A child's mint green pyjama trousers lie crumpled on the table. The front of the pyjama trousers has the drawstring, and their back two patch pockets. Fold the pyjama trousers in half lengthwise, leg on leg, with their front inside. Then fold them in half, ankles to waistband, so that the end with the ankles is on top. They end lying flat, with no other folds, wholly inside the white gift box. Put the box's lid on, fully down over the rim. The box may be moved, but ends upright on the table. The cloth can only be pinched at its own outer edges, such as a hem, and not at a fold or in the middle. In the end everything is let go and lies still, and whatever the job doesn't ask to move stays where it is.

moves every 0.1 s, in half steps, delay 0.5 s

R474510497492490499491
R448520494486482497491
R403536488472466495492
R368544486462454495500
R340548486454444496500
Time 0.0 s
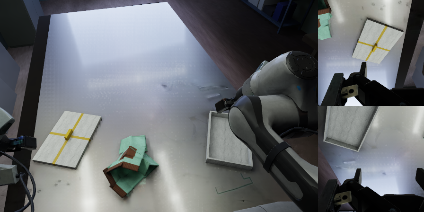C546 R562643385491587548402501479088e582602236 L394644345490588547402500479088e442603202

R327548490448440494500
R322552493447438492500
R320554497445438488500
R323562498448438484500
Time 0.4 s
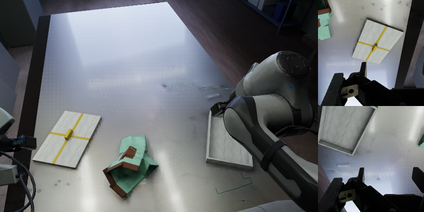C546 R553648383488591539405501468079e585598242 L394644345490588547402500479088e442603202

R325566498451438481500
R328570496453440477500
R328574495454442473500
R328574495456442472500
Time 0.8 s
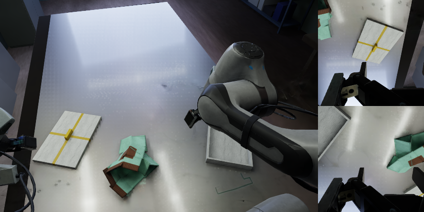C546 R528657379483598513419494442079e586586261 L394644345490588547402500479088e442603202

R328576496456442472500
R328578496456442472500
R329580499456442472500
R335584502459444470500
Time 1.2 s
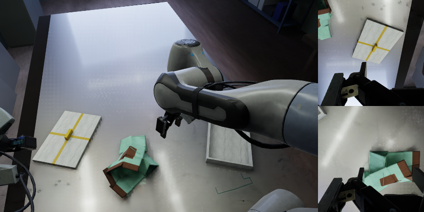C546 R504669377495599487438487422079e573577288 L394644345490588547402500479088e442603202

R340590507463444469500
R353592511471448468500
R364592511475452469500
R392574514482462474500
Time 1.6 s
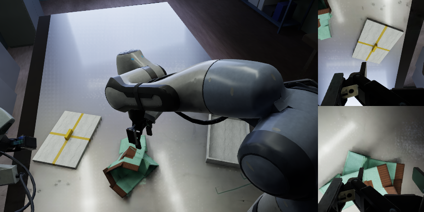C546 R481682373517594470460478411079e549581312 L394644345490588547402500479088e442603202

R414556516488470479500
R446526518492482488500
R470500519495490495500
R487484518498494500500
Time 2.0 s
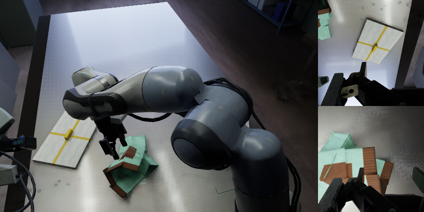C546 R460697371540584462480468407079e525599330 L394644345490588547402500479088e442603202

R497476516
R500476510
R503482507
R503488505
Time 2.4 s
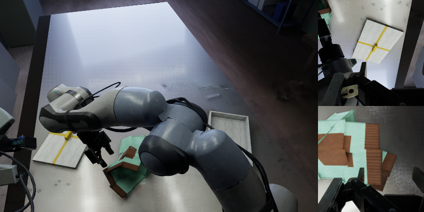C546 R449707371551578463487464408079e510617336 L394644345490588547402500479088e442603202

R502494502
hold
hold
hold
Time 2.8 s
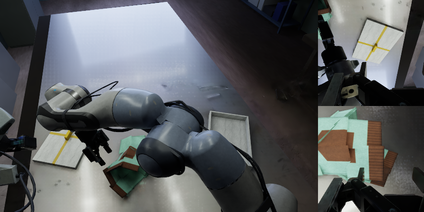C546 R448704372551578464488464407079e509620337 L394644345490588547402500479088e442603202

hold
R503516496496500497460
R505530495494500497460
R508546489493498495460
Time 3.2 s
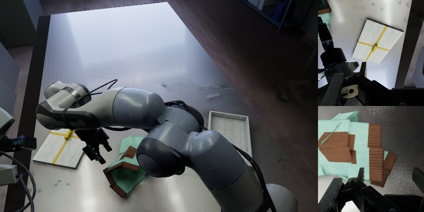C546 R449703373552578464489464407079e509620337 L394644345490588547402500479088e442603202

R510558488493498495467
R511558486493498497482
R513554484494498497490
R513542486
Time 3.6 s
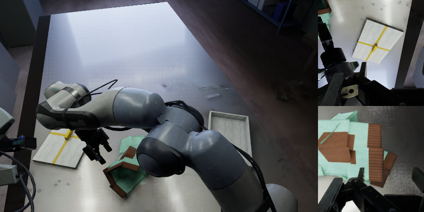C546 R449704372552577463489463408062e508621338 L394644345490588547402500479088e442603202

R512532488
R512524490
R512518490
R509510494
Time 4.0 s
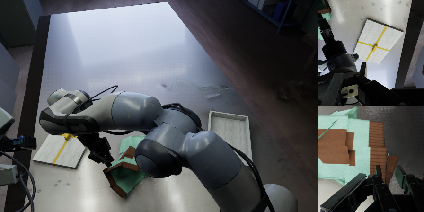C546 R451712370555573461489459409029e507624339 L394644345490588547402500479088e442603202

R509504494
R507500495
R507498495
R507498495503500505471
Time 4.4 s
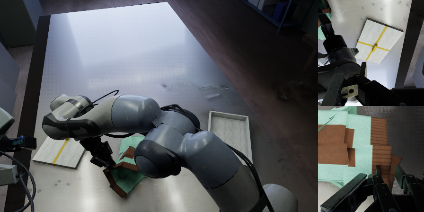C546 R452716369556572460489459410029e507625339 L394644345490588547402500479088e442603202

R507498495503500505471
R511498494502500502472
R514498490500500500487
R514502490498500498488
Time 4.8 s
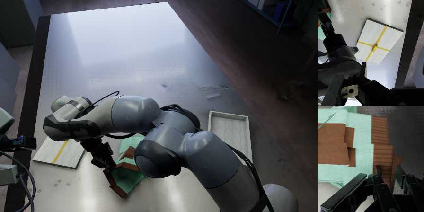C546 R453717369556572460489458410029e507625339 L394644345490588547402500479088e442603202

R510508492498500498488
R505510495
R500508498
R498504502
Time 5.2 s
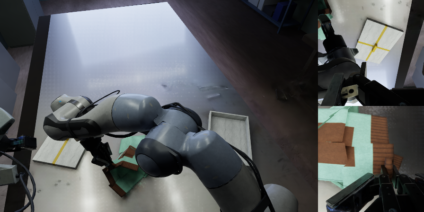C546 R452716370554575461490460409012e508622338 L394644345490588547402500479088e442603202

R495500503
R493500503
R493500503
R495480505508504510490
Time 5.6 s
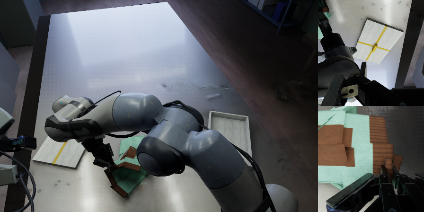C546 R454717368555574461490459409012e509621338 L394644345490588547402500479088e442603202

R495462507514508521490
R499434506524514533490
R511410498530518538490
R521408486526520535490
R527416475523518531490
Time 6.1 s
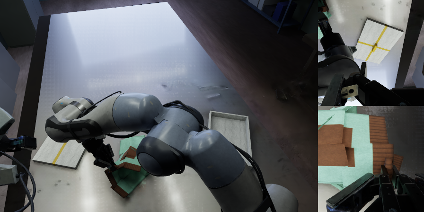C546 R453717369554575461490460409012e510618337 L394644345490588547402500479088e442603202

R526448470513514519490
R522478471506512511490
R513500476499510504490
R503510482498510502490
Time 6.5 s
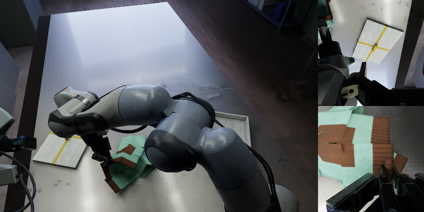C546 R450708374538588471493471405012e517607334 L394644345490588547402500479088e442603202

R499510486498508502490
R494506489498508502490
R494502491498506502490
R497498493
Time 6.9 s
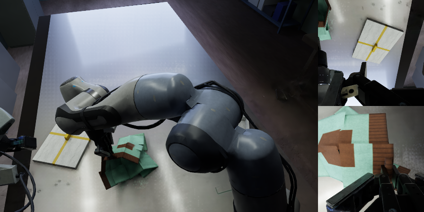C546 R454701372530592476492477403012e526595327 L394644345490588547402500479088e442603202

R498498498
hold
hold
hold
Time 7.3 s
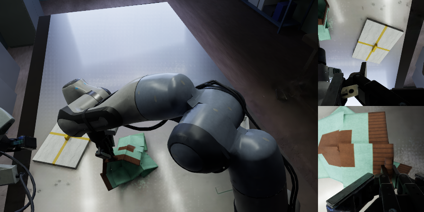C546 R454702370529592474490476403012e527594327 L394644345490588547402500479088e442603202

hold
hold
hold
hold
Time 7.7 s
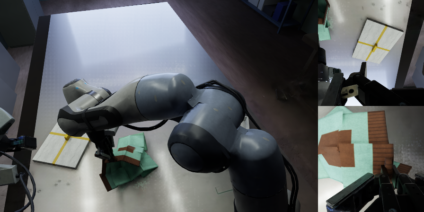C546 R453702370528592473489476404012e527594327 L394644345490588547402500479088e442603202

hold
hold
hold
hold
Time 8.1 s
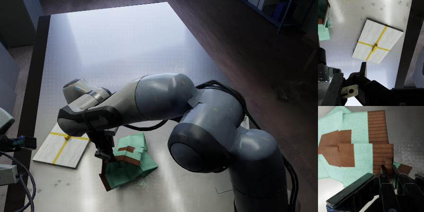C546 R453702370528592473489476404012e527594327 L394644345490588547402500479088e442603202

hold
hold
hold
hold
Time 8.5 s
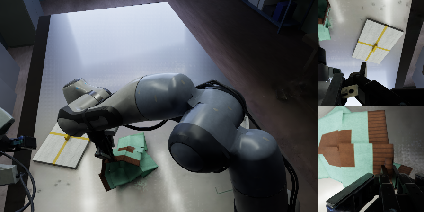C546 R453702370528592473489476404012e527594327 L394644345490588547402500479088e442603202

hold
hold
hold
hold
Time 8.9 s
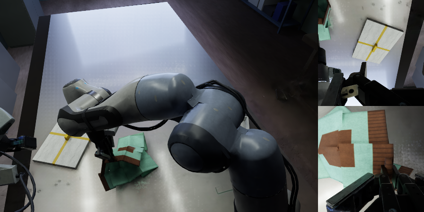C546 R453702370528592473489476404012e527594327 L394644345490588547402500479088e442603202

hold
hold
hold
hold
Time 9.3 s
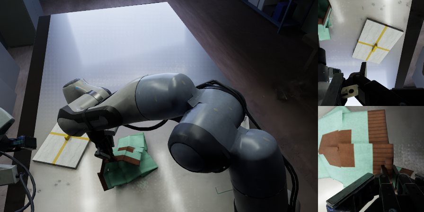C546 R453702370528592473489476404012e527594327 L394644345490588547402500479088e442603202

hold
hold
hold
hold
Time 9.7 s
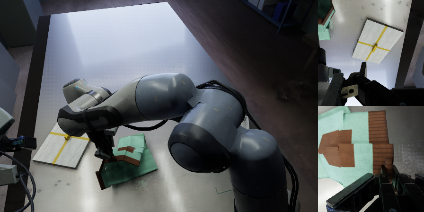C546 R453702370528592473489476404012e527594327 L394644345490588547402500479088e442603202

hold
R503484496507506507490
R505466493516512513490
R510450488523518520490
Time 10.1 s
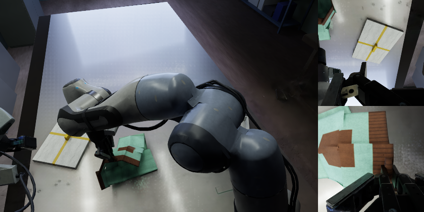C546 R453702370528592473489476404012e528593326 L394644345490588547402500479088e442603202

R518436481526522525490
R525422474531528528490
R530416471535532531490
R532402469540538534490
R533392465544544537490
R536378462548550537490
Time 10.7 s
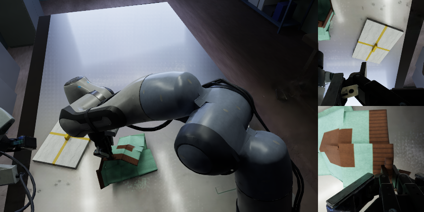C546 R452697370519596480485483403012e533589321 L394644345490588547402500479088e442603202

R538368462550554538490
R541360465551558534490
R543356467549562531490
R544354472546568527490
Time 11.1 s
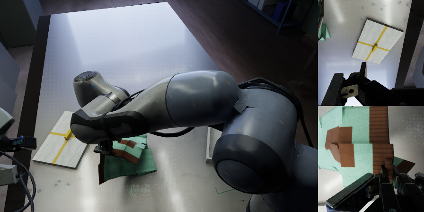C546 R454684368501600497469497405012e548580307 L394644345490588547402500479088e442603202

R545352478543572522490
R546352480537576517490
R550350483530580512490
R550346483524584511490
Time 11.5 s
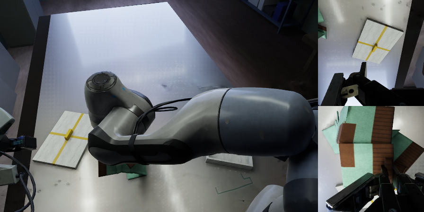C546 R458664363486596522442510419012e566576289 L394644345490588547402500479088e442603202

R546338484521586510490
R544340484517590507490
R544342482513590506490
R542354481509592506490
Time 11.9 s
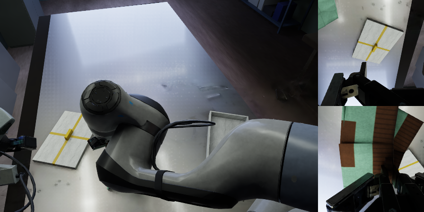C546 R464645357489589544415514450012e576579272 L394644345490588547402500479088e442603202

R540366483507590507490
R534382484507590507490
R529396487504590509490
R526412491504590509490
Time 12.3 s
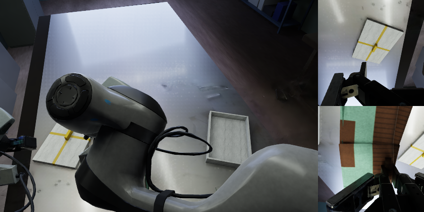C546 R473625351508585552401513493012e574582264 L394644345490588547402500479088e442603202

R528422493502592509490
R527434495503590507490
R529444495502588509490
R527456497502580509490
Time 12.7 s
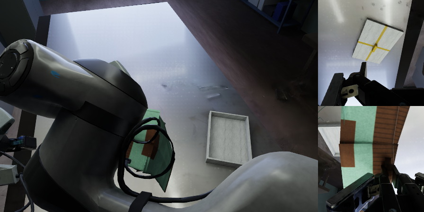C546 R482610345529583547409509540012e565582263 L394644345490588547402500479088e442603202

R527466497502576509490
R523476494502566509490
R520482490501560508490
R516484489501552508490
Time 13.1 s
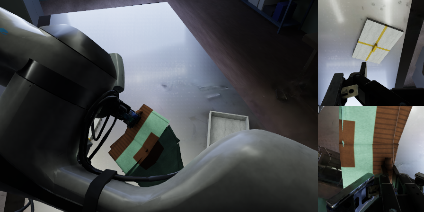C546 R487603340546583532437505577012e556581269 L394644345490588547402500479088e442603202

R514482490499546508490
R511482494498538510490
R509480496498532510490
R506480499499520508490
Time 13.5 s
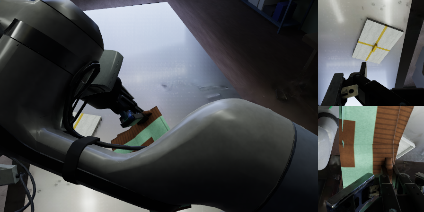C546 R492602338554583517468501595012e550580275 L394644345490588547402500479088e442603202

R504478501497512507490
R502478502497508506490
R500478502497506506490
R499478504497504507490
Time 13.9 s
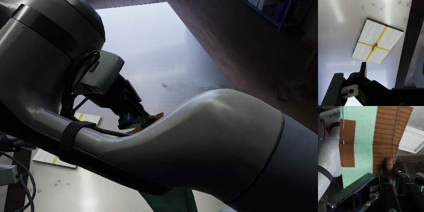C546 R494603336555583508488499599012e548580277 L394644345490588547402500479088e442603202

R499478504497504507490
R499482504497504507490
R499486504497502506490
R499494504
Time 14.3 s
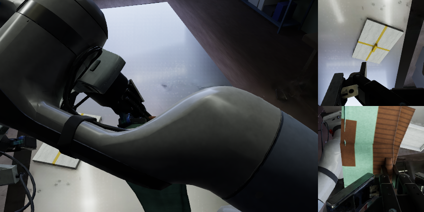C546 R495603336555583506491499600012e548580277 L394644345490588547402500479088e442603202

hold
hold
hold
R501502496
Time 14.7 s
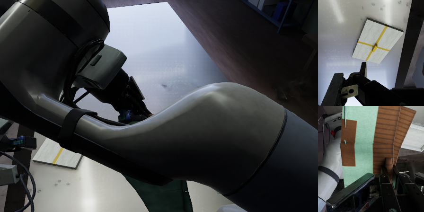C546 R495600336553585505493499600012e548580278 L394644345490588547402500479088e442603202

R501502496
R501502496
hold
hold
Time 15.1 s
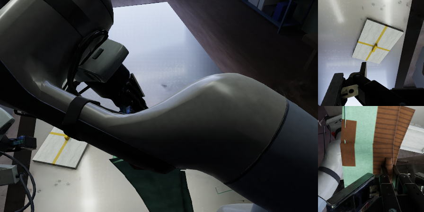C546 R495600337552585503493500600012e548579280 L394644345490588547402500479088e442603202

hold
R504502501
R504502503
R504502501
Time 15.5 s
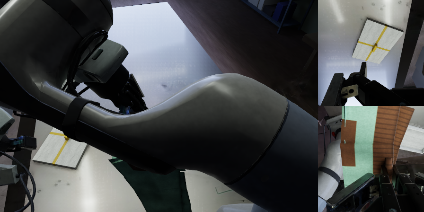C546 R494600336552585504493500600012e548579280 L394644345490588547402500479088e442603202

hold
hold
hold
hold
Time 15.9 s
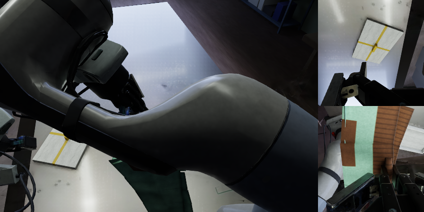C546 R494600336552585504493500600012e548579280 L394644345490588547402500479088e442603202

hold
hold
hold
hold
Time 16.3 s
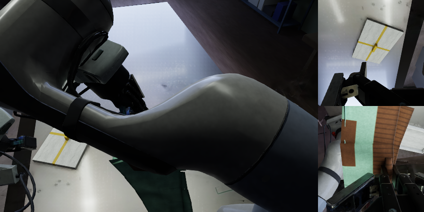C546 R495600336552585503493501600012e548579280 L394644345490588547402500479088e442603202

hold
hold
hold
hold
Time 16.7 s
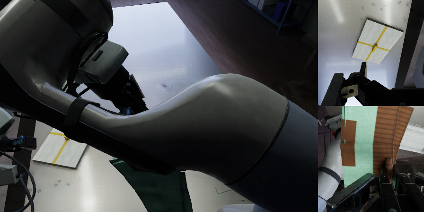C546 R495600336552585503493501600012e548579280 L394644345490588547402500479088e442603202

hold
R499500504
R499500504
hold
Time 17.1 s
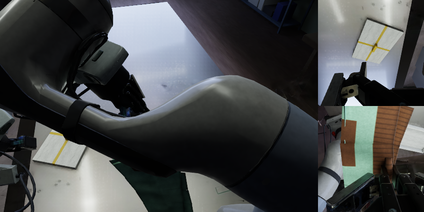C546 R495600336553585504493500600012e548579279 L394644345490588547402500479088e442603202

hold
hold
hold
hold
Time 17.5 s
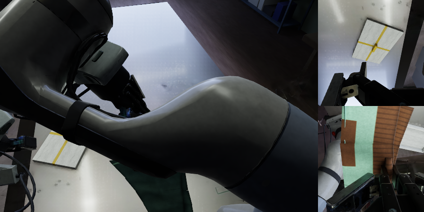C546 R495600336553585504493500600012e548579279 L394644345490588547402500479088e442603202

hold
hold
hold
hold
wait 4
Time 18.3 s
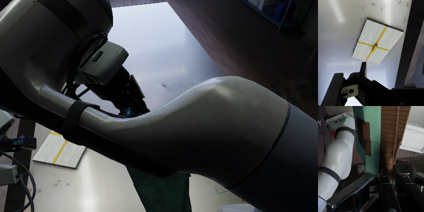C546 R495600336553585504493500600012e548579279 L394644345490588547402500479088e442603202

hold
hold
hold
hold
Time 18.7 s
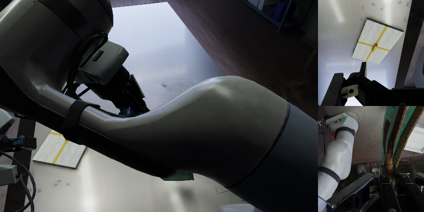C546 R495600337552585504493500600012e548579279 L394644345490588547402500479088e442603202

hold
hold
hold
R496504509
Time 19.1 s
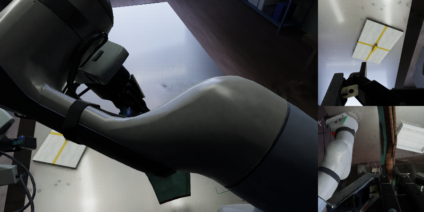C546 R495600337552585504493500600012e548579279 L394644345490588547402500479088e442603202

R493510517499500504490
R495524538498500510490
R498540553497500516490
R505556562498502524490
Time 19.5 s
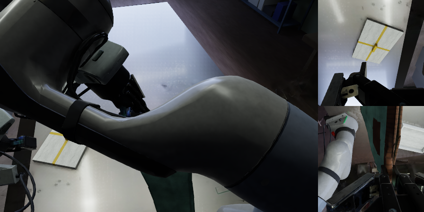C546 R495600337552585504493500600012e548579279 L394644345490588547402500479088e442603202

R507570558496502530490
R508578546496502530490
R508580534499502526490
R506576523500500522490
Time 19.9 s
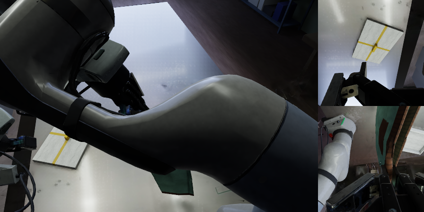C546 R494602342550587505492498600012e549579279 L394644345490588547402500479088e442603202

R501572518500500520490
R502562557499500518490
R502556596497502516490
R505560649495502513490
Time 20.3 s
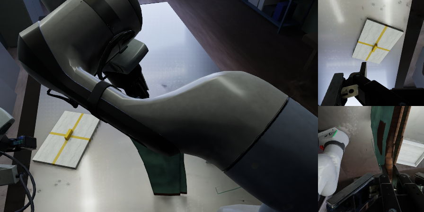C546 R495611354538592504493498600012e551579276 L394644345490588547402500479088e442603202

R507566691494502511490
R503584712492502511490
R492600716490500512490
R478612695491500515490
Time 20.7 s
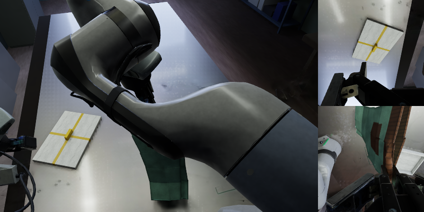C546 R497619364531595508492495600012e552580275 L394644345490588547402500479088e442603202

R470616673493500517490
R463620644496502511490
R461622623499504508490
R460622619501506506490
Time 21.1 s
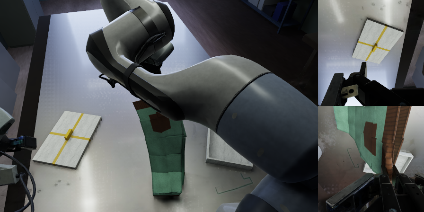C546 R505628393529595510493492599012e552578289 L394644345490588547402500479088e442603202

R457622622503506507490
R457630624503508507490
R458640626501508508490
R461654625501508508490
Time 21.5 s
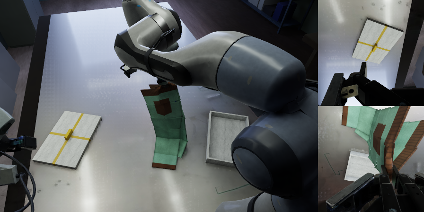C546 R507645419526596511490491599012e556579311 L394644345490588547402500479088e442603202

R461664621500508510490
R462672617502508511490
R463674613502508513490
R463676609503506515490
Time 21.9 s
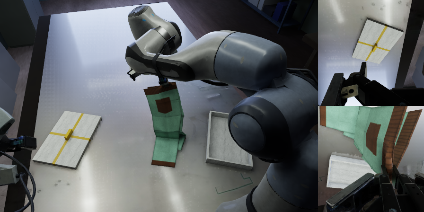C546 R508660438527595516489486598012e558584328 L394644345490588547402500479088e442603202

R464678607505506517490
R465676599507506520490
R465676591506506521490
R465668581506504521490
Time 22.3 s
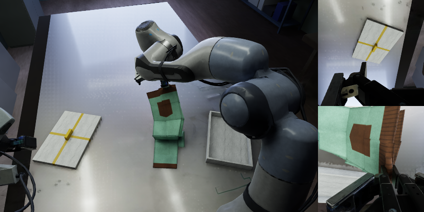C546 R510681457524595520489483598012e559594345 L394644345490588547402500479088e442603202

R462662572506504521490
R462648562505502519490
R460638554505502519490
R457622543505502517490
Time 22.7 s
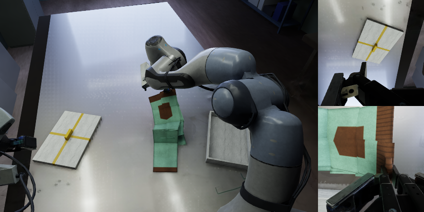C546 R512702473516595525489477597012e560606357 L394644345490588547402500479088e442603202

R457612535505502517490
R457602523503502515490
R459594515501500514490
R459576503498502510490
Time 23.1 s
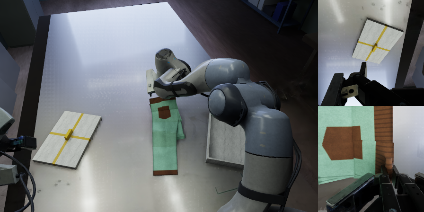C546 R514720484507595530490470595012e561617365 L394644345490588547402500479088e442603202

R458562496497502507490
R459550490495504507490
R459546488495504505490
R460546486495504505490
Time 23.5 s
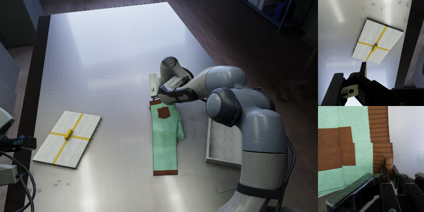C546 R514729490501594535491465593012e562625369 L394644345490588547402500479088e442603202

R460548484495504505490
R462544487495504505490
R471534493495506505490
R482518499497506504490
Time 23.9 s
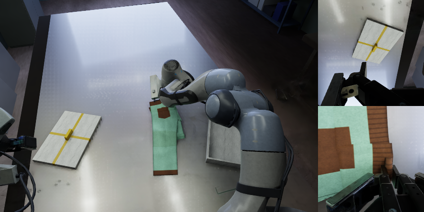C546 R514731492499593536491464593012e562628370 L394644345490588547402500479088e442603202

R494504501
R502494500
R505492497
R505494495
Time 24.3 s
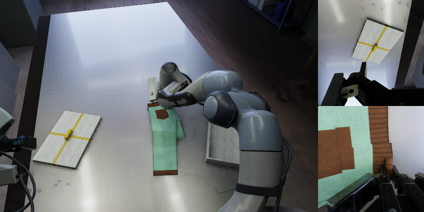C546 R509737490498594534491466594012e561630371 L394644345490588547402500479088e442603202

R505496493
R506496491
R505496493
R505496493
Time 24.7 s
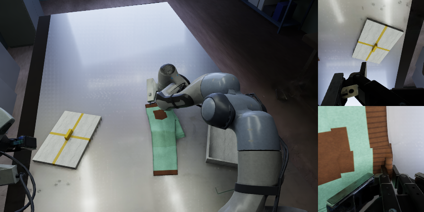C546 R508738491497594535494465594012e560632372 L394644345490588547402500479088e442603202

R505496495
R505496495
R503496494
R501496494
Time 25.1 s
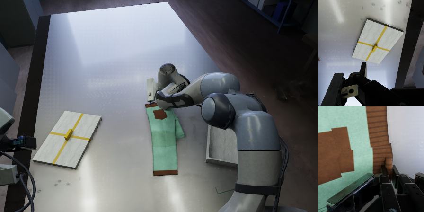C546 R508738490498594534494466594012e560632372 L394644345490588547402500479088e442603202

R501498494
R499500494
R499502494
R499502494
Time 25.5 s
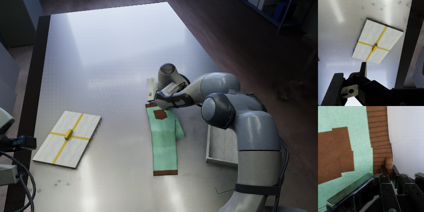C546 R509738490498594534494466594012e560632372 L394644345490588547402500479088e442603202

R501502496
hold
hold
hold
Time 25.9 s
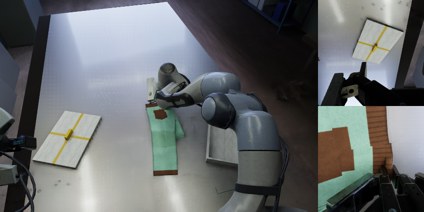C546 R509737490498594534494466594012e560632371 L394644345490588547402500479088e442603202

hold
hold
hold
hold
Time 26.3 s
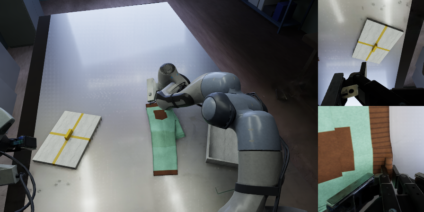C546 R509737490498594533494467594012e560631371 L394644345490588547402500479088e442603202

R498476491498500498490
R497452481495502493490
R496412465490502486490
R495380450486504479490
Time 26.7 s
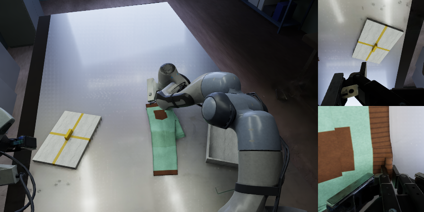C546 R509737490498594533494467594012e560631371 L394644345490588547402500479088e442603202

R493364442482504474490
R493360440482504474490
R495388450486502479490
R499416463489500484490
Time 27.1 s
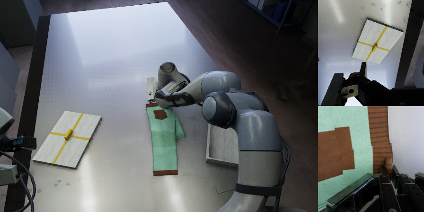C546 R509733488500595532494468595012e559628370 L394644345490588547402500479088e442603202

R502458480494500489490
R503488494497498493490
R504504503
R503508505
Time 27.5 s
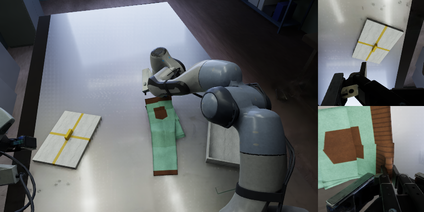C546 R507712480512596524494477597012e556618365 L394644345490588547402500479088e442603202

R503504507
R502502509
R502502509
R499500508
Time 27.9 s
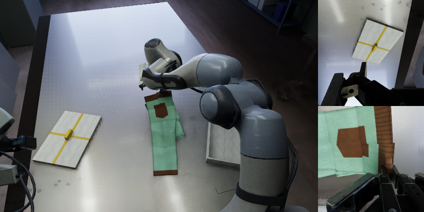C546 R507707477515597521494479598012e554613362 L394644345490588547402500479088e442603202

R497500507
R495500507
R495498507
R497498507
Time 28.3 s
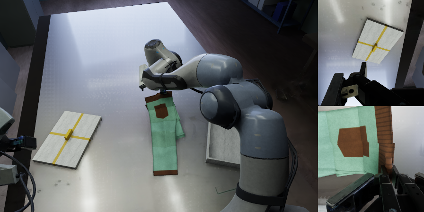C546 R508707477516596521493480598012e554613362 L394644345490588547402500479088e442603202

R499500506
R499502504
R500506502
R498506502
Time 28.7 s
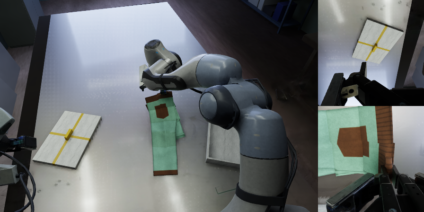C546 R508707477516596521493480598012e554613362 L394644345490588547402500479088e442603202

R498504502
R498502500
hold
hold
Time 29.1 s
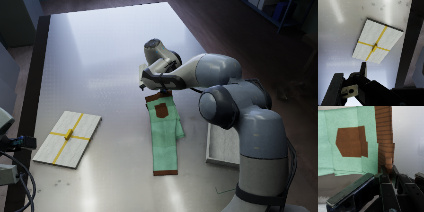C546 R508707478516596522493479598012e554613362 L394644345490588547402500479088e442603202

hold
hold
R499480484498500500490
R498462469
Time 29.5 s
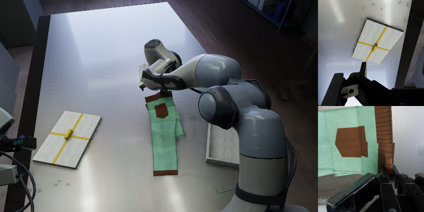C546 R508707478516596521493479598012e554614362 L394644345490588547402500479088e442603202

R496442455496500499490
R497426440
R500412423495500495490
R505404409495500495490
R507394396495500493490
R509386386495500493490
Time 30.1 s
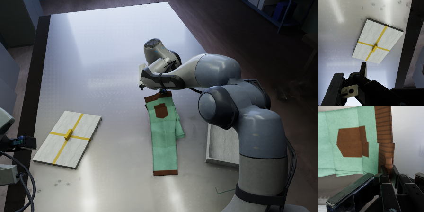C546 R506705477515597520493481598012e553612361 L394644345490588547402500479088e442603202

R511376376495500493490
R512370368493500493490
R513366364494500491490
R515366362496500491490
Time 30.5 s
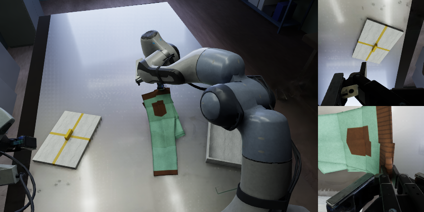C546 R504692469516597517494484598012e553605355 L394644345490588547402500479088e442603202

R517368365496502491490
R519372365496502489490
R519376365496502487490
R519382365499502486490
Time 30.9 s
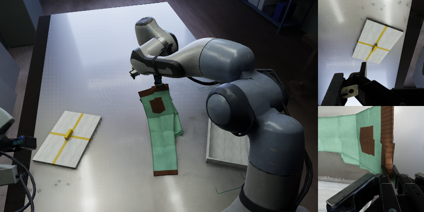C546 R501673453517598513493488599012e554594344 L394644345490588547402500479088e442603202

R517386365499502484490
R519390365499502484490
R519392363501502482490
R519392365502504480490
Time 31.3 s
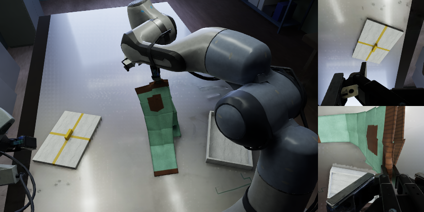C546 R500652435519598508493493599012e554585330 L394644345490588547402500479088e442603202

R519392363502504478490
R517392365502506478490
R515398364504508478490
R513404366506510479490
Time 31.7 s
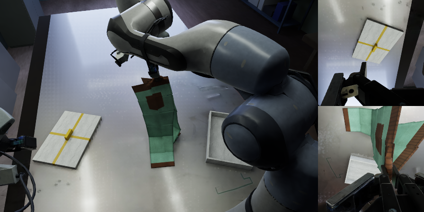C546 R499634415526596505491497600012e553580318 L394644345490588547402500479088e442603202

R510416368508510479490
R506424367510510478490
R504438371510510479490
R501448374512508480490
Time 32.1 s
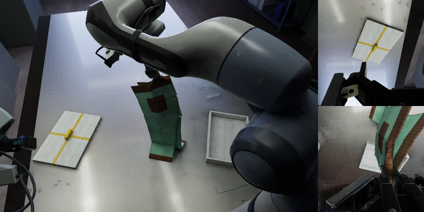C546 R500617393535593503489501599012e553578308 L394644345490588547402500479088e442603202

R501460386511508484490
R501468394511510486490
R501480407510510488490
R498490414510512492490
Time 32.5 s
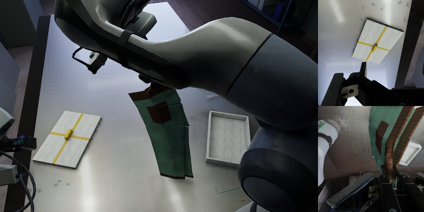C546 R498605370544590501489504599012e553577301 L394644345490588547402500479088e442603202

R495500428511512494490
R496508436511512496490
R497512449511510496490
R500516457511510496490
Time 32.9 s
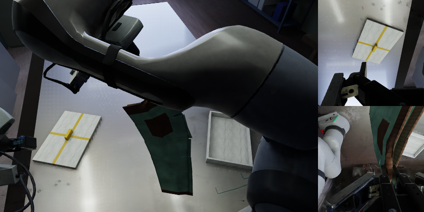C546 R497599351550586502488505599012e552577296 L394644345490588547402500479088e442603202

R505516474513512496490
R510516488513512496490
R515516497513512496490
R514514501511512496490
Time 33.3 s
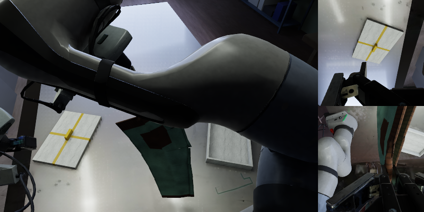C546 R494598340551586502488505599012e552577294 L394644345490588547402500479088e442603202

R514514503511512496490
R514514503513512496490
R514512503511510498490
R511510504509506498490
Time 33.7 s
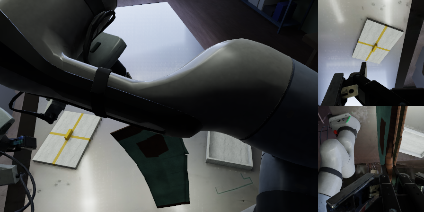C546 R493598336551586502488505599012e552577292 L394644345490588547402500479088e442603202

R509508508506504499490
R504504509
R501502508
R497500506
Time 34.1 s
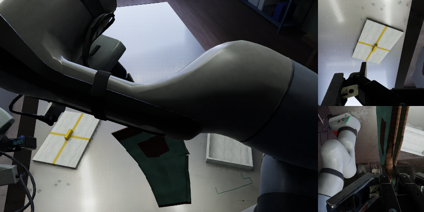C546 R494599336553585502492503600012e553577291 L394644345490588547402500479088e442603202

R497498504
R496498501
R496498501
R496498501
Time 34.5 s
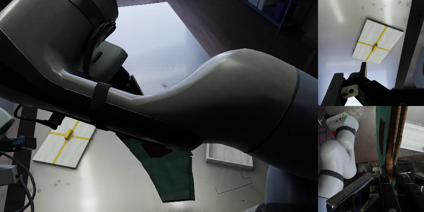C546 R495600336553585504494499600012e554577289 L394644345490588547402500479088e442603202

R496498501
hold
hold
hold
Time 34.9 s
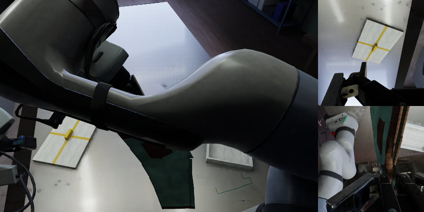C546 R495600336553585504494499600012e554577289 L394644345490588547402500479088e442603202

hold
hold
hold
hold
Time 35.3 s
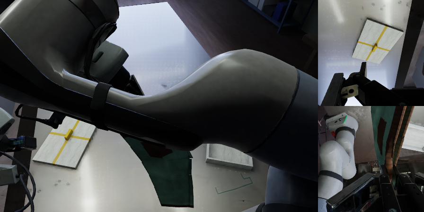C546 R495600336553585504494499600012e554577289 L394644345490588547402500479088e442603202

hold
hold
hold
hold
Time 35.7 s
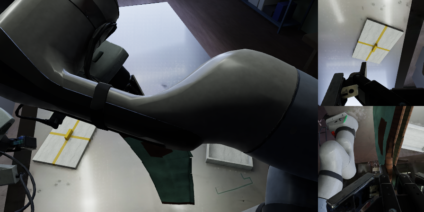C546 R495600336553585504494500600012e554577289 L394644345490588547402500479088e442603202

hold
hold
hold
R504498499
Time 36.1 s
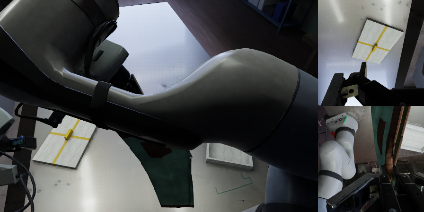C546 R495600337553585504493500600012e554577289 L394644345490588547402500479088e442603202

R504498499
R504498499
R504498499
R504498499
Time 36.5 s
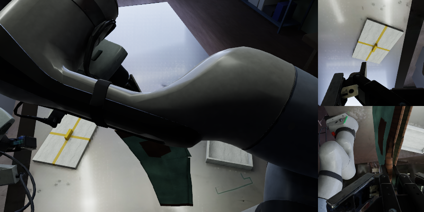C546 R494600337553585503493501600012e553577289 L394644345490588547402500479088e442603202

R504500499
hold
hold
hold
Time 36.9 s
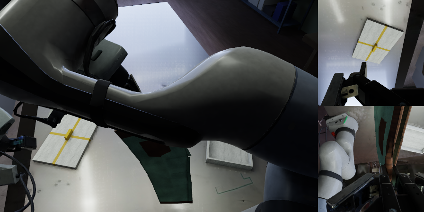C546 R494600337553585504493500600012e553577290 L394644345490588547402500479088e442603202

hold
hold
hold
hold
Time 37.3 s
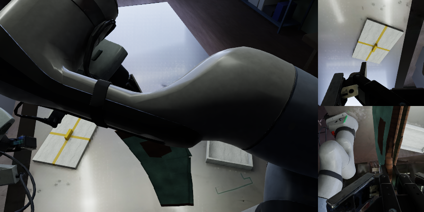C546 R495600337553585504493500600012e553577289 L394644345490588547402500479088e442603202

hold
hold
hold
hold
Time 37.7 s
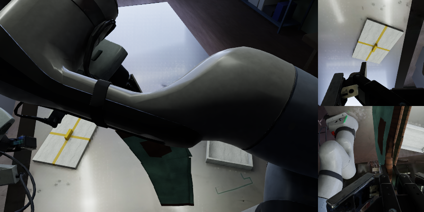C546 R495600337553585503493500600012e553577289 L394644345490588547402500479088e442603202

hold
hold
hold
hold
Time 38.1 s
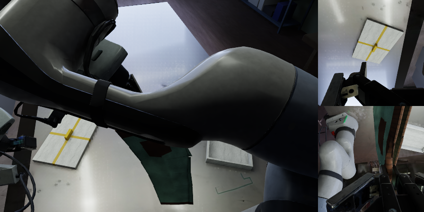C546 R495600337553585503493500600012e553577289 L394644345490588547402500479088e442603202

hold
hold
hold
hold
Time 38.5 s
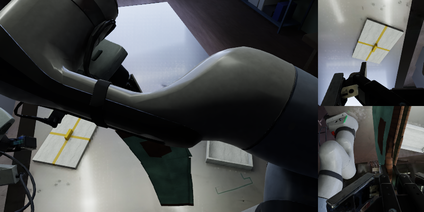C546 R495600337553585503493500600012e553577289 L394644345490588547402500479088e442603202

hold
hold
hold
hold
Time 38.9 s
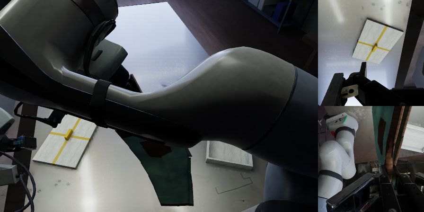C546 R495600337553585503493500600012e553577289 L394644345490588547402500479088e442603202

R499504508500500502490
R495510517499500504490
R497524538500500512490
R497538558501500518490
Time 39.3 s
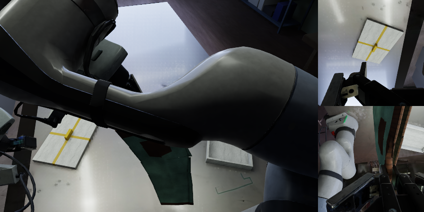C546 R495600337553585503493500600012e553577290 L394644345490588547402500479088e442603202

R502556567499498526490
R506568566496498532490
R509574559498496532490
R511576551501496529490
R510570543502496525490
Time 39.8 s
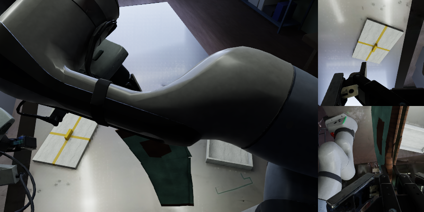C546 R494602341551586504494499600012e554577289 L394644345490588547402500479088e442603202

R507564538500496522490
R506554576500496520490
R507546617499496518490
R509548669499498516490
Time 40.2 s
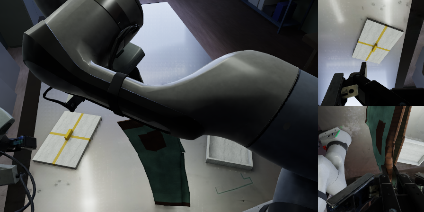C546 R495612352539592503494499600012e558577285 L394644345490588547402500479088e442603202

R510554707497498514490
R504572729498496510490
R497588735496496509490
R488600716498494510490
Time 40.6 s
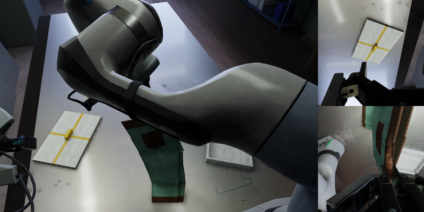C546 R497620361532595505494496600012e560577282 L394644345490588547402500479088e442603202

R484604694498494512490
R481606667501496508490
R481606647506496503490
R481604645508496501490
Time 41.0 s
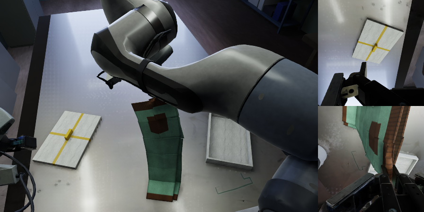C546 R503630390528596507495494600012e558577293 L394644345490588547402500479088e442603202

R480604649507498503490
R484612652507500505490
R485620656507502505490
R486632652507502505490
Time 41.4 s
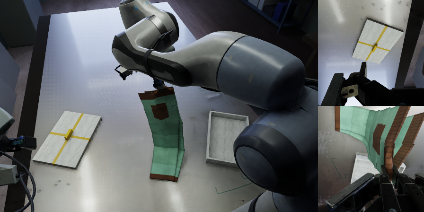C546 R504647416525596508494493600012e555579312 L394644345490588547402500479088e442603202

R485640648507502507490
R485646644508502510490
R486650642508502510490
R487652638510500512490
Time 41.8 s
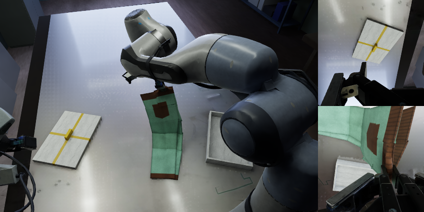C546 R505663434526596513492489599012e554584326 L394644345490588547402500479088e442603202

R487654634512500514490
R486652628513500519490
R490650620512498521490
R490640610512498521490
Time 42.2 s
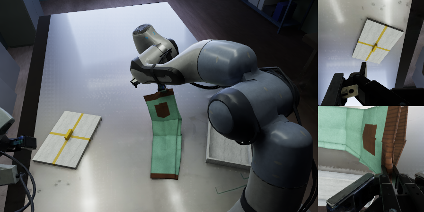C546 R507684453524596517492485599012e552593342 L394644345490588547402500479088e442603202

R491632602512496521490
R493618592510496520490
R494608584511494518490
R494594574511496518490
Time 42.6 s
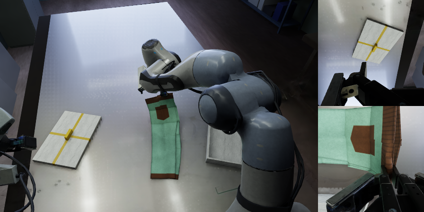C546 R509706469517596522492479597012e551605354 L394644345490588547402500479088e442603202

R492584568511496518490
R490572555509496516490
R490564545508496514490
R489546535506496511490
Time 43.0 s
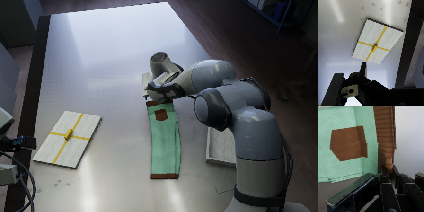C546 R509723480508596528493473596012e552616363 L394644345490588547402500479088e442603202

R489532526504498509490
R490520521503498507490
R490514519
R491514517
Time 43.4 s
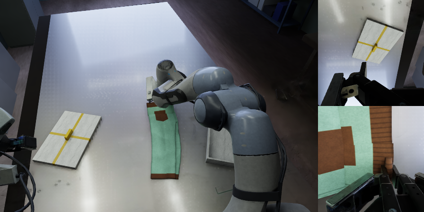C546 R510733486502595532493468594012e553623367 L394644345490588547402500479088e442603202

R491514517
R492516513
R492514511
R493510507
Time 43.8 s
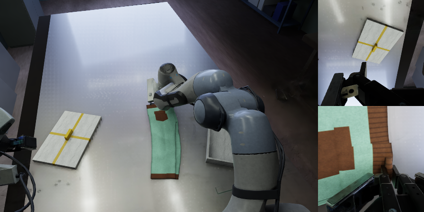C546 R510735488500594534493467594012e553626369 L394644345490588547402500479088e442603202

R495502503
R496498499
R498494498
R499494496
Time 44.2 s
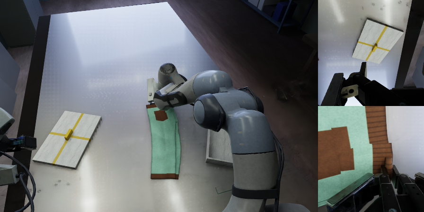C546 R509737489499594534493466594012e553628369 L394644345490588547402500479088e442603202

R501496494
R501498494
R503498494
R503498494
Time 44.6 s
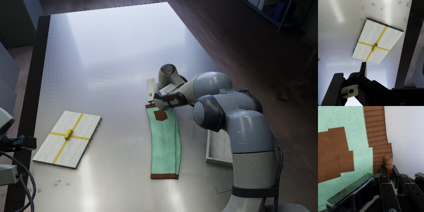C546 R509738490497594534493466594012e554630370 L394644345490588547402500479088e442603202

R503498494
R503498494
R503498494498502500519
R503498494498502500519
R503498494498502500519
R503498494498500500510
R503498494
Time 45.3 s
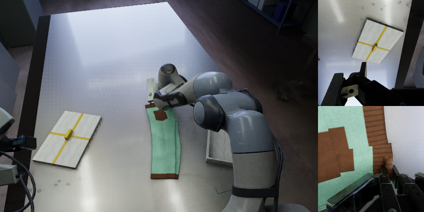C546 R508738490497594534493465594012e554630370 L394644345490588547402500479088e442603202

R503498494
R503498494
R503498494
R501500494
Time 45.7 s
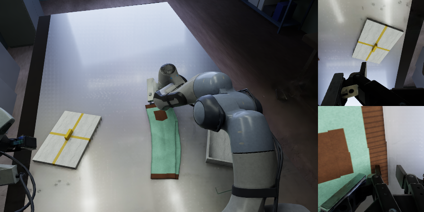C546 R508738490497594534494466594031e554630370 L394644345490588547402500479088e442603202

R501500496
hold
hold
hold
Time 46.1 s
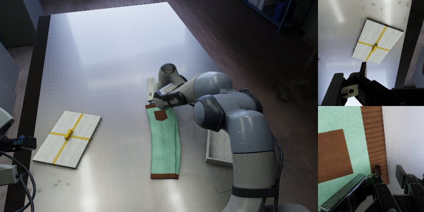C546 R508737490497594534493466594030e554629370 L394644345490588547402500479088e442603202

R501476494
R501452486
R501430451496502499540
R501416417492504499540
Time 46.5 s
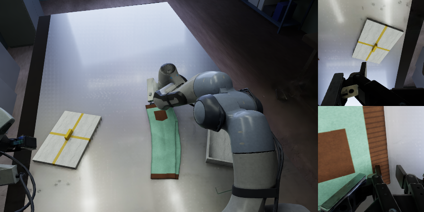C546 R508737490497594534493466594030e554628369 L394644345490588547402500479088e442603202

R502422366488504498540
R504434326486506499535
R507450296484508499522
R508460282484510499509
R508468280484510501500
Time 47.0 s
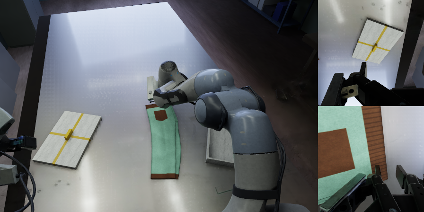C546 R508730487498594533493467594044e554621366 L394644345490588547402500479088e442603202

R507472286487510502500
R506478294489510502500
R503482299489510504500
R500486303491510504500
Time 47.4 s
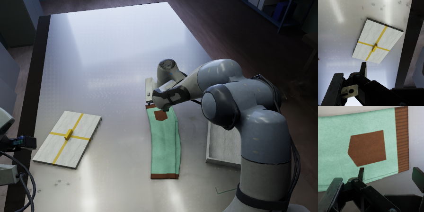C546 R508722462500597524494476597079e555604354 L394644345490588547402500479088e442603202

R499486307491510504500
R498490313493510503500
R497494316493508503500
R495502332495506503500
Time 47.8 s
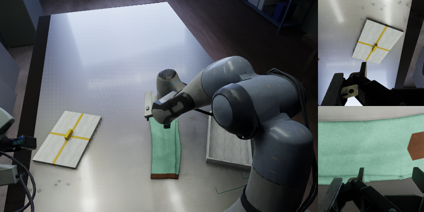C546 R510721428501599513497487599079e556589337 L394644345490588547402500479088e442603202

R492508346497506504500
R489508384
R485506418503502505500
R480496464507500505500
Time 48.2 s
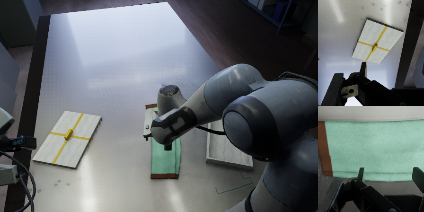C546 R511723397501600502502498600079e556581321 L394644345490588547402500479088e442603202

R476488496507500505500
R472482517509498506500
R469480525509498506500
R469480527509498506500
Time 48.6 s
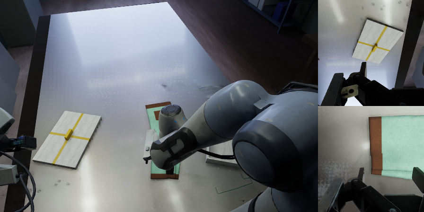C546 R513727372502600496505504600079e556578309 L394644345490588547402500479088e442603202

R469480527509498506500
R472480521507498503500
R477484516506498503500
R484490509
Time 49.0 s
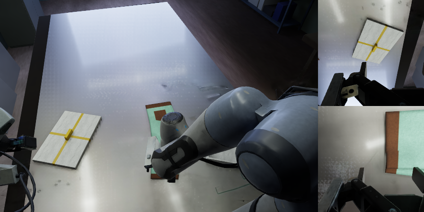C546 R514728369502600496505504600079e556577306 L394644345490588547402500479088e442603202

R493496505
R498502500
R500504498
R500504498
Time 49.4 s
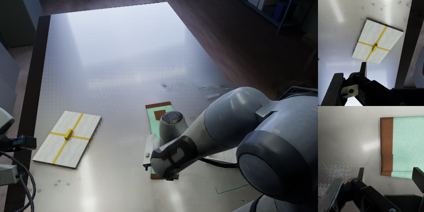C546 R511726371500600499504501600079e556577305 L394644345490588547402500479088e442603202

R500504498
R500504498
R500504498
R500504498
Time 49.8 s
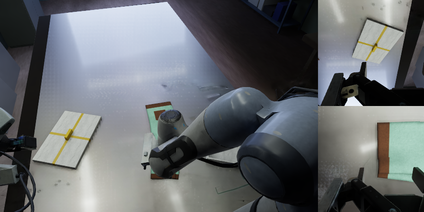C546 R510725372500600500503500600079e556577305 L394644345490588547402500479088e442603202

R500504498
R500504498
R500504498
R496514499498502500460 L496514524496504499465
R490524498498502500460 L493528548492506499465
R482540499498502500460 L487554591484512497465
R475552502500502500473 L481572627478518498481
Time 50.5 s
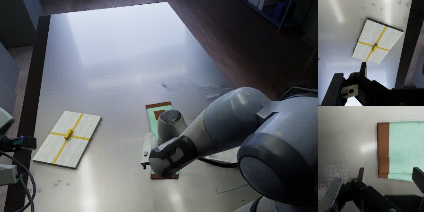C546 R510725372500600500504500600079e556577305 L394644345490588547402500479088e442603203

R473560505500502500489 L475590658470522496495
R472564507 L469602675467524494500
R476558510 L466610683467524494500
R481552513 L466616683468524496500
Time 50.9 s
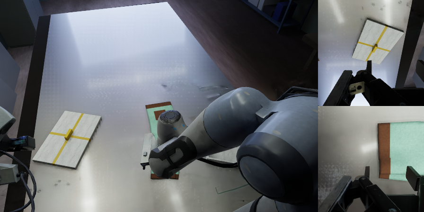C546 R509726371500600500506500600046e555577307 L394647348491588546402500481058e439598208

R489544516 L467620677470522496500
R493538515 L468622671472522497500
R494530513 L469624667472520497500
R494524511 L468624663474520499500
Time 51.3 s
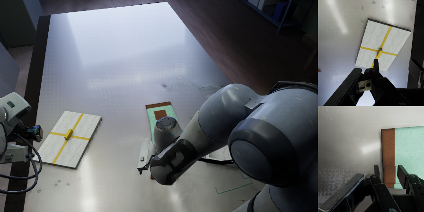C546 R506734370500600500507500600035e554579314 L392659368496594535400499491053e430583232

R494516511 L469630657474520499500
R496512511 L472632651474520499500
R498510512502498500481 L474630638476518498500
R498508512502498500481 L476628628478516498500
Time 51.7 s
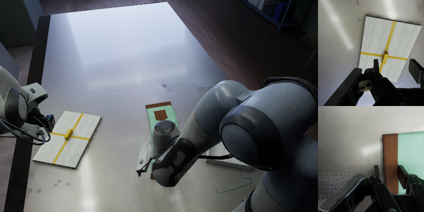C546 R505738370500600499508501600035e553581321 L388677391499598521400499503053e422577268

R498512512502498500482 L483606603482514497500
R499516508 L485586581486510497500
R497516506 L490550551493506497500
R497514504 L493522527495504495500
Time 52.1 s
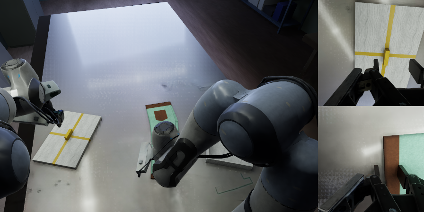C546 R505739370500600499508501600035e552582323 L384696411499600508401498512053e418586299

R499514504498500500483 L494504511497502495500
R499514504498500500483 L496496501499502494500
R499514504498500500484 L496498499
R500510502498498500486e495506513 L497502495
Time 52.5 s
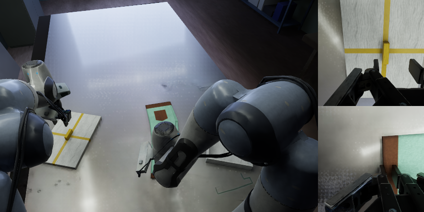C546 R505740371500600501507499600016e552582323 L383711424498600501402498518053e416597317

R500510502498498500486 L499502496
R500510502498498500486
R500510502
R500510502
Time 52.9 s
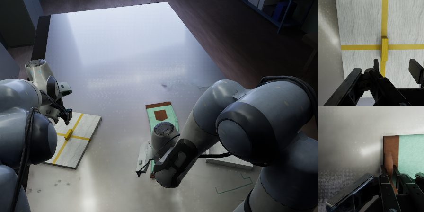C546 R505740371500600501508499600014e552582323 L382711426498600500402498518053e416600320

R500510502
R500510502
R500510502
R500510502
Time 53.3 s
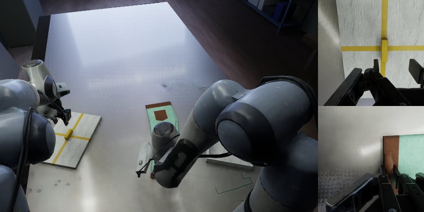C546 R505740371500600501508499600014e552582323 L382711426501600500402501519053e415600319

R500488510494498501490
R501464518492498501490
R502426533486498501490
R504388545484496501490
R509364549484496501490
R512352545486496499490
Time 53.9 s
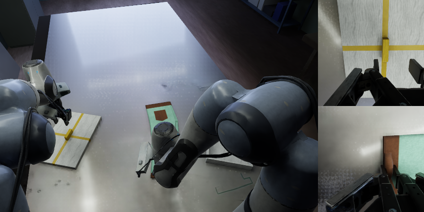C546 R505740371500600501508499600013e552582323 L382711426501600500402501519053e415600319

R513372531488496500490
R509398516489496502490
R508438501491496502490
R507466493493496503490
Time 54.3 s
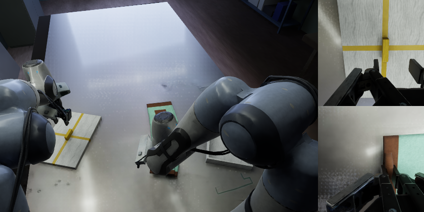C546 R504731377499600492509508599012e554581319 L382711426501600500402501519053e415600319

R508482489493498503490
R508486489495498503490
R508486489
R508486491
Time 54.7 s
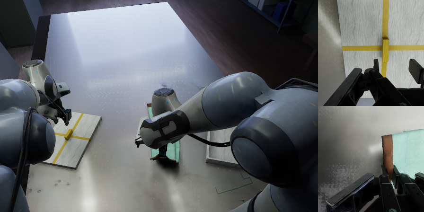C546 R504715383500599488508512599012e556578312 L382711426501600500402501519053e415600319

R508486491
R505486495
R503490494
R501494496
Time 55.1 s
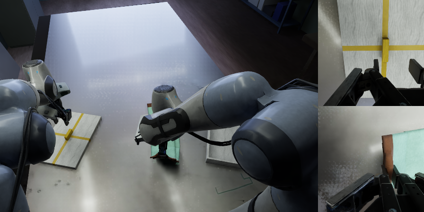C546 R504714383499599487508513599012e556578310 L382711426501600500402501519053e415601320

R501500496
R503504496
R503506496
R502504498
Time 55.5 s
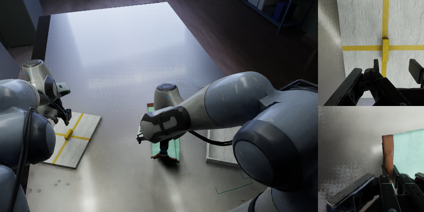C546 R505713382498599486507514599012e556578309 L382711426501600500402501519053e415601320

hold
hold
hold
hold
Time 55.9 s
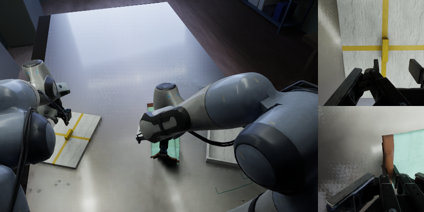C546 R505712382499599486507514599012e556577308 L382711426501600500402501519053e415601320

R502478513
R504456523500500502490
R504434533
R505418540495500503490
R506404546495500505490
R507398550495500505490
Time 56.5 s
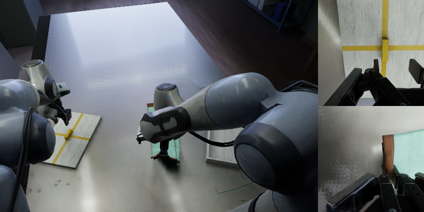C546 R505712381499599486507514599012e556577308 L382711426501600500402501519053e415601320

R508388556495500507490
R509380561493500507490
R510364569493498507490
R510354575493500507490
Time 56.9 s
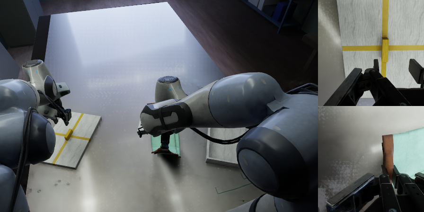C546 R506703386497599486507514599012e557577305 L382711426501600500402501519053e415601320

R512344579492500509490
R516338580490500508490
R521338575490500510490
R523342571490500510490
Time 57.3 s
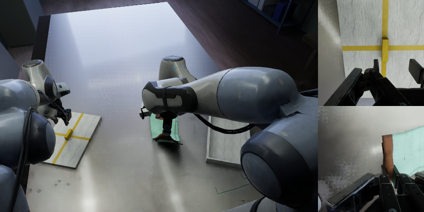C546 R508686393495599484507516598012e559576302 L382711426501600500402501519053e415601320

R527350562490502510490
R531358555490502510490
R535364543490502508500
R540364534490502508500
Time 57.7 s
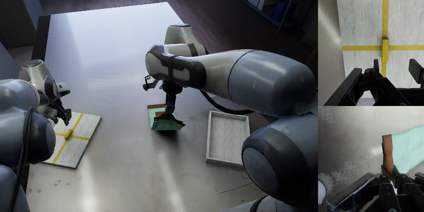C546 R510661401491598483506518598012e560576303 L382711426501600500402501519053e415601320

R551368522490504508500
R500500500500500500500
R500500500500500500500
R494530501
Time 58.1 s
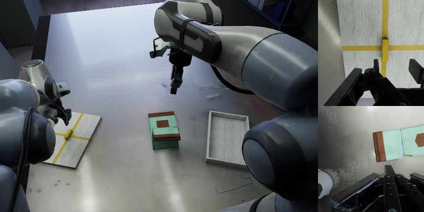C546 R514636405486597482505519598000e561576304 L382711426501600500402501519053e415601320

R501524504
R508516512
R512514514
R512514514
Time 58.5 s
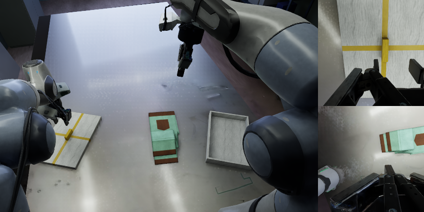C546 R517622403483597481503520598000e562576305 L382711426501600500402501519053e415601320

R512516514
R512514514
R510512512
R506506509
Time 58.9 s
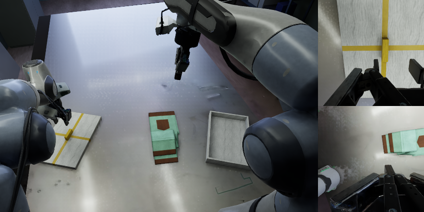C546 R516623402484597480502521598000e561576305 L382711426501600500402501519053e415601320

R501502504
hold
hold
hold
R501500504
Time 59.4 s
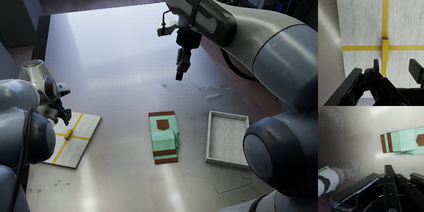C546 R517625404483597481504520598000e562576305 L382711426501600500402501519053e415601320

R503500505
R503500505
hold
hold
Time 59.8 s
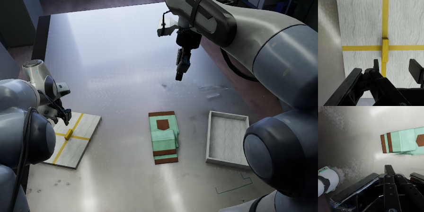C546 R517625403483597481503520598000e562576305 L382711426501600500402501519053e415601320

hold
hold
R496526501504498499540
R493554497509498498540
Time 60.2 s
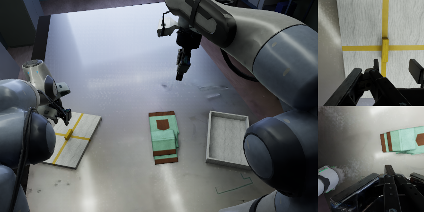C546 R517625404484597481504520598000e562576305 L382711426501600500402501519053e415601320

R490600490513496496540
R490636476517494495540
R495664462522492492540
R499678451526490491533
R504682446528490489521
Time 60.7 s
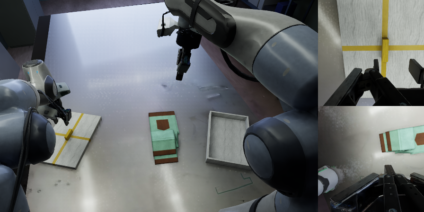C546 R516627405484597483504518598013e561576304 L382711426501600500402501519053e415601320

R506682444530490489508
R510680447530488489500
R511680449530488489500
R511678453530490491500
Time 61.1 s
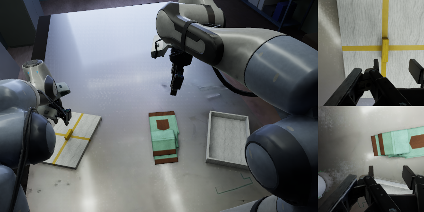C546 R512648406486599491503510599064e561576300 L382711426501600500402501519053e415601320

R510676457530490491500
R507676461528492491500
R502680466526494491500
R497674471522496492500
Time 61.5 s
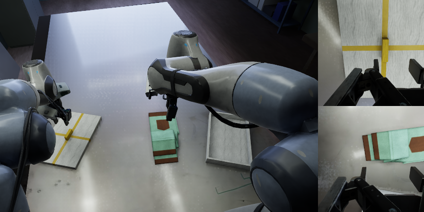C546 R509676402490599504499495600072e560576294 L382711426501600500402501519053e415601320

R494666477517496495500
R495636485512498500500
R496612491510498502500e509532638
R497580495506500503500e506526601
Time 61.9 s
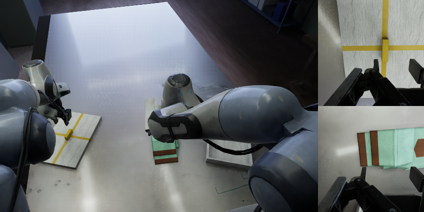C546 R509702397495598521493478597072e558576298 L382711426501600500402501519053e415601320

R496556499e501520569
R496534501
R495512505
R497498507
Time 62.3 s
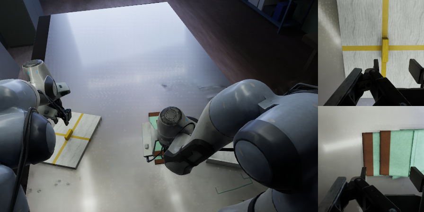C546 R508721394498595530489470595072e557578312 L382711426501600500402501519053e415601320

R501494504e508498499
R504496503e512498500
R506496503e514498501
R506496501e516498501
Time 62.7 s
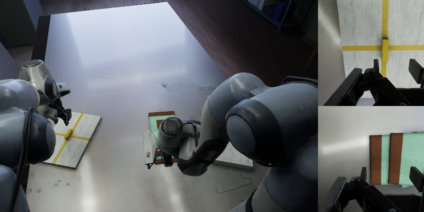C546 R508728393497596529489470595072e557581321 L382711426501600500402501519053e415601320

R506496501e516498501
R504496499e514498501
R502496498e514498501
R502496498
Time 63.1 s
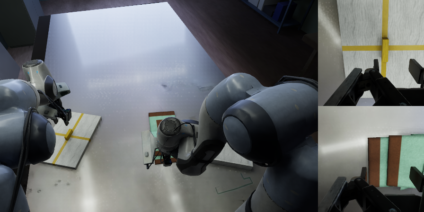C546 R507728394497595530488470595072e556581321 L382711426501600500402501519053e415601320

R504498499
R502498498e512498500
R502498498e512498500
R500498498e512498500
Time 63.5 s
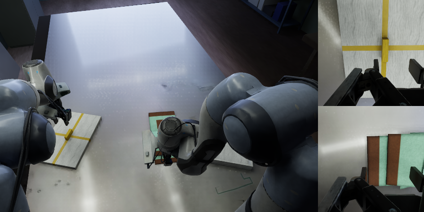C546 R507728394497595530489470595072e556581321 L382711426501600500402501519053e415601320

R501496496e512498500
R501496496e512498500
R500498498
R504498499
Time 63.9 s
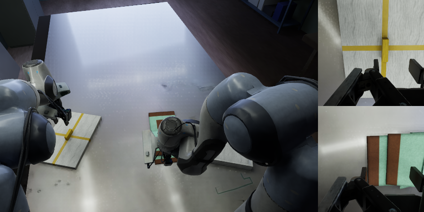C546 R508728394497595530489470595072e556581321 L382711426501600500402501519053e415601320

R504500499e512498502
R503500496e512500502
R501500496e512500502
R501500496e511500504
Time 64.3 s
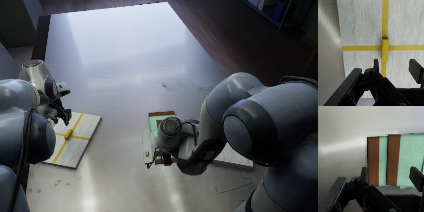C546 R507728394496595530488469595072e556581321 L382711426501600500402501519053e415601320

Re511500504
Re513500506
Re513500506
Re513500506
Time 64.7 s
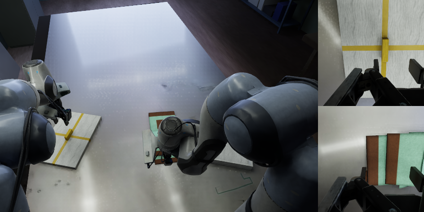C546 R508728394497595531489469594072e556581321 L382711426501600500402501519053e415601320

R496512501498504502493
R491522502494502501493
R487538504490502500494
R483552505488500500500
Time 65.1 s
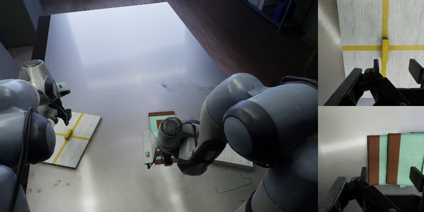C546 R508728394497595531489469594072e556581321 L382711426501600500402501519053e415601320

R480564507486496497500
R477570512486494497500
R476566518488494498500e455538567
R478560522490494498500e451536558
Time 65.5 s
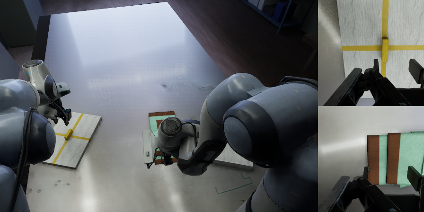C546 R508728394497595530491469595065e556581321 L382711426501600500402501519053e415601320

R478550520494492499500
R479542516496484497500
R483536515496484497500
R487530516496484499500
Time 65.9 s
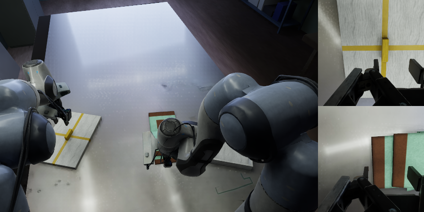C546 R508733393498596526493474596066e554583325 L382711426501600500402501519053e415601320

R490526512494486499500
R489524506492486499500
R489524502491484496488e481514517
R491524496491478496488e481512515
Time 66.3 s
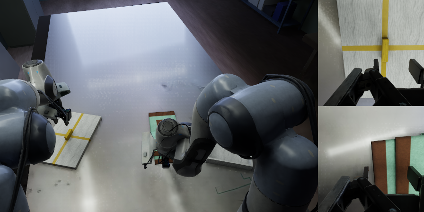C546 R506736394498597525496475597066e550584327 L382711426501600500402501519053e415601320

R494526491489472494478
R498526487489468492489
R502524488489468492481
R503524486487468492490
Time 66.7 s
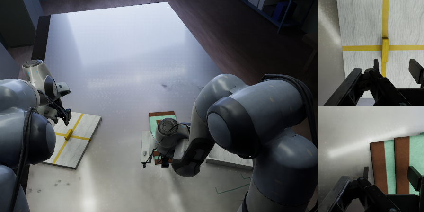C546 R506736394498597524502476597065e550585327 L382711426501600500402501519053e415601320

R505522487487468492481
R505522487487468492489
R506520491491468492483
R505518493493468493492
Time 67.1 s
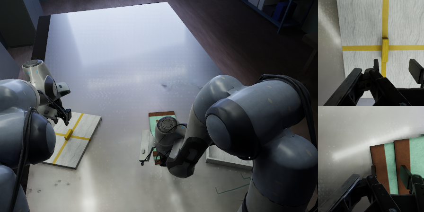C546 R505736393497598522504478598043e549585327 L382711426501600500402501519053e415601320

R503518494493468493493
R503516496493468493500
R502516498493468493500
R500516498495468495500
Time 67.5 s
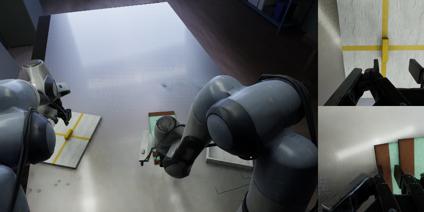C546 R505737392498598518504482598024e549585327 L382711426501600500402501519053e415601320

R500514500495468495500
R500514502497468495500
R498512502497470495500
R495510503499472496500
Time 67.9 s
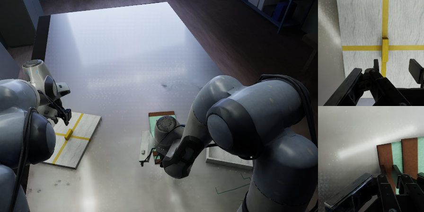C546 R506738391499598517504483598017e550585327 L382711426501600500402501519053e415601320

R493506505501476496500
R493502507500480498500
R495500507500484498500
R495498503502490498500
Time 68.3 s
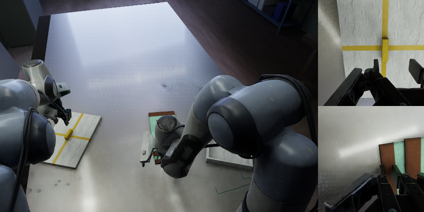C546 R506739391499599515500485599017e550585328 L382711426501600500402501519053e415601320

hold
hold
hold
hold
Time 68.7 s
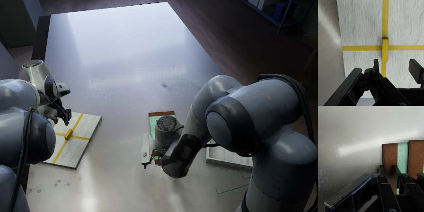C546 R506740391498599515492485599017e549586329 L382711426501600500402501519053e415601320

R504498501
R504498501
R504498501
hold
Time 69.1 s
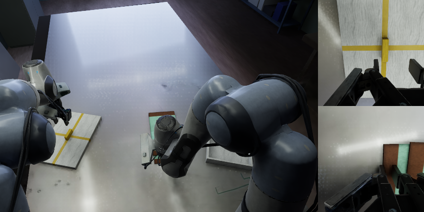C546 R505740391498599515490485598017e549586329 L382711426501600500402501519053e415601320

hold
hold
hold
R500470502500500502509
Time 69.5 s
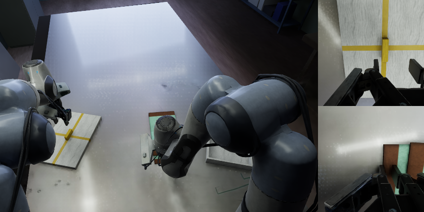C546 R506740391499599515488485598017e549586329 L382711426501600500402501519053e415601320

R499442506500500502509
R502410531498500502540
R511386553496500499540
R519386597494500497540
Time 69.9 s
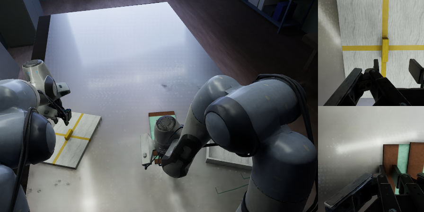C546 R506740391499599515489485598017e549585329 L382711426501600500402501519053e415601320

R523398628493500497540
R520428656488500498527
R515456674484500499514
R508486687482500501500
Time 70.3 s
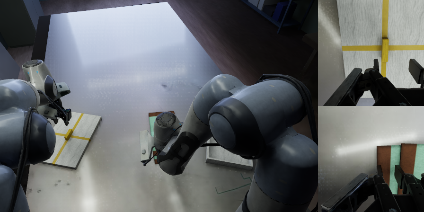C546 R504732395498599515490485598039e551584326 L382711426501600500402501519053e415601320

R502510696479500502500
R499532703479500504500
R497544705479500506500
R492554694480498507500
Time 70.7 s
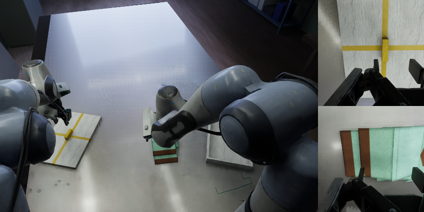C546 R509716416501599514491486599079e554583326 L382711426501600500402501519053e415601320

R491560681480498507500
R487560644482498507500
R485556613486498510500e477636593
R483540570488498510500e483596560
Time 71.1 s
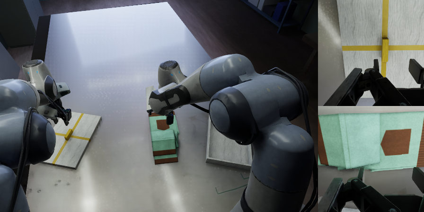C546 R513715443503600509493491599079e553593342 L382711426501600500402501519053e415601320

R485522538490496508500
R483508513493496507500
R482500501492496509500
R487500495492496509500
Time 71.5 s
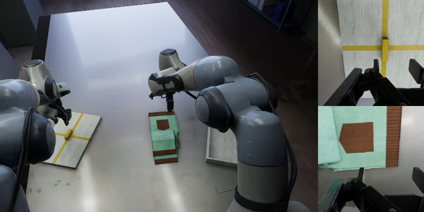C546 R514722466504600503494497600079e551610358 L382711426501600500402501519053e415601320

R489502494492496509500
R494504497495498507500
R496506501
R498508502
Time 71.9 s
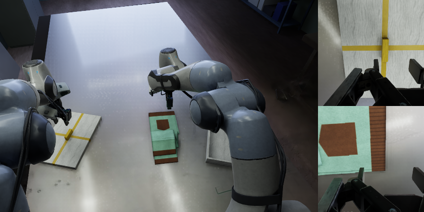C546 R513724472504600503494497600079e549618363 L382711426501600500402501519053e415601320

R500506502
R500504502
hold
hold
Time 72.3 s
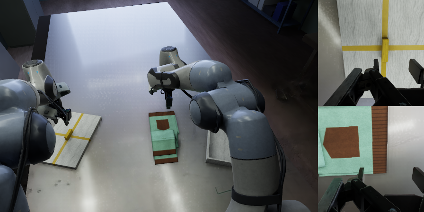C546 R512724471501600500493500600079e549618364 L382711426501600500402501519053e415601320

hold
hold
hold
hold
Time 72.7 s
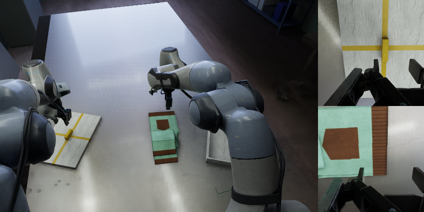C546 R512725471500600500492500600079e549619364 L382711426501600500402501519053e415601320

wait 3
R499510496500500500460
R499522496500500500460
R501540496500498500460
R500558498500498500471
R500568500500498500488
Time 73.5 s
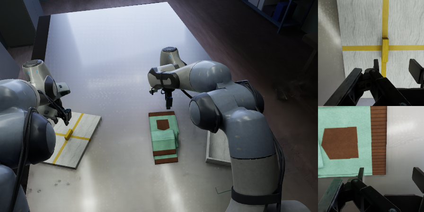C546 R512725471500600500493500600079e549619364 L382711426501600500402501519053e415601320

R499570504
R499562508
R500550512
R500538512
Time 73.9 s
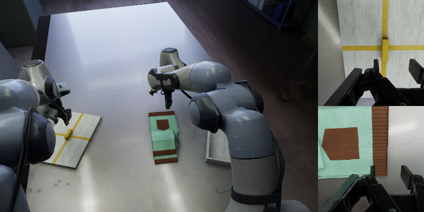C546 R512728470500600498492502600039e549621365 L382711426501600500402501519053e415601320

R499528514506500499500
R499522516506500499500
R499518514506500499500
R499516514
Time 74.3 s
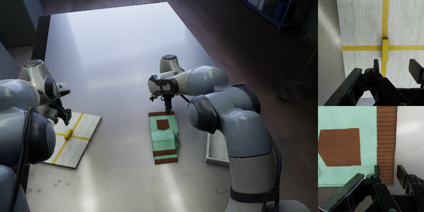C546 R512737469500600497492503600034e548624366 L382711426501600500402501519053e415601320

R499516514
R499516514
R499516514
R499516514506500499465
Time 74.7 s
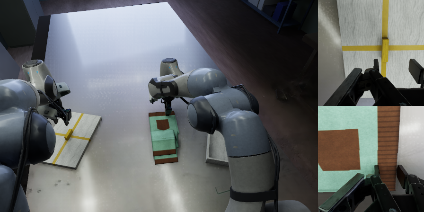C546 R512740469500600497492503600034e548626367 L382711426501600500402501519053e415601320

R502514513504500499465
R502514511504500499466
R504518503503498496482
R504516501501498496488
R504516501501498496488
R504516501501498496488
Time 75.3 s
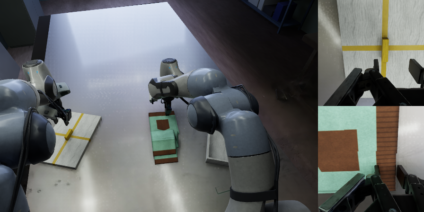C546 R512739470499600499492501600018e548626367 L382711426501600500402501519053e415601320

R504516501
R504516501
R504516501
R504516501
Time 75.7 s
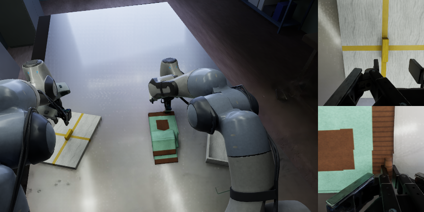C546 R512740471499600499492501600012e548625367 L382711426501600500402501519053e415601320

R504516501
R504516501
R505490493505500495490
R505466485507500493490
R507424471514500490490
R508382455517500485490
R513346439519502483490
R518326426518504481490
R524344427515504484490
R527374430513504486490
R529420444508504489490
R528456458505506493490
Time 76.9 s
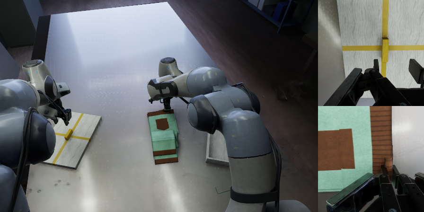C546 R510732471502600507491494599012e548619363 L382711426501600500402501519053e415601320

R524478470503504494490
R520484477503504494490
R518482481503504494490
R515478483503504494490
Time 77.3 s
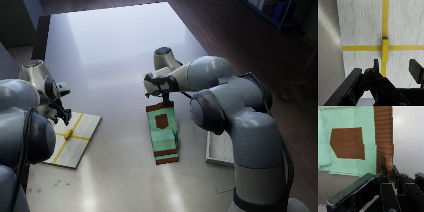C546 R510713465507599513490488599012e547606354 L382711426501600500402501519053e415601320

R513476484
R509478483
R506486487
R503494493
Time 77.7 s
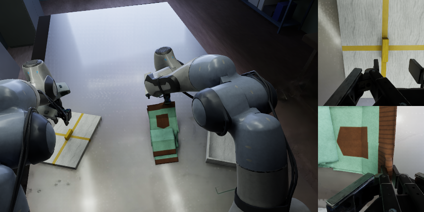C546 R512713463508599513491487599012e548603352 L382711426501600500402501519053e415601320

hold
R500506502
R499506506
R497506506
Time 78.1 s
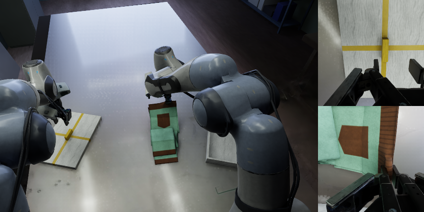C546 R513710461510598515492486599012e548601350 L382711426501600500402501519053e415601320

R497504507
R497504507
R497504507
R497504507
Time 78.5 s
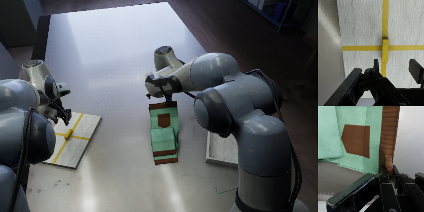C546 R513710460510598514492486599012e548599349 L382711426501600500402501519053e415601320

R497504507
R495484495
R491462482
R488438467498500498490
R488420453
R490398435495502495490
R490384423495502495490
R491372407495502493490
R489364396495502493490
R489354384495502493490
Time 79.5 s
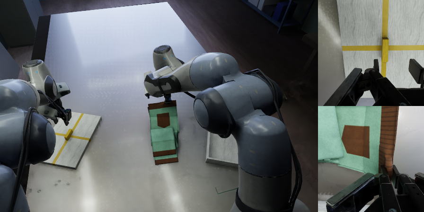C546 R511706459510598515492486599012e548598347 L382711426501600500402501519053e415601320

R488348376493502493490
R491344372494502491490
R491344372496502491490
R491348372496502491490
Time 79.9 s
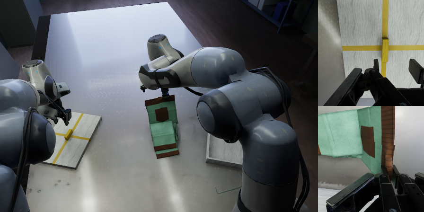C546 R508689452513598513492488599012e549591338 L382711426501600500402501519053e415601320

R491352372496502489490
R493356373496502487490
R493356375497500485490
R493360373495500485490
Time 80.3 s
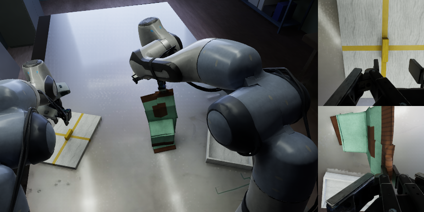C546 R505667437517598510494491599012e551584326 L382711426501600500402501519053e415601320

R494364371495500483490
R494368367495500481490
R497372363497500481490
R498378357498500479490
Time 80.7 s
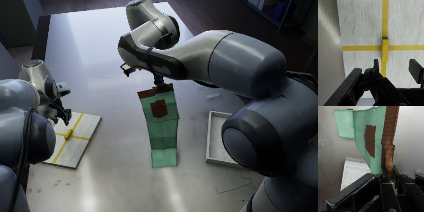C546 R503645419523597508495493600012e554579315 L382711426501600500402501519053e415601320

R499382353498498479490
R497394351496498479490
R496404349498498479490
R491420350497498481490
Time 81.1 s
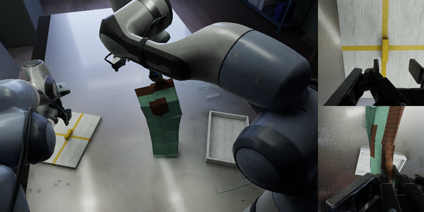C546 R502625400532594506495496600012e555578308 L382711426501600500402501519053e415601320

R489434351497498483490
R489448360497498485490
R490456368498498487490
R491468382498498489490
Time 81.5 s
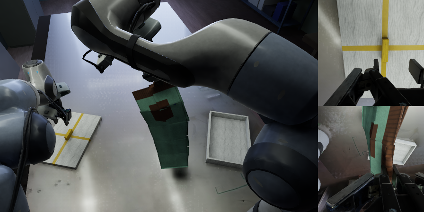C546 R501609379542590504495497600012e555577302 L382711426501600500402501519053e415601320

R492478391498498491490
R492490403497498495490
R491500409494498497490
R491506419494498501490
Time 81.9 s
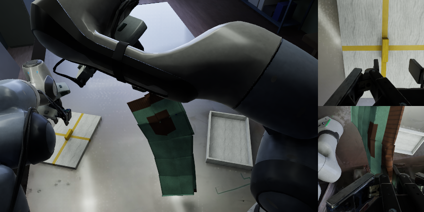C546 R498601358550587504495498600012e554577299 L382711426501600500402501519053e415601320

R493510426494498501490
R500508443494498501490
R508508457494498501490
R512506466494500501490
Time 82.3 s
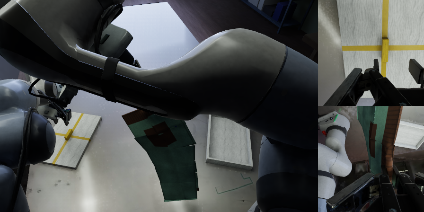C546 R496598346554584506495497600012e553577297 L382711426501600500402501519053e415601320

R514506470494500501490
R514506470494500501490
R513506472494498501490
R515504476
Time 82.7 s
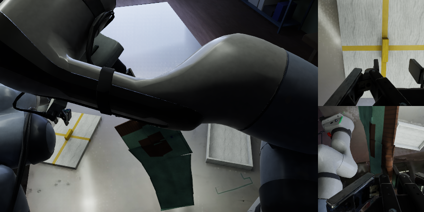C546 R493599340553584506495497600012e553577296 L382711426501600500402501519053e415601320

R513502486
R509502494
R504502501
R499502506
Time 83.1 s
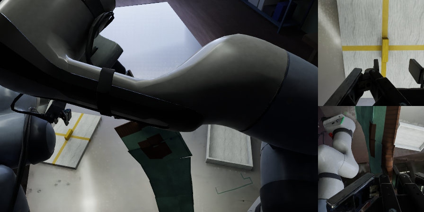C546 R493599338553585504495498600012e554577295 L382711426501600500402501519053e415601320

R495502507
R493502507
R491500504
R491500504
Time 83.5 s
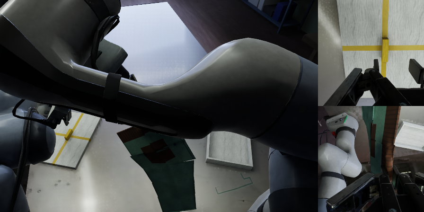C546 R496599335553585504495499600012e556576293 L382711426501600500402501519053e415601320

R493500503
R495500503
R495500503
R497500504
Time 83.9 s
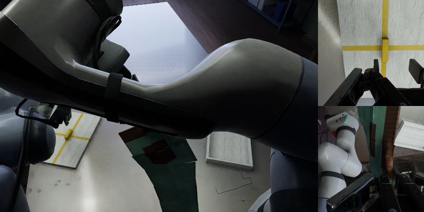C546 R496600336553585503495499600012e556576293 L382711426501600500402501519053e415601320

hold
hold
hold
hold
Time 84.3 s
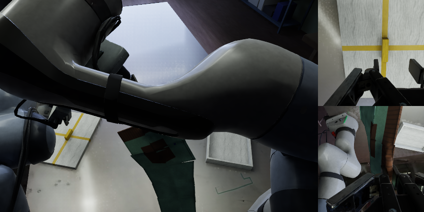C546 R495600336553585504494499600012e556576293 L382711426501600500402501519053e415601320

hold
hold
hold
hold
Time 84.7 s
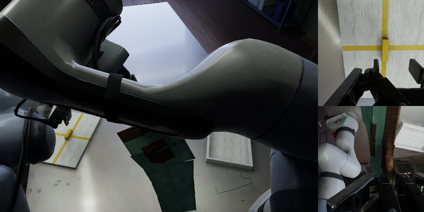C546 R495600336553585504494499600012e556576293 L382711426501600500402501519053e415601320

hold
R498496500
R498496500
R498496500
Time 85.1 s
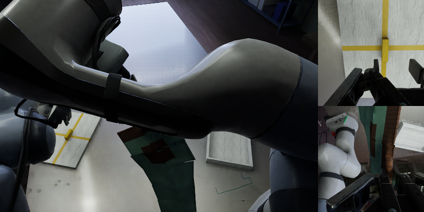C546 R495600336553585504494499600012e556576293 L382711426501600500402501519053e415601320

hold
hold
hold
hold
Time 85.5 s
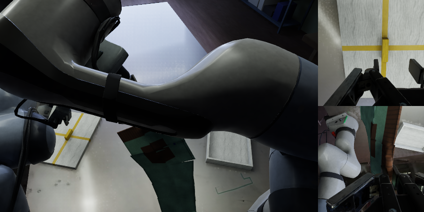C546 R495600336553585504494499600012e556576293 L382711426501600500402501519053e415601320

hold
hold
hold
hold
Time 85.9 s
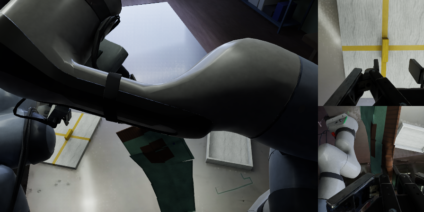C546 R495600336552585504494499600012e555576293 L382711426501600500402501519053e415601320

hold
hold
hold
hold
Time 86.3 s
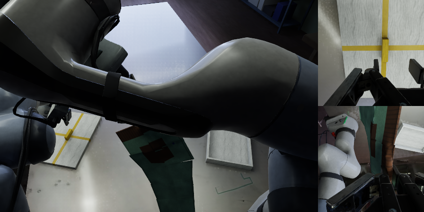C546 R494600336552585504494499600012e555576294 L382711426501600500402501519053e415601320

hold
hold
hold
hold
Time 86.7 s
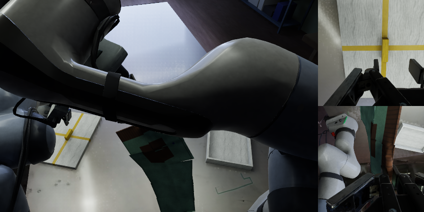C546 R494600336553585504494499600012e555576294 L382711426501600500402501519053e415601320

hold
hold
hold
hold
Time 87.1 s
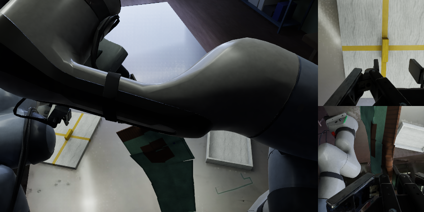C546 R495600336553585504494499600012e555576294 L382711426501600500402501519053e415601320

hold
hold
hold
hold
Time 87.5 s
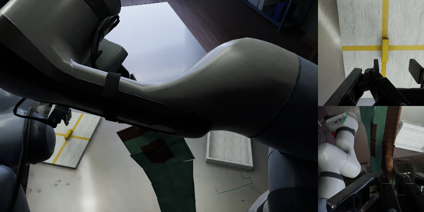C546 R495600336553585504494499600012e555576294 L382711426501600500402501519053e415601320

hold
hold
hold
hold
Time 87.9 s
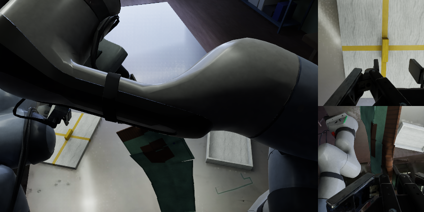C546 R495600336553585504494499600012e555576294 L382711426501600500402501519053e415601320

hold
hold
hold
hold
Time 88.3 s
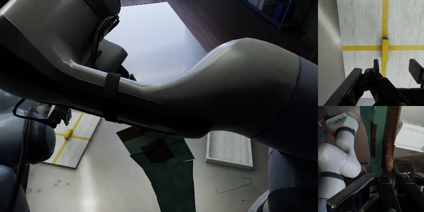C546 R495600336553585504494499600012e555576294 L382711426501600500402501519053e415601320

hold
hold
hold
hold
R498500557
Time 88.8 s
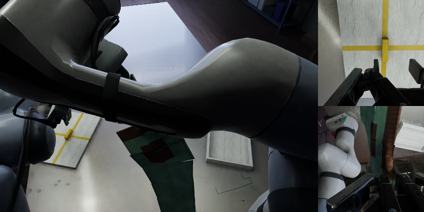C546 R495600336553585504494499600012e555576294 L382711426501600500402501519053e415601320

R494500611
R495502548
R494506466493500503490
R491504492495498503490
R494498546
R501496504
R506500444
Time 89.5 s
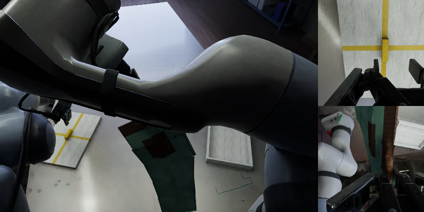C546 R495599344554584504496498600012e554577295 L382711426501600500402501519053e415601320

R503502431
R504500436
R510502459
R513506476
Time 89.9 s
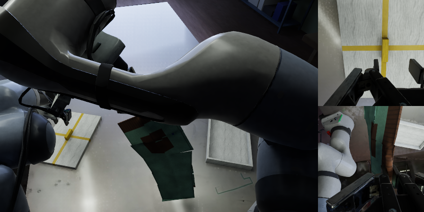C546 R494599345554584504496498600012e552577297 L382711426501600500402501519053e415601320

R513510482
R513510484
R513508486
R512506492
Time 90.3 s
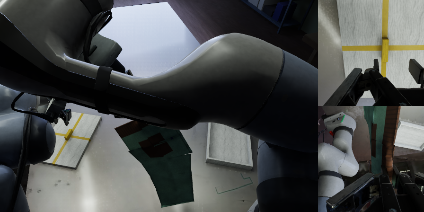C546 R493599338554584505494498600012e552577297 L382711426501600500402501519053e415601320

R507506497
R502506502
R497504506
R495502505
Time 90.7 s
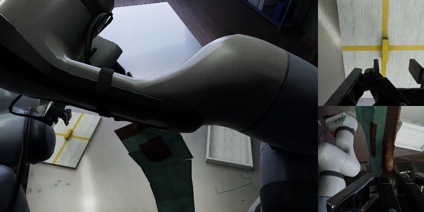C546 R494599337554584503494500600012e553577295 L382711426501600500402501519053e415601320

R495500503
R495498503
R496498501
R496498501
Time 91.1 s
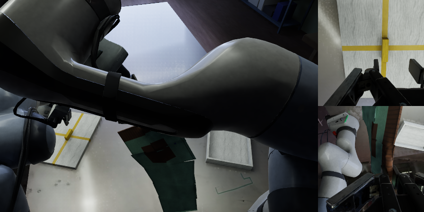C546 R495600336553585503495499600012e555576293 L382711426501600500402501519053e415601320

R498498502
R498498502
R498498502
R498498502
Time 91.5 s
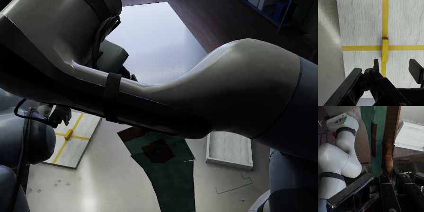C546 R495600336553585503495499600012e556576293 L382711426501600500402501519053e415601320

R498498502
R496498501
R496498501
R496498501
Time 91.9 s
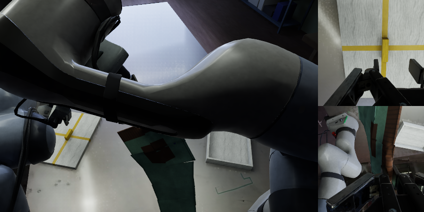C546 R495600336553585503495499600012e556576293 L382711426501600500402501519053e415601320

R496498501
R496498501
hold
hold
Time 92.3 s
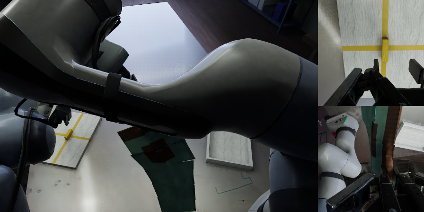C546 R495600336553585503495499600012e556576293 L382711426501600500402501519053e415601320

hold
hold
hold
hold
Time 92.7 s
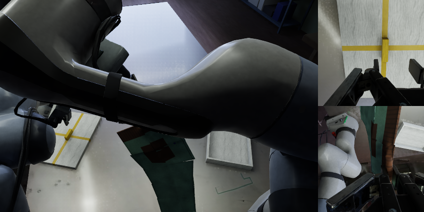C546 R495600336553585503495499600012e555576293 L382711426501600500402501519053e415601320

R503498496
R503498496
R503498496
R503498496
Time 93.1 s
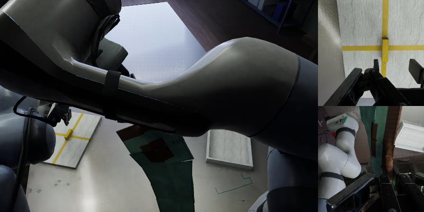C546 R495600337553585503495500600012e555576294 L382711426501600500402501519053e415601320

R505500497
R504500499
hold
hold
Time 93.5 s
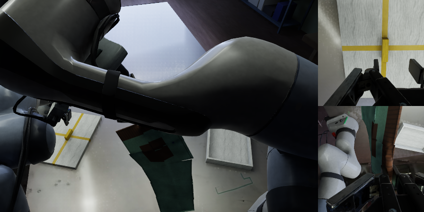C546 R494600337552585503494500600012e555576294 L382711426501600500402501519053e415601320

hold
hold
hold
hold
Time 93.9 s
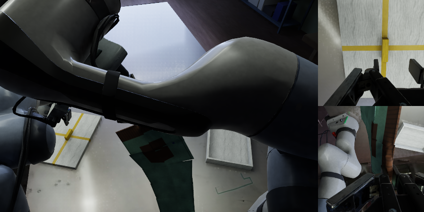C546 R495600336553585503494500600012e555576294 L382711426501600500402501519053e415601320

hold
hold
hold
hold
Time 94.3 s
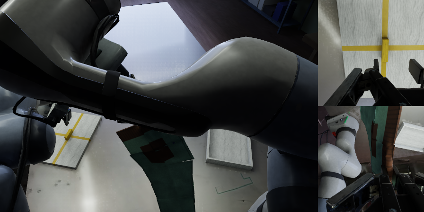C546 R495600336553585503494500600012e555576294 L382711426501600500402501519053e415601320

hold
hold
hold
hold
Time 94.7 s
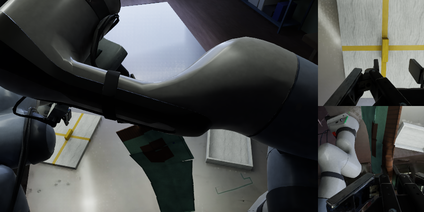C546 R495600336553585503494500600012e555576294 L382711426501600500402501519053e415601320

hold
hold
hold
hold
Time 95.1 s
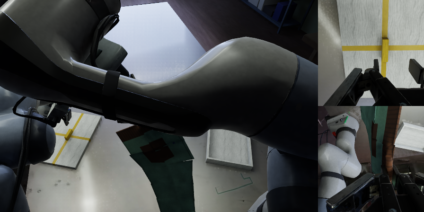C546 R495600336553585503494500600012e555576294 L382711426501600500402501519053e415601320

hold
hold
hold
hold
hold
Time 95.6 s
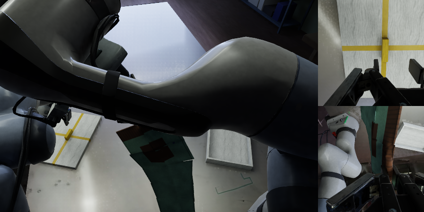C546 R495600336553585503495500600012e555576294 L382711426501600500402501519053e415601320

hold
hold
hold
hold
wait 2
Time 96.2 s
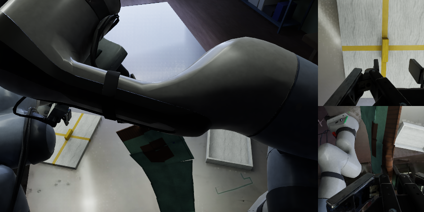C546 R495600336553585503495499600012e555576294 L382711426501600500402501519053e415601320

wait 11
R488500640528500501490
R478500781556500504490
R481504712538498503490
R487514583504500499490
R495514353462498495490
R499502189436496496490
R490490356473496501490
R484478597528496503490
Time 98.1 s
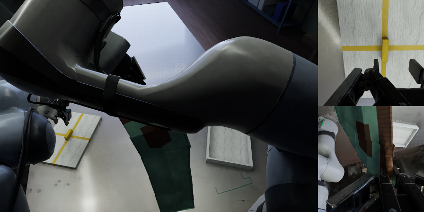C546 R495598362551583522495478597012e555576295 L382711426501600500402501519053e415601320

R494488578516498503490
R499510449476500500490
R497516394466500498490
R492504403476498498490
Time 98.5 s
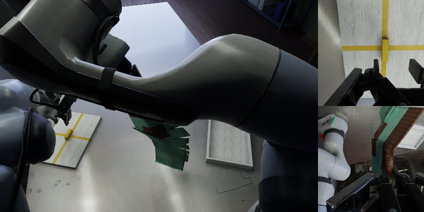C546 R495601339554584505495498600012e554577296 L382711426501600500402501519053e415601320

R492496446490498500490
R493498470494502501490
R491500480493502503490
R491502482493502503490
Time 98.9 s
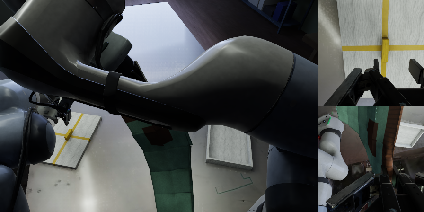C546 R496600343553584507495495600012e555576294 L382711426501600500402501519053e415601320

R492500486494502501490
R496498491
R494498497
R494496501
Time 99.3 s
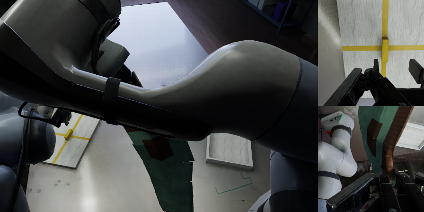C546 R496600338554584506493497600012e556576293 L382711426501600500402501519053e415601320

R494496501
R493498503
R493500503
R493502503
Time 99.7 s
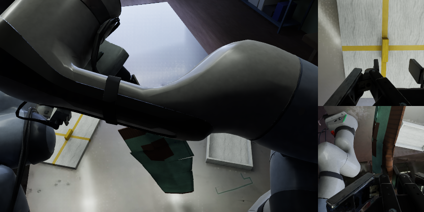C546 R496600336554584504494499600012e556576293 L382711426501600500402501519053e415601320

R495502503
hold
hold
hold
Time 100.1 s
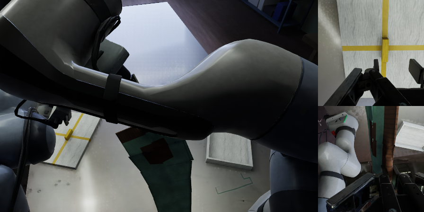C546 R495599336553585504494499600012e555576293 L382711426501600500402501519053e415601320

hold
hold
hold
hold
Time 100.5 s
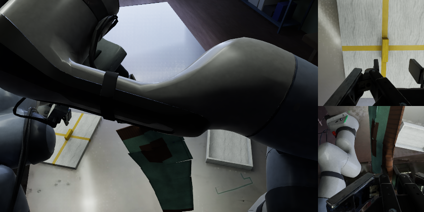C546 R495600336553584503494500600012e555577294 L382711426501600500402501519053e415601320

hold
hold
hold
hold
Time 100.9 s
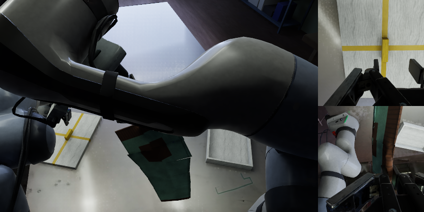C546 R494600336553585503494500600012e554577294 L382711426501600500402501519053e415601320

hold
hold
hold
hold
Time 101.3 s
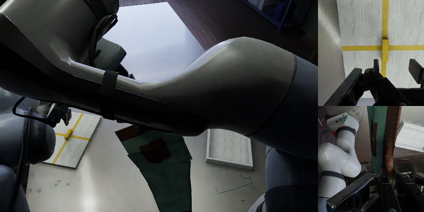C546 R495600336553585503494500600012e554577294 L382711426501600500402501519053e415601320

hold
hold
hold
hold
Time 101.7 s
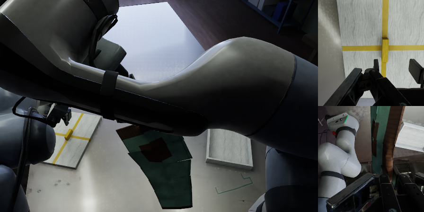C546 R495600336553585503494500600012e554577294 L382711426501600500402501519053e415601320

hold
hold
hold
hold
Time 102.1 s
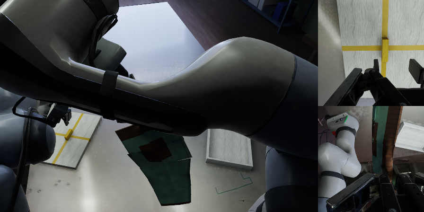C546 R495600336553585503494500600012e554577294 L382711426501600500402501519053e415601320

hold
hold
hold
hold
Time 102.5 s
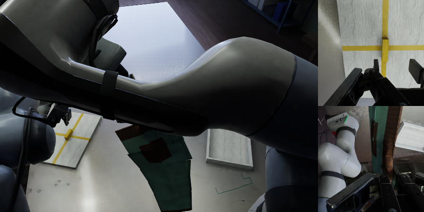C546 R495600336553585503494500600012e555577294 L382711426501600500402501519053e415601320

hold
hold
hold
hold
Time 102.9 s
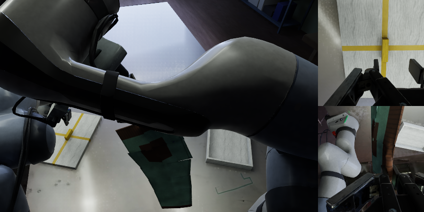C546 R495599336553585503494500600012e555577294 L382711426501600500402501519053e415601320

hold
hold
hold
hold
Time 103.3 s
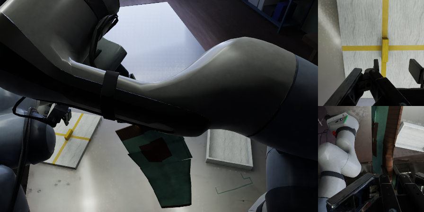C546 R495600336553585503494500600012e555576294 L382711426501600500402501519053e415601320

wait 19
R497506507500500502490
R493512517501500506490
R497528536500500512490
R503540551499502516490
R511558559498502522490
R516572558497502528490
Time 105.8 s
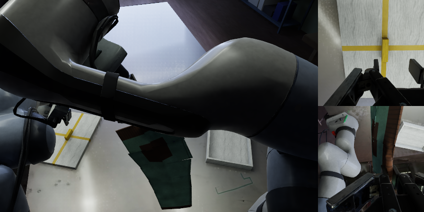C546 R495600336553585504494500600012e555576294 L382711426501600500402501519053e415601320

R516580546497502528490
R516584535497504528490
R513576527498504524490
R508568522496502522490
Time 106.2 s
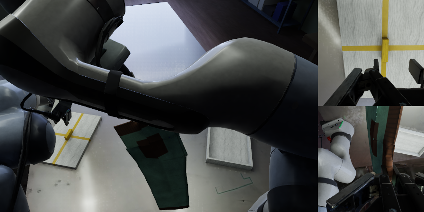C546 R493604345548588505493498600012e558576293 L382711426501600500402501519053e415601320

R507556560497502518490
R506546601497502518490
R508548654495504513490
R509552693496504511490
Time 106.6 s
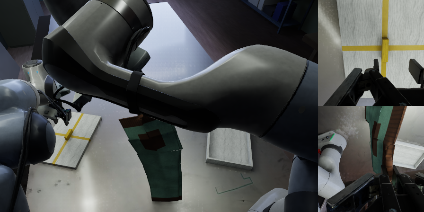C546 R495616355536593506493497600012e563576288 L382711426501600500402501519053e415601320

R505568713497504507490
R498584721497504506490
R489596701497504506490
R482602682499504506490
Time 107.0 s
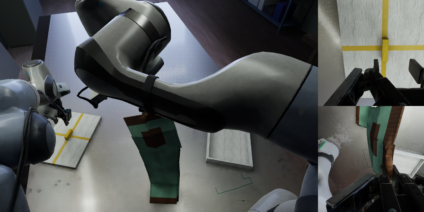C546 R498623368529596507492495600012e565576288 L382711426501600500402501519053e415601320

R479598657502504502490
R478592638504504499490
R479592636506502499490
R480596641506502499490
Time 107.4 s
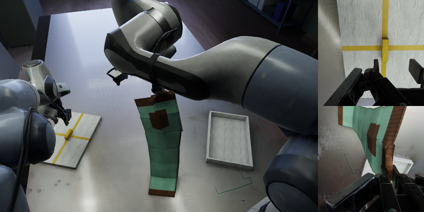C546 R504635399525597508493494600012e561576300 L382711426501600500402501519053e415601320

R485608646506504501490
R489618648504504501490
R491630647504504503490
R490638643506504503490
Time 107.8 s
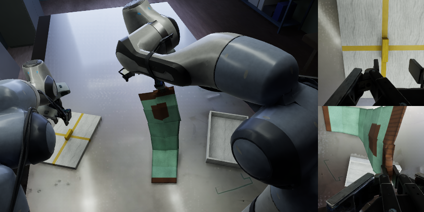C546 R504651421525596510493491599012e554579314 L382711426501600500402501519053e415601320

R491644639505504505490
R491648635507504507490
R492650633506504511490
R494654631508504514490
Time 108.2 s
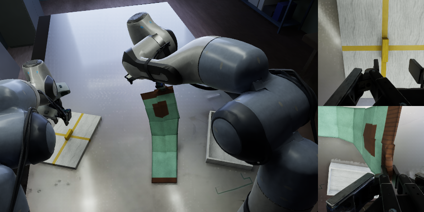C546 R505668440525596515492487599012e550585327 L382711426501600500402501519053e415601320

R495652625509502516490
R496652619511502518490
R494644607509502520490
R494636599509502520490
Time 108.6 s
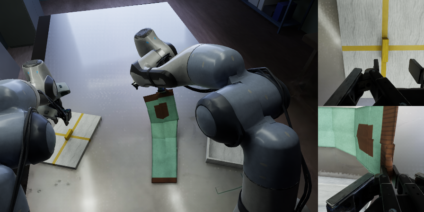C546 R507689457522596519492482598012e546595342 L382711426501600500402501519053e415601320

R492620586508502522490
R488610577506504521490
R486596566506504521490
R481586558504504521490
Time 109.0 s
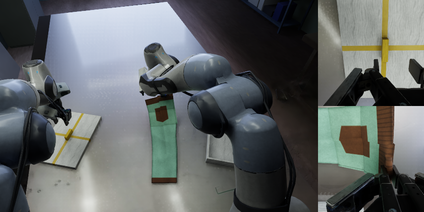C546 R509710473514596525491476597012e545606354 L382711426501600500402501519053e415601320

R477576545504504523490
R477568536502504523490
R479550527501506518490
R480536519497508516490
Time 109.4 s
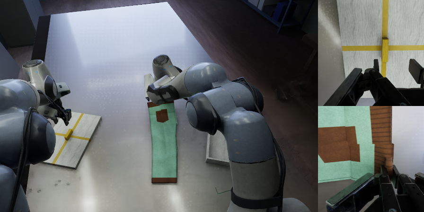C546 R511726483508595531490470595012e546617362 L382711426501600500402501519053e415601320

R479524514495508513490
R478518510496508511490
R478518508496508511490
R480520509494508511490
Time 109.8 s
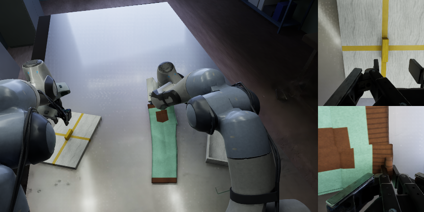C546 R511734488502594535489465593012e547623366 L382711426501600500402501519053e415601320

R484518509496508509490
R492512511497506507490
R499506508
hold
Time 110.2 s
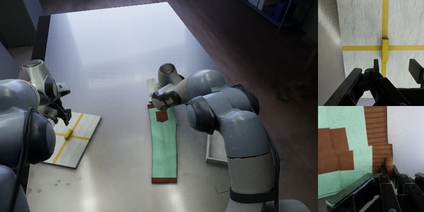C546 R511735488501593536490465593012e548625367 L382711426501600500402501519053e415601320

R500494500
R499494496
R499496494
R499498494
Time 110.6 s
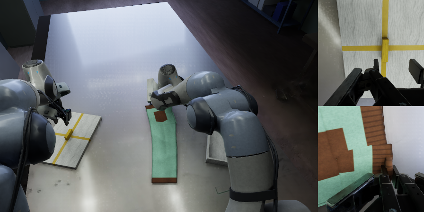C546 R509738489498594534495466594012e548627368 L382711426501600500402501519053e415601320

R501498494
R501498494
R501498494
R501498494
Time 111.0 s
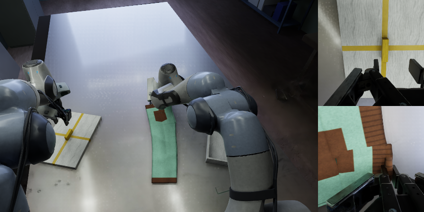C546 R508737490497594534496466594012e548628368 L382711426501600500402501519053e415601320

R501498494
R501498494500500498518
R501498494500500498518
R503498494500500498518
R505498495500500498510
R507498495
R507496497
R504496499
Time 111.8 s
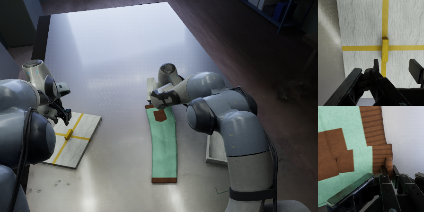C546 R508737490497594534495466594020e548628368 L382711426501600500402501519053e415601320

hold
hold
hold
hold
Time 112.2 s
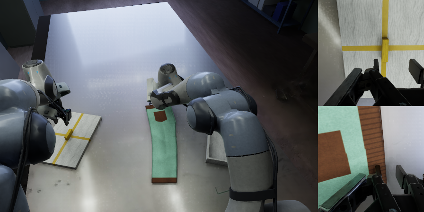C546 R508737489498594533495466594030e548628368 L382711426501600500402501519053e415601320

hold
hold
R501478496
R500456490
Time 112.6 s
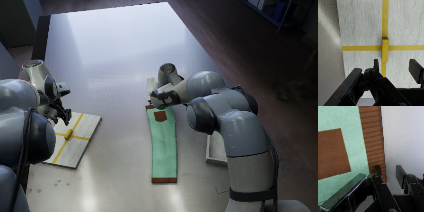C546 R509737489498594534495466594030e548626367 L382711426501600500402501519053e415601320

R499434461496500499540
R501420431494502501540
R500426382488502500540
R499436339484504499535
R499452307482504501522
R498460290480504500510
R499466284482504501500
R499468288484504501500
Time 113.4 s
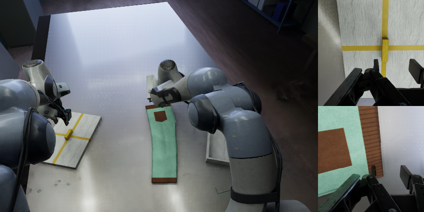C546 R509727485498594534494466594057e549617362 L382711426501600500402501519053e415601320

R498474292483504503500
R497478298485504503500
R496484304487504504500
R493488307487504504500
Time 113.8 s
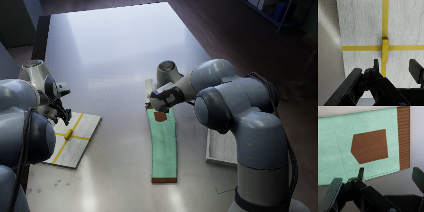C546 R508722459500597525495475597079e550601350 L382711426501600500402501519053e415601320

R491490309487504504500
R490488311489502502500
R489492317489502502500
R489496319491502502500
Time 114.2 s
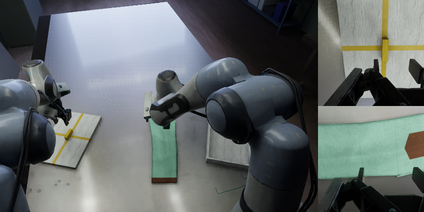C546 R509720428501599515497485599079e553588335 L382711426501600500402501519053e415601320

R490504335493504503500
R489510350493504503500
R489510386
R487506416499502504500
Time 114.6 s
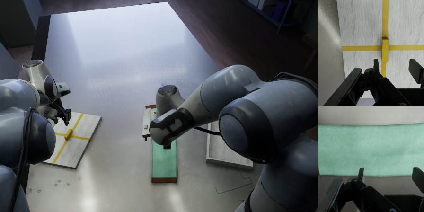C546 R509722399502600506498494600079e555581320 L382711426501600500402501519053e415601320

R483498458
R482490487
R479484506506500503500
R475482512506500503500
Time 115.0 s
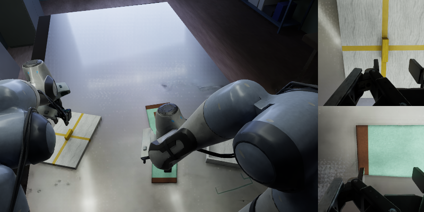C546 R510725373502600499500501600079e556578309 L382711426501600500402501519053e415601320

R475482512505500505500
R475482512505498505500
R478482510
R484486509
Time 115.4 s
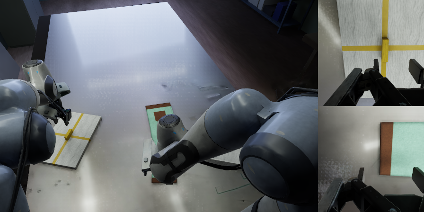C546 R511727367502600498501502600079e557577305 L382711426501600500402501519053e415601320

R488492508
R495498505
hold
R502504500
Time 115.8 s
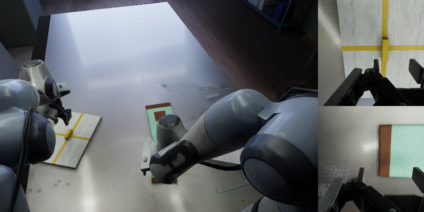C546 R509726367501600499501501600079e557577304 L382711426501600500402501519053e415601320

R502504500
R502504500
R502504500
R502504500
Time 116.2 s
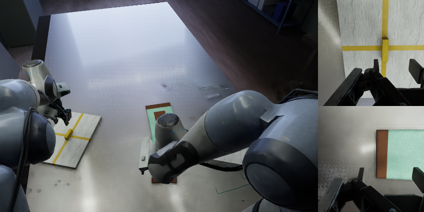C546 R507725368500600501500499600079e557577303 L382711426501600500402501519053e415601320

R502504500
R502504500
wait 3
R498504500
R494514499498502500460
R488526498498502500460
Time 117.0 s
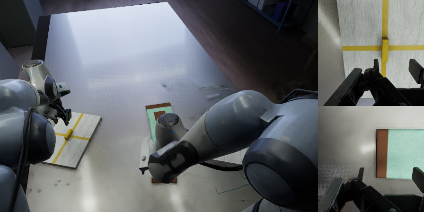C546 R508725368500600500500500600079e557577303 L382711426501600500402501519053e415601320

R482540497500502500461
R476552498500504500477
R474560499502504500493
R476564500
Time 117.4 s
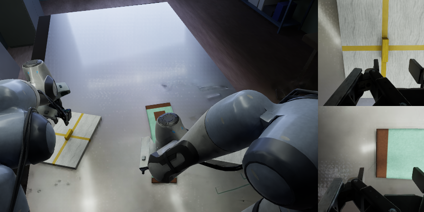C546 R508725368500600500500500600078e557577304 L382711426501600500402501519053e415601320

R479558502
R483550503
R489540506504504501500
R495530507506504501500
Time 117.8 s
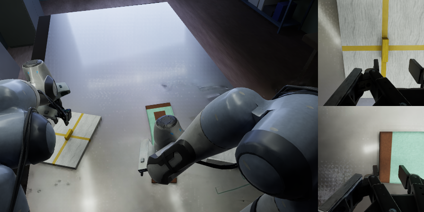C546 R506730367500600498500502600039e554578309 L382711426501600500402501519053e415601320

R499522508506504501500
R499516506506502501500
R497510504506502501500
R497510504
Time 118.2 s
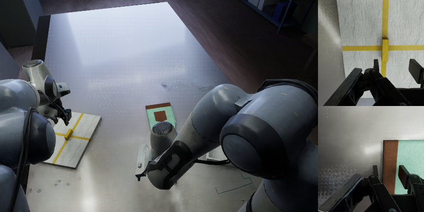C546 R503738366501600497501503600039e551581318 L382711426501600500402501519053e415601320

R497510504506502501478
R497510504506502501478
R498510502504502501478
R498512498504500501490
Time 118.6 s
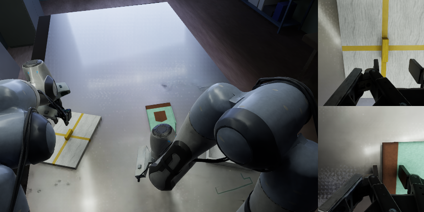C546 R504740366501600497501503600039e550582321 L382711426501600500402501519053e415601320

R499512494502500500493
R500512488
R500510488
R500510488
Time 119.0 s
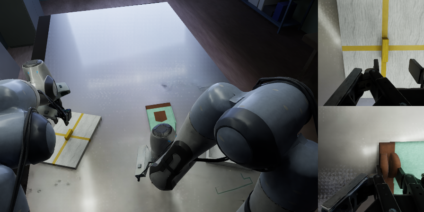C546 R503739368500600499502501600023e550582321 L382711426501600500402501519053e415601320

R500510488
R500510488
R500510488
R500510488
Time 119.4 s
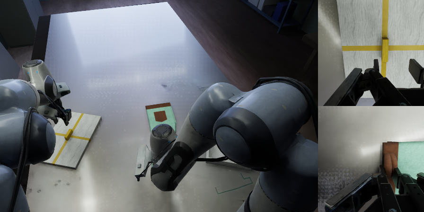C546 R503740368500600500502500600017e550582321 L382711426501600500402501519053e415601320

R500510488
R500510488
R500514488
R500518488
R500516488
R500516488
R500516488498500500483
R500516488498500500483
R500516488498500500484
R500516488
R500516488
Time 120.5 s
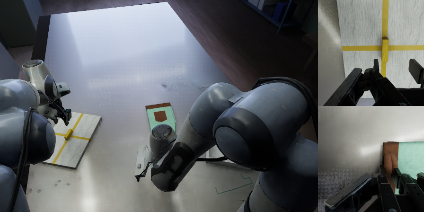C546 R503740368500600501502499600017e550582321 L382711426501600500402501519053e415601320

R501516486
R501516486
R501516486
R501516486
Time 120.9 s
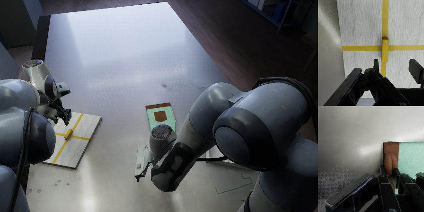C546 R503740369500600501502499600014e550582321 L382711426501600500402501519053e415601320

R501516486
R501516486
R501494494494500501490
R502470502490500500490
R501430514484498499490
R503390529482498499490
R501358541484496501490
R502338545486498501490
R504354533489496502490
R502378521491498502490
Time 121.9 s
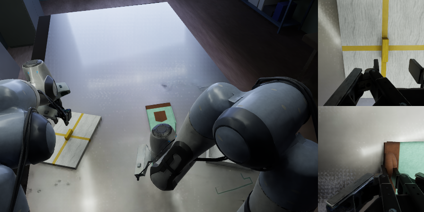C546 R503739369500600497503503600012e551582320 L382711426501600500402501519053e415601320

R503418505495498503490
R503448494495498503490
R504466491497498504490
R504472489497496506490
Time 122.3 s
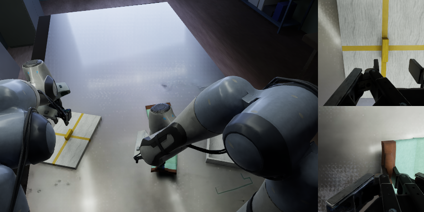C546 R503723376502599488503512599012e554579315 L382711426501600500402501519053e415601320

R502472490497498506490
R504472491
R505472493
R503474494
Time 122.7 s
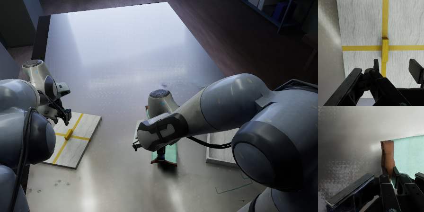C546 R503716378502599487504513599012e555578310 L382711426501600500402501519053e415601320

R501482494
R499492494
R501502494
R503510494
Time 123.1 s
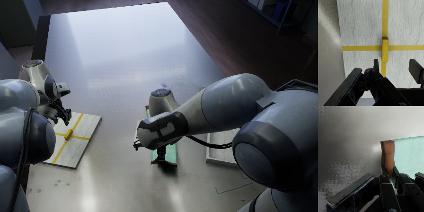C546 R503715378500599485503515599012e556578309 L382711426501600500402501519053e415601320

R505510497
R502508500
R497504504
R495502505
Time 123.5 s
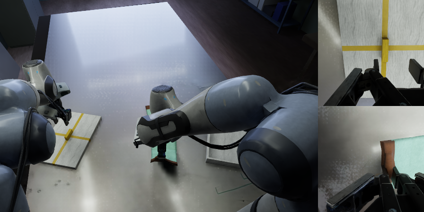C546 R503711377500599486502514599012e557577306 L382711426501600500402501519053e415601320

R495502505
R495502505
R495502505
R497504504
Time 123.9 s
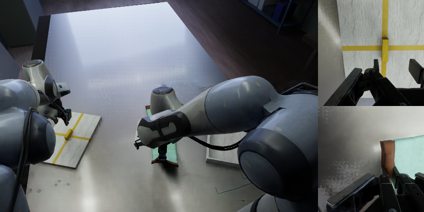C546 R504712376500599485502515599012e557577306 L382711426501600500402501519053e415601320

R498504502
R498504500
R498504500
hold
hold
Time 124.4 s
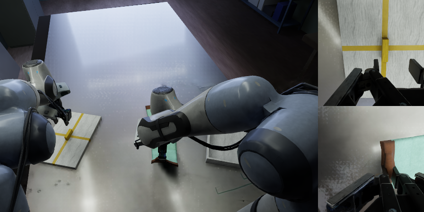C546 R503712377500599486502514599012e557577306 L382711426501600500402501519053e415601320

hold
hold
hold
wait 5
R500476512
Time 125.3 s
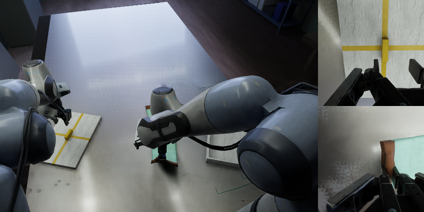C546 R503713377500599485502515599012e557577306 L382711426501600500402501519053e415601320

R502452523500500502490
R504430533
R510412536495500503490
R517394542495498503490
R518384544495498505490
R519370548495498505490
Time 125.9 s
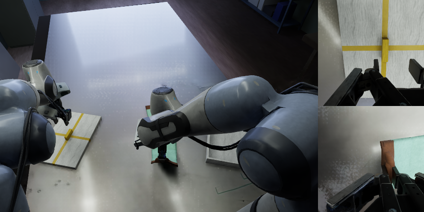C546 R503712378499599486502514599012e557577306 L382711426501600500402501519053e415601320

R519360550495500505490
R520346557493500507490
R519336563492500509490
R522326565492500509490
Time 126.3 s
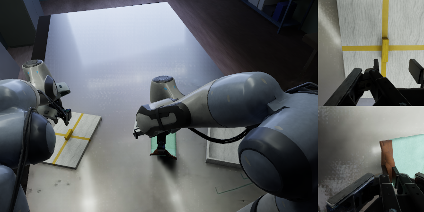C546 R502702384498599485502515599012e558577305 L382711426501600500402501519053e415601320

R524320566492500509490
R526320558490500508490
R527324552490500508490
R531330542490500508490
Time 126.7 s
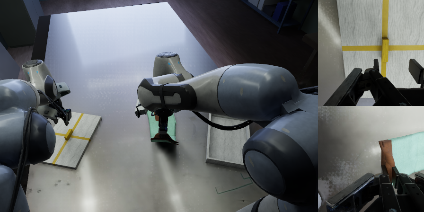C546 R504682393495598483502517599012e559576304 L382711426501600500402501519053e415601320

R536336535490500508490
R543340522490500510490
R548340513492500511490
R559344501492500509490
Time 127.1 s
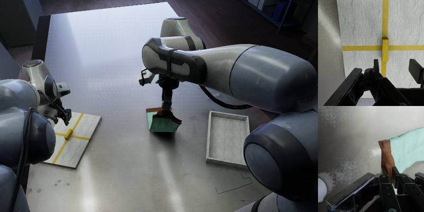C546 R507656401491598482502519598012e561577305 L382711426501600500402501519053e415601320

R567346492494502509490
R579358482495504507490
R590368476495504507490
R606384467497506507490
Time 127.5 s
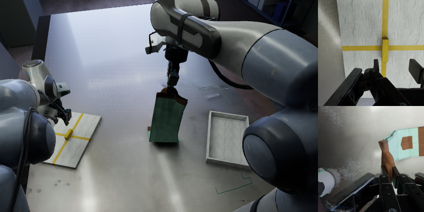C546 R511633404486597479502521598012e562577307 L382711426501600500402501519053e415601320

R617394461497506507490
R630410455499508506490
R639420451499508506490
R648436450499510504490
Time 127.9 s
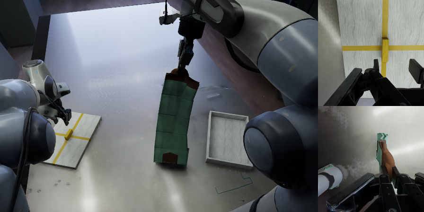C546 R521612402482596478502522597012e563577308 L382711426501600500402501519053e415601320

R652446451499510504490
R650462457499510504490
R647474462500510502490
R642488469500510500490
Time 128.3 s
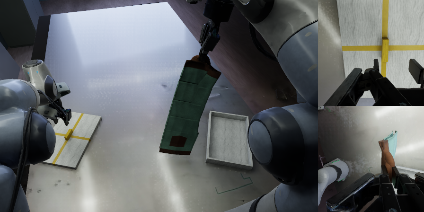C546 R538599398479595478505523597012e566577307 L382711426501600500402501519053e415601320

R637496473498510498490
R629502475497508495490
R619506475497508495490
R604508479497506493490
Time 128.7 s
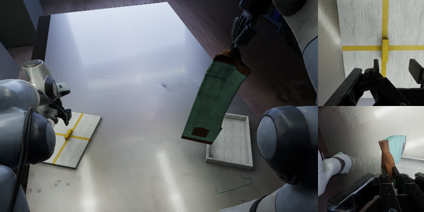C546 R559593393475595480508522597012e569576304 L382711426501600500402501519053e415601320

R593510481495506495490
R581510482495504495490
R572510485495504495490
R556506486495502495490
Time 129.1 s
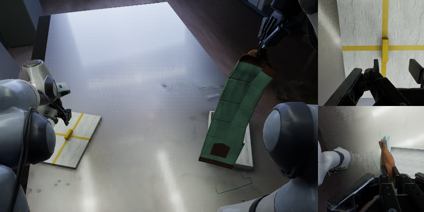C546 R576593392472595483512521597012e572576304 L382711426501600500402501519053e415601320

R539502487495502495490
R529498487495502493490
R525496486495502493490
R525496486495502493490
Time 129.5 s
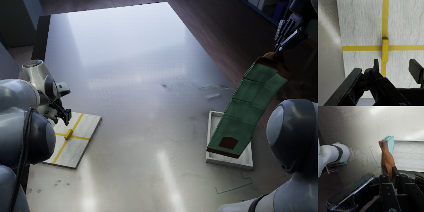C546 R587595391472595484514521597012e573576304 L382711426501600500402501519053e415601320

R523496486495502493490
R519496487
R514494490
R509496496
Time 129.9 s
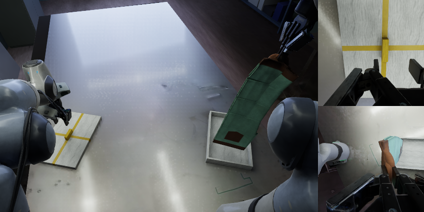C546 R589596391472595484515521597012e573576305 L382711426501600500402501519053e415601320

R504498499
hold
hold
hold
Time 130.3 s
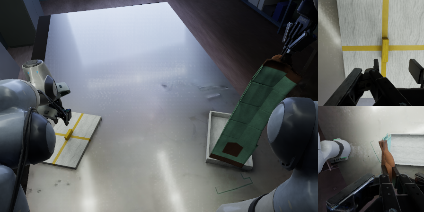C546 R591595389474595482516522596012e573576305 L382711426501600500402501519053e415601320

hold
hold
hold
hold
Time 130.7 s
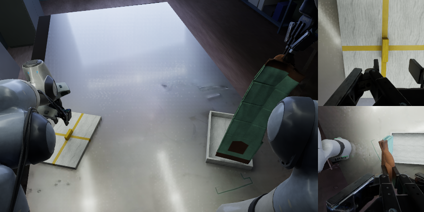C546 R592595389475595482516523596012e574577305 L382711426501600500402501519053e415601320

hold
hold
hold
hold
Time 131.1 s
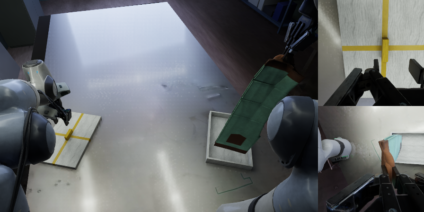C546 R592595389475595482516523596012e574577306 L382711426501600500402501519053e415601320

hold
hold
hold
hold
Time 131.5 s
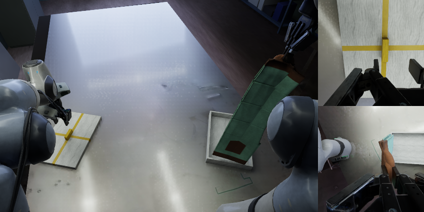C546 R592595389475595482516523596012e574577306 L382711426501600500402501519053e415601320

hold
hold
hold
hold
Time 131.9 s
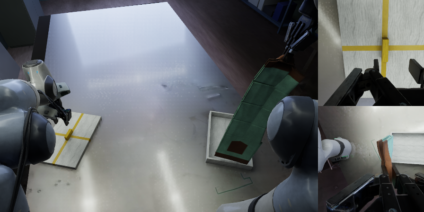C546 R592595389475595482516523596012e574577306 L382711426501600500402501519053e415601320

hold
hold
hold
hold
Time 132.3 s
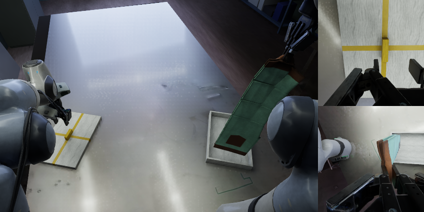C546 R592595389475595482516523596012e574577306 L382711426501600500402501519053e415601320

hold
hold
hold
hold
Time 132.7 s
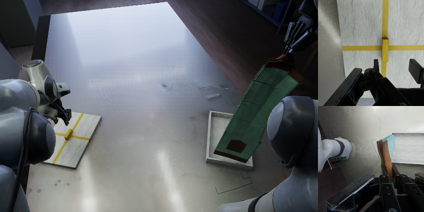C546 R592595389475595482516523596012e574577306 L382711426501600500402501519053e415601320

hold
hold
hold
hold
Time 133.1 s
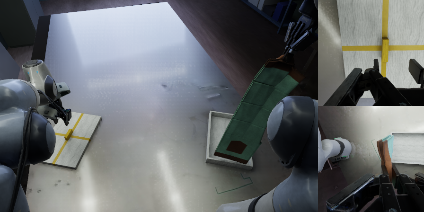C546 R592595389475595482516523596012e574577306 L382711426501600500402501519053e415601320

hold
hold
hold
hold
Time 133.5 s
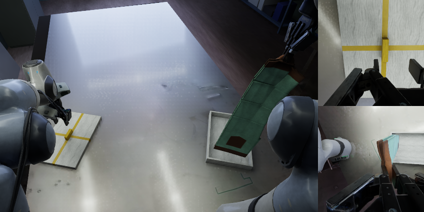C546 R592595389475595482516523596012e574577305 L382711426501600500402501519053e415601320

hold
hold
hold
hold
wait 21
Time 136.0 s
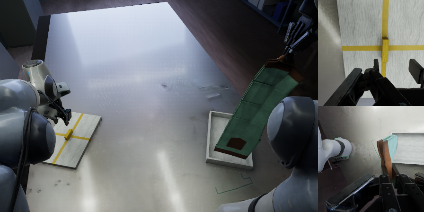C546 R592595389475595482516523596012e574577305 L382711426501600500402501519053e415601320

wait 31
R505508505
R510516510
R519534518
R528548524
R525566531498498498490
R522576537499498496490
R512582545498496491490
R501584551496496489490
R486580554494496487490
R477576557495496485490
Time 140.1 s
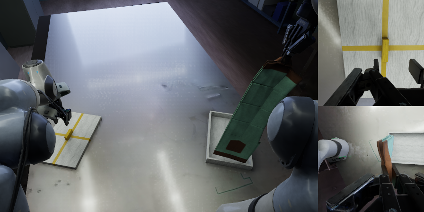C546 R593600393474595483517522596012e574577305 L382711426501600500402501519053e415601320

R476568554495498485490
R478562553495500485490
R492550586494502487490
R504542619494502487490
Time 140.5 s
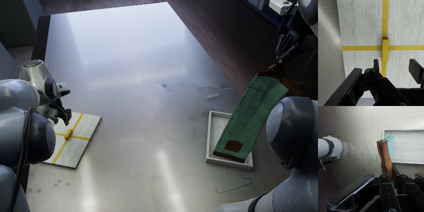C546 R593612400478596482517522596012e573577306 L382711426501600500402501519053e415601320

R510550665494502487490
R511560703493502482490
R510588709493502482490
R509614701493500484490
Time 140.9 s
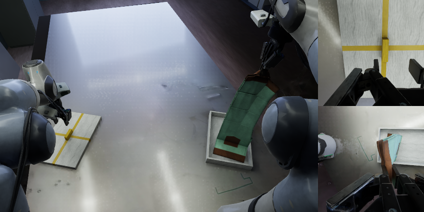C546 R587622408483597481517522596012e572578311 L382711426501600500402501519053e415601320

R508640666493500484490
R505652635495500485490
R510652598496502487490
R514646570498502491490
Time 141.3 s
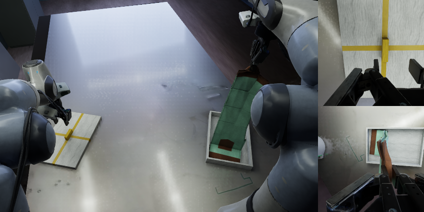C546 R586630429488597481519521596012e572584327 L382711426501600500402501519053e415601320

R516620544497502493490
R520600524
R517562509
R514532503
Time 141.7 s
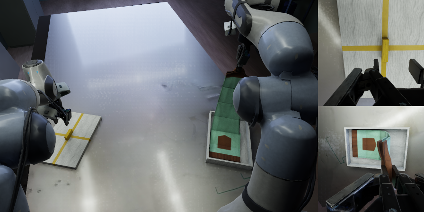C546 R585654450493597478520522595012e572596348 L382711426501600500402501519053e415601320

R512510500
R512502500
R512502500
R510502500
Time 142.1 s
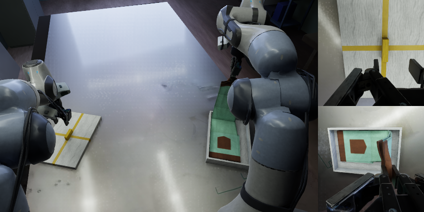C546 R586671456494597478520523595012e572601353 L382711426501600500402501519053e415601320

R508502501
R506502501
R504502501
hold
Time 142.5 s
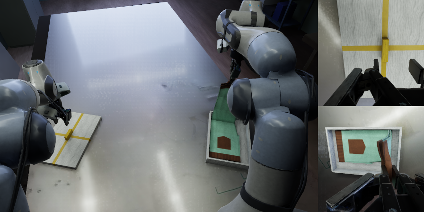C546 R586672456495597478521523595012e572601354 L382711426501600500402501519053e415601320

hold
hold
hold
hold
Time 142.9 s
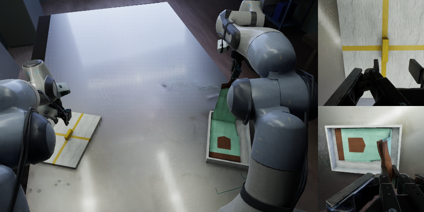C546 R587672456496597478521523595012e572601354 L382711426501600500402501519053e415601320

hold
hold
hold
hold
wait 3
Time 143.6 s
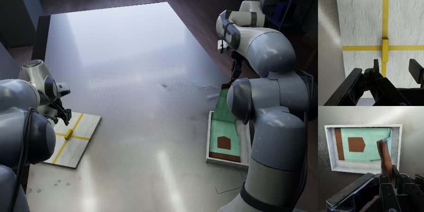C546 R587672456496597477521523595012e572602354 L382711426501600500402501519053e415601320

R493508480
R487514459
R479526425
R469534395
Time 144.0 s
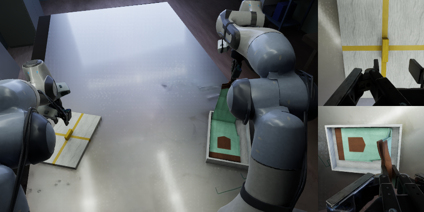C546 R587672456496597477521523595012e572602354 L382711426501600500402501519053e415601320

R462544365
R456550343506498499490
R456564333508498499490
R458574330508498499490
R461588336508500499490
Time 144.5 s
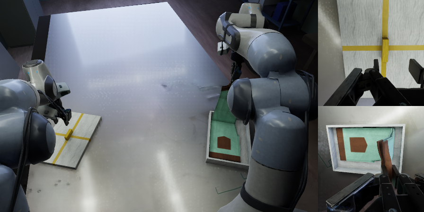C546 R587676452495597476521525595012e572598350 L382711426501600500402501519053e415601320

R464596345509500498490
R467606358511500498490
R470612368511498498490
R472612379511498498490
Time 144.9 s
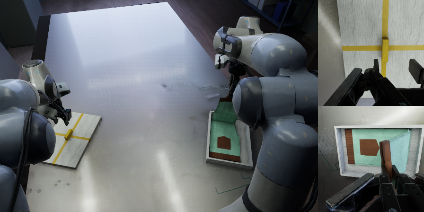C546 R582684436496597477521524595012e570588338 L382711426501600500402501519053e415601320

R473610385509498498490
R474602400508500499490
R476594410508500499490
R479586427508500499490
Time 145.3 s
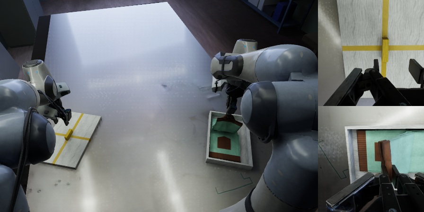C546 R579700419496598478521522595012e569582327 L382711426501600500402501519053e415601320

R481582439506500499490
R483576450
R483574458
R484564466
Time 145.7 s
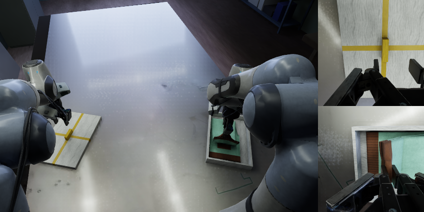C546 R577717406497598480521521596012e569581324 L382711426501600500402501519053e415601320

R485552471
R484534477
R485518481
R485508483506502503490
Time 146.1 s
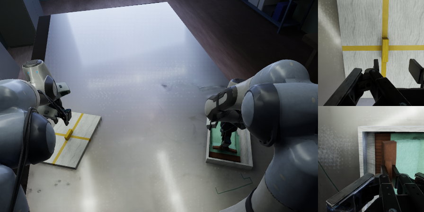C546 R576728400497598481520519596012e569582326 L382711426501600500402501519053e415601320

R485504483506502503490
R485504483506504503490
R485504481506504503490
R487502481
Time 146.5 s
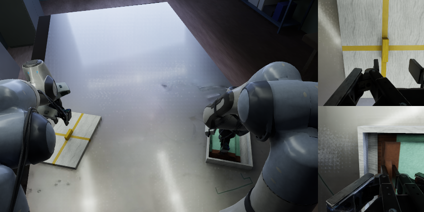C546 R576734398498598480520520596012e568584330 L382711426501600500402501519053e415601320

R489498484
R492492488
R496490491
R497490495
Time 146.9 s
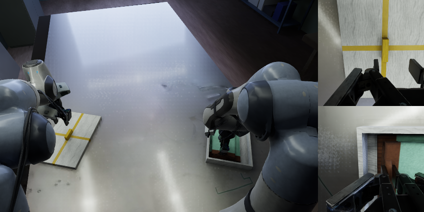C546 R575735398498598481521519596012e568584330 L382711426501600500402501519053e415601320

R500492500
R502494502
hold
hold
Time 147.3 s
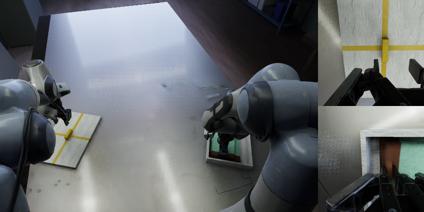C546 R574735396497598482521518596012e568583329 L382711426501600500402501519053e415601320

hold
hold
hold
hold
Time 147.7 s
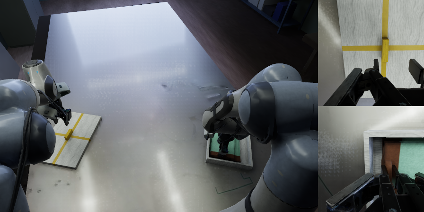C546 R574734396496599483521517596012e568583328 L382711426501600500402501519053e415601320

R502502500498498500514
R502502500498498500512
R502502500498498500512
hold
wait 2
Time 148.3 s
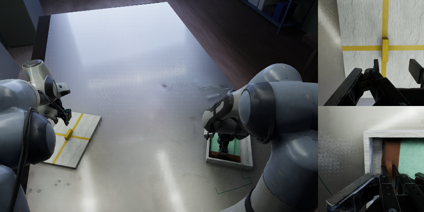C546 R574734396496599483521517596012e568583328 L382711426501600500402501519053e415601320

hold
hold
R501502504
R501502504
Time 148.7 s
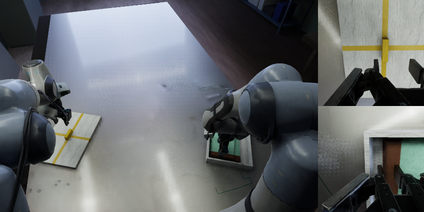C546 R574734396496598483521517596024e568583328 L382711426501600500402501519053e415601320

R501502504
R502502502
hold
R504476503
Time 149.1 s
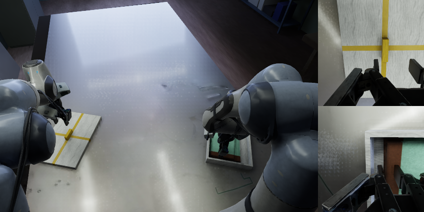C546 R574734396496598483521518596024e568583328 L382711426501600500402501519053e415601320

R504448503
R524422513502500498540
R543400518507500497540
R584412530511502496540
R617434538515502497540
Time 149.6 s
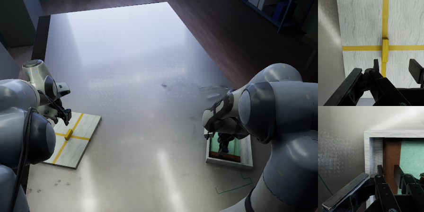C546 R574734396496598482521518596024e568583327 L382711426501600500402501519053e415601320

R646466545517500497538
R663492553517500497525
R668510562517500495512
R666524571517500495500
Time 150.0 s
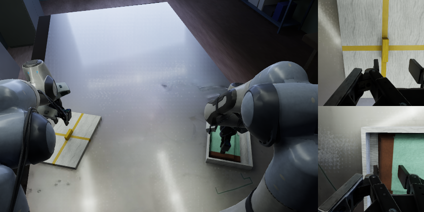C546 R578724400497599483521517596050e569581324 L382711426501600500402501519053e415601320

R640546569515502495500
R616560564513502496500
R574582550511502498500
R544594537508502499500
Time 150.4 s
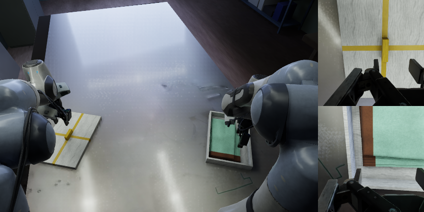C546 R600719407498600491521509597088e574581324 L382711426501600500402501519053e415601320

R515592527506502501500
R496582522
R482556521
R474534522506502501500
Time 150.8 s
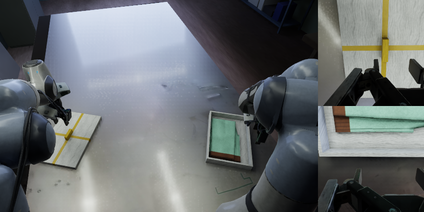C546 R620724414500600497520503598088e578586332 L382711426501600500402501519053e415601320

R468514520506504501500
R464504520508504501500
R453500522508506501500 L500512500504500501487
R441500522506506501500 L500524498506500499487
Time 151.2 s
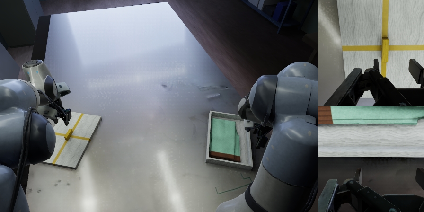C546 R621737415501600497520503598088e580591341 L382711426501600500402501519053e415601320

R425500521506508501500 L500546498513500498487
R413500520506508501500 L503564494519500497500
R405500519506508501500 L508578491523500494500
R403500517506506501500 L510586490526500493500
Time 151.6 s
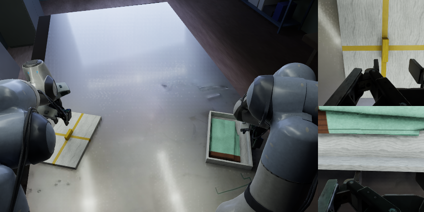C546 R617739417501600497518503598088e579593343 L382711426501600500402501519053e415601320

R404500513506506501500 L512580490522500492500
R404498511506506501500 L512574492520500491500
R407498509504506499500 L511560498514498492500
R407498507504506499500 L510550502511498494500
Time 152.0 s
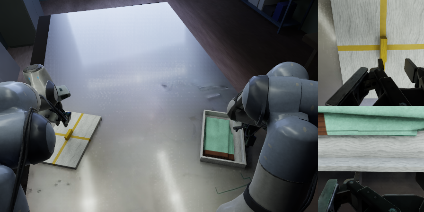C546 R608739421500600497518503598088e576593344 L381718426500600507402498520040e415601320

R407496507504506499500 L509540506507498495500
R409496508504506499500 L509534508507498497500
R411496508504506499500 L509528506505498497500
R413496508504506499500 L509524506
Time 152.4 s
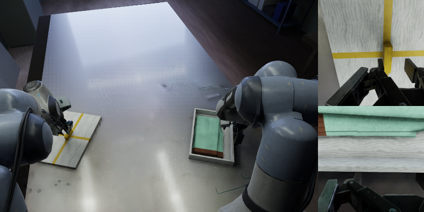C546 R595739424500600497518503598088e572593344 L382728425502599517402499520040e413602320

R415496511504504499500 L507520505
R414496515504504499500 L507516505
R415496517504504499500 L507512505505498497500
R419496518504504499500 L507512505505498497500
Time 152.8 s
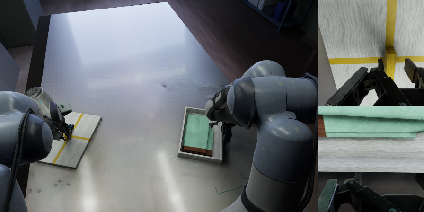C546 R582739426500600497519502598088e567593345 L382732425502598518402499520040e412603321

R434498516 L507512505503498494460
R449500513e473504503 L507512505503498494460
R487488506502504500500e491494492 L506510503503500496461
R519474497503506505500 L501508504502500498477
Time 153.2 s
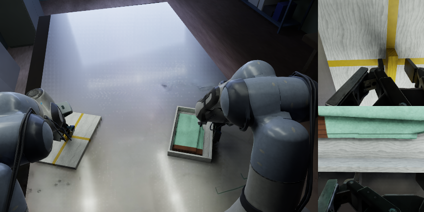C546 R569739427500600498519502598088e563593345 L382734425502598518402498520040e412604322

R552448485505506517500 L502506502502500500485
R572422473506506532500 L502506502500500500485
R586388453511504551500 L502482500500500500485
R589366437514504566500 L500458500
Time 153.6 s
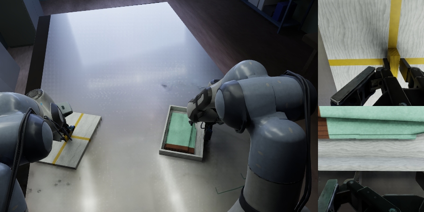C546 R561738429500600499518501598088e561593344 L383734426504598519402500520015e411604322

R578360429517504570500 L500428500
R566366429519504571500 L502400500
R541396443516504558500 L503390496
R525424456514504545500 L502390490
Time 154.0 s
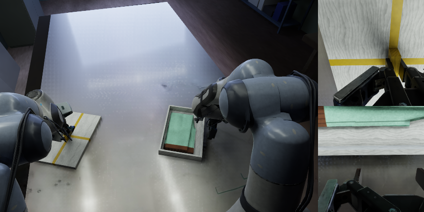C546 R570733429489599500520502598088e566590340 L383734426504598520402500520015e411604322

R507460473507504526500 L501418486
R495482485506504513500 L497444483
R489490494503504505500 L495466481493498503490
R489492496 L493478480493498503490
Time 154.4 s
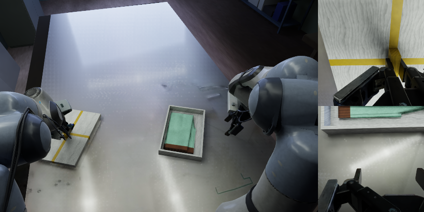C546 R583714421453588507520502598088e576584330 L383728428504598522402500520015e411602320

R491492496 L493478480493498503490
R491492496 L493478480493498503490
R493494495 L495478483495498503490
R495494493 L496480487
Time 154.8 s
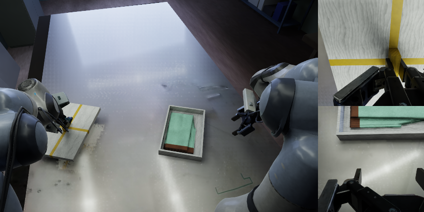C546 R585709418445583509519502598088e579583326 L384720428505597522402501521015e412599317

R497496493 L501486492
R501498496 L503494493
R502500498 L503502496
R504502501 L500506498
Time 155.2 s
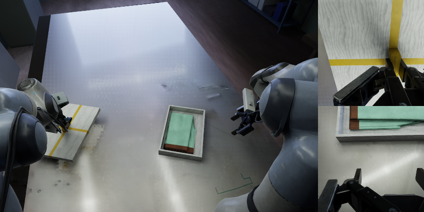C546 R584709418444582510520502598088e579583326 L383719427505598521402501520015e412598316

R504504503 L498506502
R504504503 L497502504
R502504502 L497502506
R502502502 L497500506
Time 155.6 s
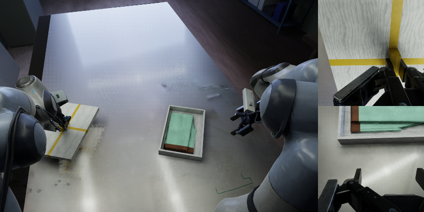C546 R583708417444582511521501598088e578582324 L383717426504598520402500520015e413597315

L497500506
L497500506
L497500506
L497500506
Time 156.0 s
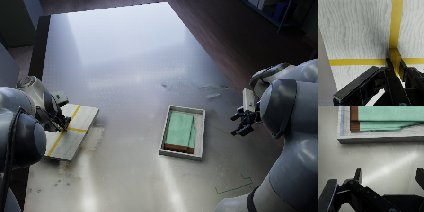C546 R584708417444582511521501598088e578582324 L383717425504598519402500520015e413596315

L525500507
L553502508
L602500511
L641500510
L670500507
L682496503
L685494500
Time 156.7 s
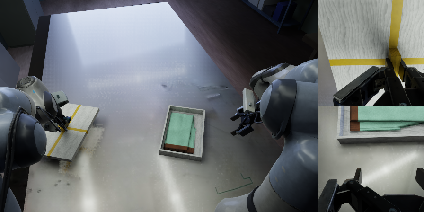C546 R584708417444582511521501598088e578582324 L385717426504598520402500520015e415596315

L681492499
L677492498
L673492500
L673492502
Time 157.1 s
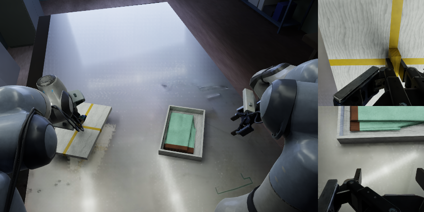C546 R584708417444582511521501598088e578582324 L407718429504598520402500520015e421596316

L672492507
L674494514
L674498518
L675506520
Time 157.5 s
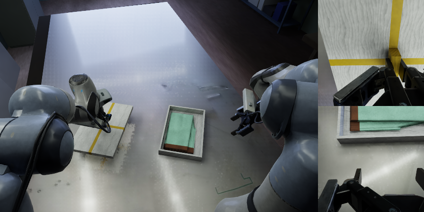C546 R584708417444582511521501598088e578582324 L436717430504598520402499520015e431596315

L677510523
L676512525
L676512527
L670516527
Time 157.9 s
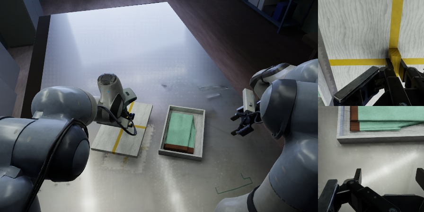C546 R584708417444582511521501598088e578582324 L463715430504598522402500520015e440597315

L664520528
L649528528
L641534528
L627538528
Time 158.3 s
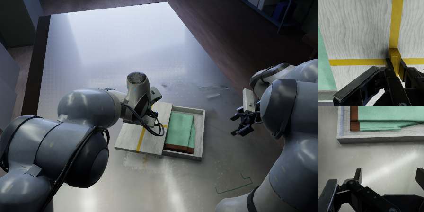C546 R584708417444582511521501598088e578582324 L490714431504598521402500520015e449602317

L617538526
L593534523
L574530520
L544522516
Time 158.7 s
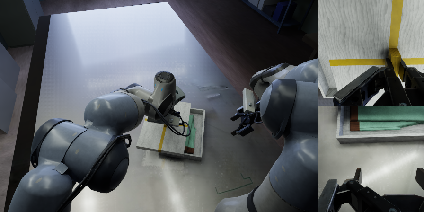C546 R584708417444582511521501598088e578582324 L513716433504598521402500520015e459611320

L524514513
L510510510
L505506505
L502506502
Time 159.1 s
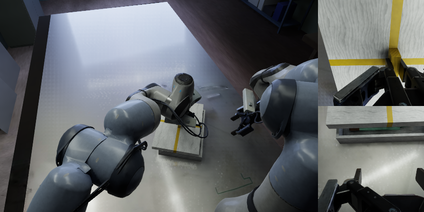C546 R584708417444582511521501598088e578582324 L529720435504598521402500520015e466621323

L502508500
L502510502
L504508503
L504506501
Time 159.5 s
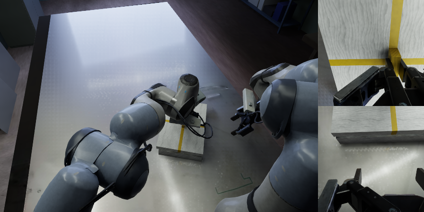C546 R584708417444582511521501598088e578582324 L531721436504598522402500520015e467625324

hold
hold
L500496498
L498496498
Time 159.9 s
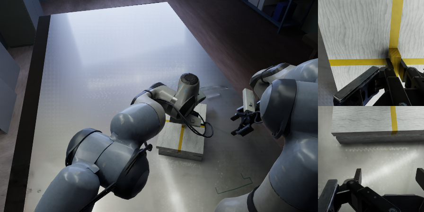C546 R584708417444582511521501598088e578582324 L531721436503598520402499520015e468626325

hold
hold
hold
hold
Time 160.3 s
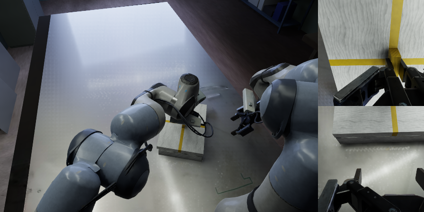C546 R584708417444582511521501598088e578582324 L532722437504598520402500520015e468627325

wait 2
L500502490
L501504484500498500490
L501508484
L501510486
L500512490
L499514492
L501518494
L503520496
L502522498
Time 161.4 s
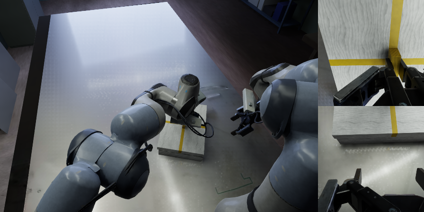C546 R584708417444582511521501598088e578582324 L532723435504598519402500519015e468627325

L504524501
L504524501
L504526503
L506522503
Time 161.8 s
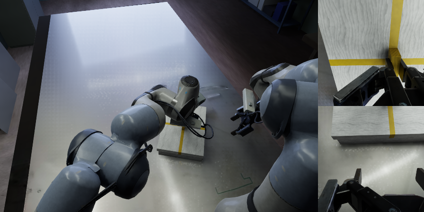C546 R584708417444582511521501598088e578582324 L531725435503598518402500519015e468627325

L506518503
L506512503
L506510503
L506510503
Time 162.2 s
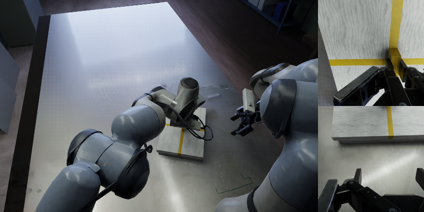C546 R584708417444582511521501598088e578582324 L531727434503598519402500519015e468628325

L506510503
L506508503
L504506503
hold
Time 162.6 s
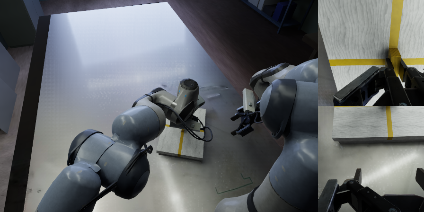C546 R584708417444582511521501598088e578582324 L531728434503598519402500519015e468628326

hold
hold
hold
hold
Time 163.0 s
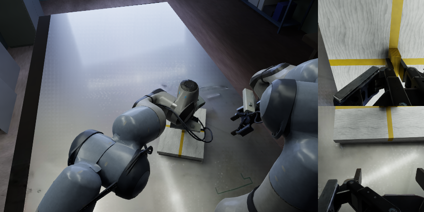C546 R584708417444582511521501598088e578582324 L532729434504598520402500519015e468628325

hold
L498502502
L498502502
hold
hold
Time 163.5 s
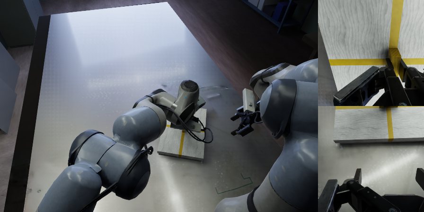C546 R584708417444582511521501598088e578582324 L532729434504598520402500519015e468629325

L498502502498500500534
L498502500498500500534
L498502500498500500534
L500502500498500500524
L505498497498500500512
L507496497
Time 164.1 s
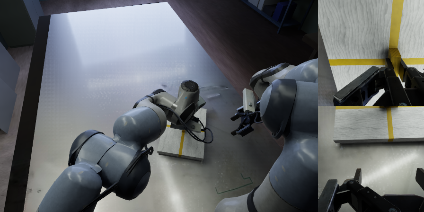C546 R584708417444582511521501598088e578582324 L532729434504598520402500519015e468629325

L507494497
L507496497
L505498497
L503500494
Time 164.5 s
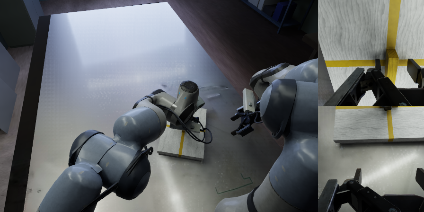C546 R584708417444582511521501598088e578582324 L531730435503598520402499519049e468629325

L503500496
hold
hold
hold
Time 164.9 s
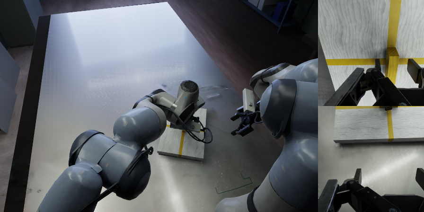C546 R584708417444582511521501598088e578582324 L532729435503598521402499519049e468629325

L498474498
L498446498
L488408479
L475376461
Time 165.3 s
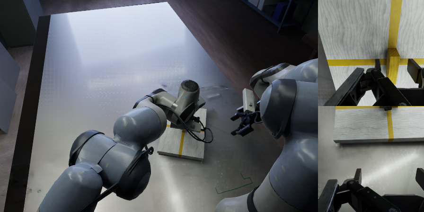C546 R584708417444582511521501598088e578582324 L532729435503598520402499519049e468629325

L456366431
L439372401
L435400392
L436428395
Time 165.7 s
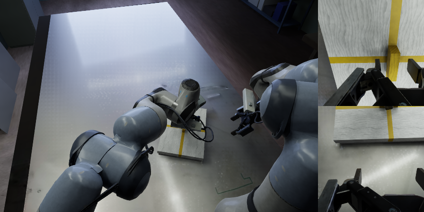C546 R584708417444582511521501598088e578582324 L532725435503598520402499519049e468626324

L450460418
L464484442
L476500465
L484504479
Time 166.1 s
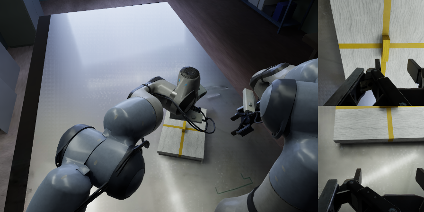C546 R584708417444582511521501598088e578582324 L529706430504598521402500518049e464614319

L488504486
L490498488
L488496486
L488498486
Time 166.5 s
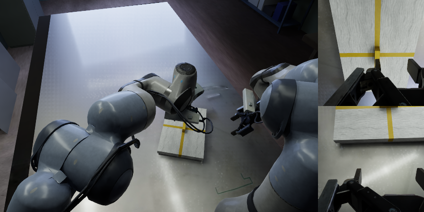C546 R584708417444582511521501598088e578582324 L524701422503598518402500518049e460604313

L490500490
L493502495
L496504501
L497504506
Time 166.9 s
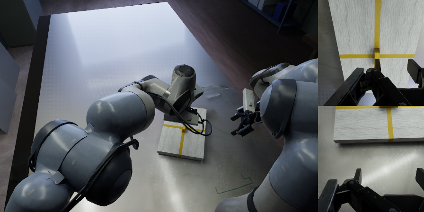C546 R584708417444582511521501598088e578582324 L524701421504598519402501518049e460602312

L499502506
L501502506
L501502506
L501502506
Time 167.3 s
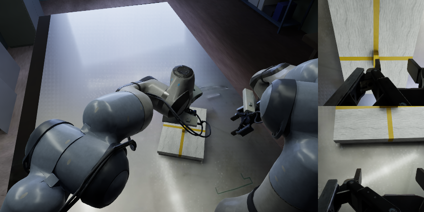C546 R584708417444582511521501598088e578582324 L523701419504598519402500518049e459601311

L503502505
L503502505
L503502505
L503502505
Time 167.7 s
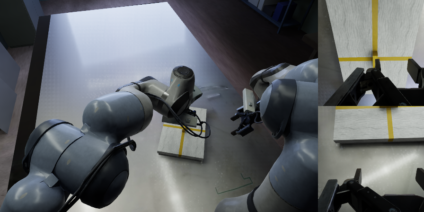C546 R584708417444582511521501598088e578582324 L522701419503598519402500519049e459601311

L503502505
L503502505
L503502505
L503502505
L501500504
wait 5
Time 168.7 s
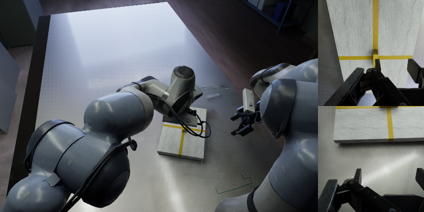C546 R584708417444582511521501598088e578582324 L523701420503598520402500519049e459601311

done
